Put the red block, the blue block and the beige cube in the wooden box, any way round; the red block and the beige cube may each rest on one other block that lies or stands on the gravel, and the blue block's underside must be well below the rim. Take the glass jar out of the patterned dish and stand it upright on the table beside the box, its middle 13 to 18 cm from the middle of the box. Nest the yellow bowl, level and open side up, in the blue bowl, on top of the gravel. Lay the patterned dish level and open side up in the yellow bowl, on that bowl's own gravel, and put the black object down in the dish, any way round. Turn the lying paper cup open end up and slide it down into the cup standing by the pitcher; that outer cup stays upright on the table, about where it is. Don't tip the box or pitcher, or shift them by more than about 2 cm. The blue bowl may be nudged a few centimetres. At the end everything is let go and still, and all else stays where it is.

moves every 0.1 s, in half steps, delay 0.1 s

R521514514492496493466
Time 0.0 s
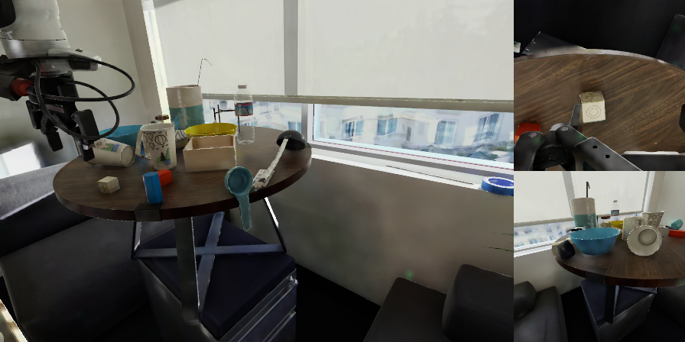C522 R403542378488598513409484538088e336470276

R537524526484492486466
R541524527485492484469
R544528533483492483478
R544522533484492486488
R544518533484492486500
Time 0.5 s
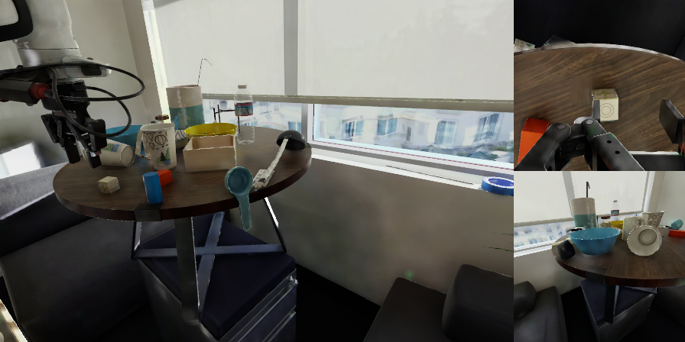C522 R408547381495600505407493536054e339465281

R537512528488494487500
R528512523491496490500
R519512517496498494500
R515510512498500495500
R513510511
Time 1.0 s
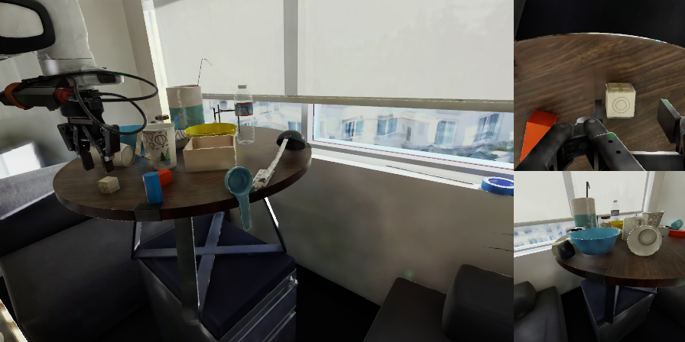C522 R411552384498600499406498533055e343460288

R512512508
R510514508
R509516505
R507512505
R508506503
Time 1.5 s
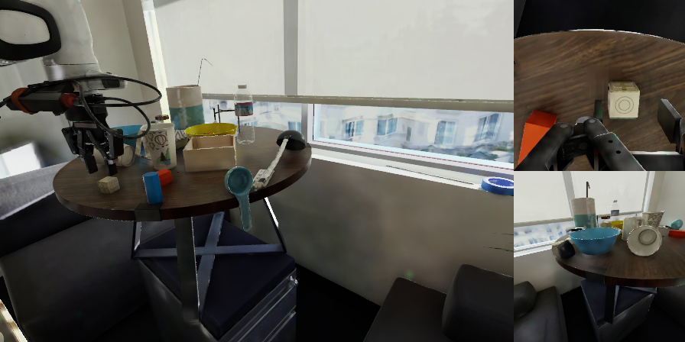C522 R412554384498600499406498533055e344459289

R508502503
R508500503
R508500503
R508500503
R506502502
R501502503
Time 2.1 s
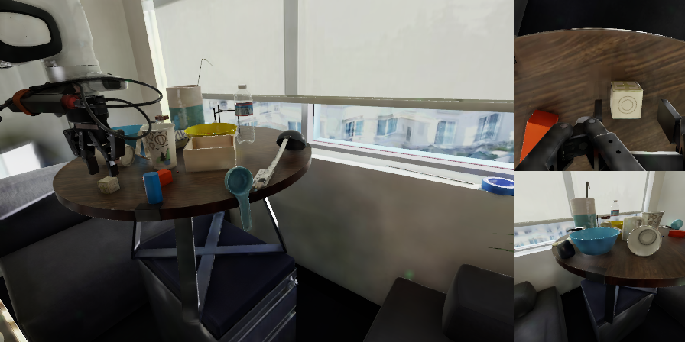C522 R413554385500600499406500533055e344459289

hold
hold
hold
hold
hold
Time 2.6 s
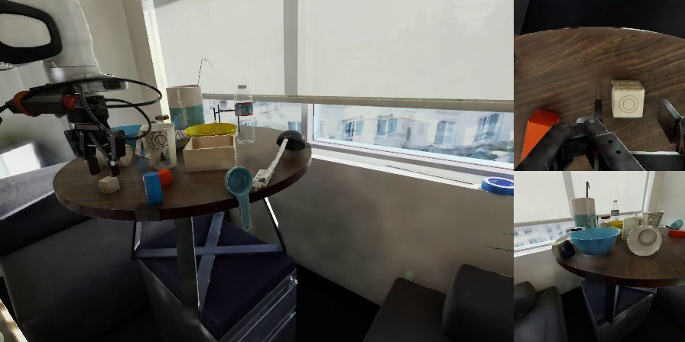C522 R412554385500600499406501533055e344459290

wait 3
R500508500
R502516501
R502524501
R502528501
R504532501
R504532501
R504524501
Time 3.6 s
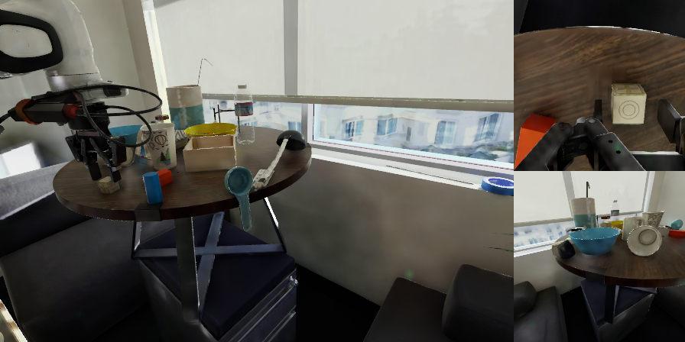C522 R412559385501600500406501533055e345459290

R504514499
R504506499500500500460
R506504500500500500460
R504502499500500500460
R504502499500500500460
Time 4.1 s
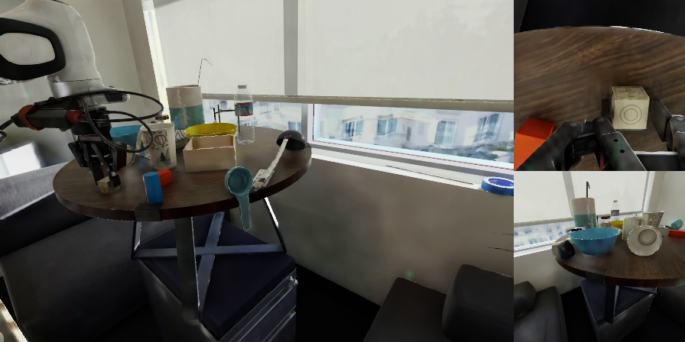C522 R412560385501600499406501533034e345458291

R504502499499500502467
R503502499499500502471
R503502499499500502471
R503502499499500502471
hold
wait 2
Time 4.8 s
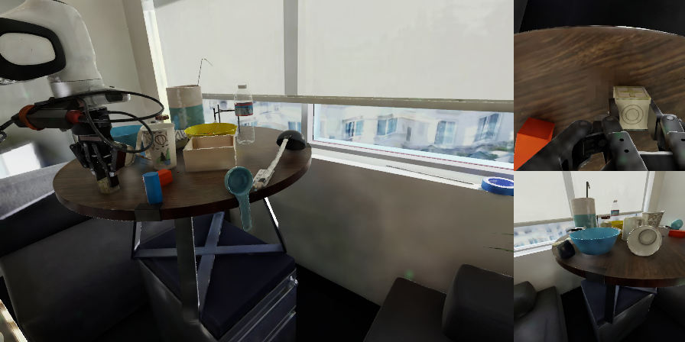C522 R413560385501600500406501533030e345458291

hold
R501456498
R499410497
R512368502498500499490
R523340506500502500490
R541362517500504500490
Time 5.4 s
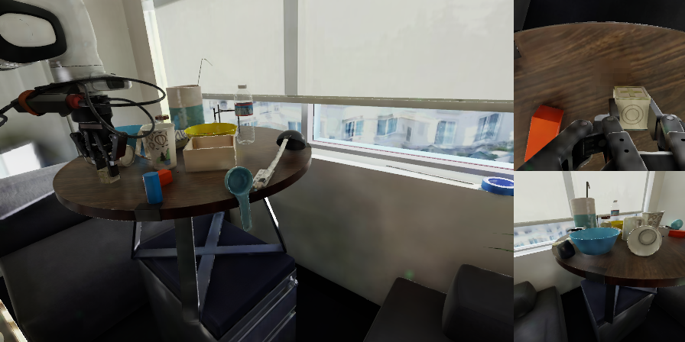C522 R415549386501600499406501534030e346458292

R556394522500508500490
R566426528497510501490
R553454519495508502490
R553460530494506504490
R554456538494508504490
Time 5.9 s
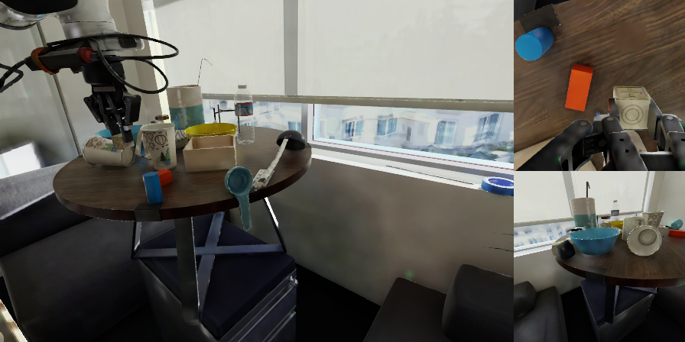C522 R426536392502600501408501539030e350455297

R561448549495508502490
R546454538495508502490
R544452543495508502490
R544450550496510505490
R549442558497512503490
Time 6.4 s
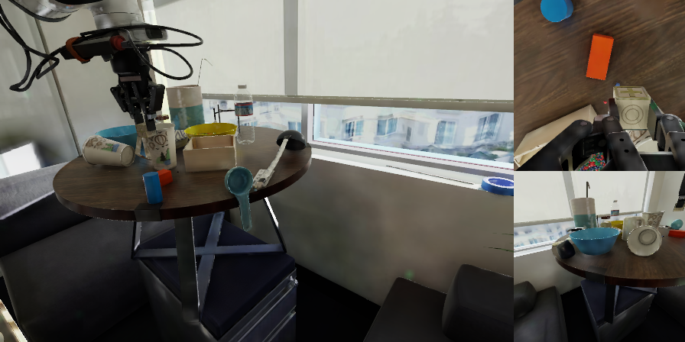C522 R437531400502600500409502542030e357452308

R537450545498510506490
R538450549498510506490
R537448556500510506490
R543444564500512506490
R530450553500510506490
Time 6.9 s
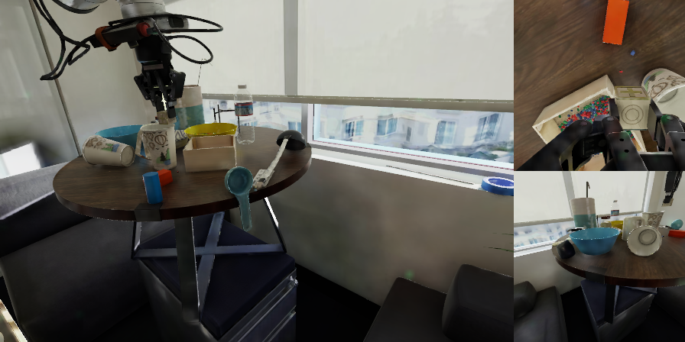C522 R448526409503600499412504547030e365450319

R529466561502512507490
R528478570502514507490
R531484575502514507490
R519484560502512507490
R503496550502510507490
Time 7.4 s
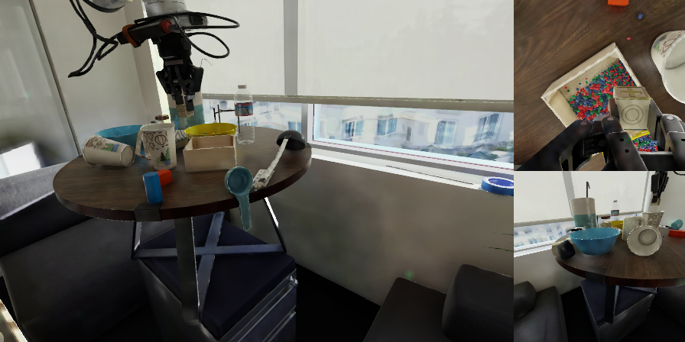C522 R456526419503600498415504553030e372451330

R490504539502508507490
R482508534502508505490
R478504531504506506490
R478500531507506505490
R481496529508506503490
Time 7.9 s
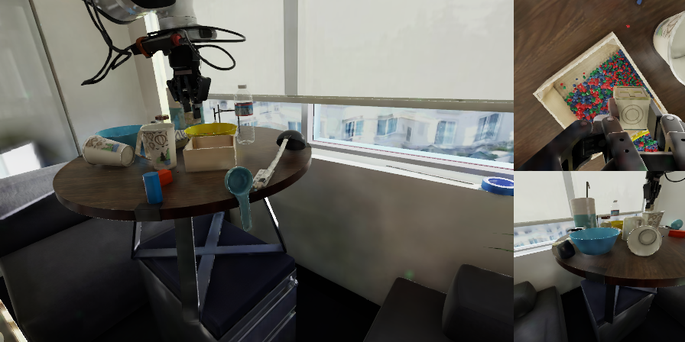C522 R457532423501600495417503555030e376452336

R481494529508504501490
R479494529508504501490
R478494526508504503490
R477496524508504503490
R477490522508504503490
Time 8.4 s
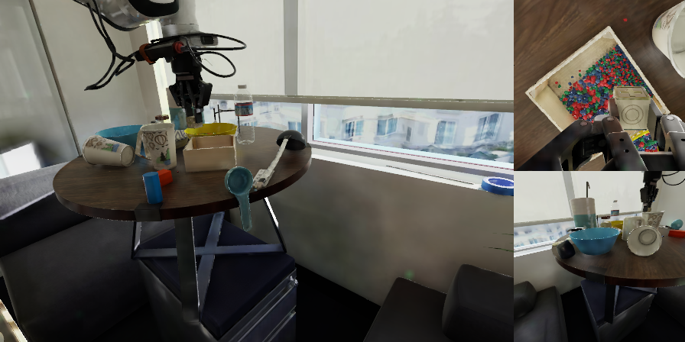C522 R457535425501600496418503557030e377453337

R476486519508504503490
R477482517508502503490
R478480515508502501490
R478478515508502501490
R478478515508502501490
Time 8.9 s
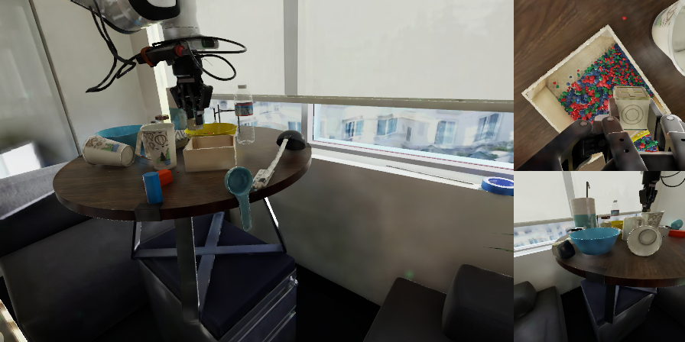C522 R457536426501600496418503557030e377453338

R477480511506502502490
R483482505
R490486499
R494494494
R496500492
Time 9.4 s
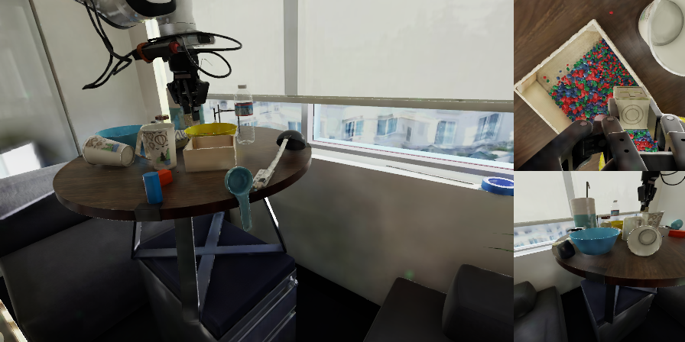C522 R455533428501600499418501558030e377453337

R496504492
R496506492
R498504495
R499502496
hold
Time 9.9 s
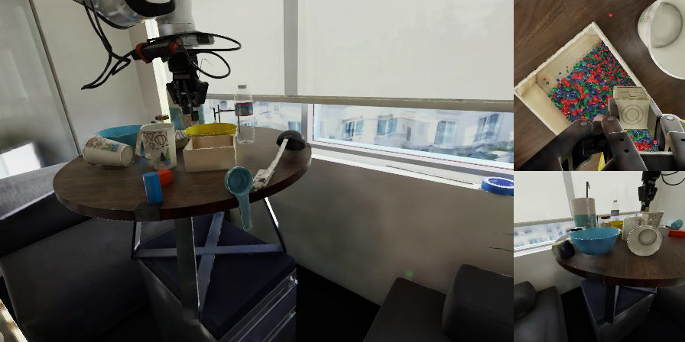C522 R454533428500600499418501558030e376452337

hold
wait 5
R515500505500482500490
R528502512500466500490
R541504517500452500490
R551506524500444500490
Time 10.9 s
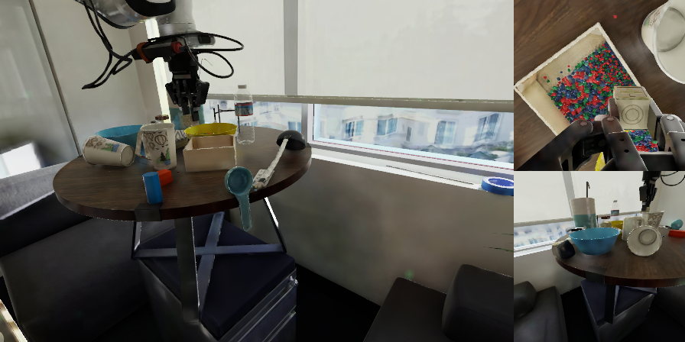C522 R455533427500600499413501548030e377453337

R555510530500442500490
R558514533500440500490
R559516536500440500490
R561516537499438502490
R556526535499446502490
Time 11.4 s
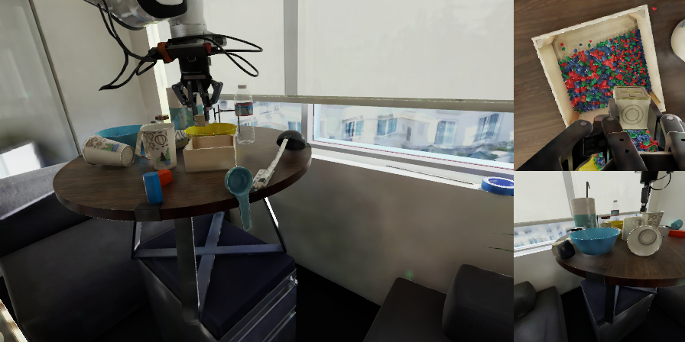C522 R463534429501600499401501515030e381454341

R550536533499454502490
R539548529500468500490
R531554526500480500490
R527562526503488499490
R525566526503492497490
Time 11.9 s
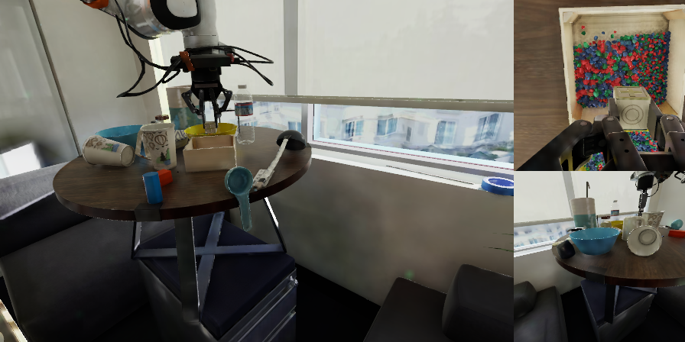C522 R467542431499600497400499497030e385457346

R524556523505494498490
R519554519505494498490
R515548516505494498490
R514544514506494496490
R514542514506496496490
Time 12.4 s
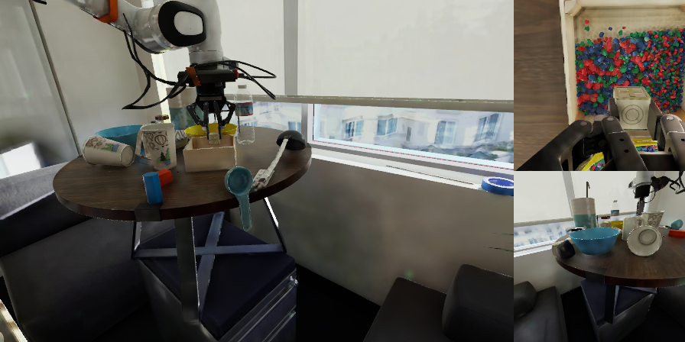C522 R468549432499600497400499497030e387458349

R514536514506496496490
R511532512505496498490
R509530510505496498490
R509532510505496498490
R509532510504494495490
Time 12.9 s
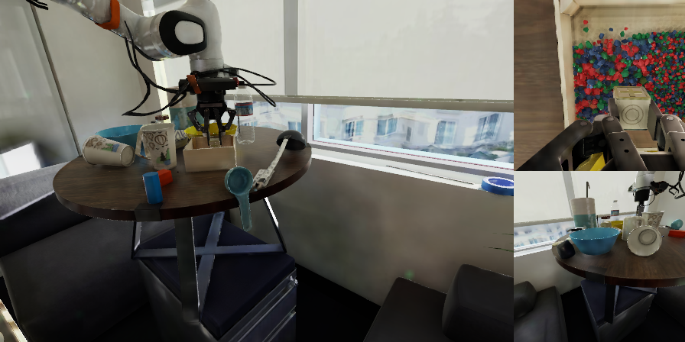C522 R468553432499600497400499497030e387459349

R509528510504494495490
R511522510504494495490
R511516512504494495515
R512514513504494495515
R512512513504494495515
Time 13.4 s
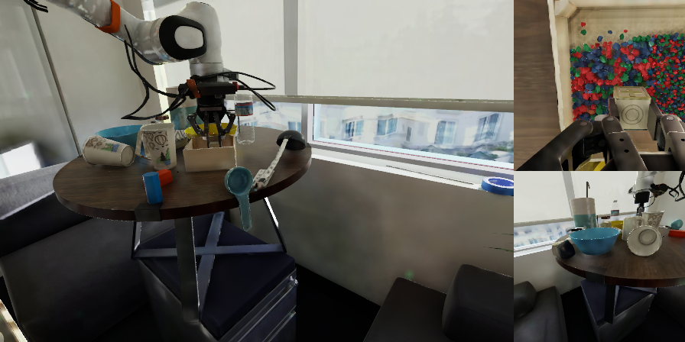C522 R468555432499600498400499497036e387459349

R509512510503496497509
R506510506
R503506503
hold
hold
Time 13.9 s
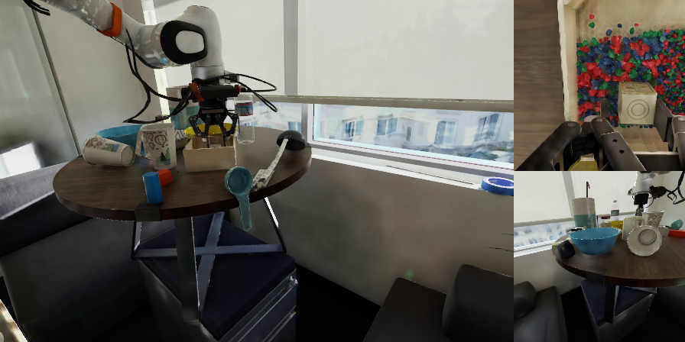C522 R469557433501600499400501495045e388459349

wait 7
R500460500
R500422500
R496394482499506502500
R491378459499512504500
R481404429497522503508
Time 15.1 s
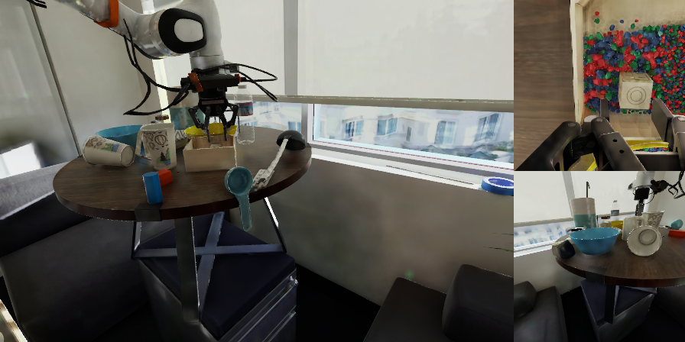C522 R470546433502600501400502496045e386457347

R473436410497530503508
R464466398495534502506
R464488415495528502500
R454496414493528502500
R447498409493532502500
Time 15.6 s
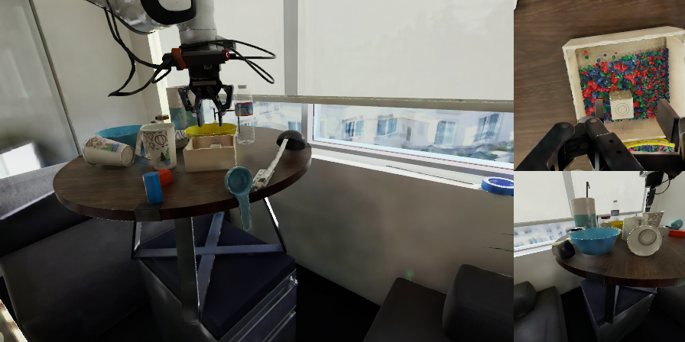C522 R467537421500600502401500511053e379453337

R442496401494536500500
R452494419494528500500
R449494418496530499500
R443498416496532499500
R435502407496536499500
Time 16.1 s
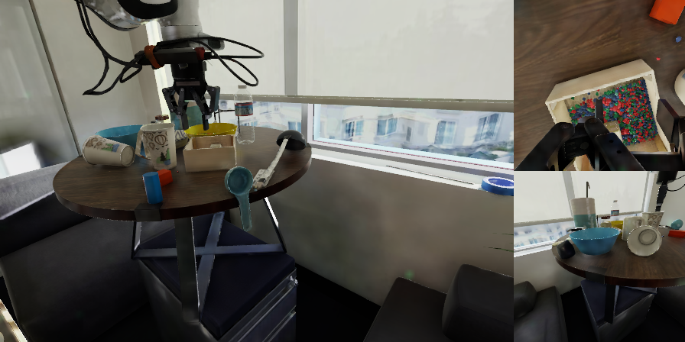C522 R459537408499600501404499529053e372451327

R450502425497528497500
R445510427497528497500
R439520432498530495500
R430528428498534495500
R445524444498526495500
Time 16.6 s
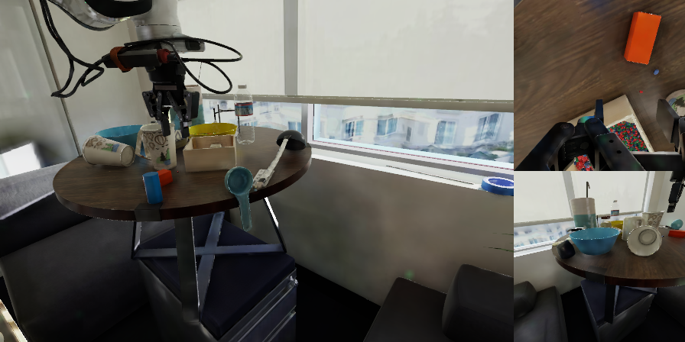C522 R449539397498600500411498545053e363450317

R451532453498522495500
R458538462498520495500
R463544466498518495500
R472536471498514495500
R483532477498510495500
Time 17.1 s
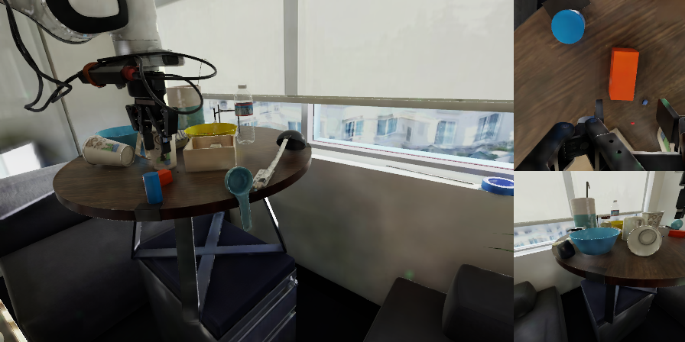C522 R441546392498600500416498554053e357451311

R492528482498508493500
R496526486498506493500
R498524487498506495500
R500522487498504495500
R501520490498504495500
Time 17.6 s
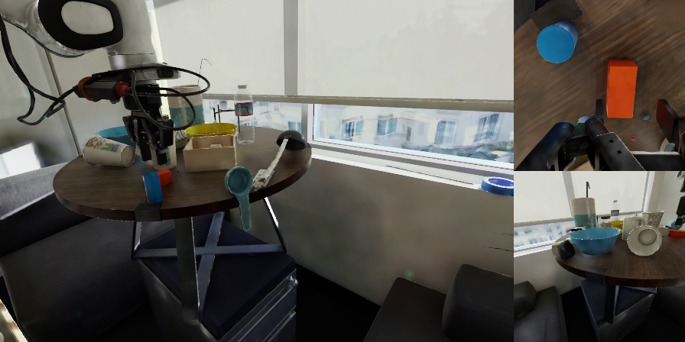C522 R439551391498600500417499556053e356451310

R501520490498504495500
R503518491497504497500
R503514491497504497500
R505508491497504497500
R506504494497504497500
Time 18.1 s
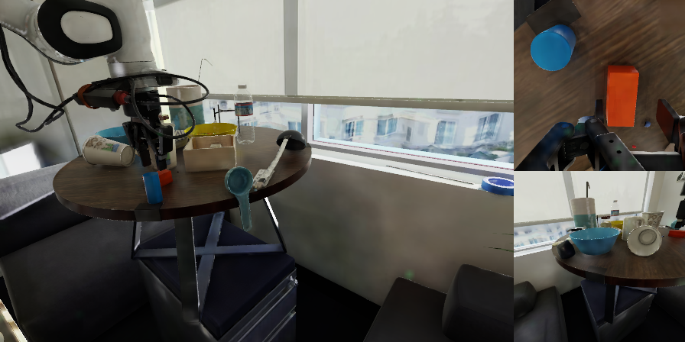C522 R438554390499600500417499556053e356451310

R506504494497504497500
R506502494497504497500
R506502494497504497500
R505502493
R504502495
hold
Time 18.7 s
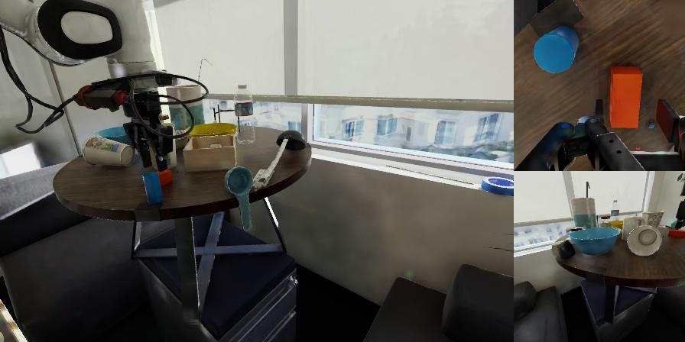C522 R439554390500600499418500557053e356451310

hold
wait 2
R500510500
R502518501
R501526503
R501530503
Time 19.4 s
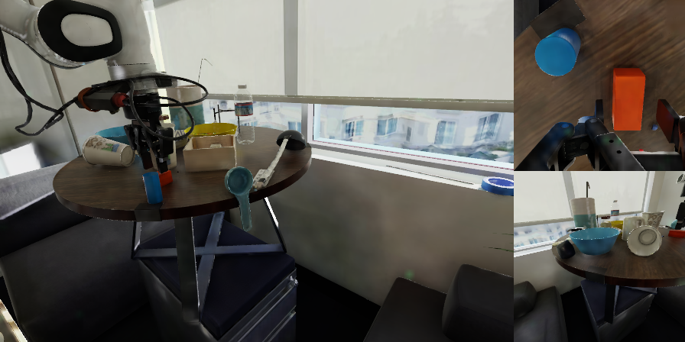C522 R439556389500600499418501557053e356451310

R503532503
R503532503
R503522503
R503514503
R501506503500500500460
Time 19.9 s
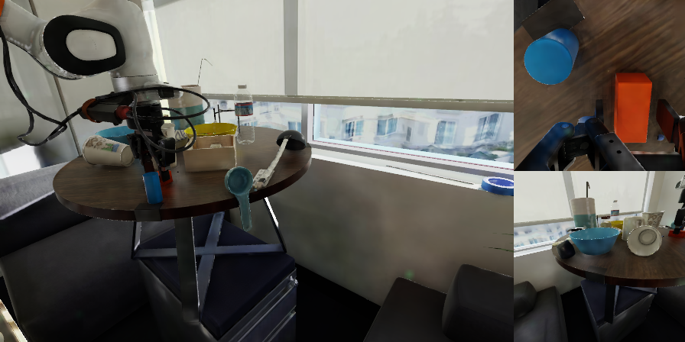C522 R440560389500600499418501558053e358451312

R501502503500500500460
R501502503500500500460
R501502503500498500460
R500502500500500500469
R500502500500500500472
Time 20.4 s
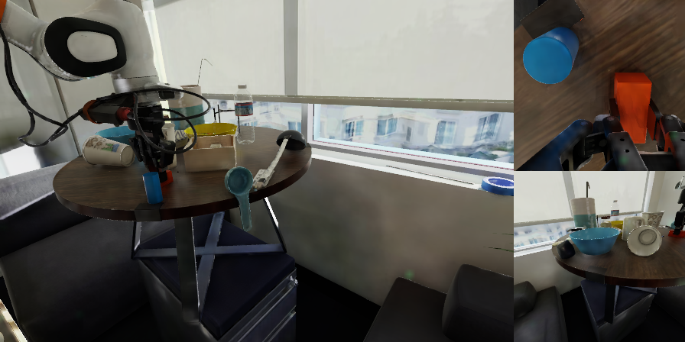C522 R440560389501600499418501558029e358451312

R500502500500500500472
R500502500500500500472
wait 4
R497460501
R498416499
R501376504499496502490
R504346508499492502490
R519362524499480502490
R535392540497468501490
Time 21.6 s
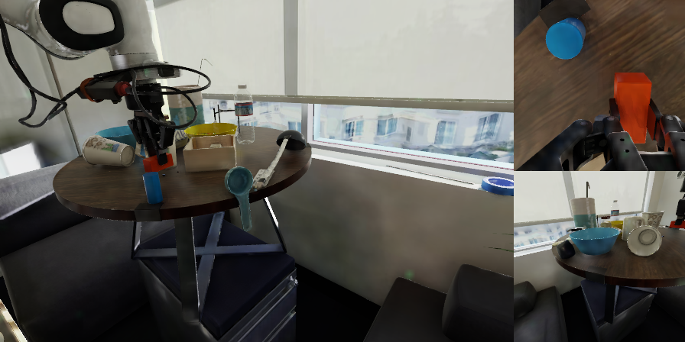C522 R442545392502600501417501556029e357451311

R533432537496470505490
R545466548494464506490
R555486556494460506490
R548492551494464506490
R554494557495462507490
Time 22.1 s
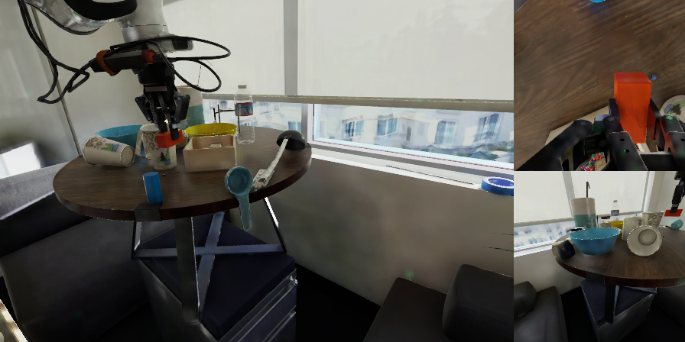C522 R450539399503600500408503538029e362451316

R559494566495460507490
R549490558498466506490
R550492562498464506490
R546492561500464506490
R544490562501466509490
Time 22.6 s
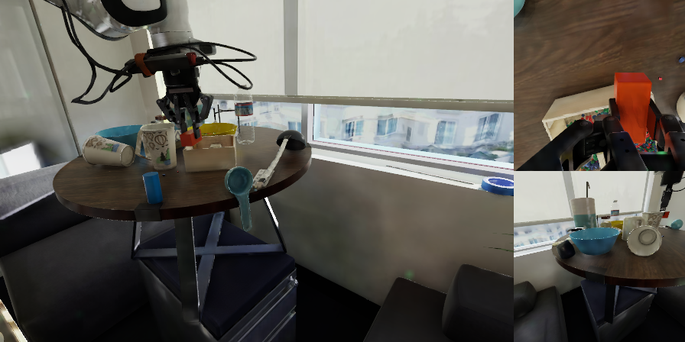C522 R460541408504600498402504518029e372451326

R531488549501474509490
R526486545501478509490
R520484539501480509490
R514480537503480510490
R512480532503482510490
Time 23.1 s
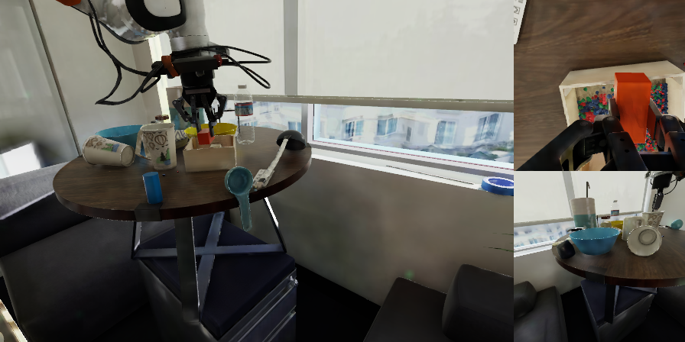C522 R467542414505600498400505506029e377452334

R509480529501484509490
R505480527501486509490
R503482527501486509490
R503482527501486509490
R500482523500488511490
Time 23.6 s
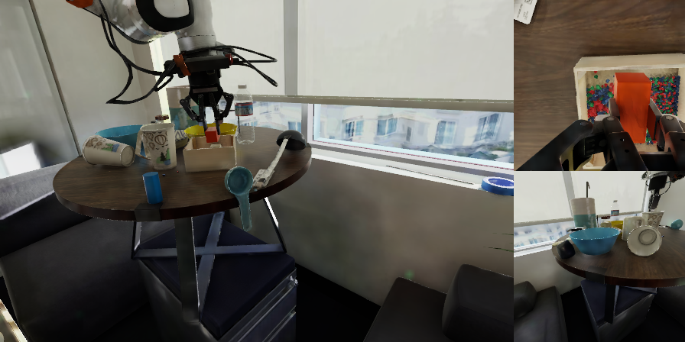C522 R471542417505600498400505499029e380453337

R496482518502490511490
R493482514503492510490
R492482512503494510490
R490480511503494510490
R488480511503494510490
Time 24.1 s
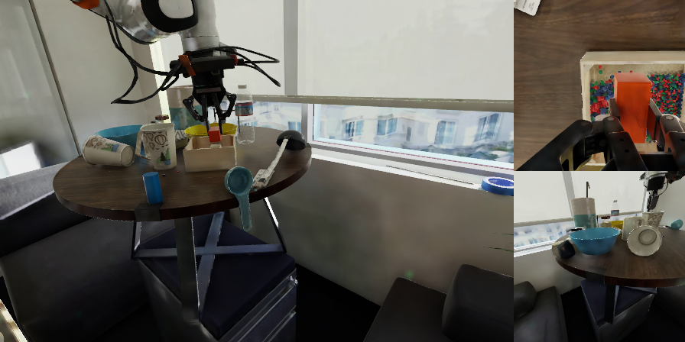C522 R471541419504600499400504496029e381454339

R491484507502496507490
R494490504
R497496501
hold
hold
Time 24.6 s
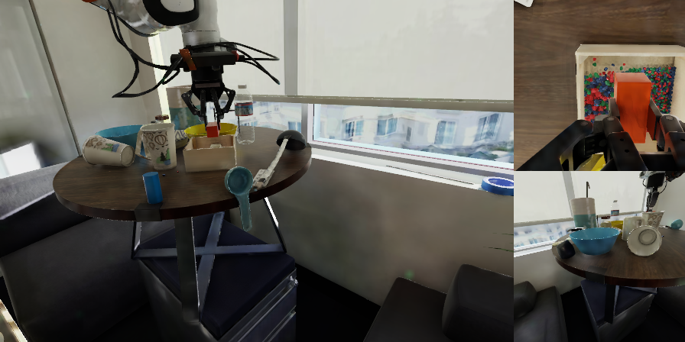C522 R470539420501600500400501494029e382454339

hold
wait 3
R504522501
R505544504
R507562505
R508570507
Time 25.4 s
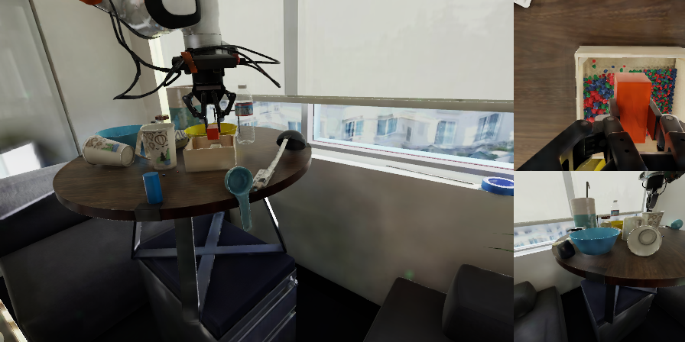C522 R470542420500600498400500495029e383455341

R506564506
R505554504
R504542501
R502534501506500496490
R500530500506500496490
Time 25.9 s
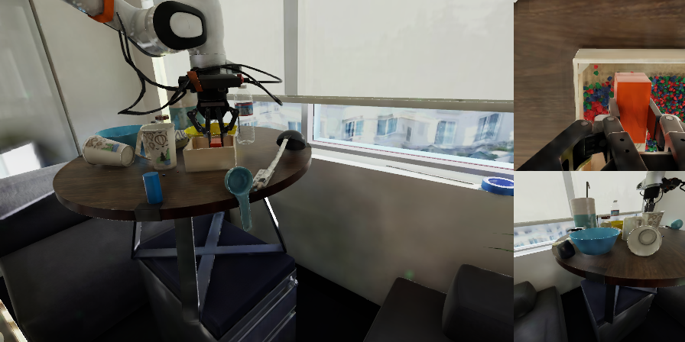C522 R471552420499600497400499495029e385456343

R500522500
R498522499
R497522497
R495526496
R495524496
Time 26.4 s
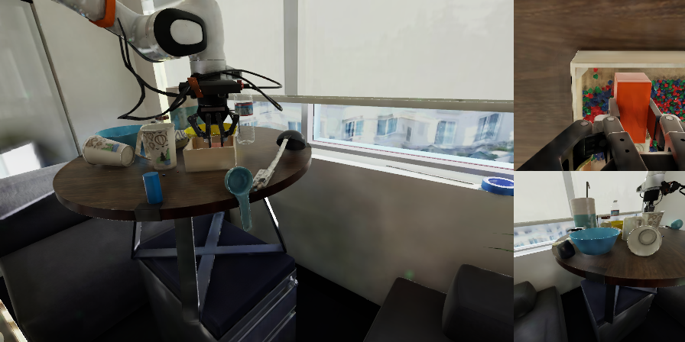C522 R471554420499600497400499495029e385456344

R497518497
R498514499
R498510499503500497514
R498508499503500497514
R498506499503500497514
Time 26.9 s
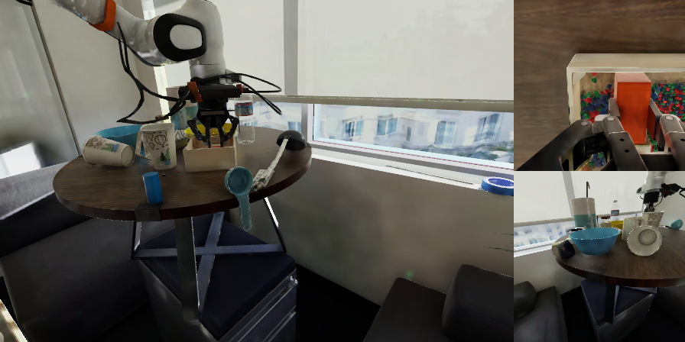C522 R471556420500600498400500495035e385456344

R498504499503500497508
R497500497
R495496496
R495494496
R496494499
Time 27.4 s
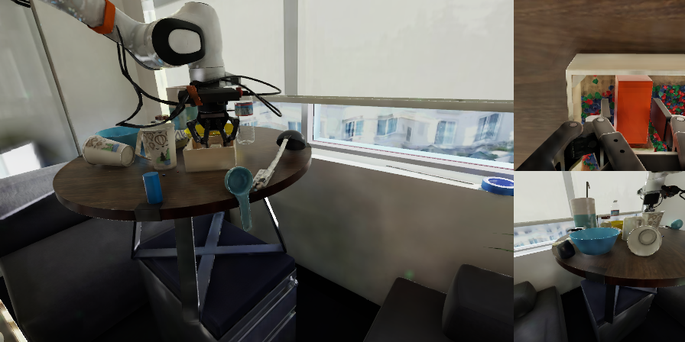C522 R471557420501600499400501495043e384456343

R498496499
hold
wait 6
R503464499
R502428501
R495400485499506502500
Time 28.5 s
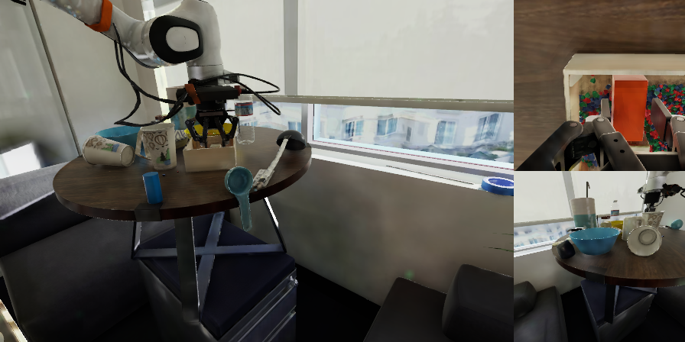C522 R470555420501600500400502495043e383455341

R484384467497510501500
R470410441497522503512
R459440419495530502512
R453470407495534502509
R445490398493538502500
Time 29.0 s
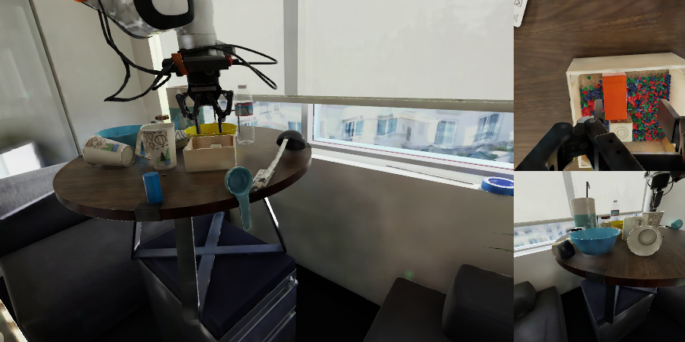C522 R467540413501600502400501506055e377452333

R442496394494538500500
R442494394496538501500
R442492394496538499500
R442490394498538499500
R442490394498538499500
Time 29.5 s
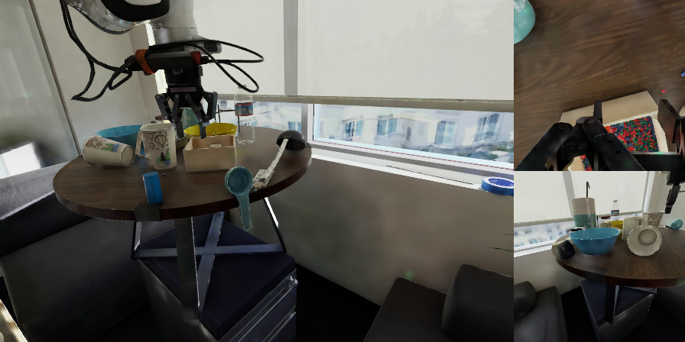C522 R459539396500600500404500528055e367451320

R441490396498540499500
R442490394496540499500
R441490396496538501500
R445498404496536501500
R450504414496532501500
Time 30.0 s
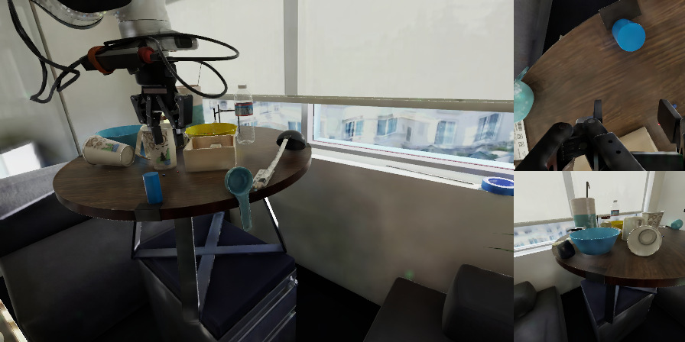C522 R450538380500600501412500548055e356452308

R456510427496528501500
R465510443496520501500
R475516462496514501500
R486520474496510499500
R493522483496508499500
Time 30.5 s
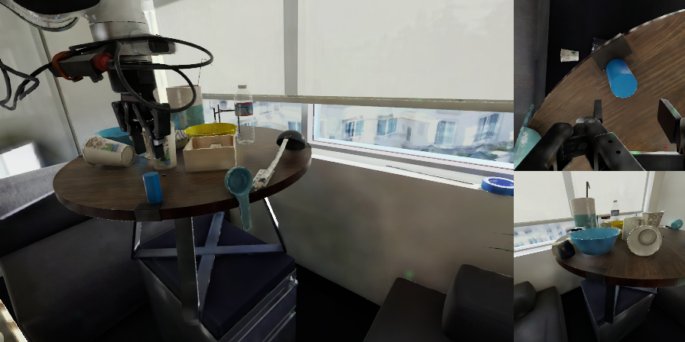C522 R445541371499600501418499557055e348454302

R500520487496506499500
R503518491497506497500
R507518492497504497500
R507518492497504497500
R509516493497504497500
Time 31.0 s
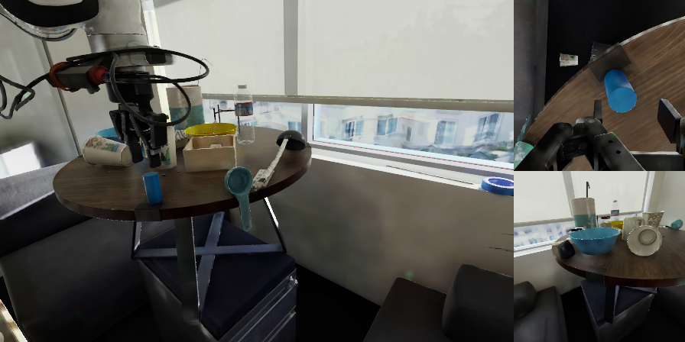C522 R443545370499600500418499558055e347454302

R508512494497504497500
R510506495497506497500
R510502495497506497500
R510500495497504497500
R510500495
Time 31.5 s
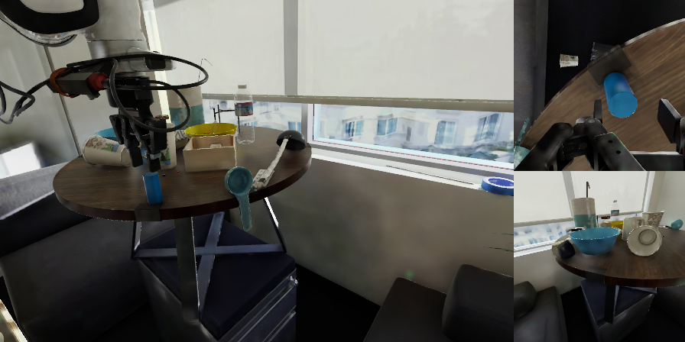C522 R443546370499600500419499558055e347454302

R510500495
R510500497
R507500498
R504502499
hold
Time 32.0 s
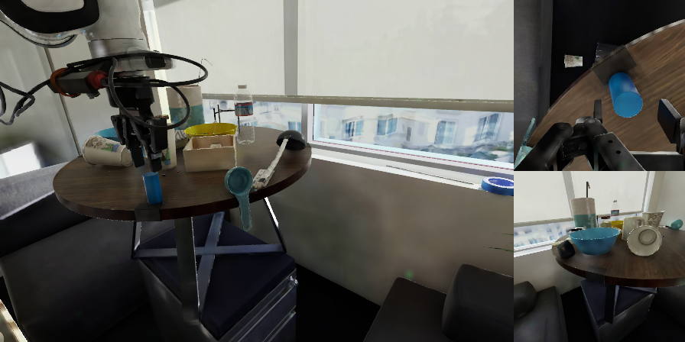C522 R444546369501600498419501559055e348454302

hold
hold
hold
hold
R499498504
R499498502
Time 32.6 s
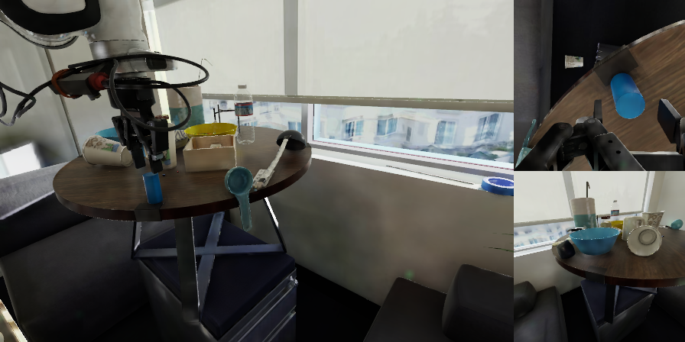C522 R444547369500600498420501559055e348454302

hold
hold
hold
R502498501500516500500
R502498501500532500500
R502498501500542500500
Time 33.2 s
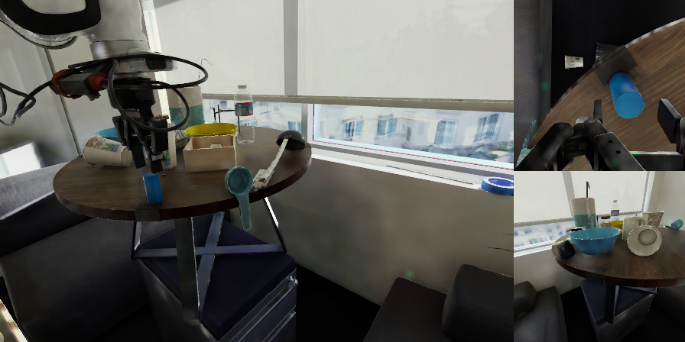C522 R444547369500600499423501564055e348454302

R502500501500548500500
R504512501500544500500
R505526504500540500500
R503538503502528501500
R499548502501518503500
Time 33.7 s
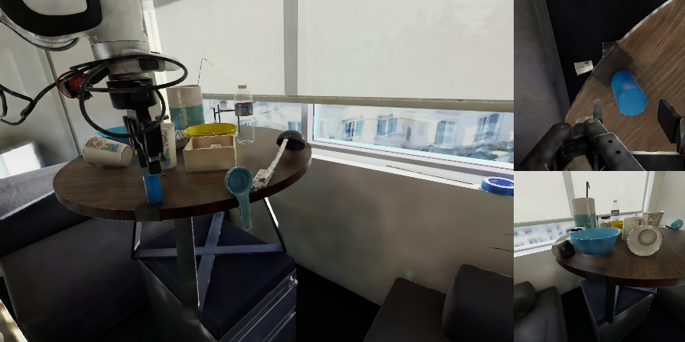C522 R446548370501600498441502581055e348454303

R494550500501510503500
R492548499501506503500
R492534499
R492522499
R492512499504502501460
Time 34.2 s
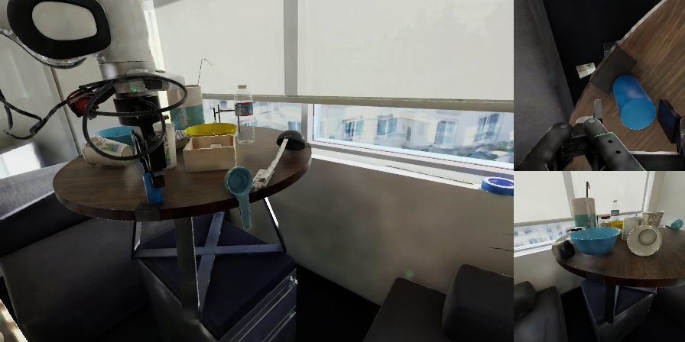C522 R446555370501600498444502583055e350453306

R492506499504502501460
R492504497504502501460
R494502498502500501460
R494500498502498501467
R496500499502498501471
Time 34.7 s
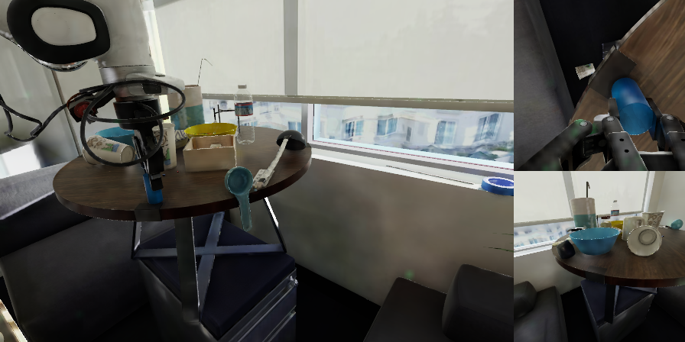C522 R446556370500600498446501584030e350453307

R496500499502498501471
R496500499500498500471
R496500499
hold
hold
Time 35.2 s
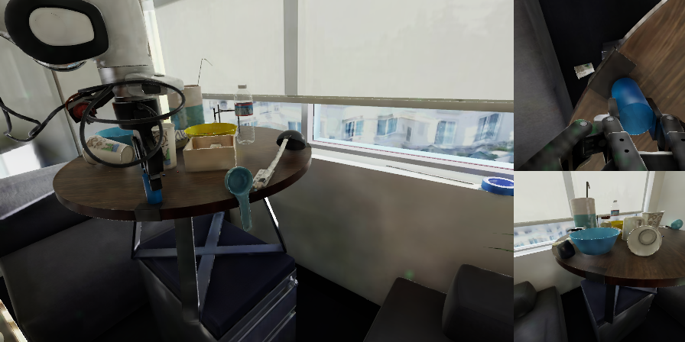C522 R445556370500600499445501583030e349453306

hold
R498458499
R498414499
R500376513499504502490
R504352525499508502490
R512378551499516502490
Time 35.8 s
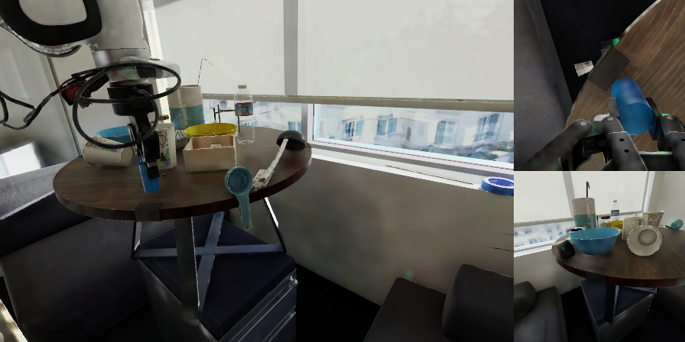C522 R445544371501600500445501583030e347453305

R517416572497524503490
R520452581496526505490
R527478592493528508490
R531492598492530510490
R534496601493530508490
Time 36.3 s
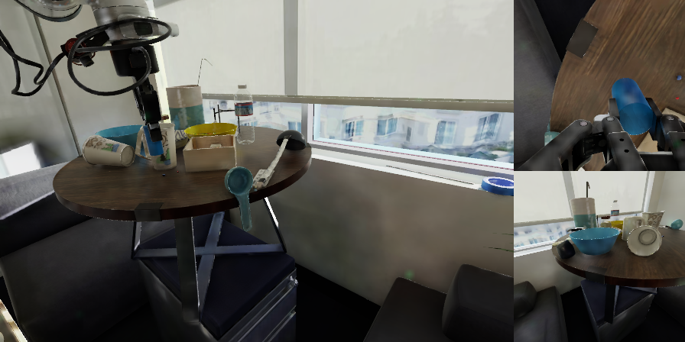C522 R447534384503600502456500590030e350452309

R535498604495532509490
R536500606495532507490
R537500605495532507490
R538500607496532505490
R540500610496532505490
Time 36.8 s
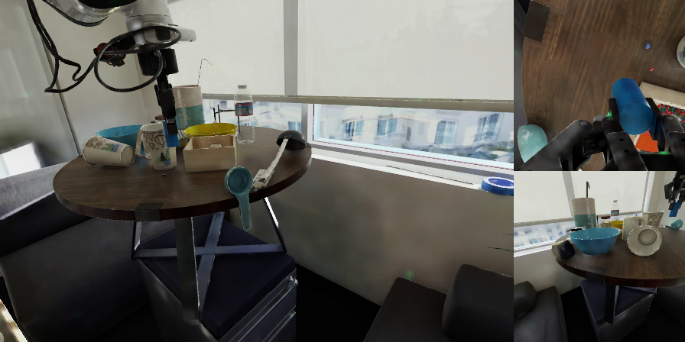C522 R451534400501600500472500596030e360450320

R537500605498530506490
R530500583499522504490
R528500571497520503490
R525498562497520503490
R522496559497518503490
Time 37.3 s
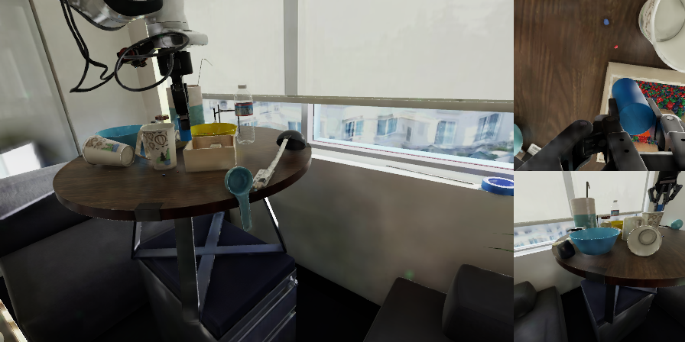C522 R455535413501600501483500599030e369451328

R519496554497516503490
R517496547497514503490
R516496540494514504490
R513496534494512504490
R512498532494512504490
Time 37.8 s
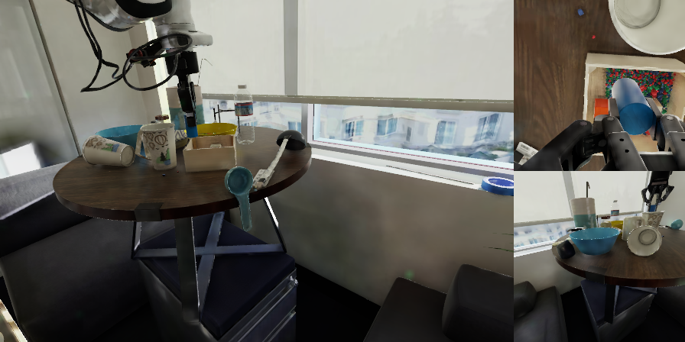C522 R457535420501600502489498599030e373451332

R511498529494512504490
R508498526494510504490
R505498521494508504490
R505498517492508504490
R504498512492508504490
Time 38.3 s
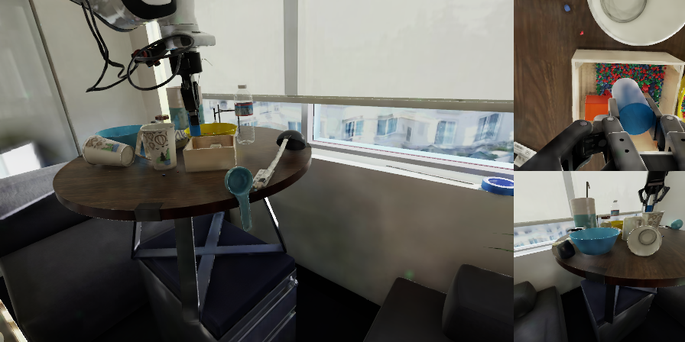C522 R458535423501600502492498600030e375452335

R503498510492506504490
R504498508492506504490
R504498508492506504490
R506498508495504502490
R509498505
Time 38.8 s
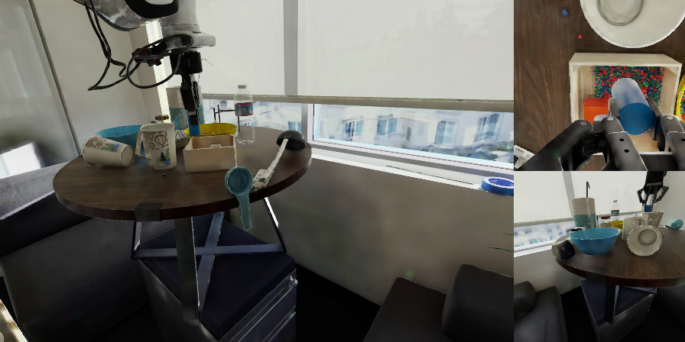C522 R458535424499600500494500600030e376452336

R508498501
R506498496
R502498494
R499498496
hold
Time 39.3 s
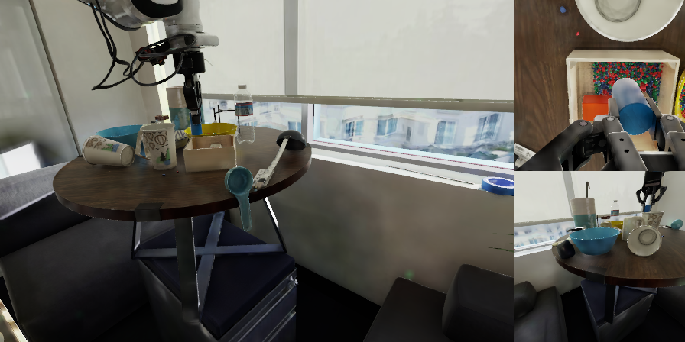C522 R459535425499600499495501600029e378453337

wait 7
R500522500
R502544501
R503564503
R506572506
R509566510
R509558510
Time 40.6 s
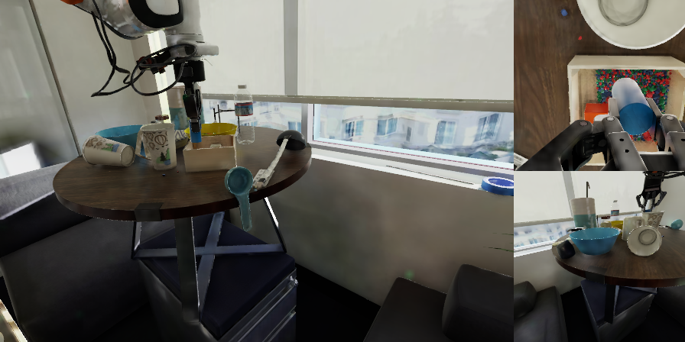C522 R458542424498600498495502600029e378453338

R509548512
R509542512
R509536510
R509528510
R507528509
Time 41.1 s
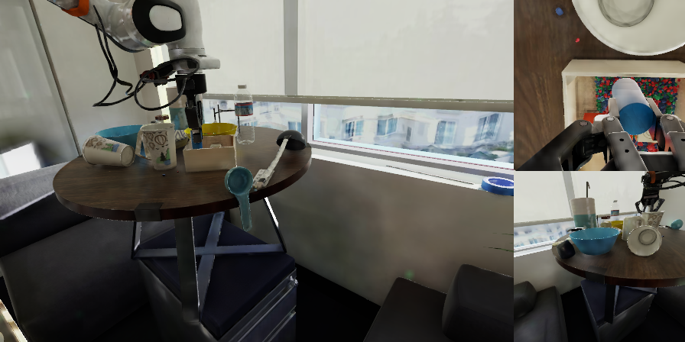C522 R458548424498600498494502600029e379453339

R506528506
R504530506
R504530506
R506524506
R508518507
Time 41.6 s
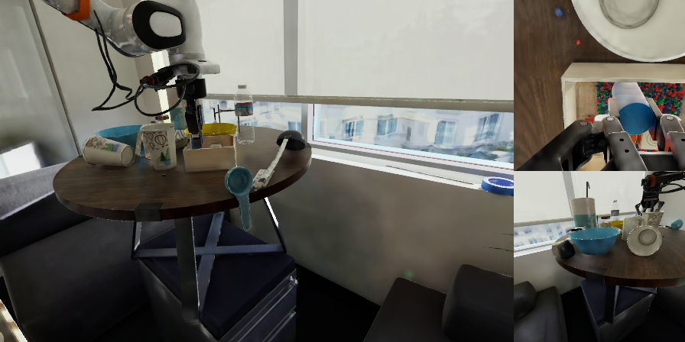C522 R458550423498600498494502600029e379453339

R507514509503500497515
R509514510503500497515
R506512508503500497515
R504510506501500498509
R503506503
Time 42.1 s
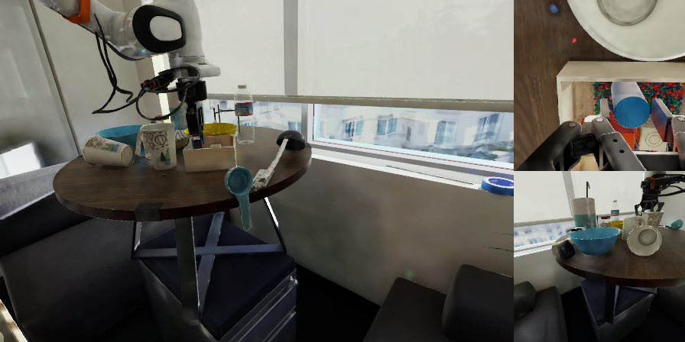C522 R459552424499600499494501600045e380454339

hold
hold
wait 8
R500458500
R500420500
R487390512500492500500
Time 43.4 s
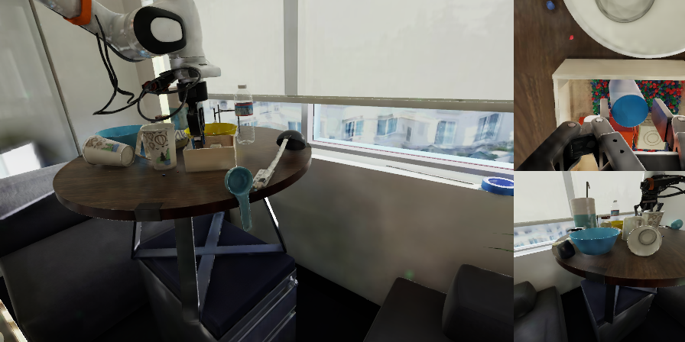C522 R460549425500600500494500600045e379454339

R470376519499484502500
R449398535497472503500
R436428547497464503500
R438456550496462505500
R438474554496458505528
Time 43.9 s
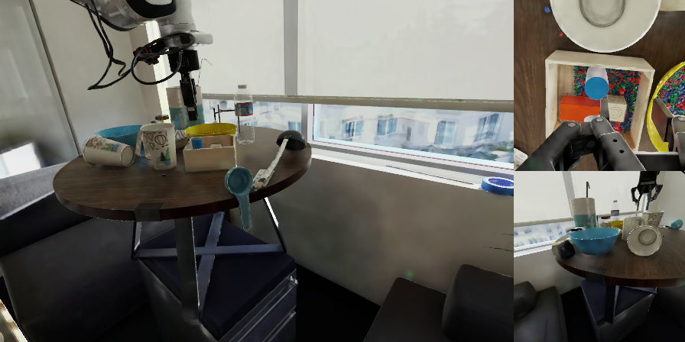C522 R453532434502600501482499598045e377453339

R439480557494456504528
R447484553494458504525
R448486558494458504516
R446486562494456504508
R453488555494458504500
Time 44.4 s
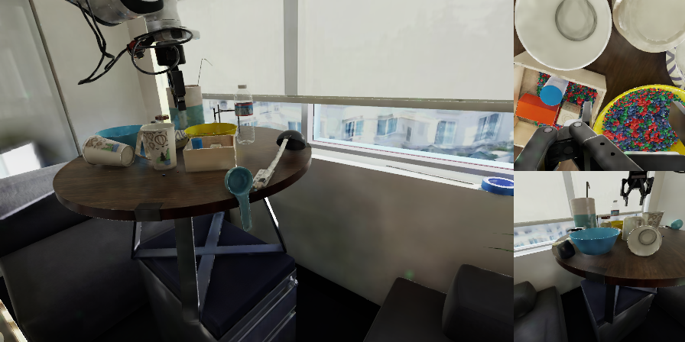C522 R442528445502600501459500591073e377454342

R449488558494456504500
R448488562494454504500
R453488555494458504500
R449490560494458504500
R447490564494456504500
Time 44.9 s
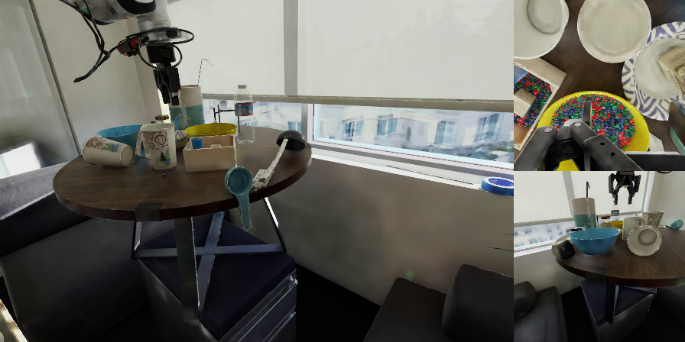C522 R432527457502600501438501579073e378456348

R452492557494458504500
R454498558494458504500
R458504553495462502500
R462506548495464502500
R467506539494470504500
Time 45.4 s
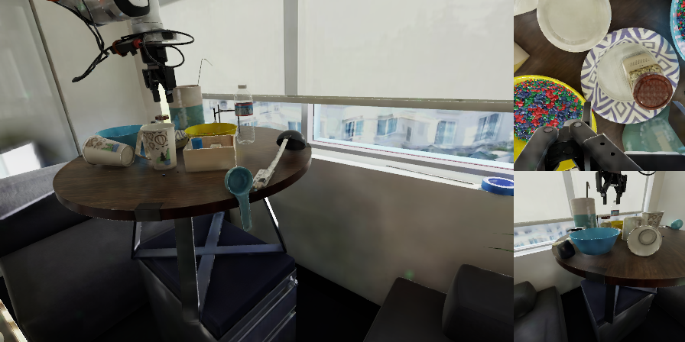C522 R423527469502600501422501563073e379458354

R478514526496476505500
R488518515496482505500
R494520506497486503500
R496520505497488503500
R494518504497490501500
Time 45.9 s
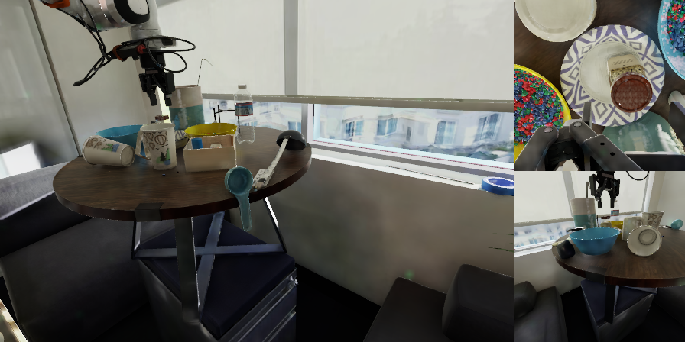C522 R420530472501600499417501556073e380460358

R494518506499490502500
R495518507499490502500
R495516507502490501500
R498512506502492501500
R497508503502492501500
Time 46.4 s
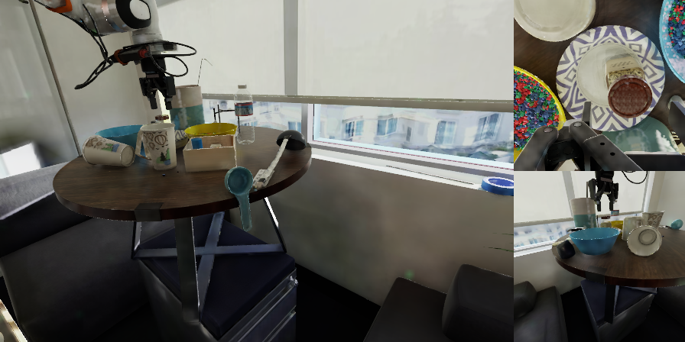C522 R420533473501600498417501555073e381461359

R497506501500492500500
R496504501500492500500
R496504501502492501500
R496504501501494503500
R498504499
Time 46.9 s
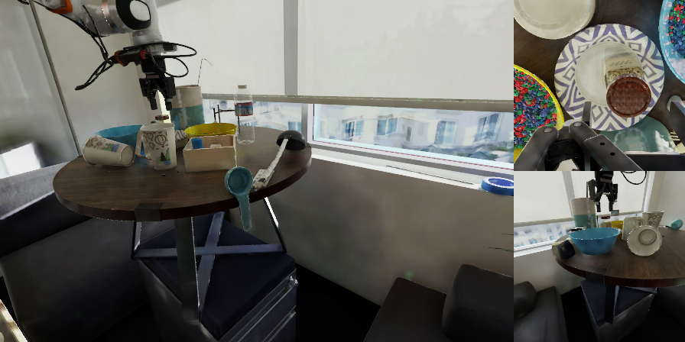C522 R419533473501600499416502553073e381461359

R499504497
R501504498
hold
hold
hold
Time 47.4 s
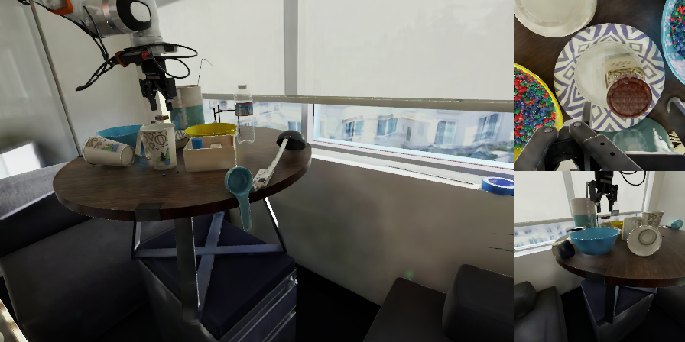C522 R420534473501600499415501552073e381461359

R496498501
R496498501
R496498501
hold
hold
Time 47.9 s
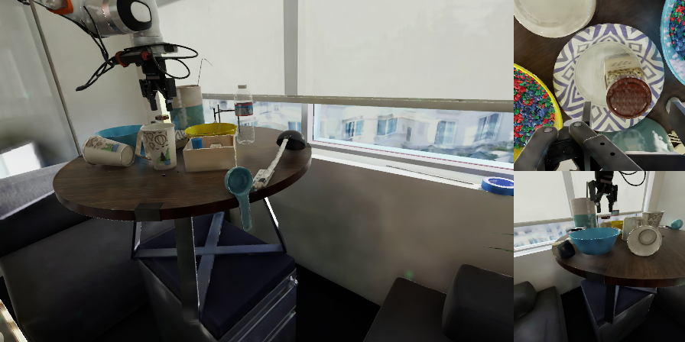C522 R419534473500600499415501552073e381461359

hold
hold
R499522497501492498500
R499544497501484498500
R499558497498486499500
R499560496498490499500
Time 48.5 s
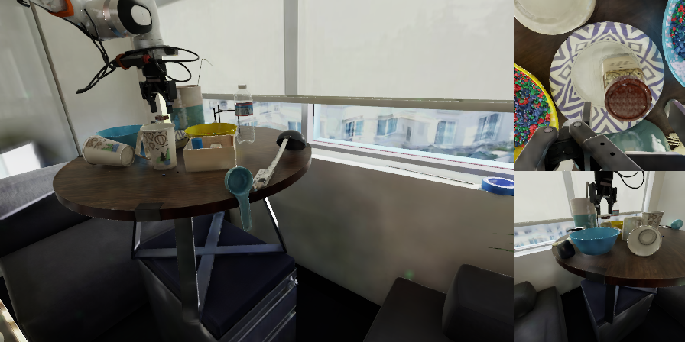C522 R419538473500600499412500548073e381461359

R501554496
R503548497
R503532497
R503518499
R504508499501498498460
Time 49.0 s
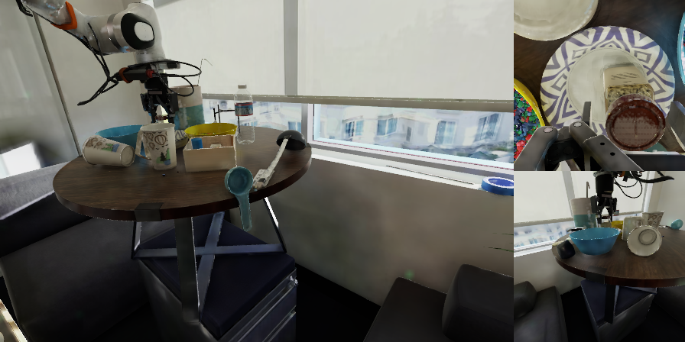C522 R418546473499600499412500547073e382461359

R504504499501498498460
R504502499499498497460
R503502499499500497460
R503502499499500497460
R503502499499500497460
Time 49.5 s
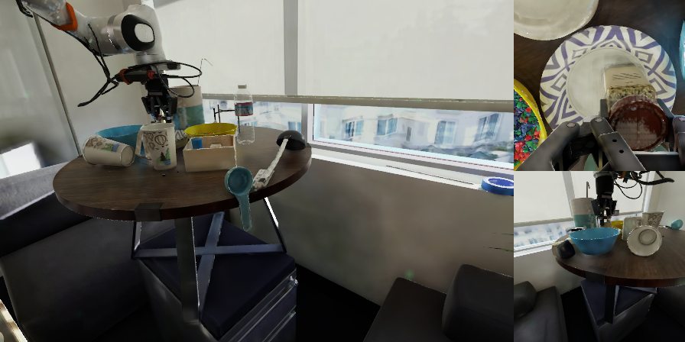C522 R419546473499600499411500546046e382461359

R503502499499500497460
R503502499499500497460
hold
hold
hold
hold
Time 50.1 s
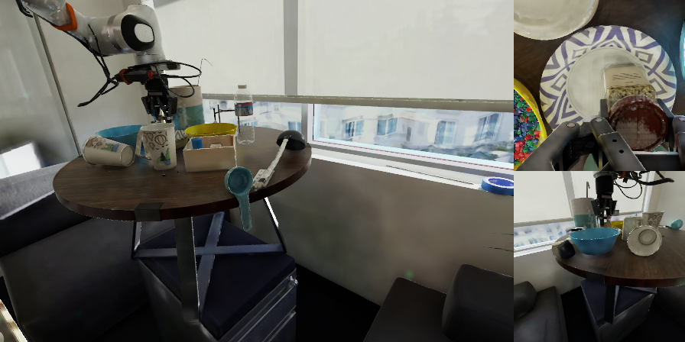C522 R419546473500600499411500546046e382461359

R503460499
R503418497
R501378496
R498346493
R500334477
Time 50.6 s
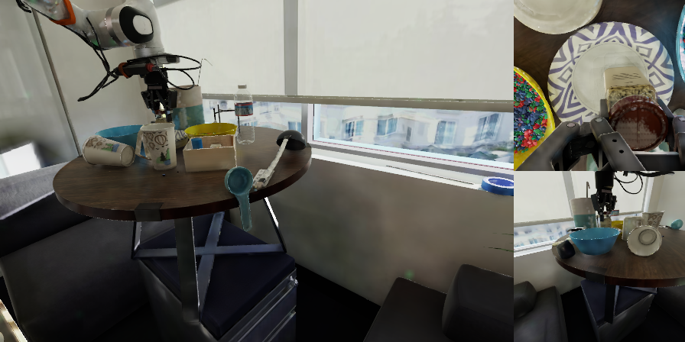C522 R420536473502600499411502546046e381461358

R503336463
R512350436
R519362416498498506490
R522392408499498508490
R519414405501496509490
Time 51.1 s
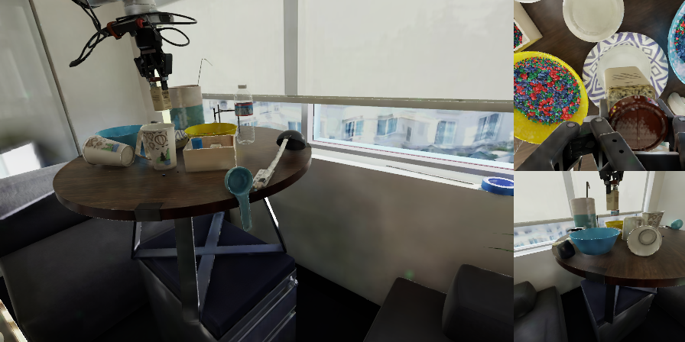C522 R425511462504600499412505547046e378457352

R516432408501496509490
R501456430501496509490
R496474427499498508490
R497484418499496508490
R504486406500496511490
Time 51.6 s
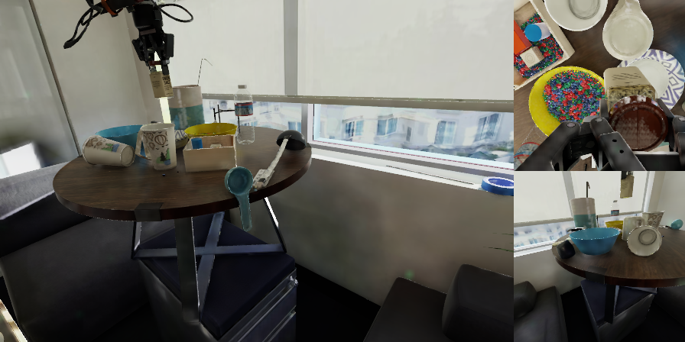C522 R431504450504600498412505547046e375454344

R498486421501498509490
R499488419503498510490
R500494417504498508490
R502500410504496508490
R500498430504496506490
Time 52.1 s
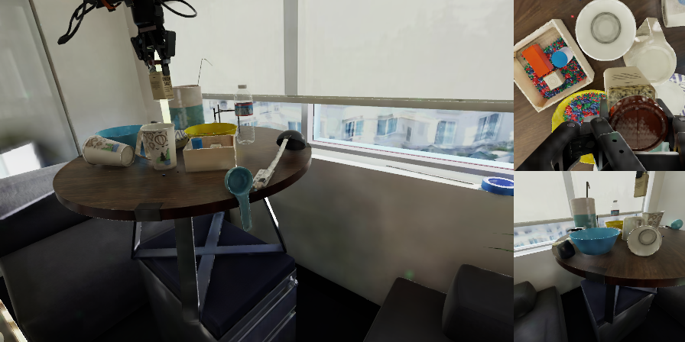C522 R436505435503600496412504547046e371452336

R501498430507496505490
R504498429509496505490
R509502420509498505490
R503498439509498505490
R505498438509498503490
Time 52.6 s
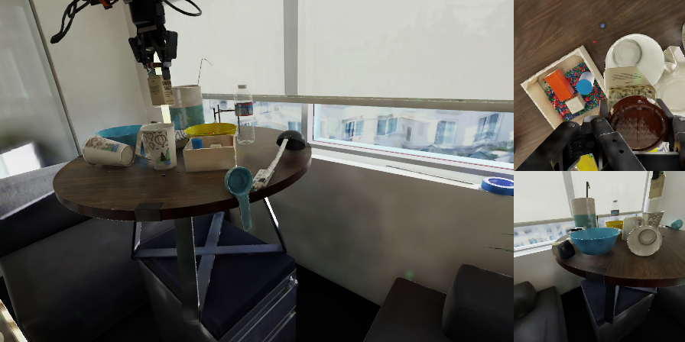C522 R441507420502600495412504547046e367450328

R506500436509496503490
R510502425509496503490
R506498443509498503490
R507504443508498501490
R508512441508496501490
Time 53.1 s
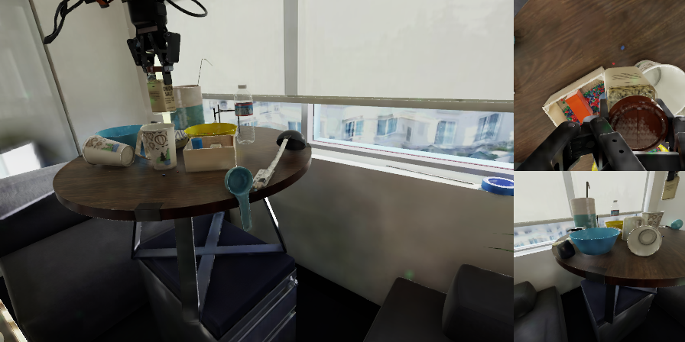C522 R445509407501600496412503548046e363450321

R512522432508496501490
R508514448508496501490
R508528454506498500490
R506542460507498498490
R507552462505498498490
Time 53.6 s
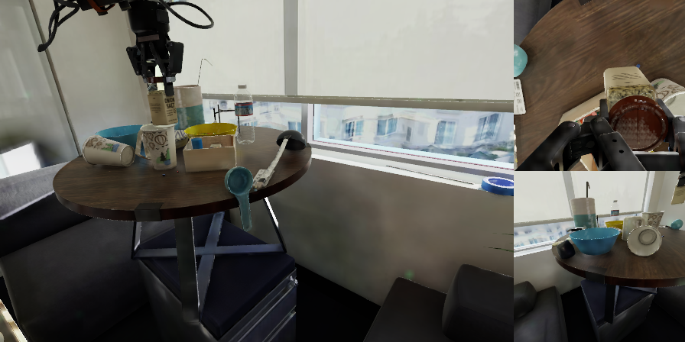C522 R448516396499600497412501547046e360450317

R504542470505496498490
R502536475505496498490
R502528484505496498490
R500524487505498498490
R501520490
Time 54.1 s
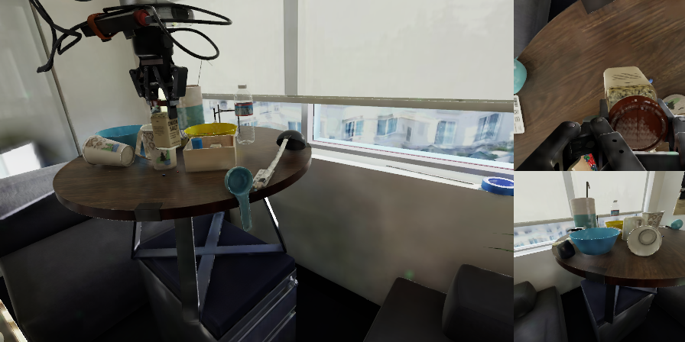C522 R449527391499600497412500547046e359450315

R501514492504498495490
R502508494504498495490
R501504496504498495490
R501500496
R502500494
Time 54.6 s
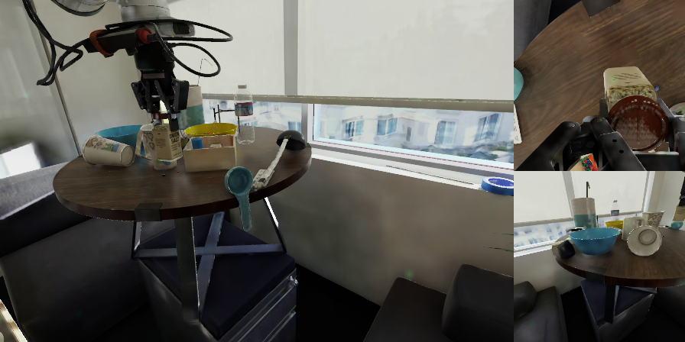C522 R449532390499600497412501547046e358451314

R502500494
R504494495
R503488497
R503484499
R502482501
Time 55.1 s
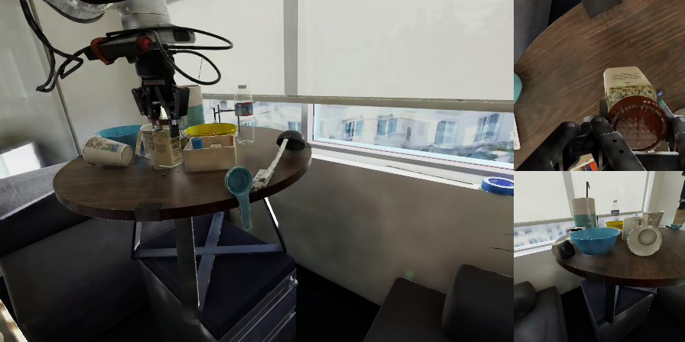C522 R449535389499600497412501547046e358451314

R502480501
R502482501
R499488502
R499494504
R499500504
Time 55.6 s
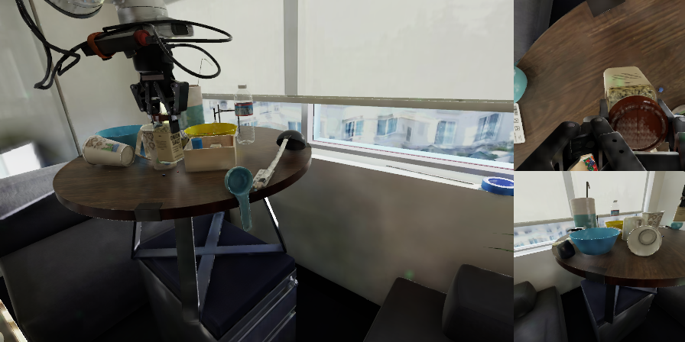C522 R450532389501600499411502546046e357451313

R497504503
R499504504
R499504504
R499502504
hold
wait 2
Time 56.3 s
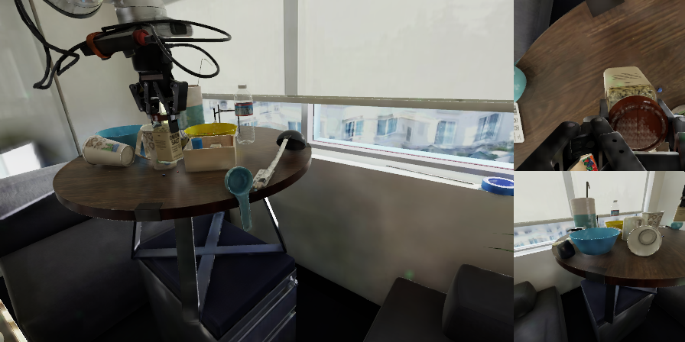C522 R449532389501600499411502546046e356451313

hold
hold
hold
R505522504
R507540505
R505540504
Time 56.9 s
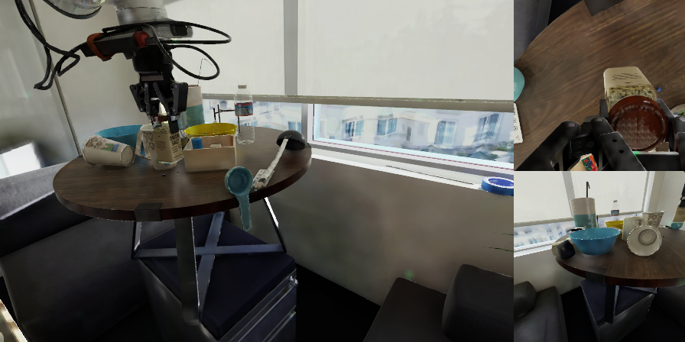C522 R450534390501600499411501546046e357451314

R506544502
R504540501
R504536501
R502526501
R501522498
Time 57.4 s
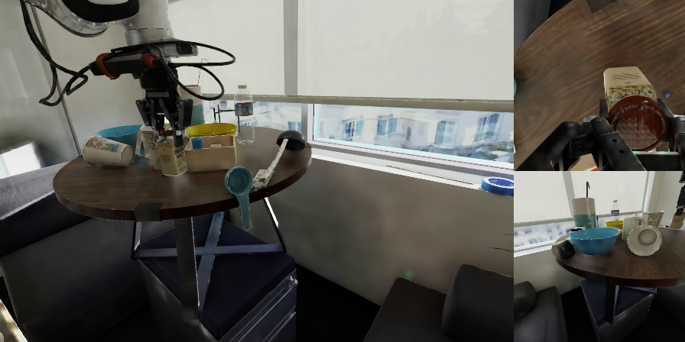C522 R450542390501600498411501546046e359450315

R499518497
R497516497
R497516497
R495518496
R496518494
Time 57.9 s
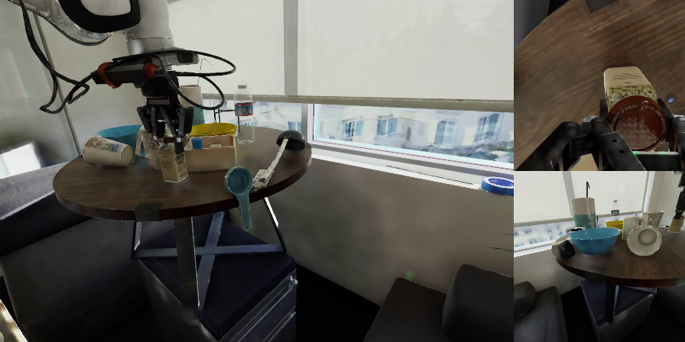C522 R450545390501600499411501546046e359450316

R498512495
R499506497
R499502497502500501521
R501500498502500501521
R501500498502500501521
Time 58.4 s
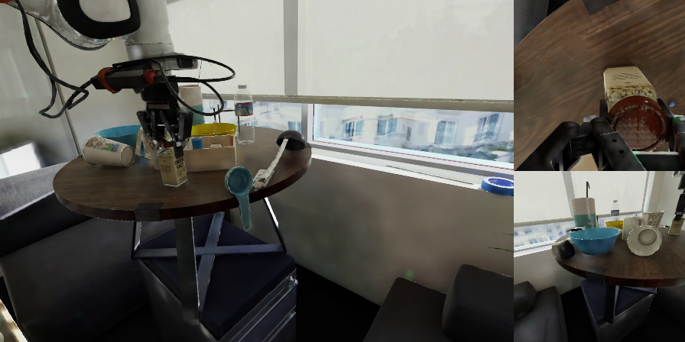C522 R450547390500600499412501547052e359450316

R499500497500498500515
R499500497500498500506
hold
hold
hold
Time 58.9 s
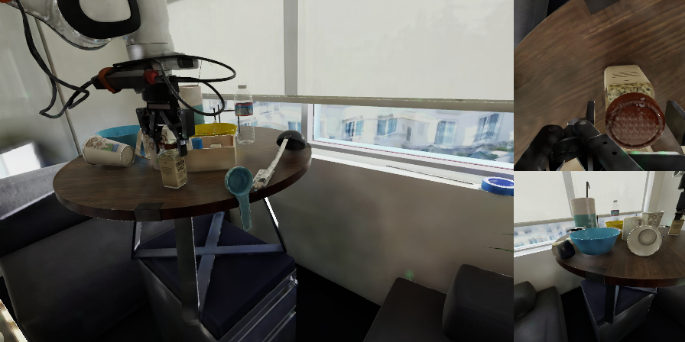C522 R450547389500600499411501546067e359450316

hold
R496500501
R496500501
hold
hold
hold
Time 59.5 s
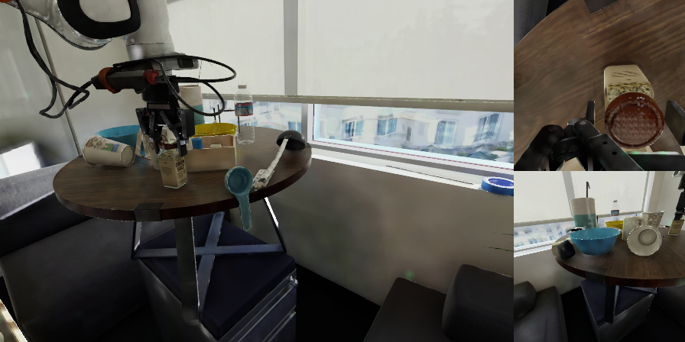C522 R450547390500600499411501546067e359450315

hold
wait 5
R502464501
R502426501
R506394508501502503500
R511374517
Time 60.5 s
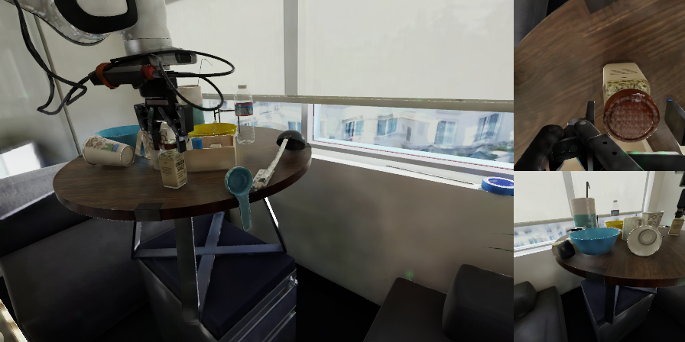C522 R450541390501600500411501546067e359451315

R524402540506500508500
R536436566510500514500
R544468584512498519500
R540492567507498517500
R546504574507496517468
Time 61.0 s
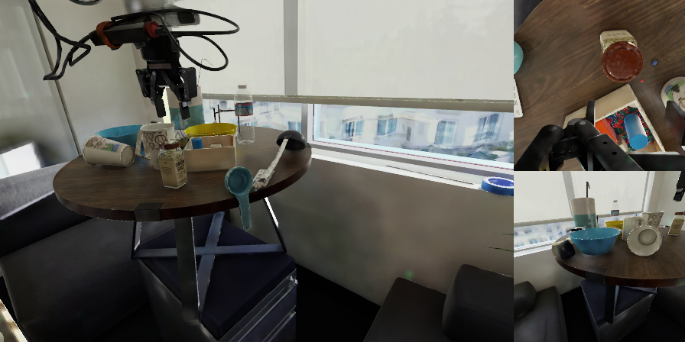C522 R455527398499600508411496546067e361450316

R548510581508496518468
R552508593512496519470
R546506574509496516480
R549508577509496516489
R551512584511496517500
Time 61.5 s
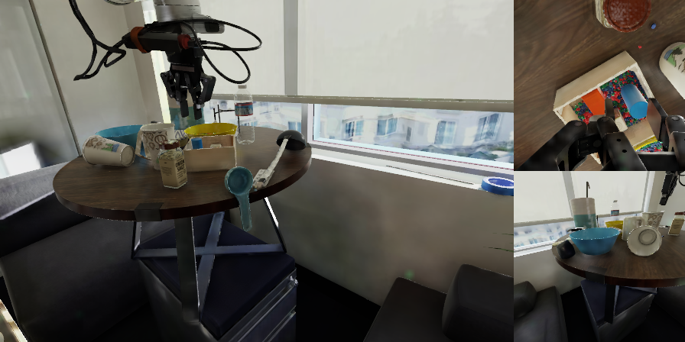C522 R461529409493599515412487545034e371451326

R556512594515494518500
R545512576510494514500
R549514577510494514500
R550516581511494517500
R553514591515494518500
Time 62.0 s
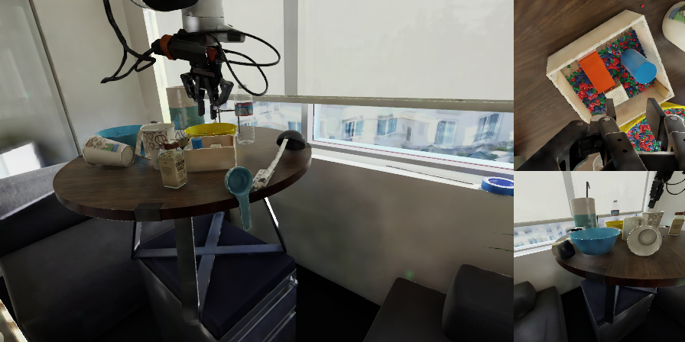C522 R469530422487596523412478542034e381453335

R544514573510494514500
R548516574510494514500
R550516579511494517500
R555514590515494518500
R547514570512494515500
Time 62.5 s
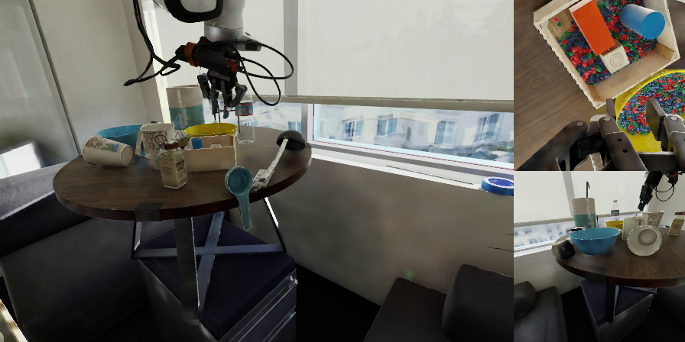C522 R475532435481593530413469539034e390458344

R548520568512494515500
R542520566512494515500
R538518567512494515500
R534516561510494514500
R523522549507494511500
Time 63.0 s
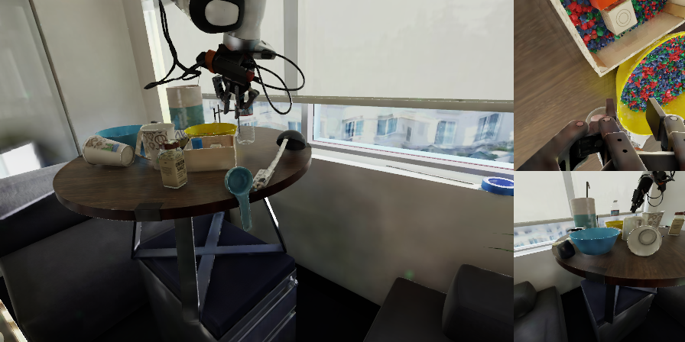C522 R481535445476590536415463537034e398464351

R514526539505494510500
R506528532506494508500
R503524527506496508500
R503522522504496508500
R505522523504496506500
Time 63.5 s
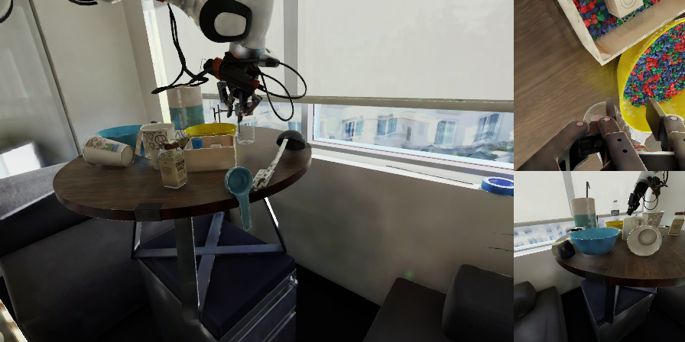C522 R482538449474590536415461536034e401467355

R505522523504496506500
R506522524504498506500
R507520522505498504500
R510516520505498504500
R510512519507498505500
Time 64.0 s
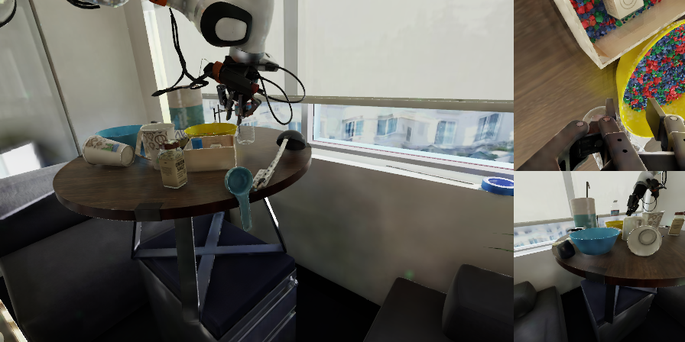C522 R481540450473589536415460535034e402468355

R512510519507498505500
R512510519505498504500
R513510517505498504500
R512510515
R507508509
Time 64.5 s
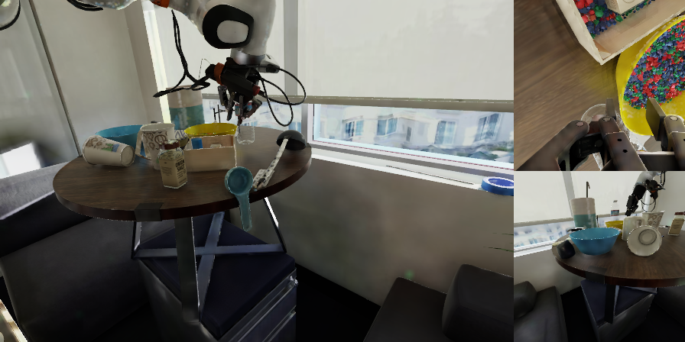C522 R482541452472588537415459534034e403469356

R503502503
hold
R494494498
R492494497
R493496495
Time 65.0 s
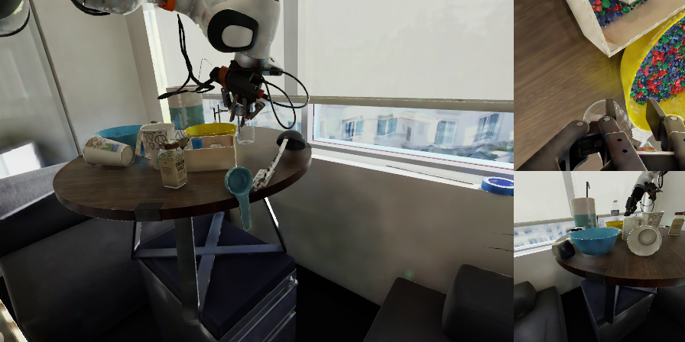C522 R483542453472588538415458533034e405471357

R493498495
R496500494
R498500495
R498500495
R497500497
hold
R495518507
R494534517
R492544523
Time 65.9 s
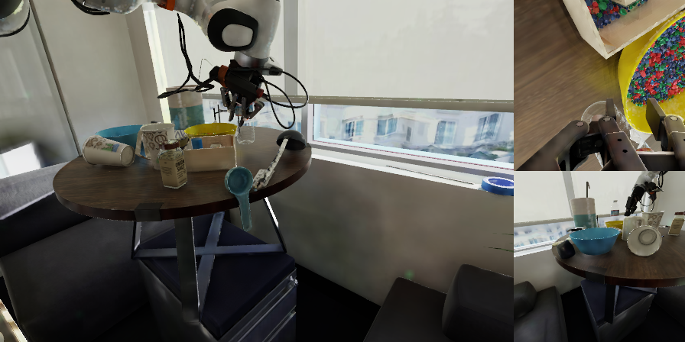C522 R482542453470588538416458533034e405471357

R491550526
R493550525
R493546525502504494500
R497534520502504494500
R501522515502504494500
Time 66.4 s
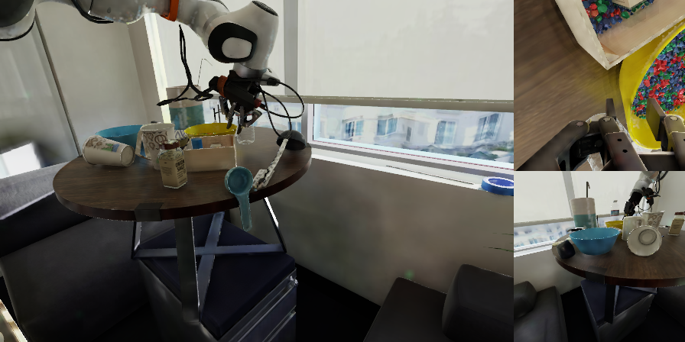C522 R480549455469588536416457533034e406472358

R504514512502502494466
R507510511504504495466
R507510511504504495469
R505510510504502495478
R502508507501502496487
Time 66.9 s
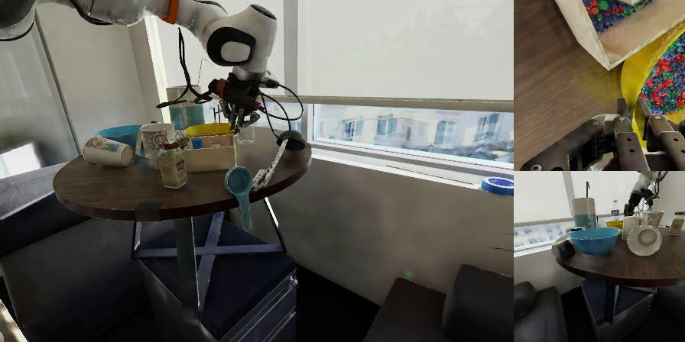C522 R480550456470588538416457533005e405472359

R501508504501500496495
R501508503499502497495
R501508503499502497495
R502508501
R500508500
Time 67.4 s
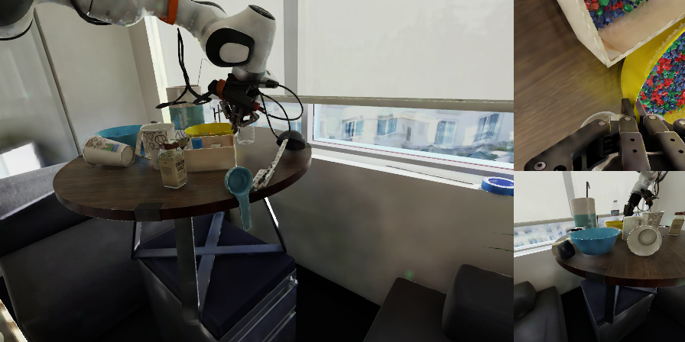C522 R480550457471588538416457533005e405472359

R500508500
R500508500
R494494500
R485482499
R481462500
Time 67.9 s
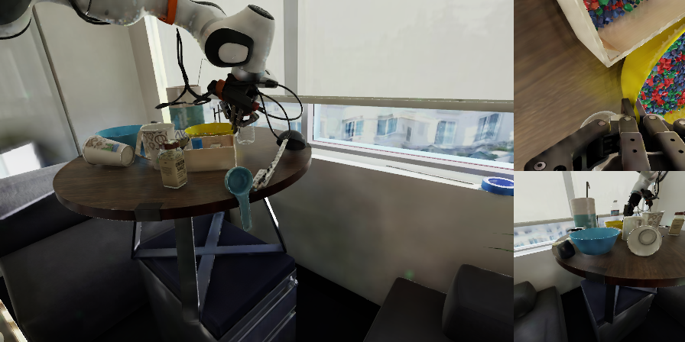C522 R480550457472588538416458533006e404471358

R477444498
R479420495
R480400491
R481370487
R478346486
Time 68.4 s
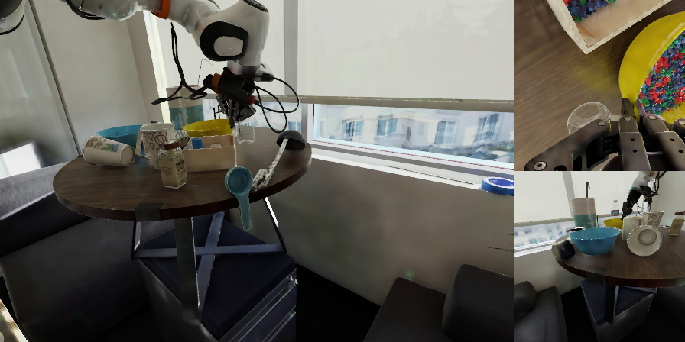C522 R478543459473588539415459533005e402469358

R451338489496496505495
R425340495496494505495
R405372498494492504495
R396400501494492504495
R393424498494492504495
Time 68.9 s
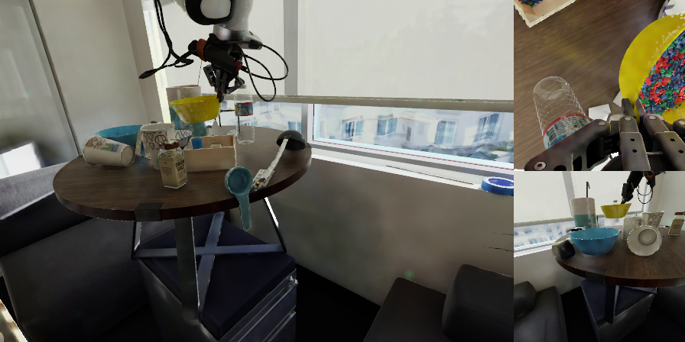C522 R467522462472588539414459530005e397465355

R419448488494494504495
R419462484494496504495
R414468484494496504495
R402470490496496505495
R420468493
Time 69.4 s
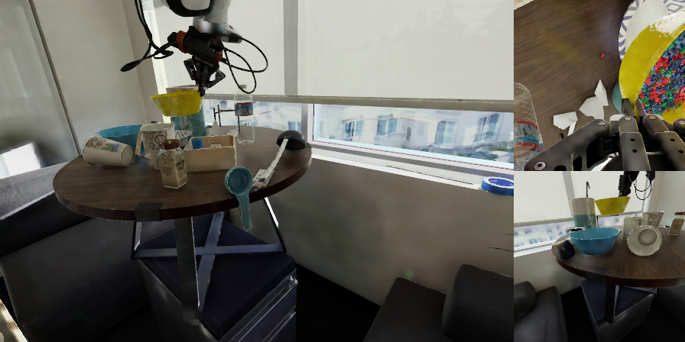C522 R453520464469588536413458526005e390461352

R417470496497498501495
R413474499498498499495
R404478502498498499495
R425474497
R423476496500500500495
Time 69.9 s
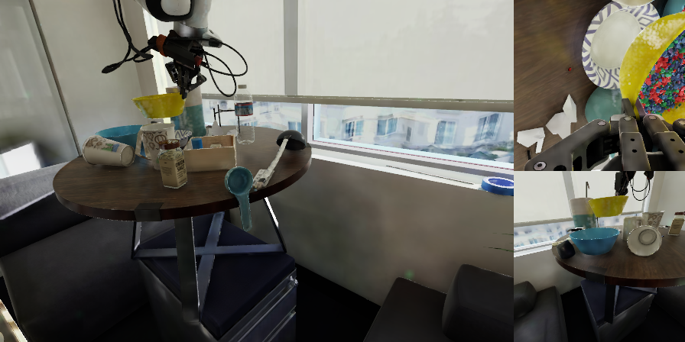C522 R437522467467588534412458523005e384458349

R422478493500498500495
R413480494
R431476492498498499495
R427478495
R425482497500498500495
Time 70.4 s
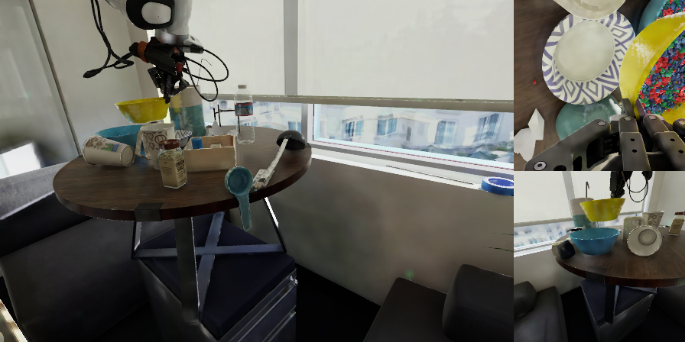C522 R424525468466588533411458520005e380456346

R422486498
R436484496500498500495
R442482496
R453480496
R456478497500502500495
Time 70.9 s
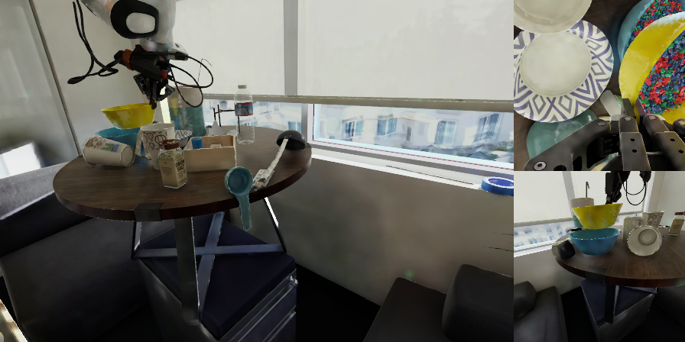C522 R412529470465588532411459517005e376454345

R461476497
R467472497501500503495
R473470497
R478468496
R477466498
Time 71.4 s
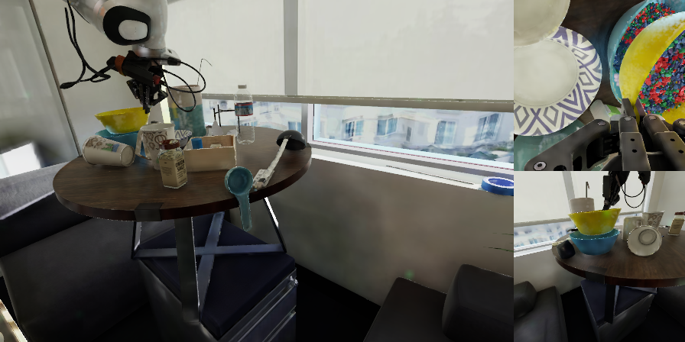C522 R406533470465589531410459516005e375454344

R477466500
R475464499
R479462499
R484458498
R490456499
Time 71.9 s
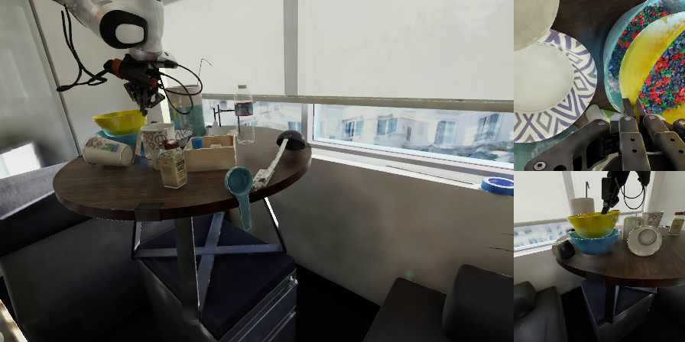C522 R404534470465589530410459516005e374454343

R492456499
R492456499
R492460499
R494470498
R497484497
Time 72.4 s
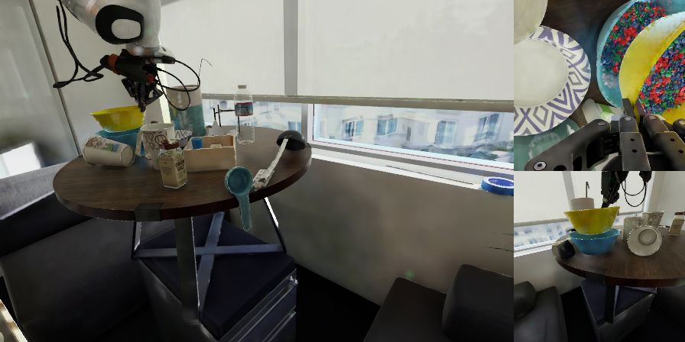C522 R403529471466588533410459517005e373453342

R499496497
hold
R504504501
R502502505
R502502507
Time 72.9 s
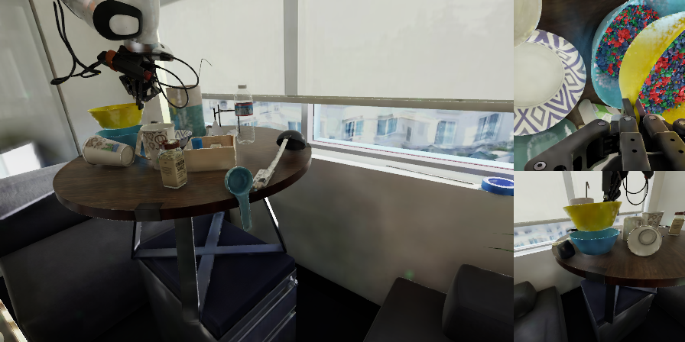C522 R403528469465588532411458517005e373453341

R502502507
R502502507
R502502505
R503502503
hold
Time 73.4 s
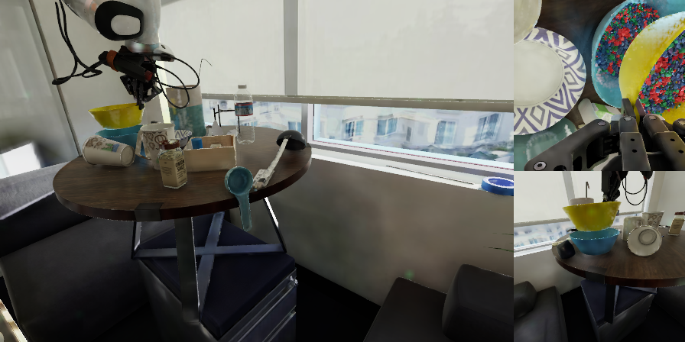C522 R403529470464588532411458517005e373453342

hold
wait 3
R502520501501498503495
R505540504502498507495
R505556504502498507495
R506562502
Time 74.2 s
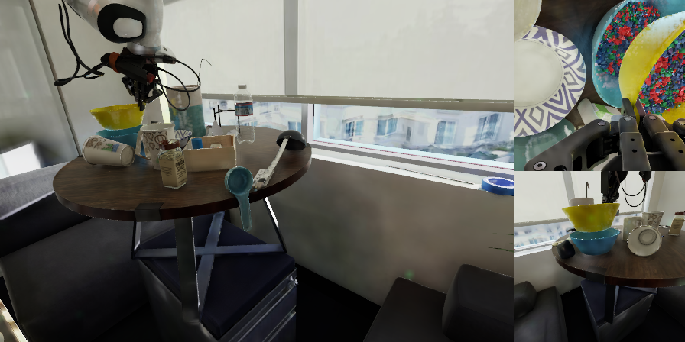C522 R403531471462587532412455516005e374454343

R506558500
R504540499
R503532499
R503528497506502496495
R501528496506502496495
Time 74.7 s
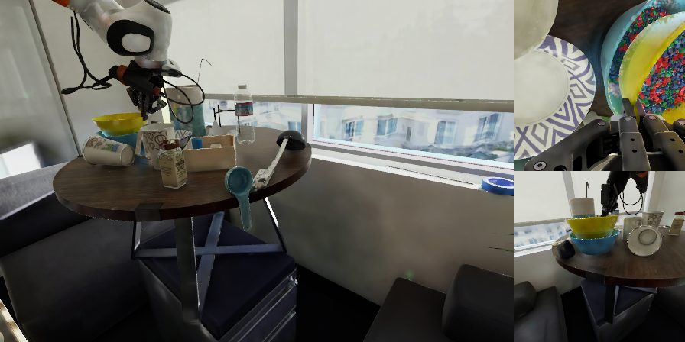C522 R403538471459586530413453516005e376455347

R502528494504502495495
R502528494504502495495
R502530494504502495495
R502530494504502495495
R500526494504502495495
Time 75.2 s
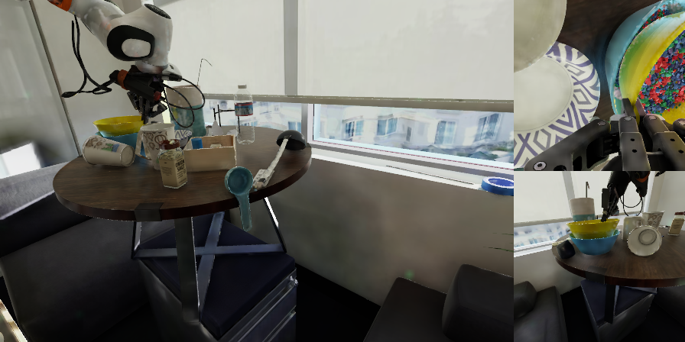C522 R403541471459586530413453516005e376455347

R502520494504502495495
R501516496504502495495
R501512496504502495514
R501512498504502495513
R501512498504502495513
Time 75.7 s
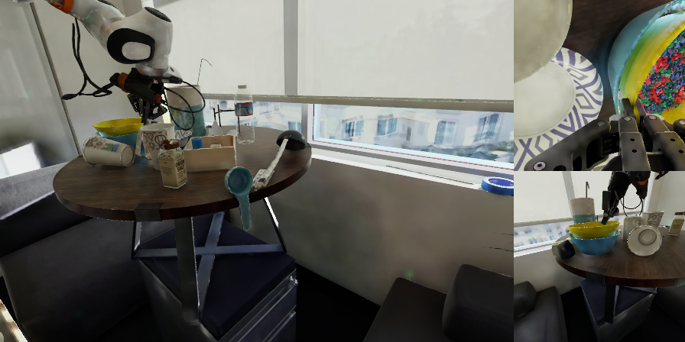C522 R403542471459586531413453516015e376455347

R500514494502500494500
R498516489
R496514488
R497508490
R500504494
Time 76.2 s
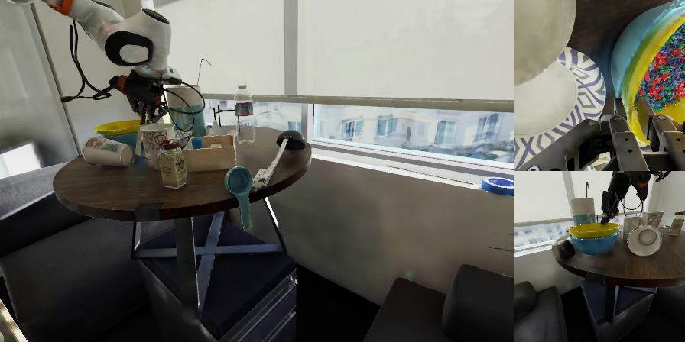C522 R403544471460586532413454516019e376455346

hold
hold
hold
R504502501
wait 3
R508486494
R516472491
R520448486
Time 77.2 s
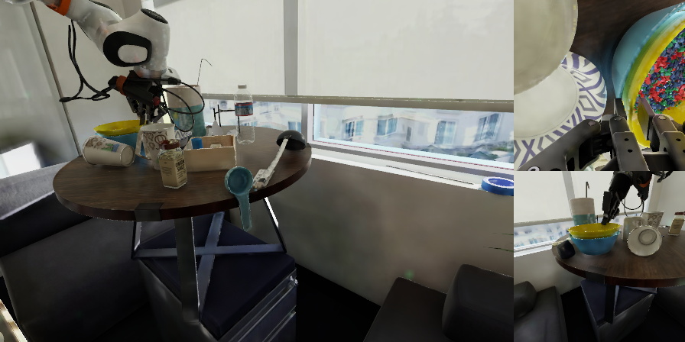C522 R404544470461586533412455516019e375454345

R519426483
R539432480493500502500
R562446480487504502500
R559468485484504503500
R570492489480506503520
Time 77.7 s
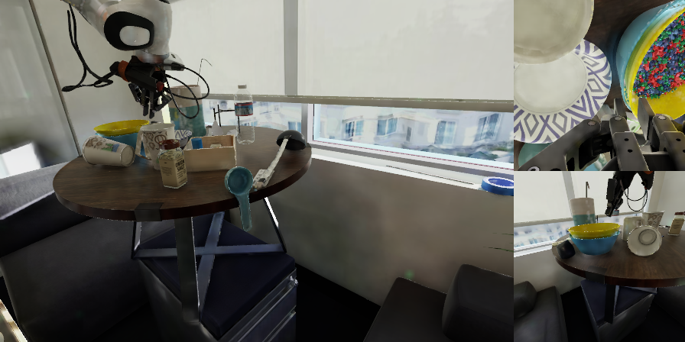C522 R412533466464588532411458517019e376454343

R578510496478506503520
R585520500475508504517
R592522503475508504508
R599522503475508504500
R596518504475508504500
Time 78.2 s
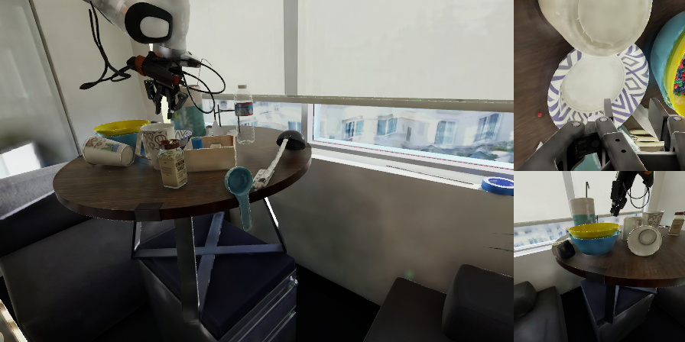C522 R427536463467591524411461524039e381457349

R590520504475508504500
R579522505477508505500
R568522507480508503500
R553518506483506505500
R531520507486506504500
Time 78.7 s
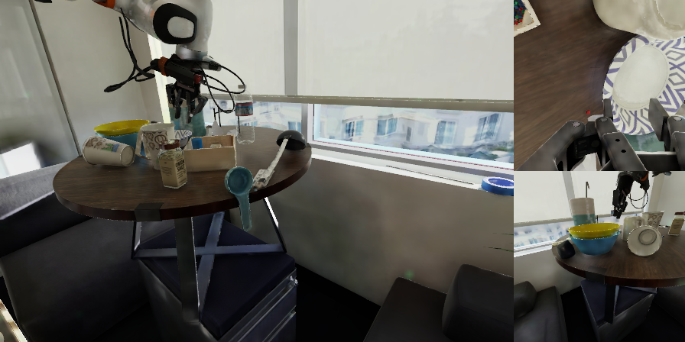C522 R440540463469594516412465531039e388462356

R514520507490504505500
R504522506492504506500
R500520506492502506500
R498518506494502504500
R497518508494504504500
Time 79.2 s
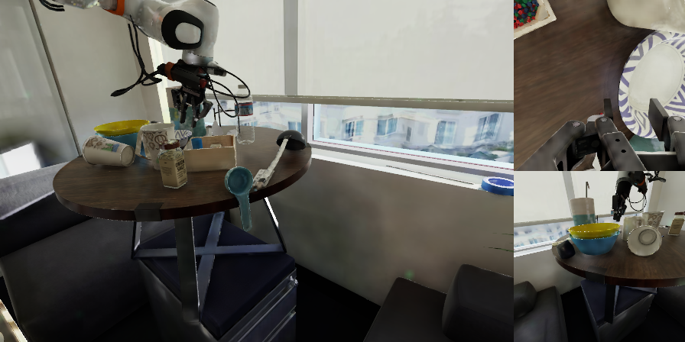C522 R442544463468594514412465532039e390464359

R497520509495504502500
R497518509495504502500
R497514508
R499512508
R502508507
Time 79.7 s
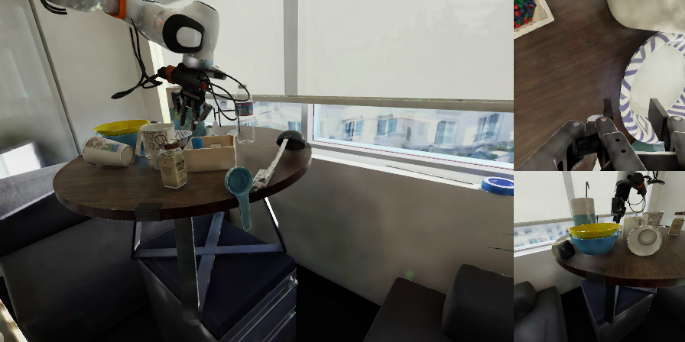C522 R441546463467594513412465533039e391465360

R502508507
R502508507
R502506507
R504504508
R506500506
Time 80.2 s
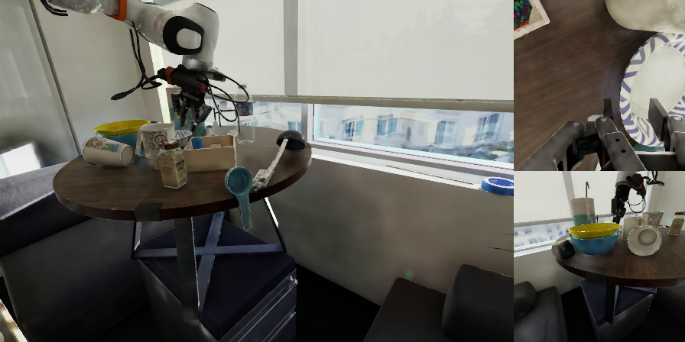C522 R440547464467594511413465535039e391465360

R507498505
R506496502
hold
hold
R497500497
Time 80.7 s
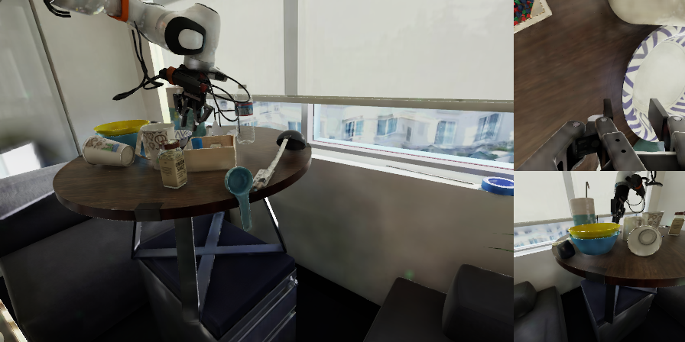C522 R442547465468594512413465535039e392466361

R497500497
R497500497
R497500497
R497500497
R497500497
R497500497
R493518502
R488538509
R486546510
R486550510
R487546508
R487540506
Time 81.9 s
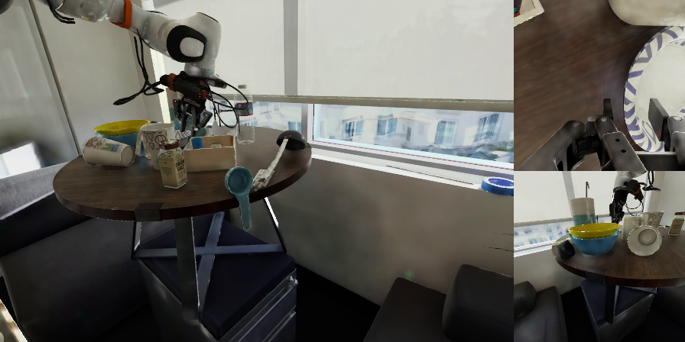C522 R439553466466593510413464535039e392467363

R490528505
R492516504
R494508504505500498462
R497504503505500498462
R497504503505500498465
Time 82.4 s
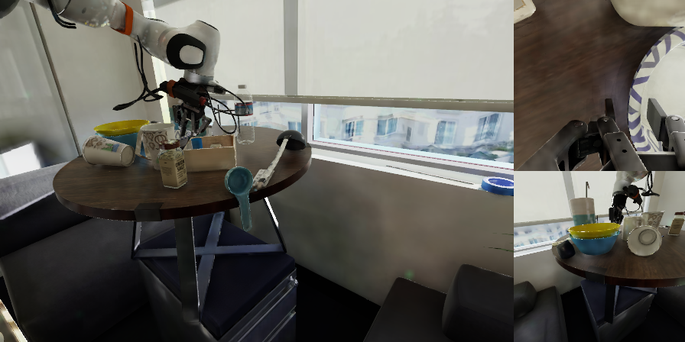C522 R439556466466593510413465535027e392468363

R495504502505500498474
R496500501503500499483
R495500496503500499486
R495500496502500501487
R498500495502500501487
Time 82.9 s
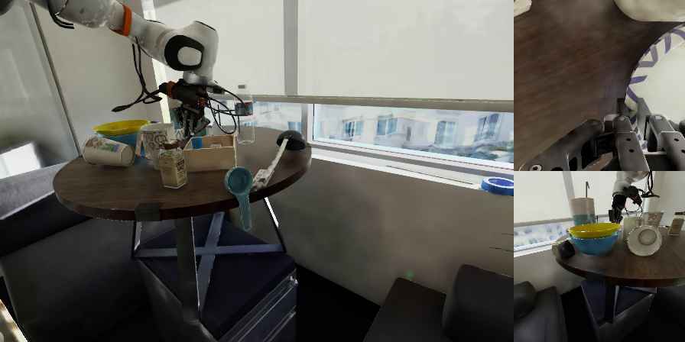C522 R438557467468594512413466535014e392467363

R497500497
hold
hold
hold
R511490498
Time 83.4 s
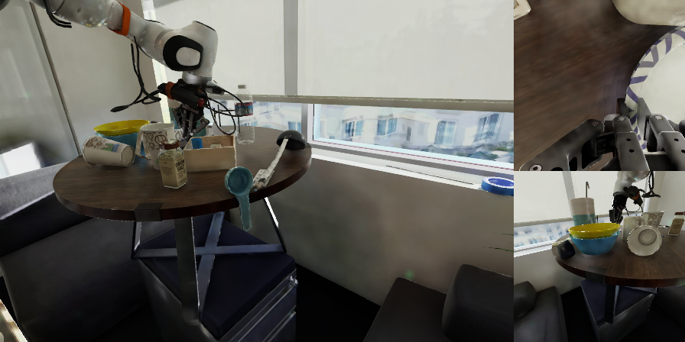C522 R438557466467594512413465535014e391467362

R523482495
R532468494
R536456494
R535438498
R532428499
R526416499
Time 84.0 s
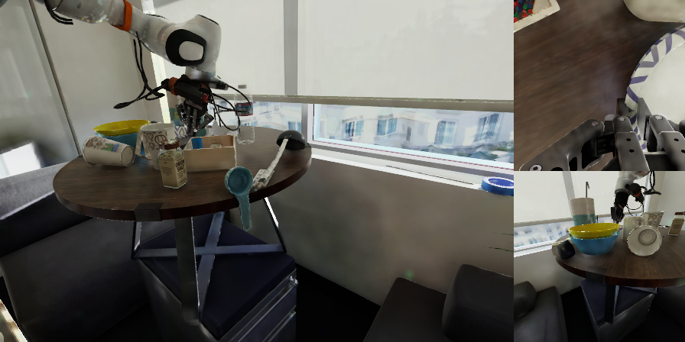C522 R443551465468594513413466535014e392466362

R522410499
R515406499
R513404500
R496404501495500502490
R481406500493500502490
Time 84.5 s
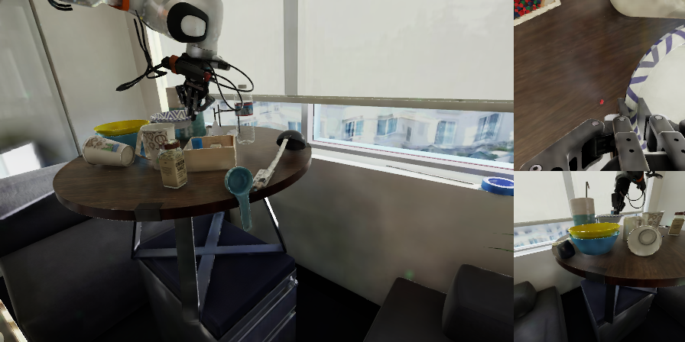C522 R444536465468594514412465532014e392466361

R455432501493500502490
R430458505493500502490
R414480503493498502490
R403494499491498501490
R402500495492500499490
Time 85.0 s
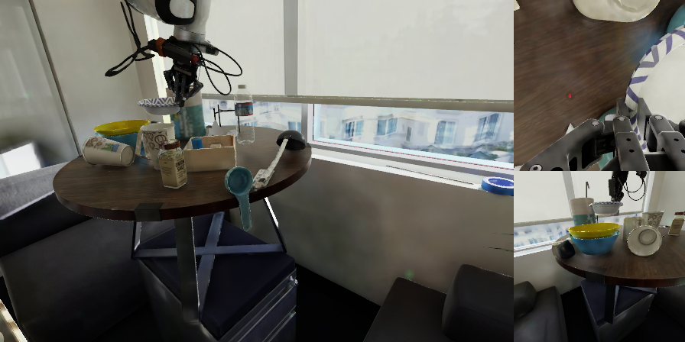C522 R432528467465593512412463529014e388463359

R406500496494500498490
R408500495
R410500496498500495490
R417500496498502495490
R440498496498502495490
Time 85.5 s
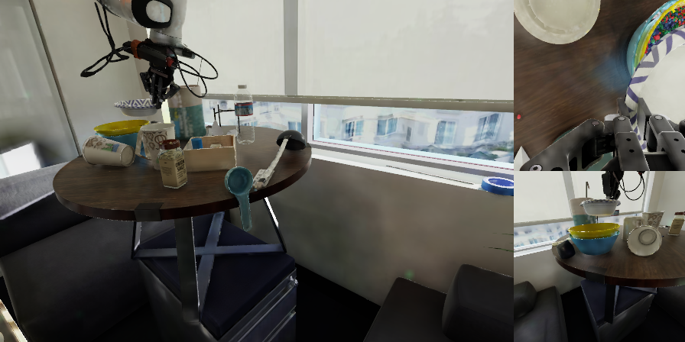C522 R413529468464593510411463527014e382459355

R451498495498502495490
R461498497498504495490
R466498499498504495490
R470498500498504495490
R474496501498504495490
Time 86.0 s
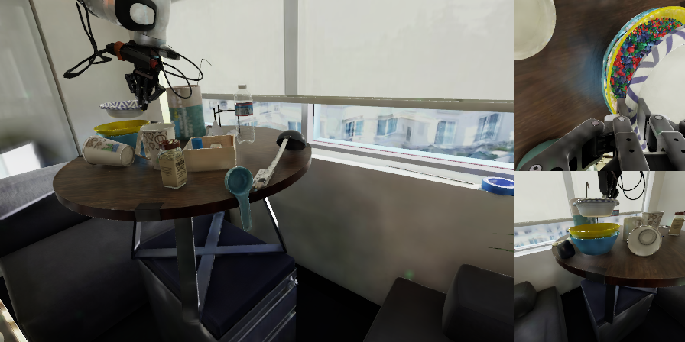C522 R403529468464593510411463525014e378457352

R480496501498504495490
R484494503498504495490
R487494502498504495490
R486494504498504495490
R486494504498504495490
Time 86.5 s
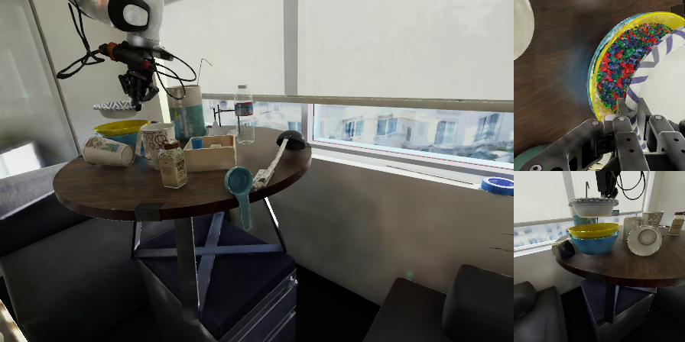C522 R399529468464593509410463524014e376456351

R492494504498506495490
R499494504498506495490
R504494501498506495490
R506494502498506495490
R506494502498506495490
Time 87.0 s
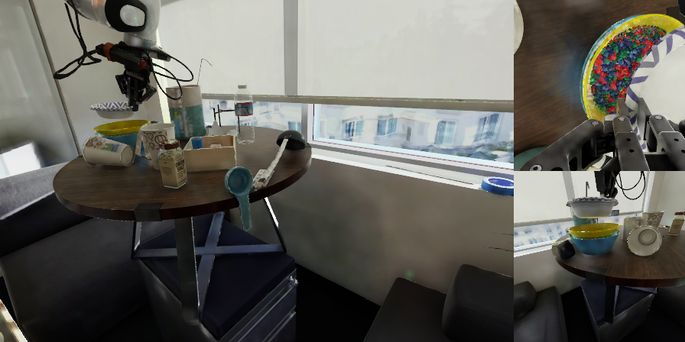C522 R397529468464593509411463525014e376456351

R506494502498504495490
R506494502498504495490
R506494502
R506496502
R506498502
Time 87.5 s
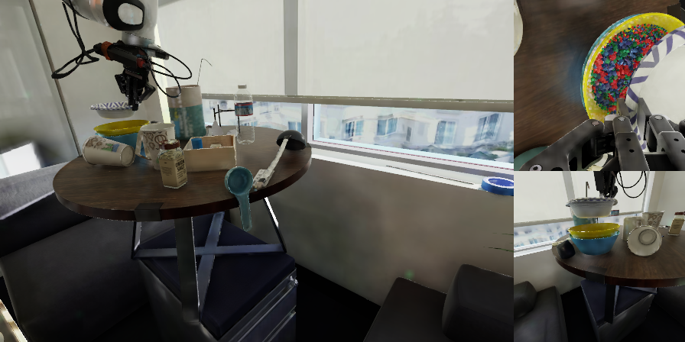C522 R397529468466594509410465527014e376456350

R506498502
R505500504
R503500503
R501500504
R501500504
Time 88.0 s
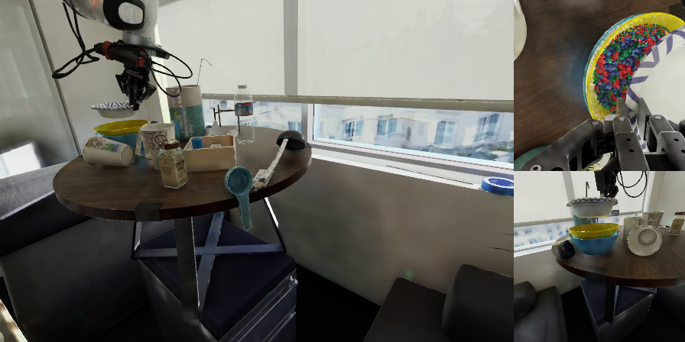C522 R398528468466594509410465527014e376456350

R501500504
hold
hold
hold
hold
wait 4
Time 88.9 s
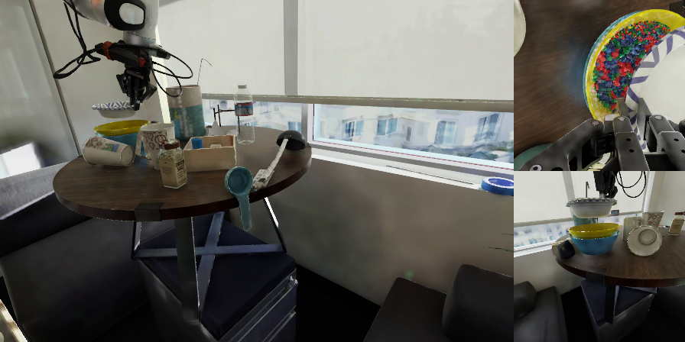C522 R398529469466594509410465527014e376456351

R499498497
R497498497
R500518500
R502536501
R502536501
R501544503
R501546503
R502544501
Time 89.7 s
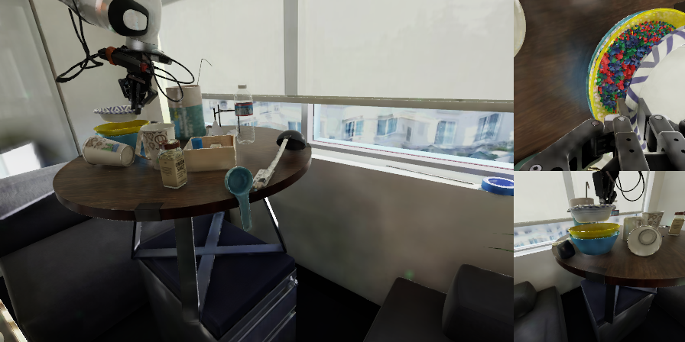C522 R398534469465594507411465528014e377457353

R500536500
R499530497
R497526497505500498490
R498526495507500498490
R498522495507500498490
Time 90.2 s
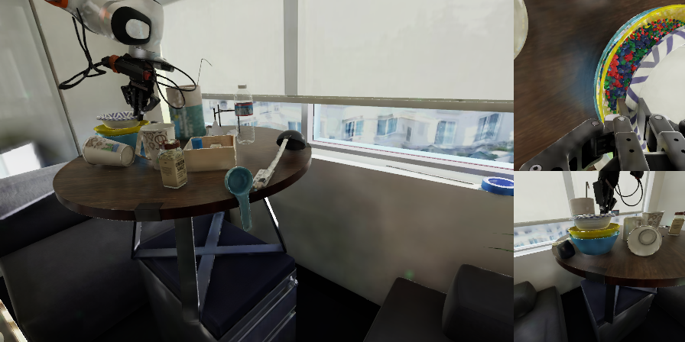C522 R399538469466594507411465528014e377458354

R496522494
R494522492
R494524492
R494518492
R494512494
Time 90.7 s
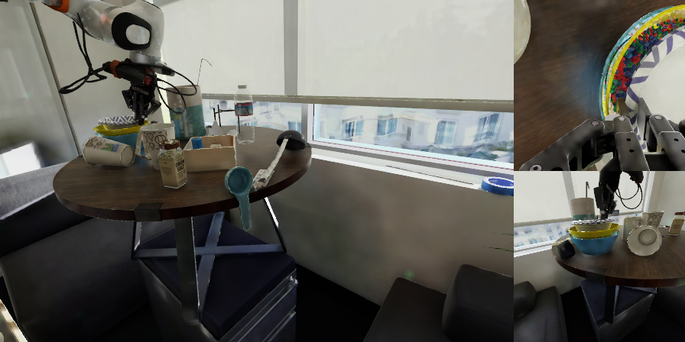C522 R399542469466594507410465528014e377458354

R494508494504500499514
R494506494504500499509
R494506494504500499509
R496506494
R501508492
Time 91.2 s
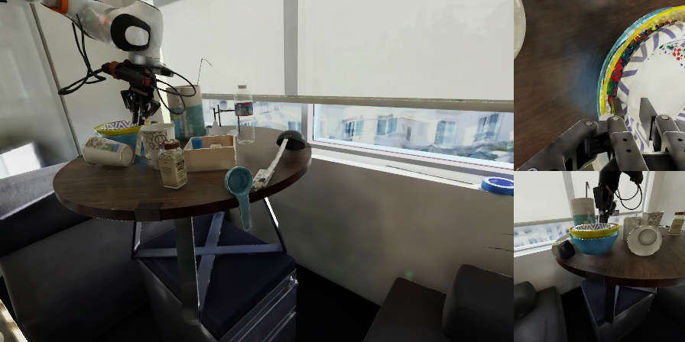C522 R398542469466594507410465527023e377458353

R499504491
R499504491
R500504494
R501502496
hold
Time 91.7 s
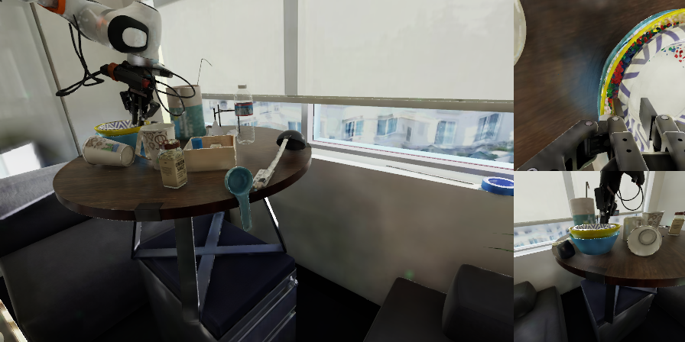C522 R398542468466594509410465527023e376457352

hold
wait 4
R507484498
R514468496
R517442495
R517418495
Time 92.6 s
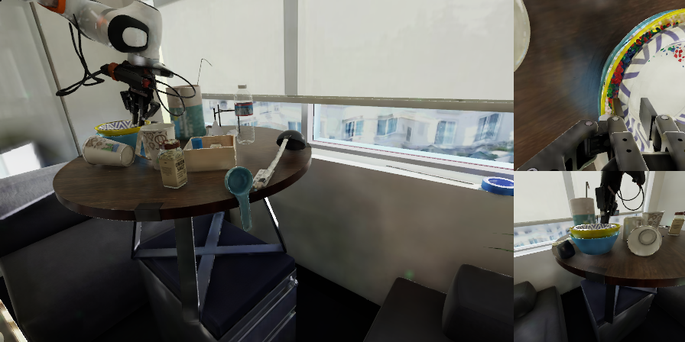C522 R399541468466594510410465527023e376457352

R487422519496486494500
R456436540492476487500
R450458546490476486500
R436482560489476483540
R435498568488476485540
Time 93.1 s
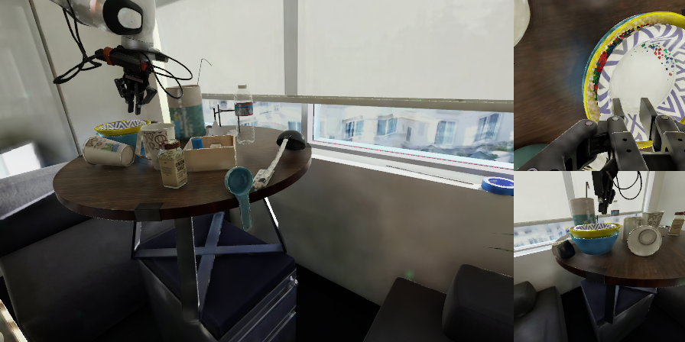C522 R395532471471596505406471517025e375458354

R433504574487476483540
R431506580487476483540
R430504583487478483540
R430502583487478483537
R430500583487478483528
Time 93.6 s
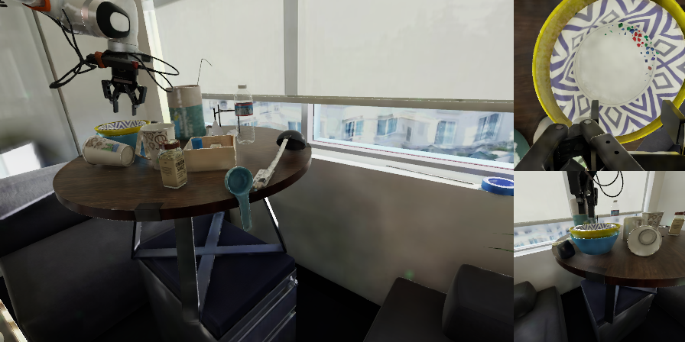C522 R382535481482598495402482500069e373464365

R430500583488478481519
R433500582490478481511
R435500581488474479500
R438500580487472476500
R458498566492480482500
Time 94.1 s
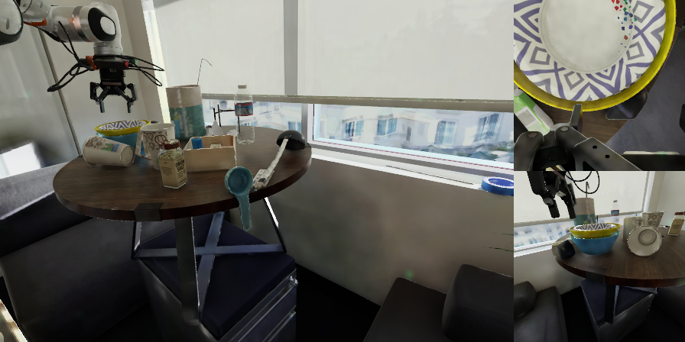C522 R369537492497599486402494482088e369475380

R474518550494484487500
R492528533497488490500
R504530518496490492500
R507526509498494495500
R504520508
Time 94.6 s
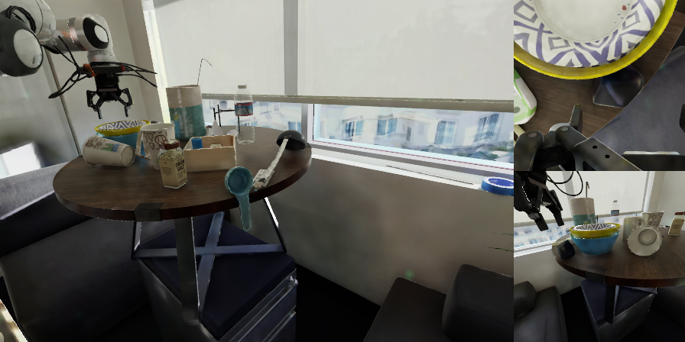C522 R365544496505598482404500473088e365485389

R502516507
R502514507
R502514505
R505514504
R506512502
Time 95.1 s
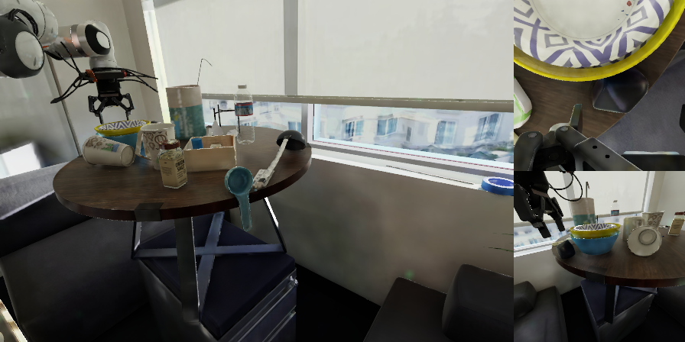C522 R365548497505598481404500472088e365485390

R506508500
R504500499
R504492499
R504488499
R504486499
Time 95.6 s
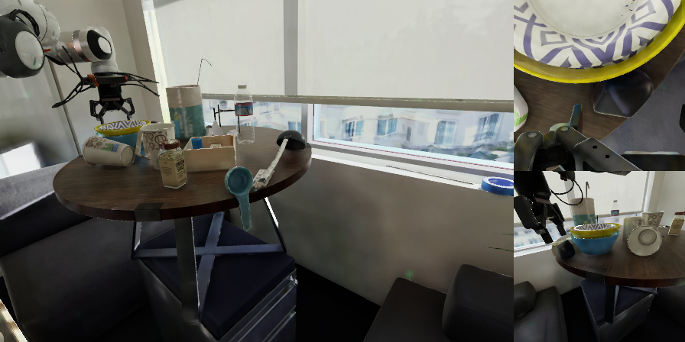C522 R365551497505598481404500472088e365485389

R504486499
R504486499
R503488499
R498492499
R496496499
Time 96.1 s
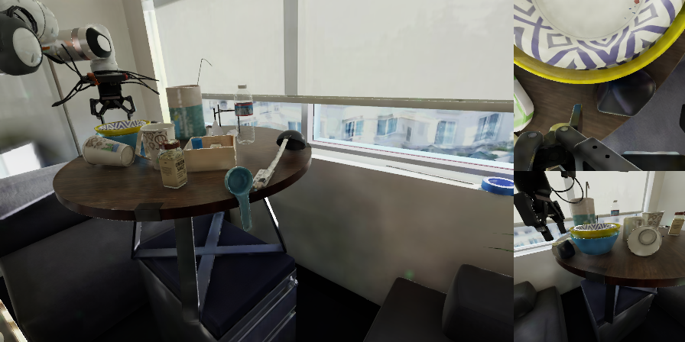C522 R366549497506598483404501472088e366484389

R496500501
R497504501
R499504502
hold
hold
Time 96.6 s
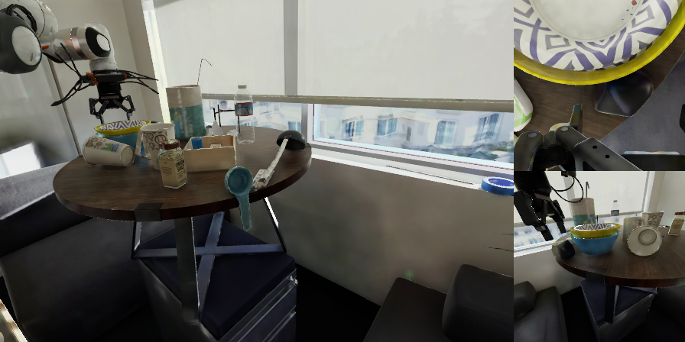C522 R365549496506598483404501472088e366483388

hold
hold
R499506502500486500500
R497514501500470500500
R500532500500464500500
R503546499500466500500
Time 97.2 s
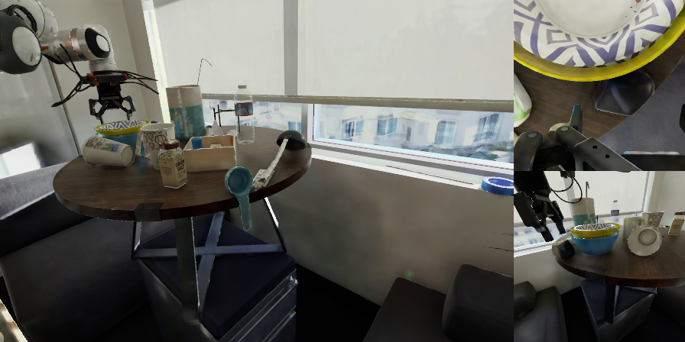C522 R365551497508598484407501464088e366483388

R506548494497476501500
R508544488497484501500
R509536486499490502500
R507532486500492500500
R507518486500492500500
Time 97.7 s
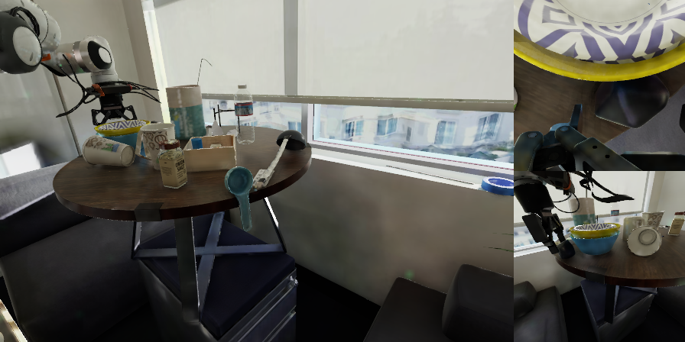C522 R365561497509598484410501457088e366483388

R505506487500494500500
R503496491500494500460
R505492493500494500460
R505494493499494502460
R504496495499494502460
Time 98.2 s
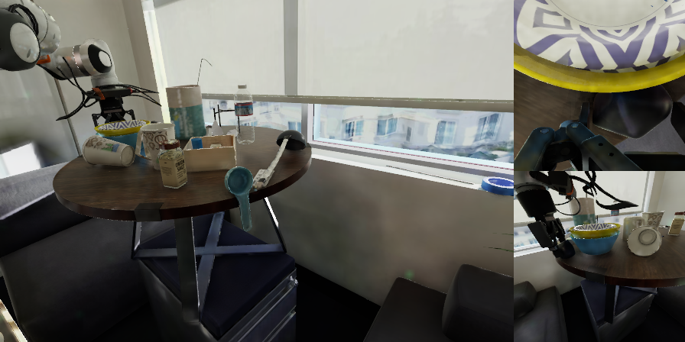C522 R365562496509598484410501456067e366482387

R504498495499496502460
R503500497500498500460
R501498498500498500460
R498498499500500500460
hold
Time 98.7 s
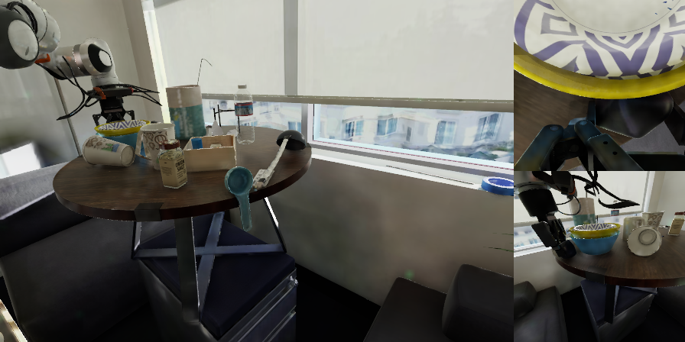C522 R366561495509598484411501454066e367481386

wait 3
R492486510
R486472516
R479450522503500503490
R476434525505500504490
R477422524508502507490
R478416520509502510490
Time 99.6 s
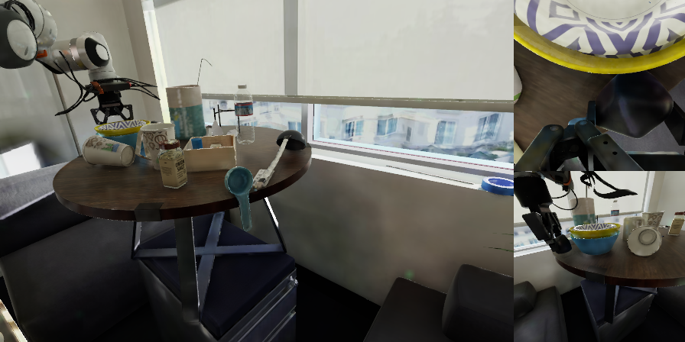C522 R364554499509599490411503454066e366480386

R484408509507502509490
R489404500504500508490
R508414473498500506490
R525426454492500504490
R541456434489500502490
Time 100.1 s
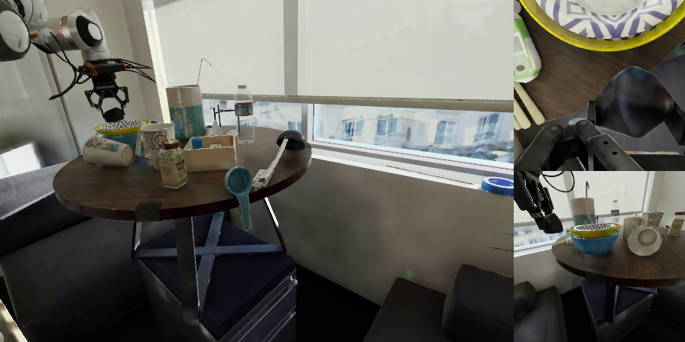C522 R364537499507600495411504455066e366476382

R552480421487500502490
R544498424487500502490
R545506416487500502490
R542506417489500500490
R538506422489500500490
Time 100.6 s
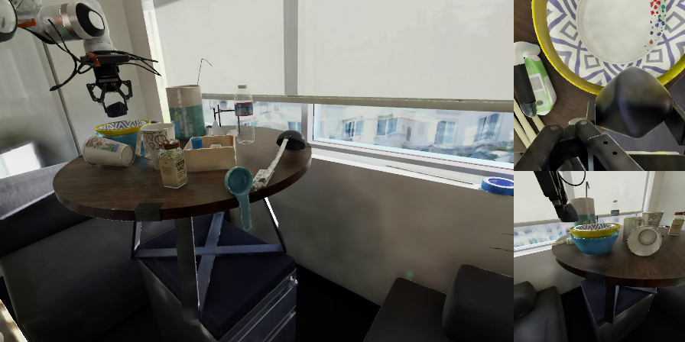C522 R374535488508599489411503454066e368470375

R526502444493500502490
R521502454
R517504464
R516504467497500501490
R515502471
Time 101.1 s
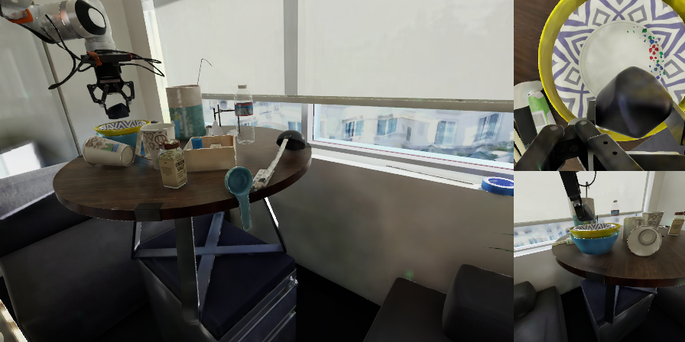C522 R379535479510598486411502454066e369465369

R512502477
R511500481
R512500483
R512500485499500502490
R512500485
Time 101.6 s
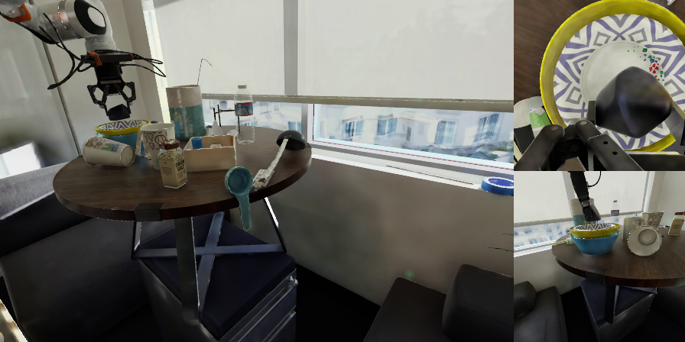C522 R382535475510598484411502455066e369463366

R507500492
R504500495
hold
hold
R499498504
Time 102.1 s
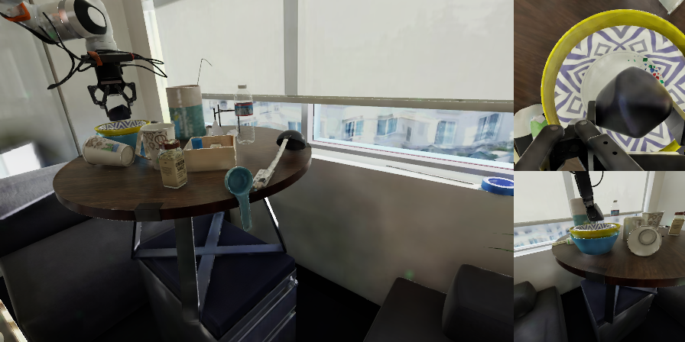C522 R383536473510598484411502455066e370462364

R501498504
R499498504
hold
hold
hold
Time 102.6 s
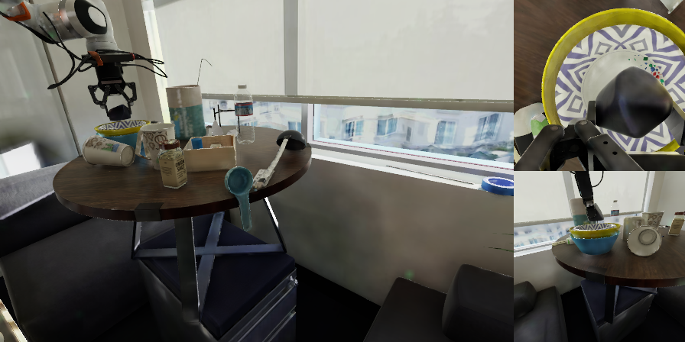C522 R383535473509598484411501454066e370462364

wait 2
R501518503
R501536503
R501536503
R502542501
R501540503
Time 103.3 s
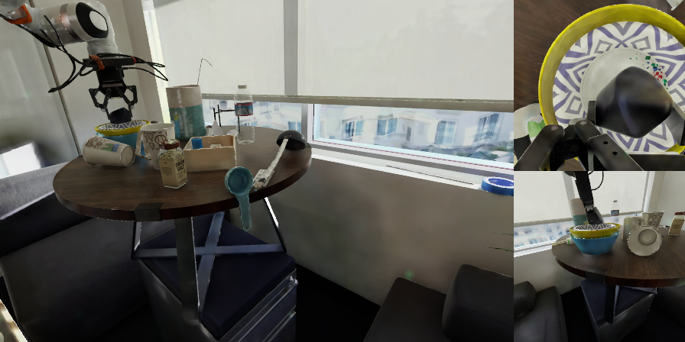C522 R383539474509598485411501454066e370462364

R501540503
R501530504
R499526502
R499524502
R499524502
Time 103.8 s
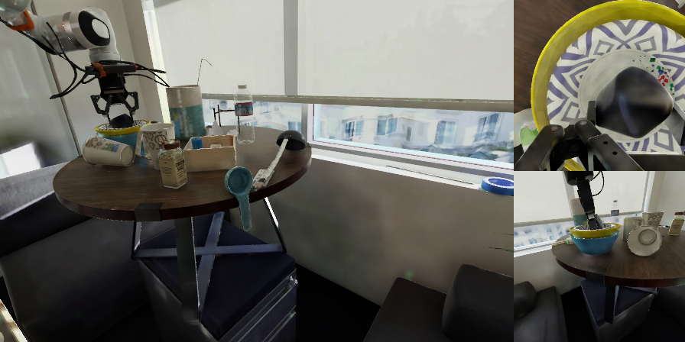C522 R383544473509598485411501454066e370462364

R499526502
R500526500
R500526500
R500520500
R499514502
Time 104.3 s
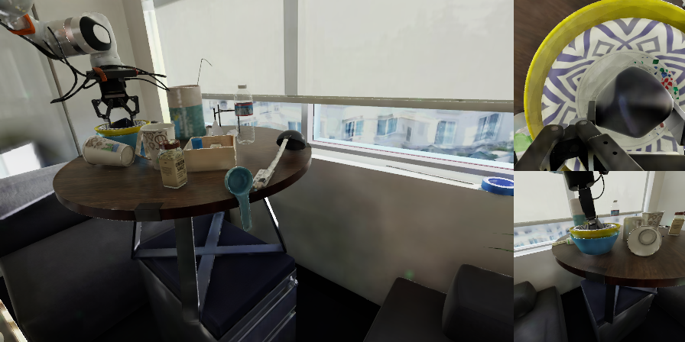C522 R383547473509598485411501454066e370462364

R499510502500502500514
R499506502500502500510
R499506502500502500510
R499506502
R499506502
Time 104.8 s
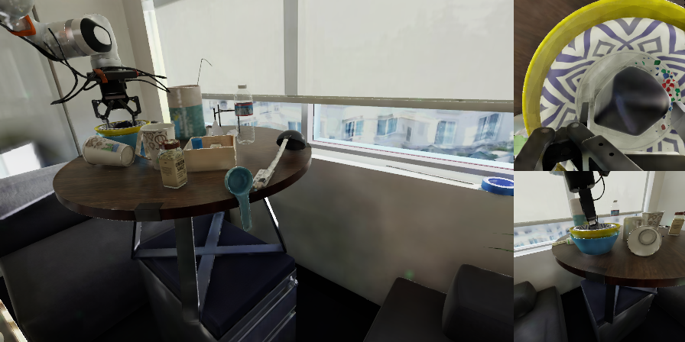C522 R383548473509598485411501454076e370462364

R499506502
R499504502
R499504502
R499502504
R499502504
hold
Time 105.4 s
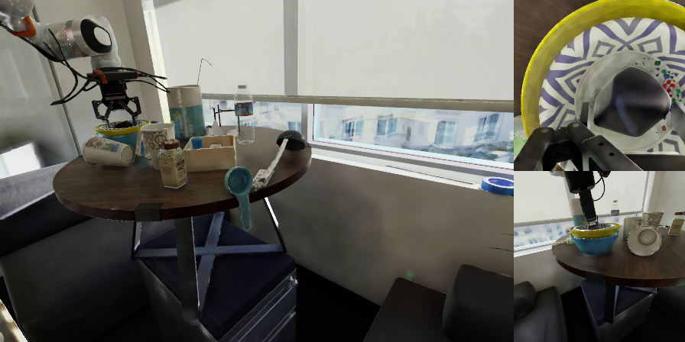C522 R383548473509598485411501454076e370462364

hold
hold
hold
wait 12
R501466498
R501434498
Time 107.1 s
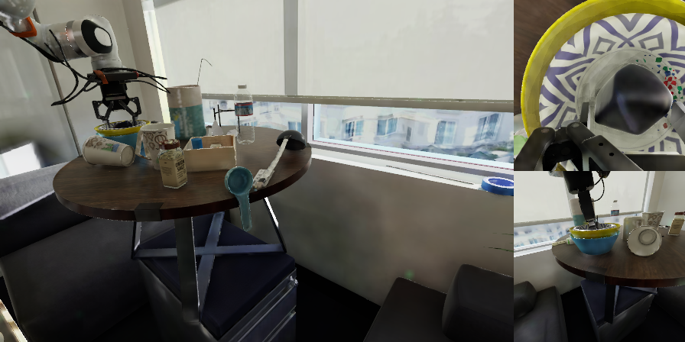C522 R383548474509599485411501455076e370462364

R496408486495496496500
R492394474493490495500
R484420450488478487500
R481450429484466479500
R478478414480458472460
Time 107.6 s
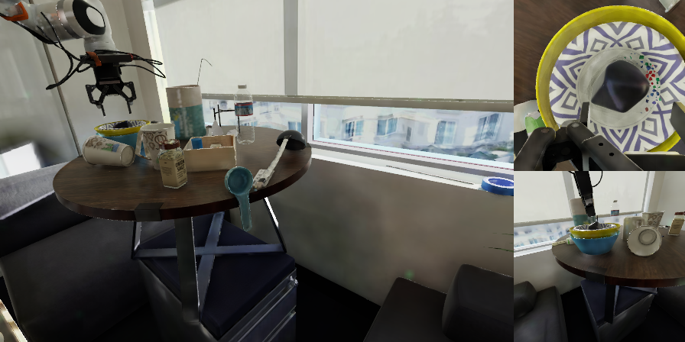C522 R380534472512598483414502450076e368461363

R477496405479454469460
R480504395477454469460
R484502390477452469469
R487498387477452469479
R490496386480452467488
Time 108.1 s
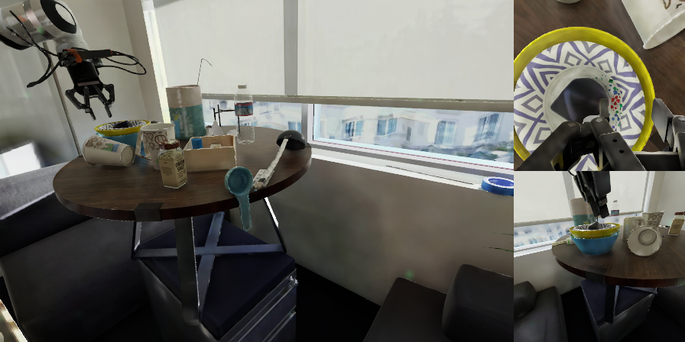C522 R373535460533592478431508428036e363457356

R490496386480452467500
R490496386480452467500
R492498387480452467500
R493500389480452467500
R495504390480452467500
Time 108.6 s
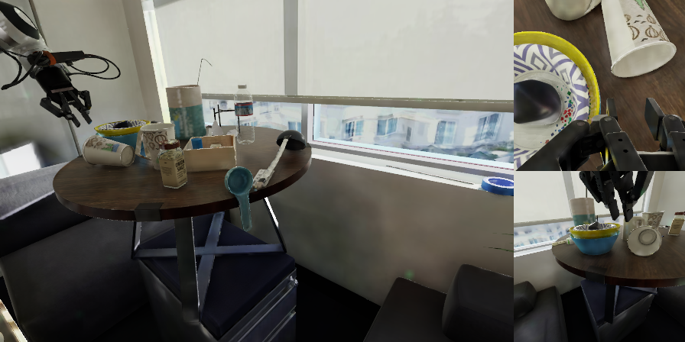C522 R367536445554582481454509411033e359453345

R494508392480452467500
R506518400481456470500
R517524411483462475500
R526526427487468478500
R529516449493476485500
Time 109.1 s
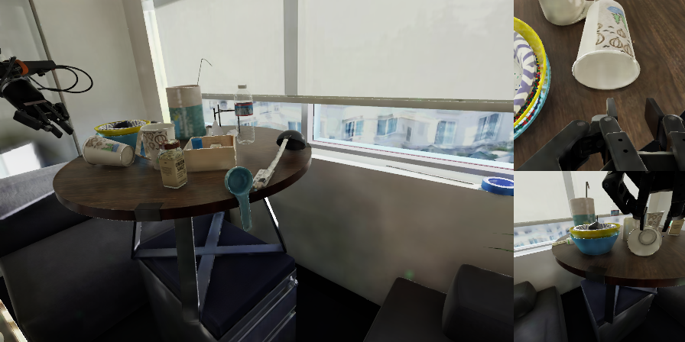C522 R363541430569571486476503403033e356451336

R533514467497482490500
R535512479499488496500
R538510484499490496500
R539510486501490498500
R539510486501490498500
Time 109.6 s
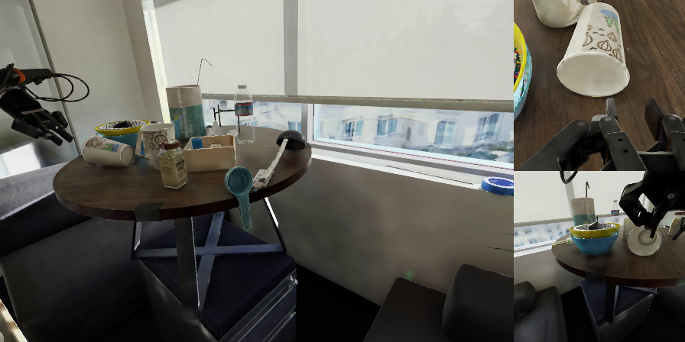C522 R366544427572568487480502402033e356451333

R537510486501492498500
R537508486501492498500
R534506487501492498500
R530502487501492498500
R526500488501492498500
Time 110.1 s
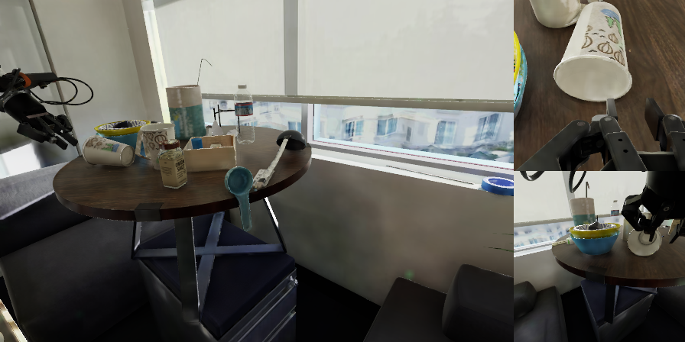C522 R368547427572569487480502402033e357451332

R523496489501492498500
R522496491501492498500
R522494491501492498500
R522496491501492498500
R519496490501492498500
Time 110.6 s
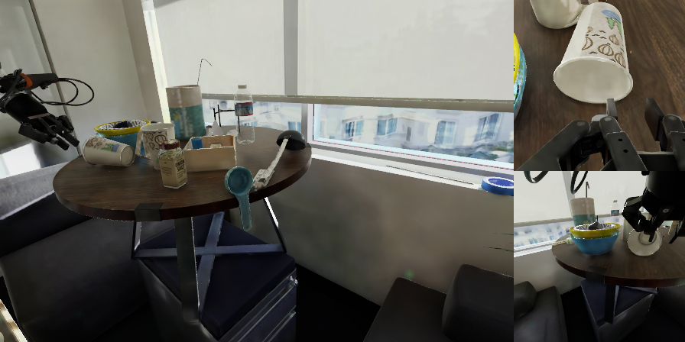C522 R370547427572568488482502402033e357451331

R512496491
R506496494
hold
hold
R499502504
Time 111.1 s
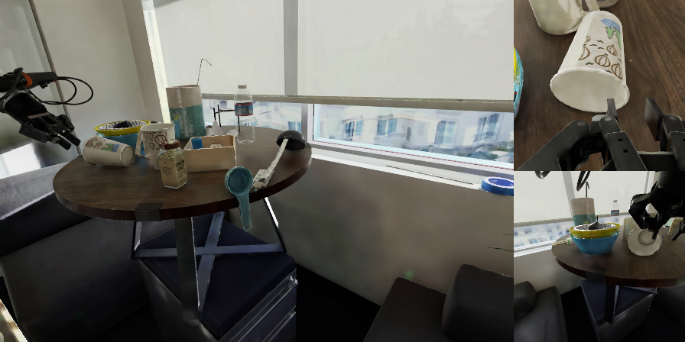C522 R372546425573568491485503401033e357450328

R499504504
R499504504
R499504504
R499504504
R499504504
R499504504
R499502504
R499500504
R497500503
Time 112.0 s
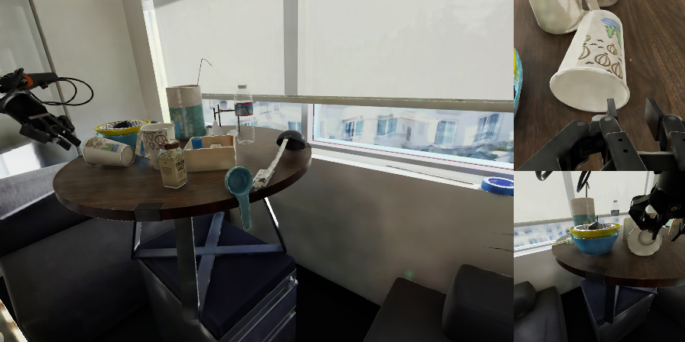C522 R372546425573568491485502401033e357450328

R497498503
R497498503
R497496503
R497498503
hold
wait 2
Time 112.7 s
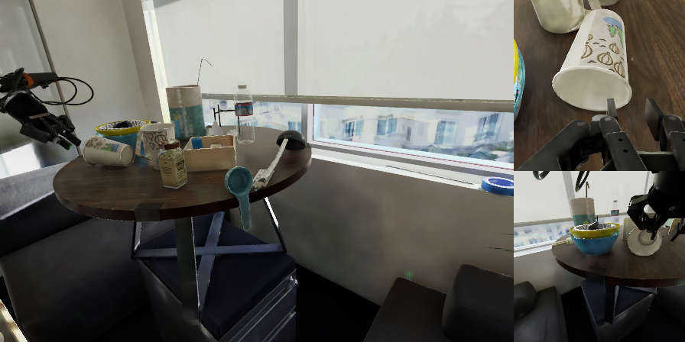C522 R371546426573568491485503401033e357450329

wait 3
R518514498
R534530495
R544540495
R548546491500498500500
R542544489
R536540487
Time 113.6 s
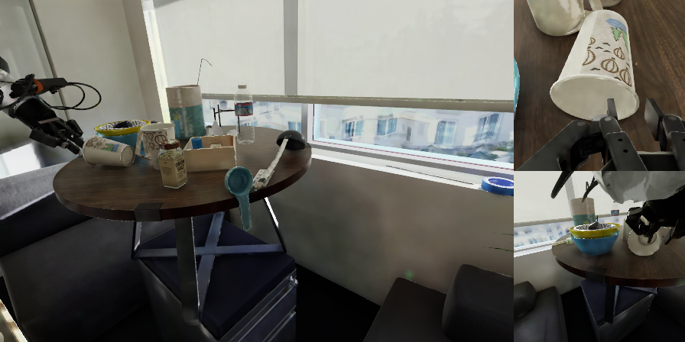C522 R377551426573568489484501401033e358451330

R524528487
R514518490
R509510493503498499468
R506506494504498499468
R505506493502498501471
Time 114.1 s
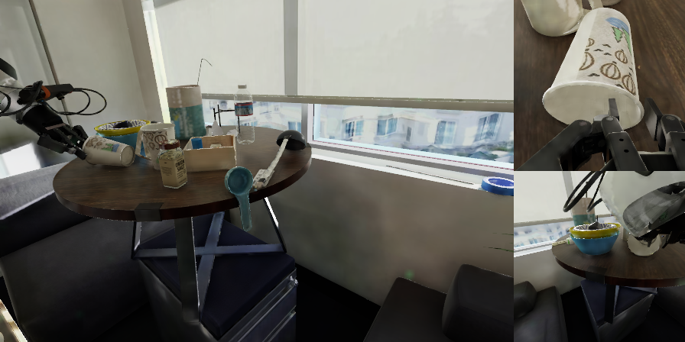C522 R380554425573567489484501401021e358451331

R505508493502498501480
R505506493502498501489
R505504493502498501491
R505502493502500501491
R502502494501500503491
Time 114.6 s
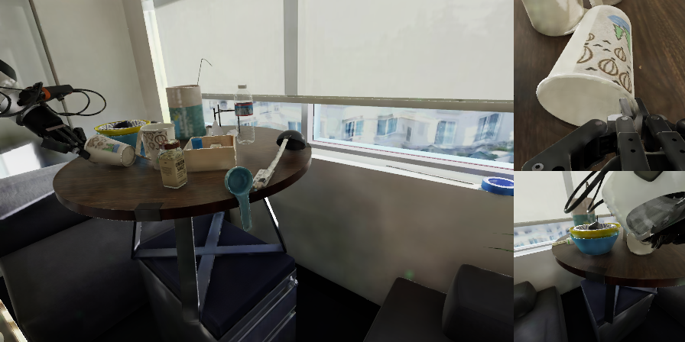C522 R380554425574567491486502401010e358451330

R502502494
R501502496
hold
hold
R499470497
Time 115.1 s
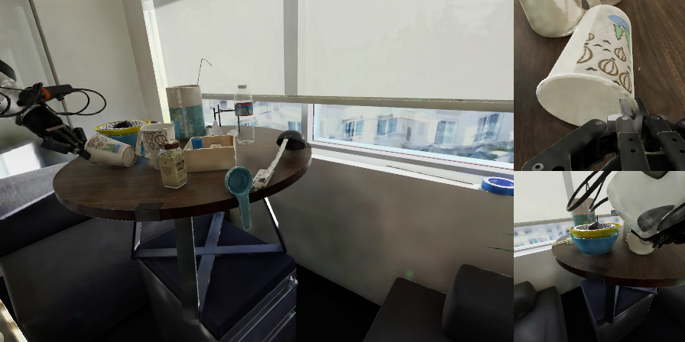C522 R381554424573568491485503401010e358450326

R499438496501502504491
R506400494507506515491
R511370493515510524491
R520350490520514533491
R525346490523514538491
R530352487524514540491
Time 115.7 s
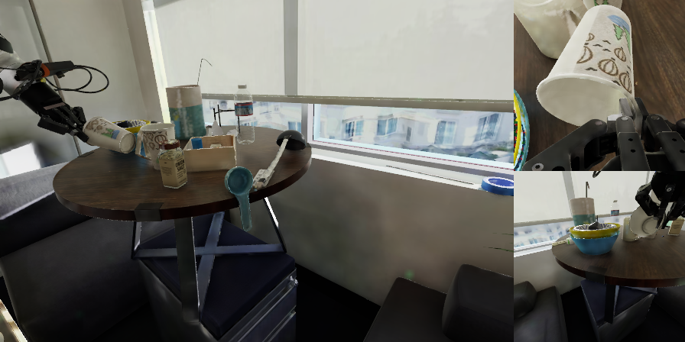C522 R384536424562578495477512403010e359451314

R533360486524514540491
R537374486524514540491
R543386488523514542491
R545408488523514542491
R548424491523514542491
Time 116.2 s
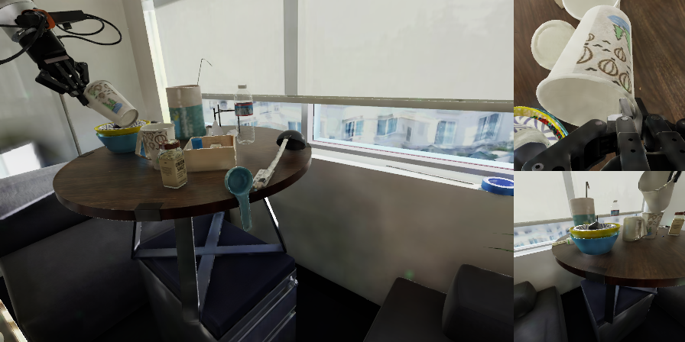C522 R394515422539592506462522410010e361454298

R547442493523512542491
R547454498523512542491
R549462498524512540491
R549468500526512541491
R549470500526512541491
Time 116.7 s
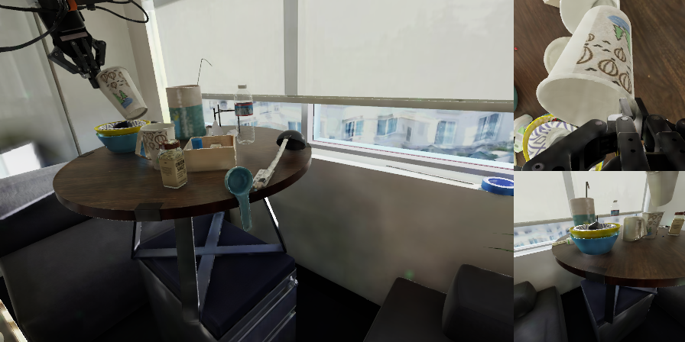C522 R405508419515597519445524420010e364456291

R549472500526510541491
R549476498526510541491
R549478498526510539491
R547484500525510537491
R540488501522508533491
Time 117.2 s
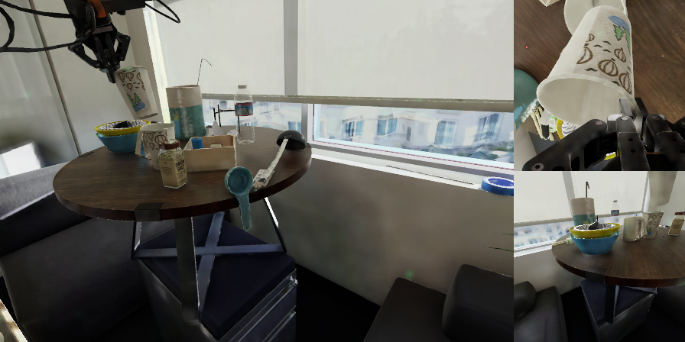C522 R416505418492593537431522431010e367458287

R528492504520506528491
R520498505515502522491
R511500506513500517491
R506502508510498514491
R501500509510498514491
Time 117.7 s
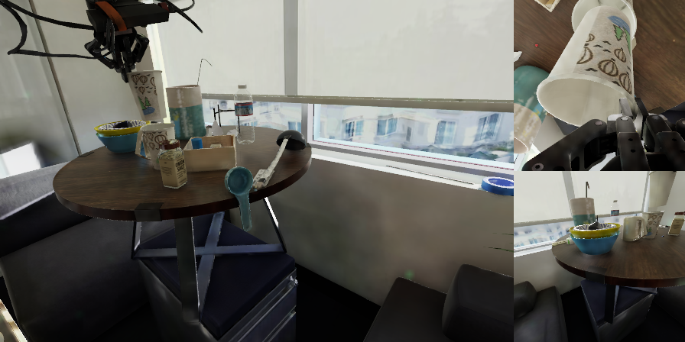C522 R423505416482586547423517439010e370460285

R501500509511498512491
R501500509511498512491
R499498510507496509491
R492496510506494506491
R487494512503492503491
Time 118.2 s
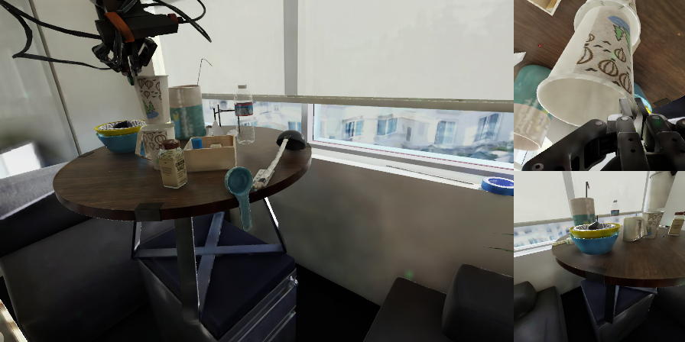C522 R426507416478583552420515442010e371460284

R485492514504492501491
R485492514502492501491
R485492514502492501491
R488494511502492501491
R495494507
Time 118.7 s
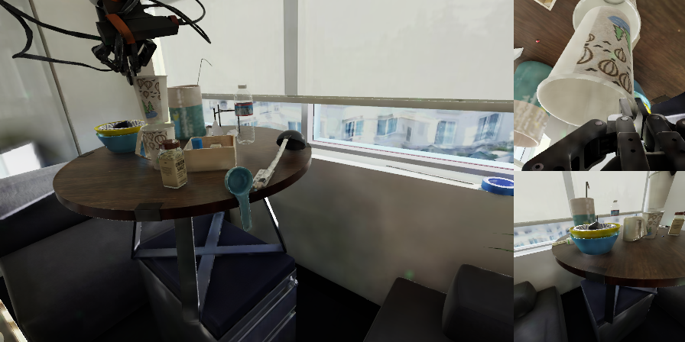C522 R425506417476582552421515440010e372460284

R501494503
R504494501
R504494499
R502496501
hold
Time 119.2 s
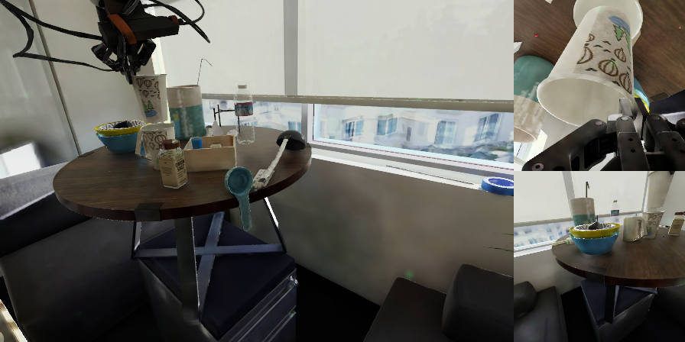C522 R425506417476581553422516439010e372460284

hold
hold
hold
hold
hold
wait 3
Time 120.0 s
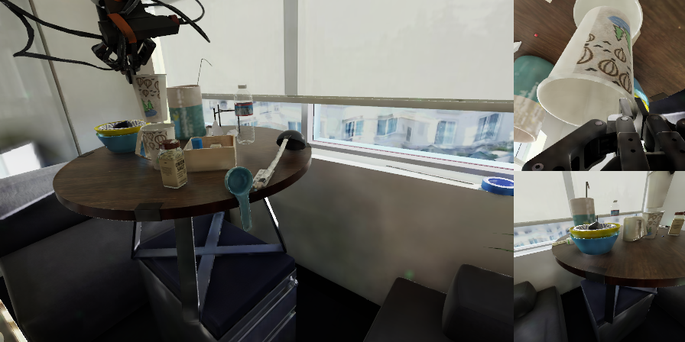C522 R425506418475582552422515439010e372460284

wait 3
R501508498501502498491
R502518501503502497491
R502530501
R503542503504502495491
R504552506504502495491
R506558506504502495491
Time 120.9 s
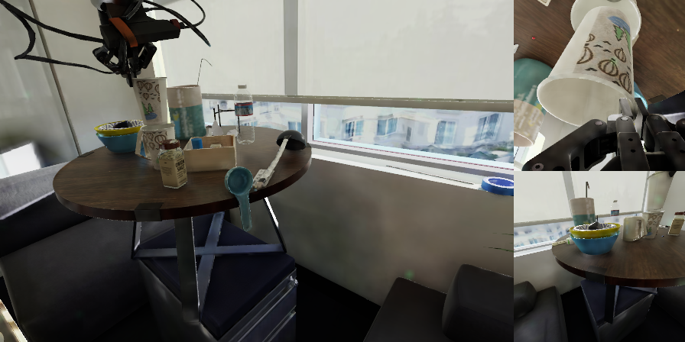C522 R424509417475582551422515439010e373460285

R504560506504502495491
R504556506504502495491
R502548505506502494491
R501540504506502494491
R499534502506502496491
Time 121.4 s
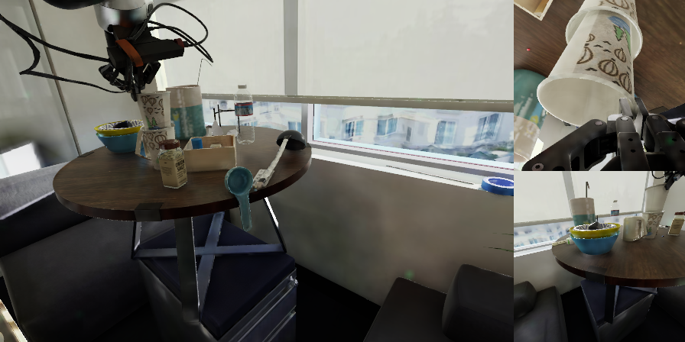C522 R425517418475582551422515439010e373460285

R499532502506502496491
R501524503506502496491
R500524500506502496491
R498524499506502496491
R498526499506502496491
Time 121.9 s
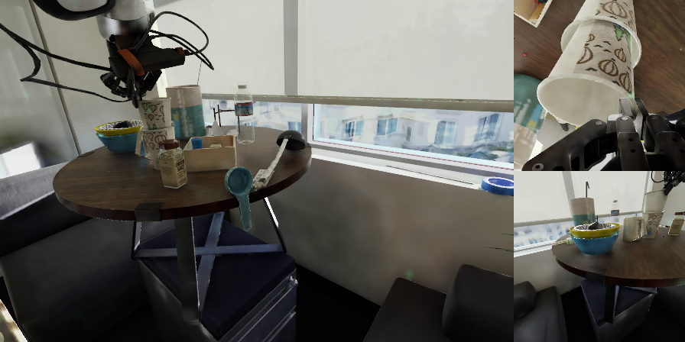C522 R425521417475583551423514438010e373460285

R498522499506502494491
R500516500506502494491
R500512500506502494491
R500510500506502496491
R500508500506502496491
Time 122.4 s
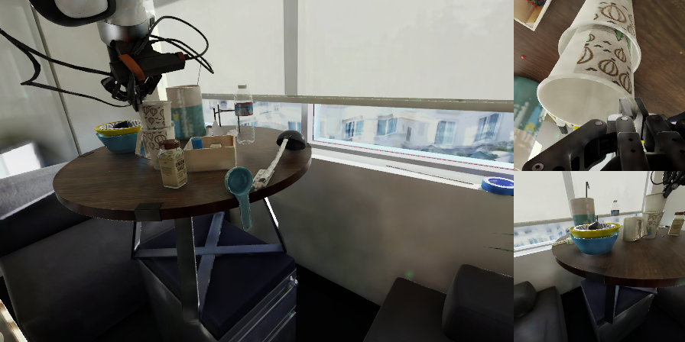C522 R425522417475583551423514438010e373460285

R500508500506502496491
R499508497506502496491
R497504497
R498500495
R497496497
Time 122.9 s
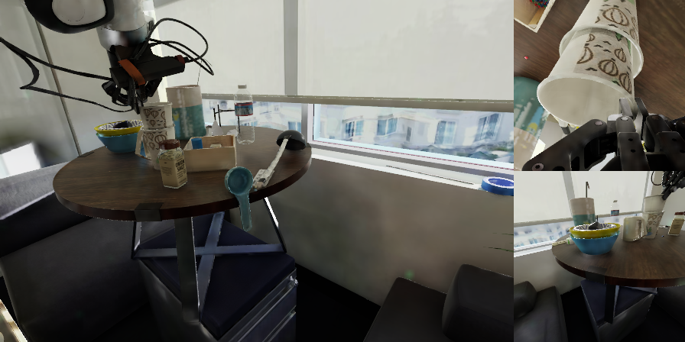C522 R425524418477582553422517440010e373460284

hold
hold
hold
R504504501
R504504501
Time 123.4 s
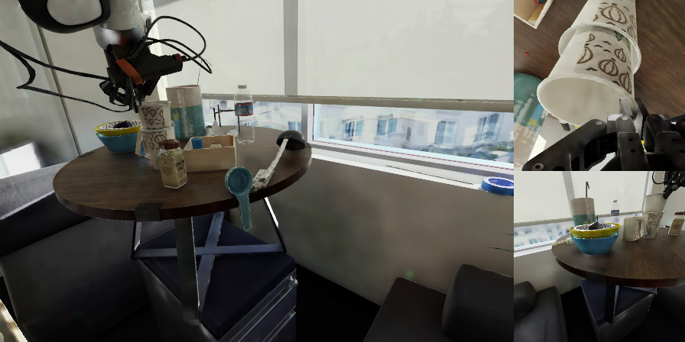C522 R424523417477581554423518439010e372461283

R504504499
R504504499
R504504499498502499518
R504504501498502499518
R504502501498500499518
R501502503497500501509
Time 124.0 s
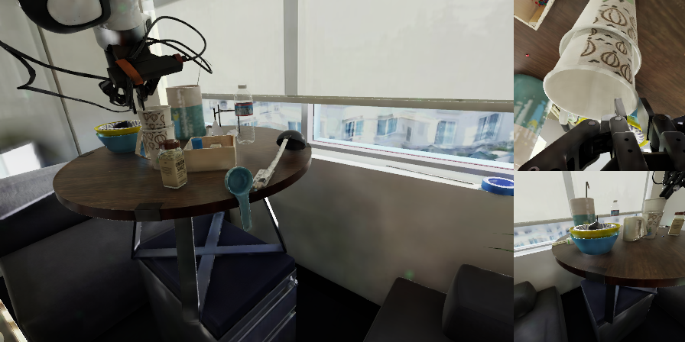C522 R424524417477581554423518440027e372461283

hold
hold
R501496503
R502494501
R502494501
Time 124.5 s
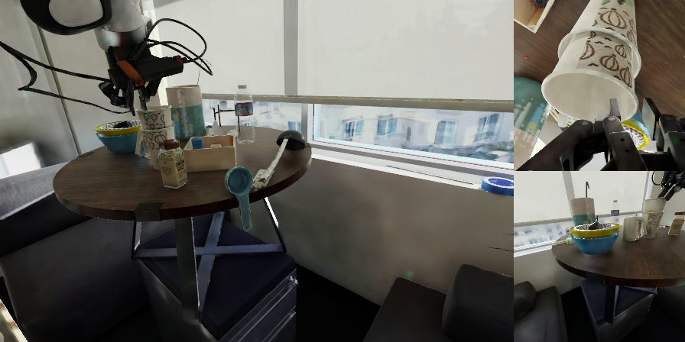C522 R425524417477582553423518439028e372461283

R500494500
R500496500
R504480489
R508464477
R510438465499500502518
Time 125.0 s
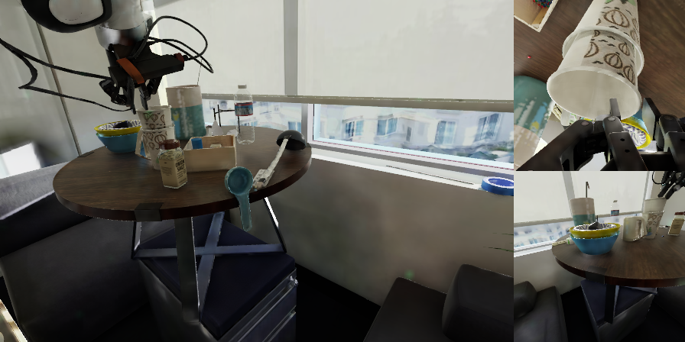C522 R426522417478582553422518440028e372461283

R512420455500500500518
R512400447500498500516
R510386442500498500507
R506416453
R499450468
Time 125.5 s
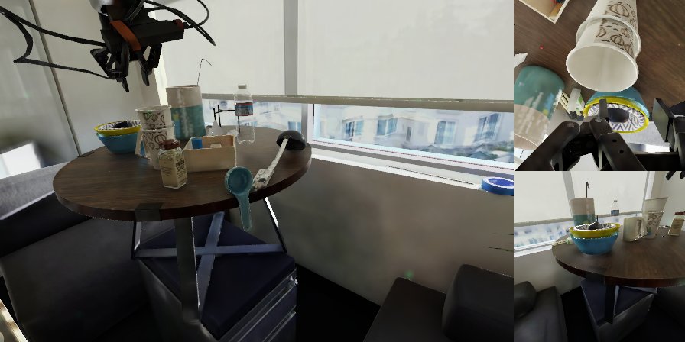C522 R429505411478581554422519440046e371462281

R494484481
R492502487
R491504488
R493504489
R494502492
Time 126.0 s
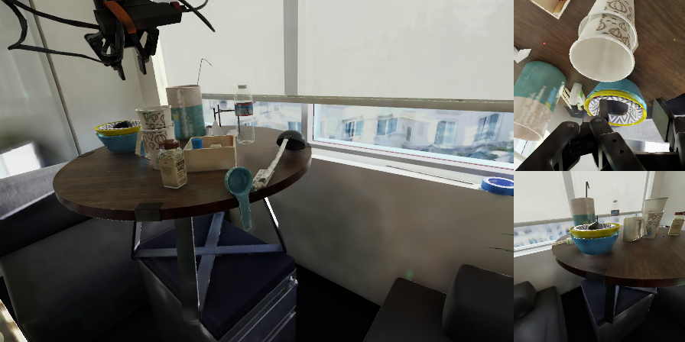C522 R429503409478581554422518440046e370463279

R496500494
R498498495
R498498495
hold
hold
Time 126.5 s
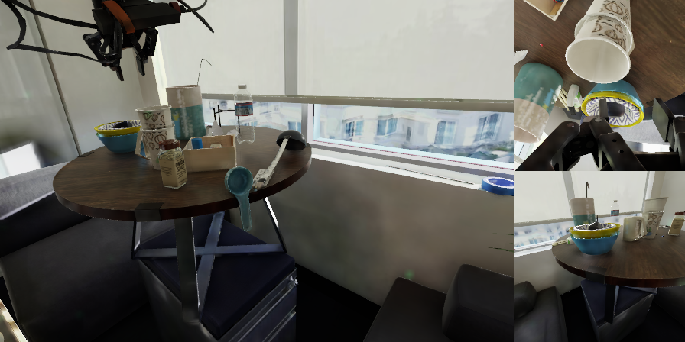C522 R429503408478582553422518440046e370463279

hold
hold
hold
hold
hold
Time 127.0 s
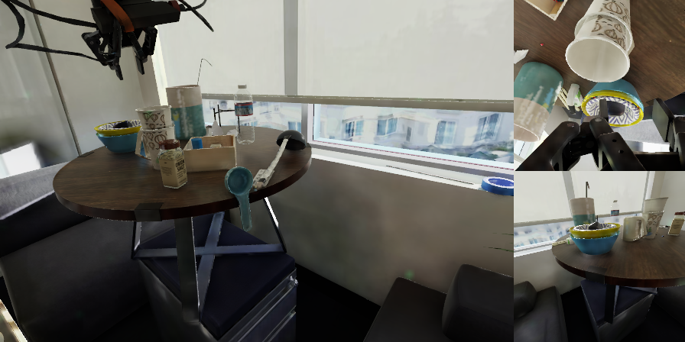C522 R429503408478582553422518440046e370463279

hold
hold
hold
hold
hold
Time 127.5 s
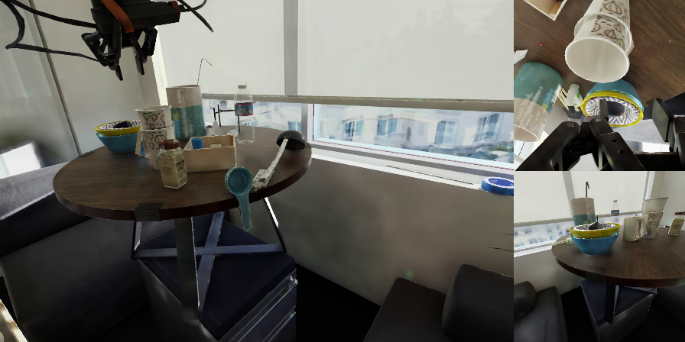C522 R429503408477582553422518440046e370463279

hold
hold
hold
hold
hold
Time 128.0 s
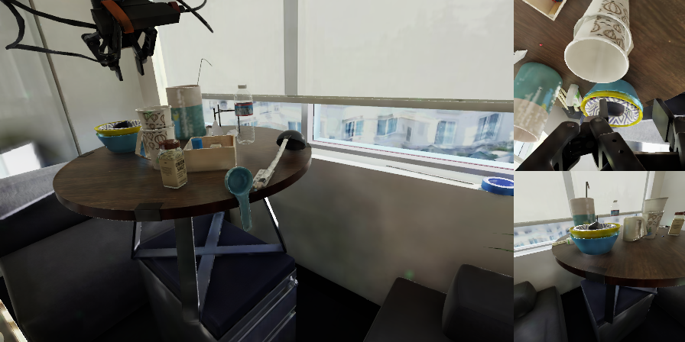C522 R429503408477582553422518439046e370463279

done
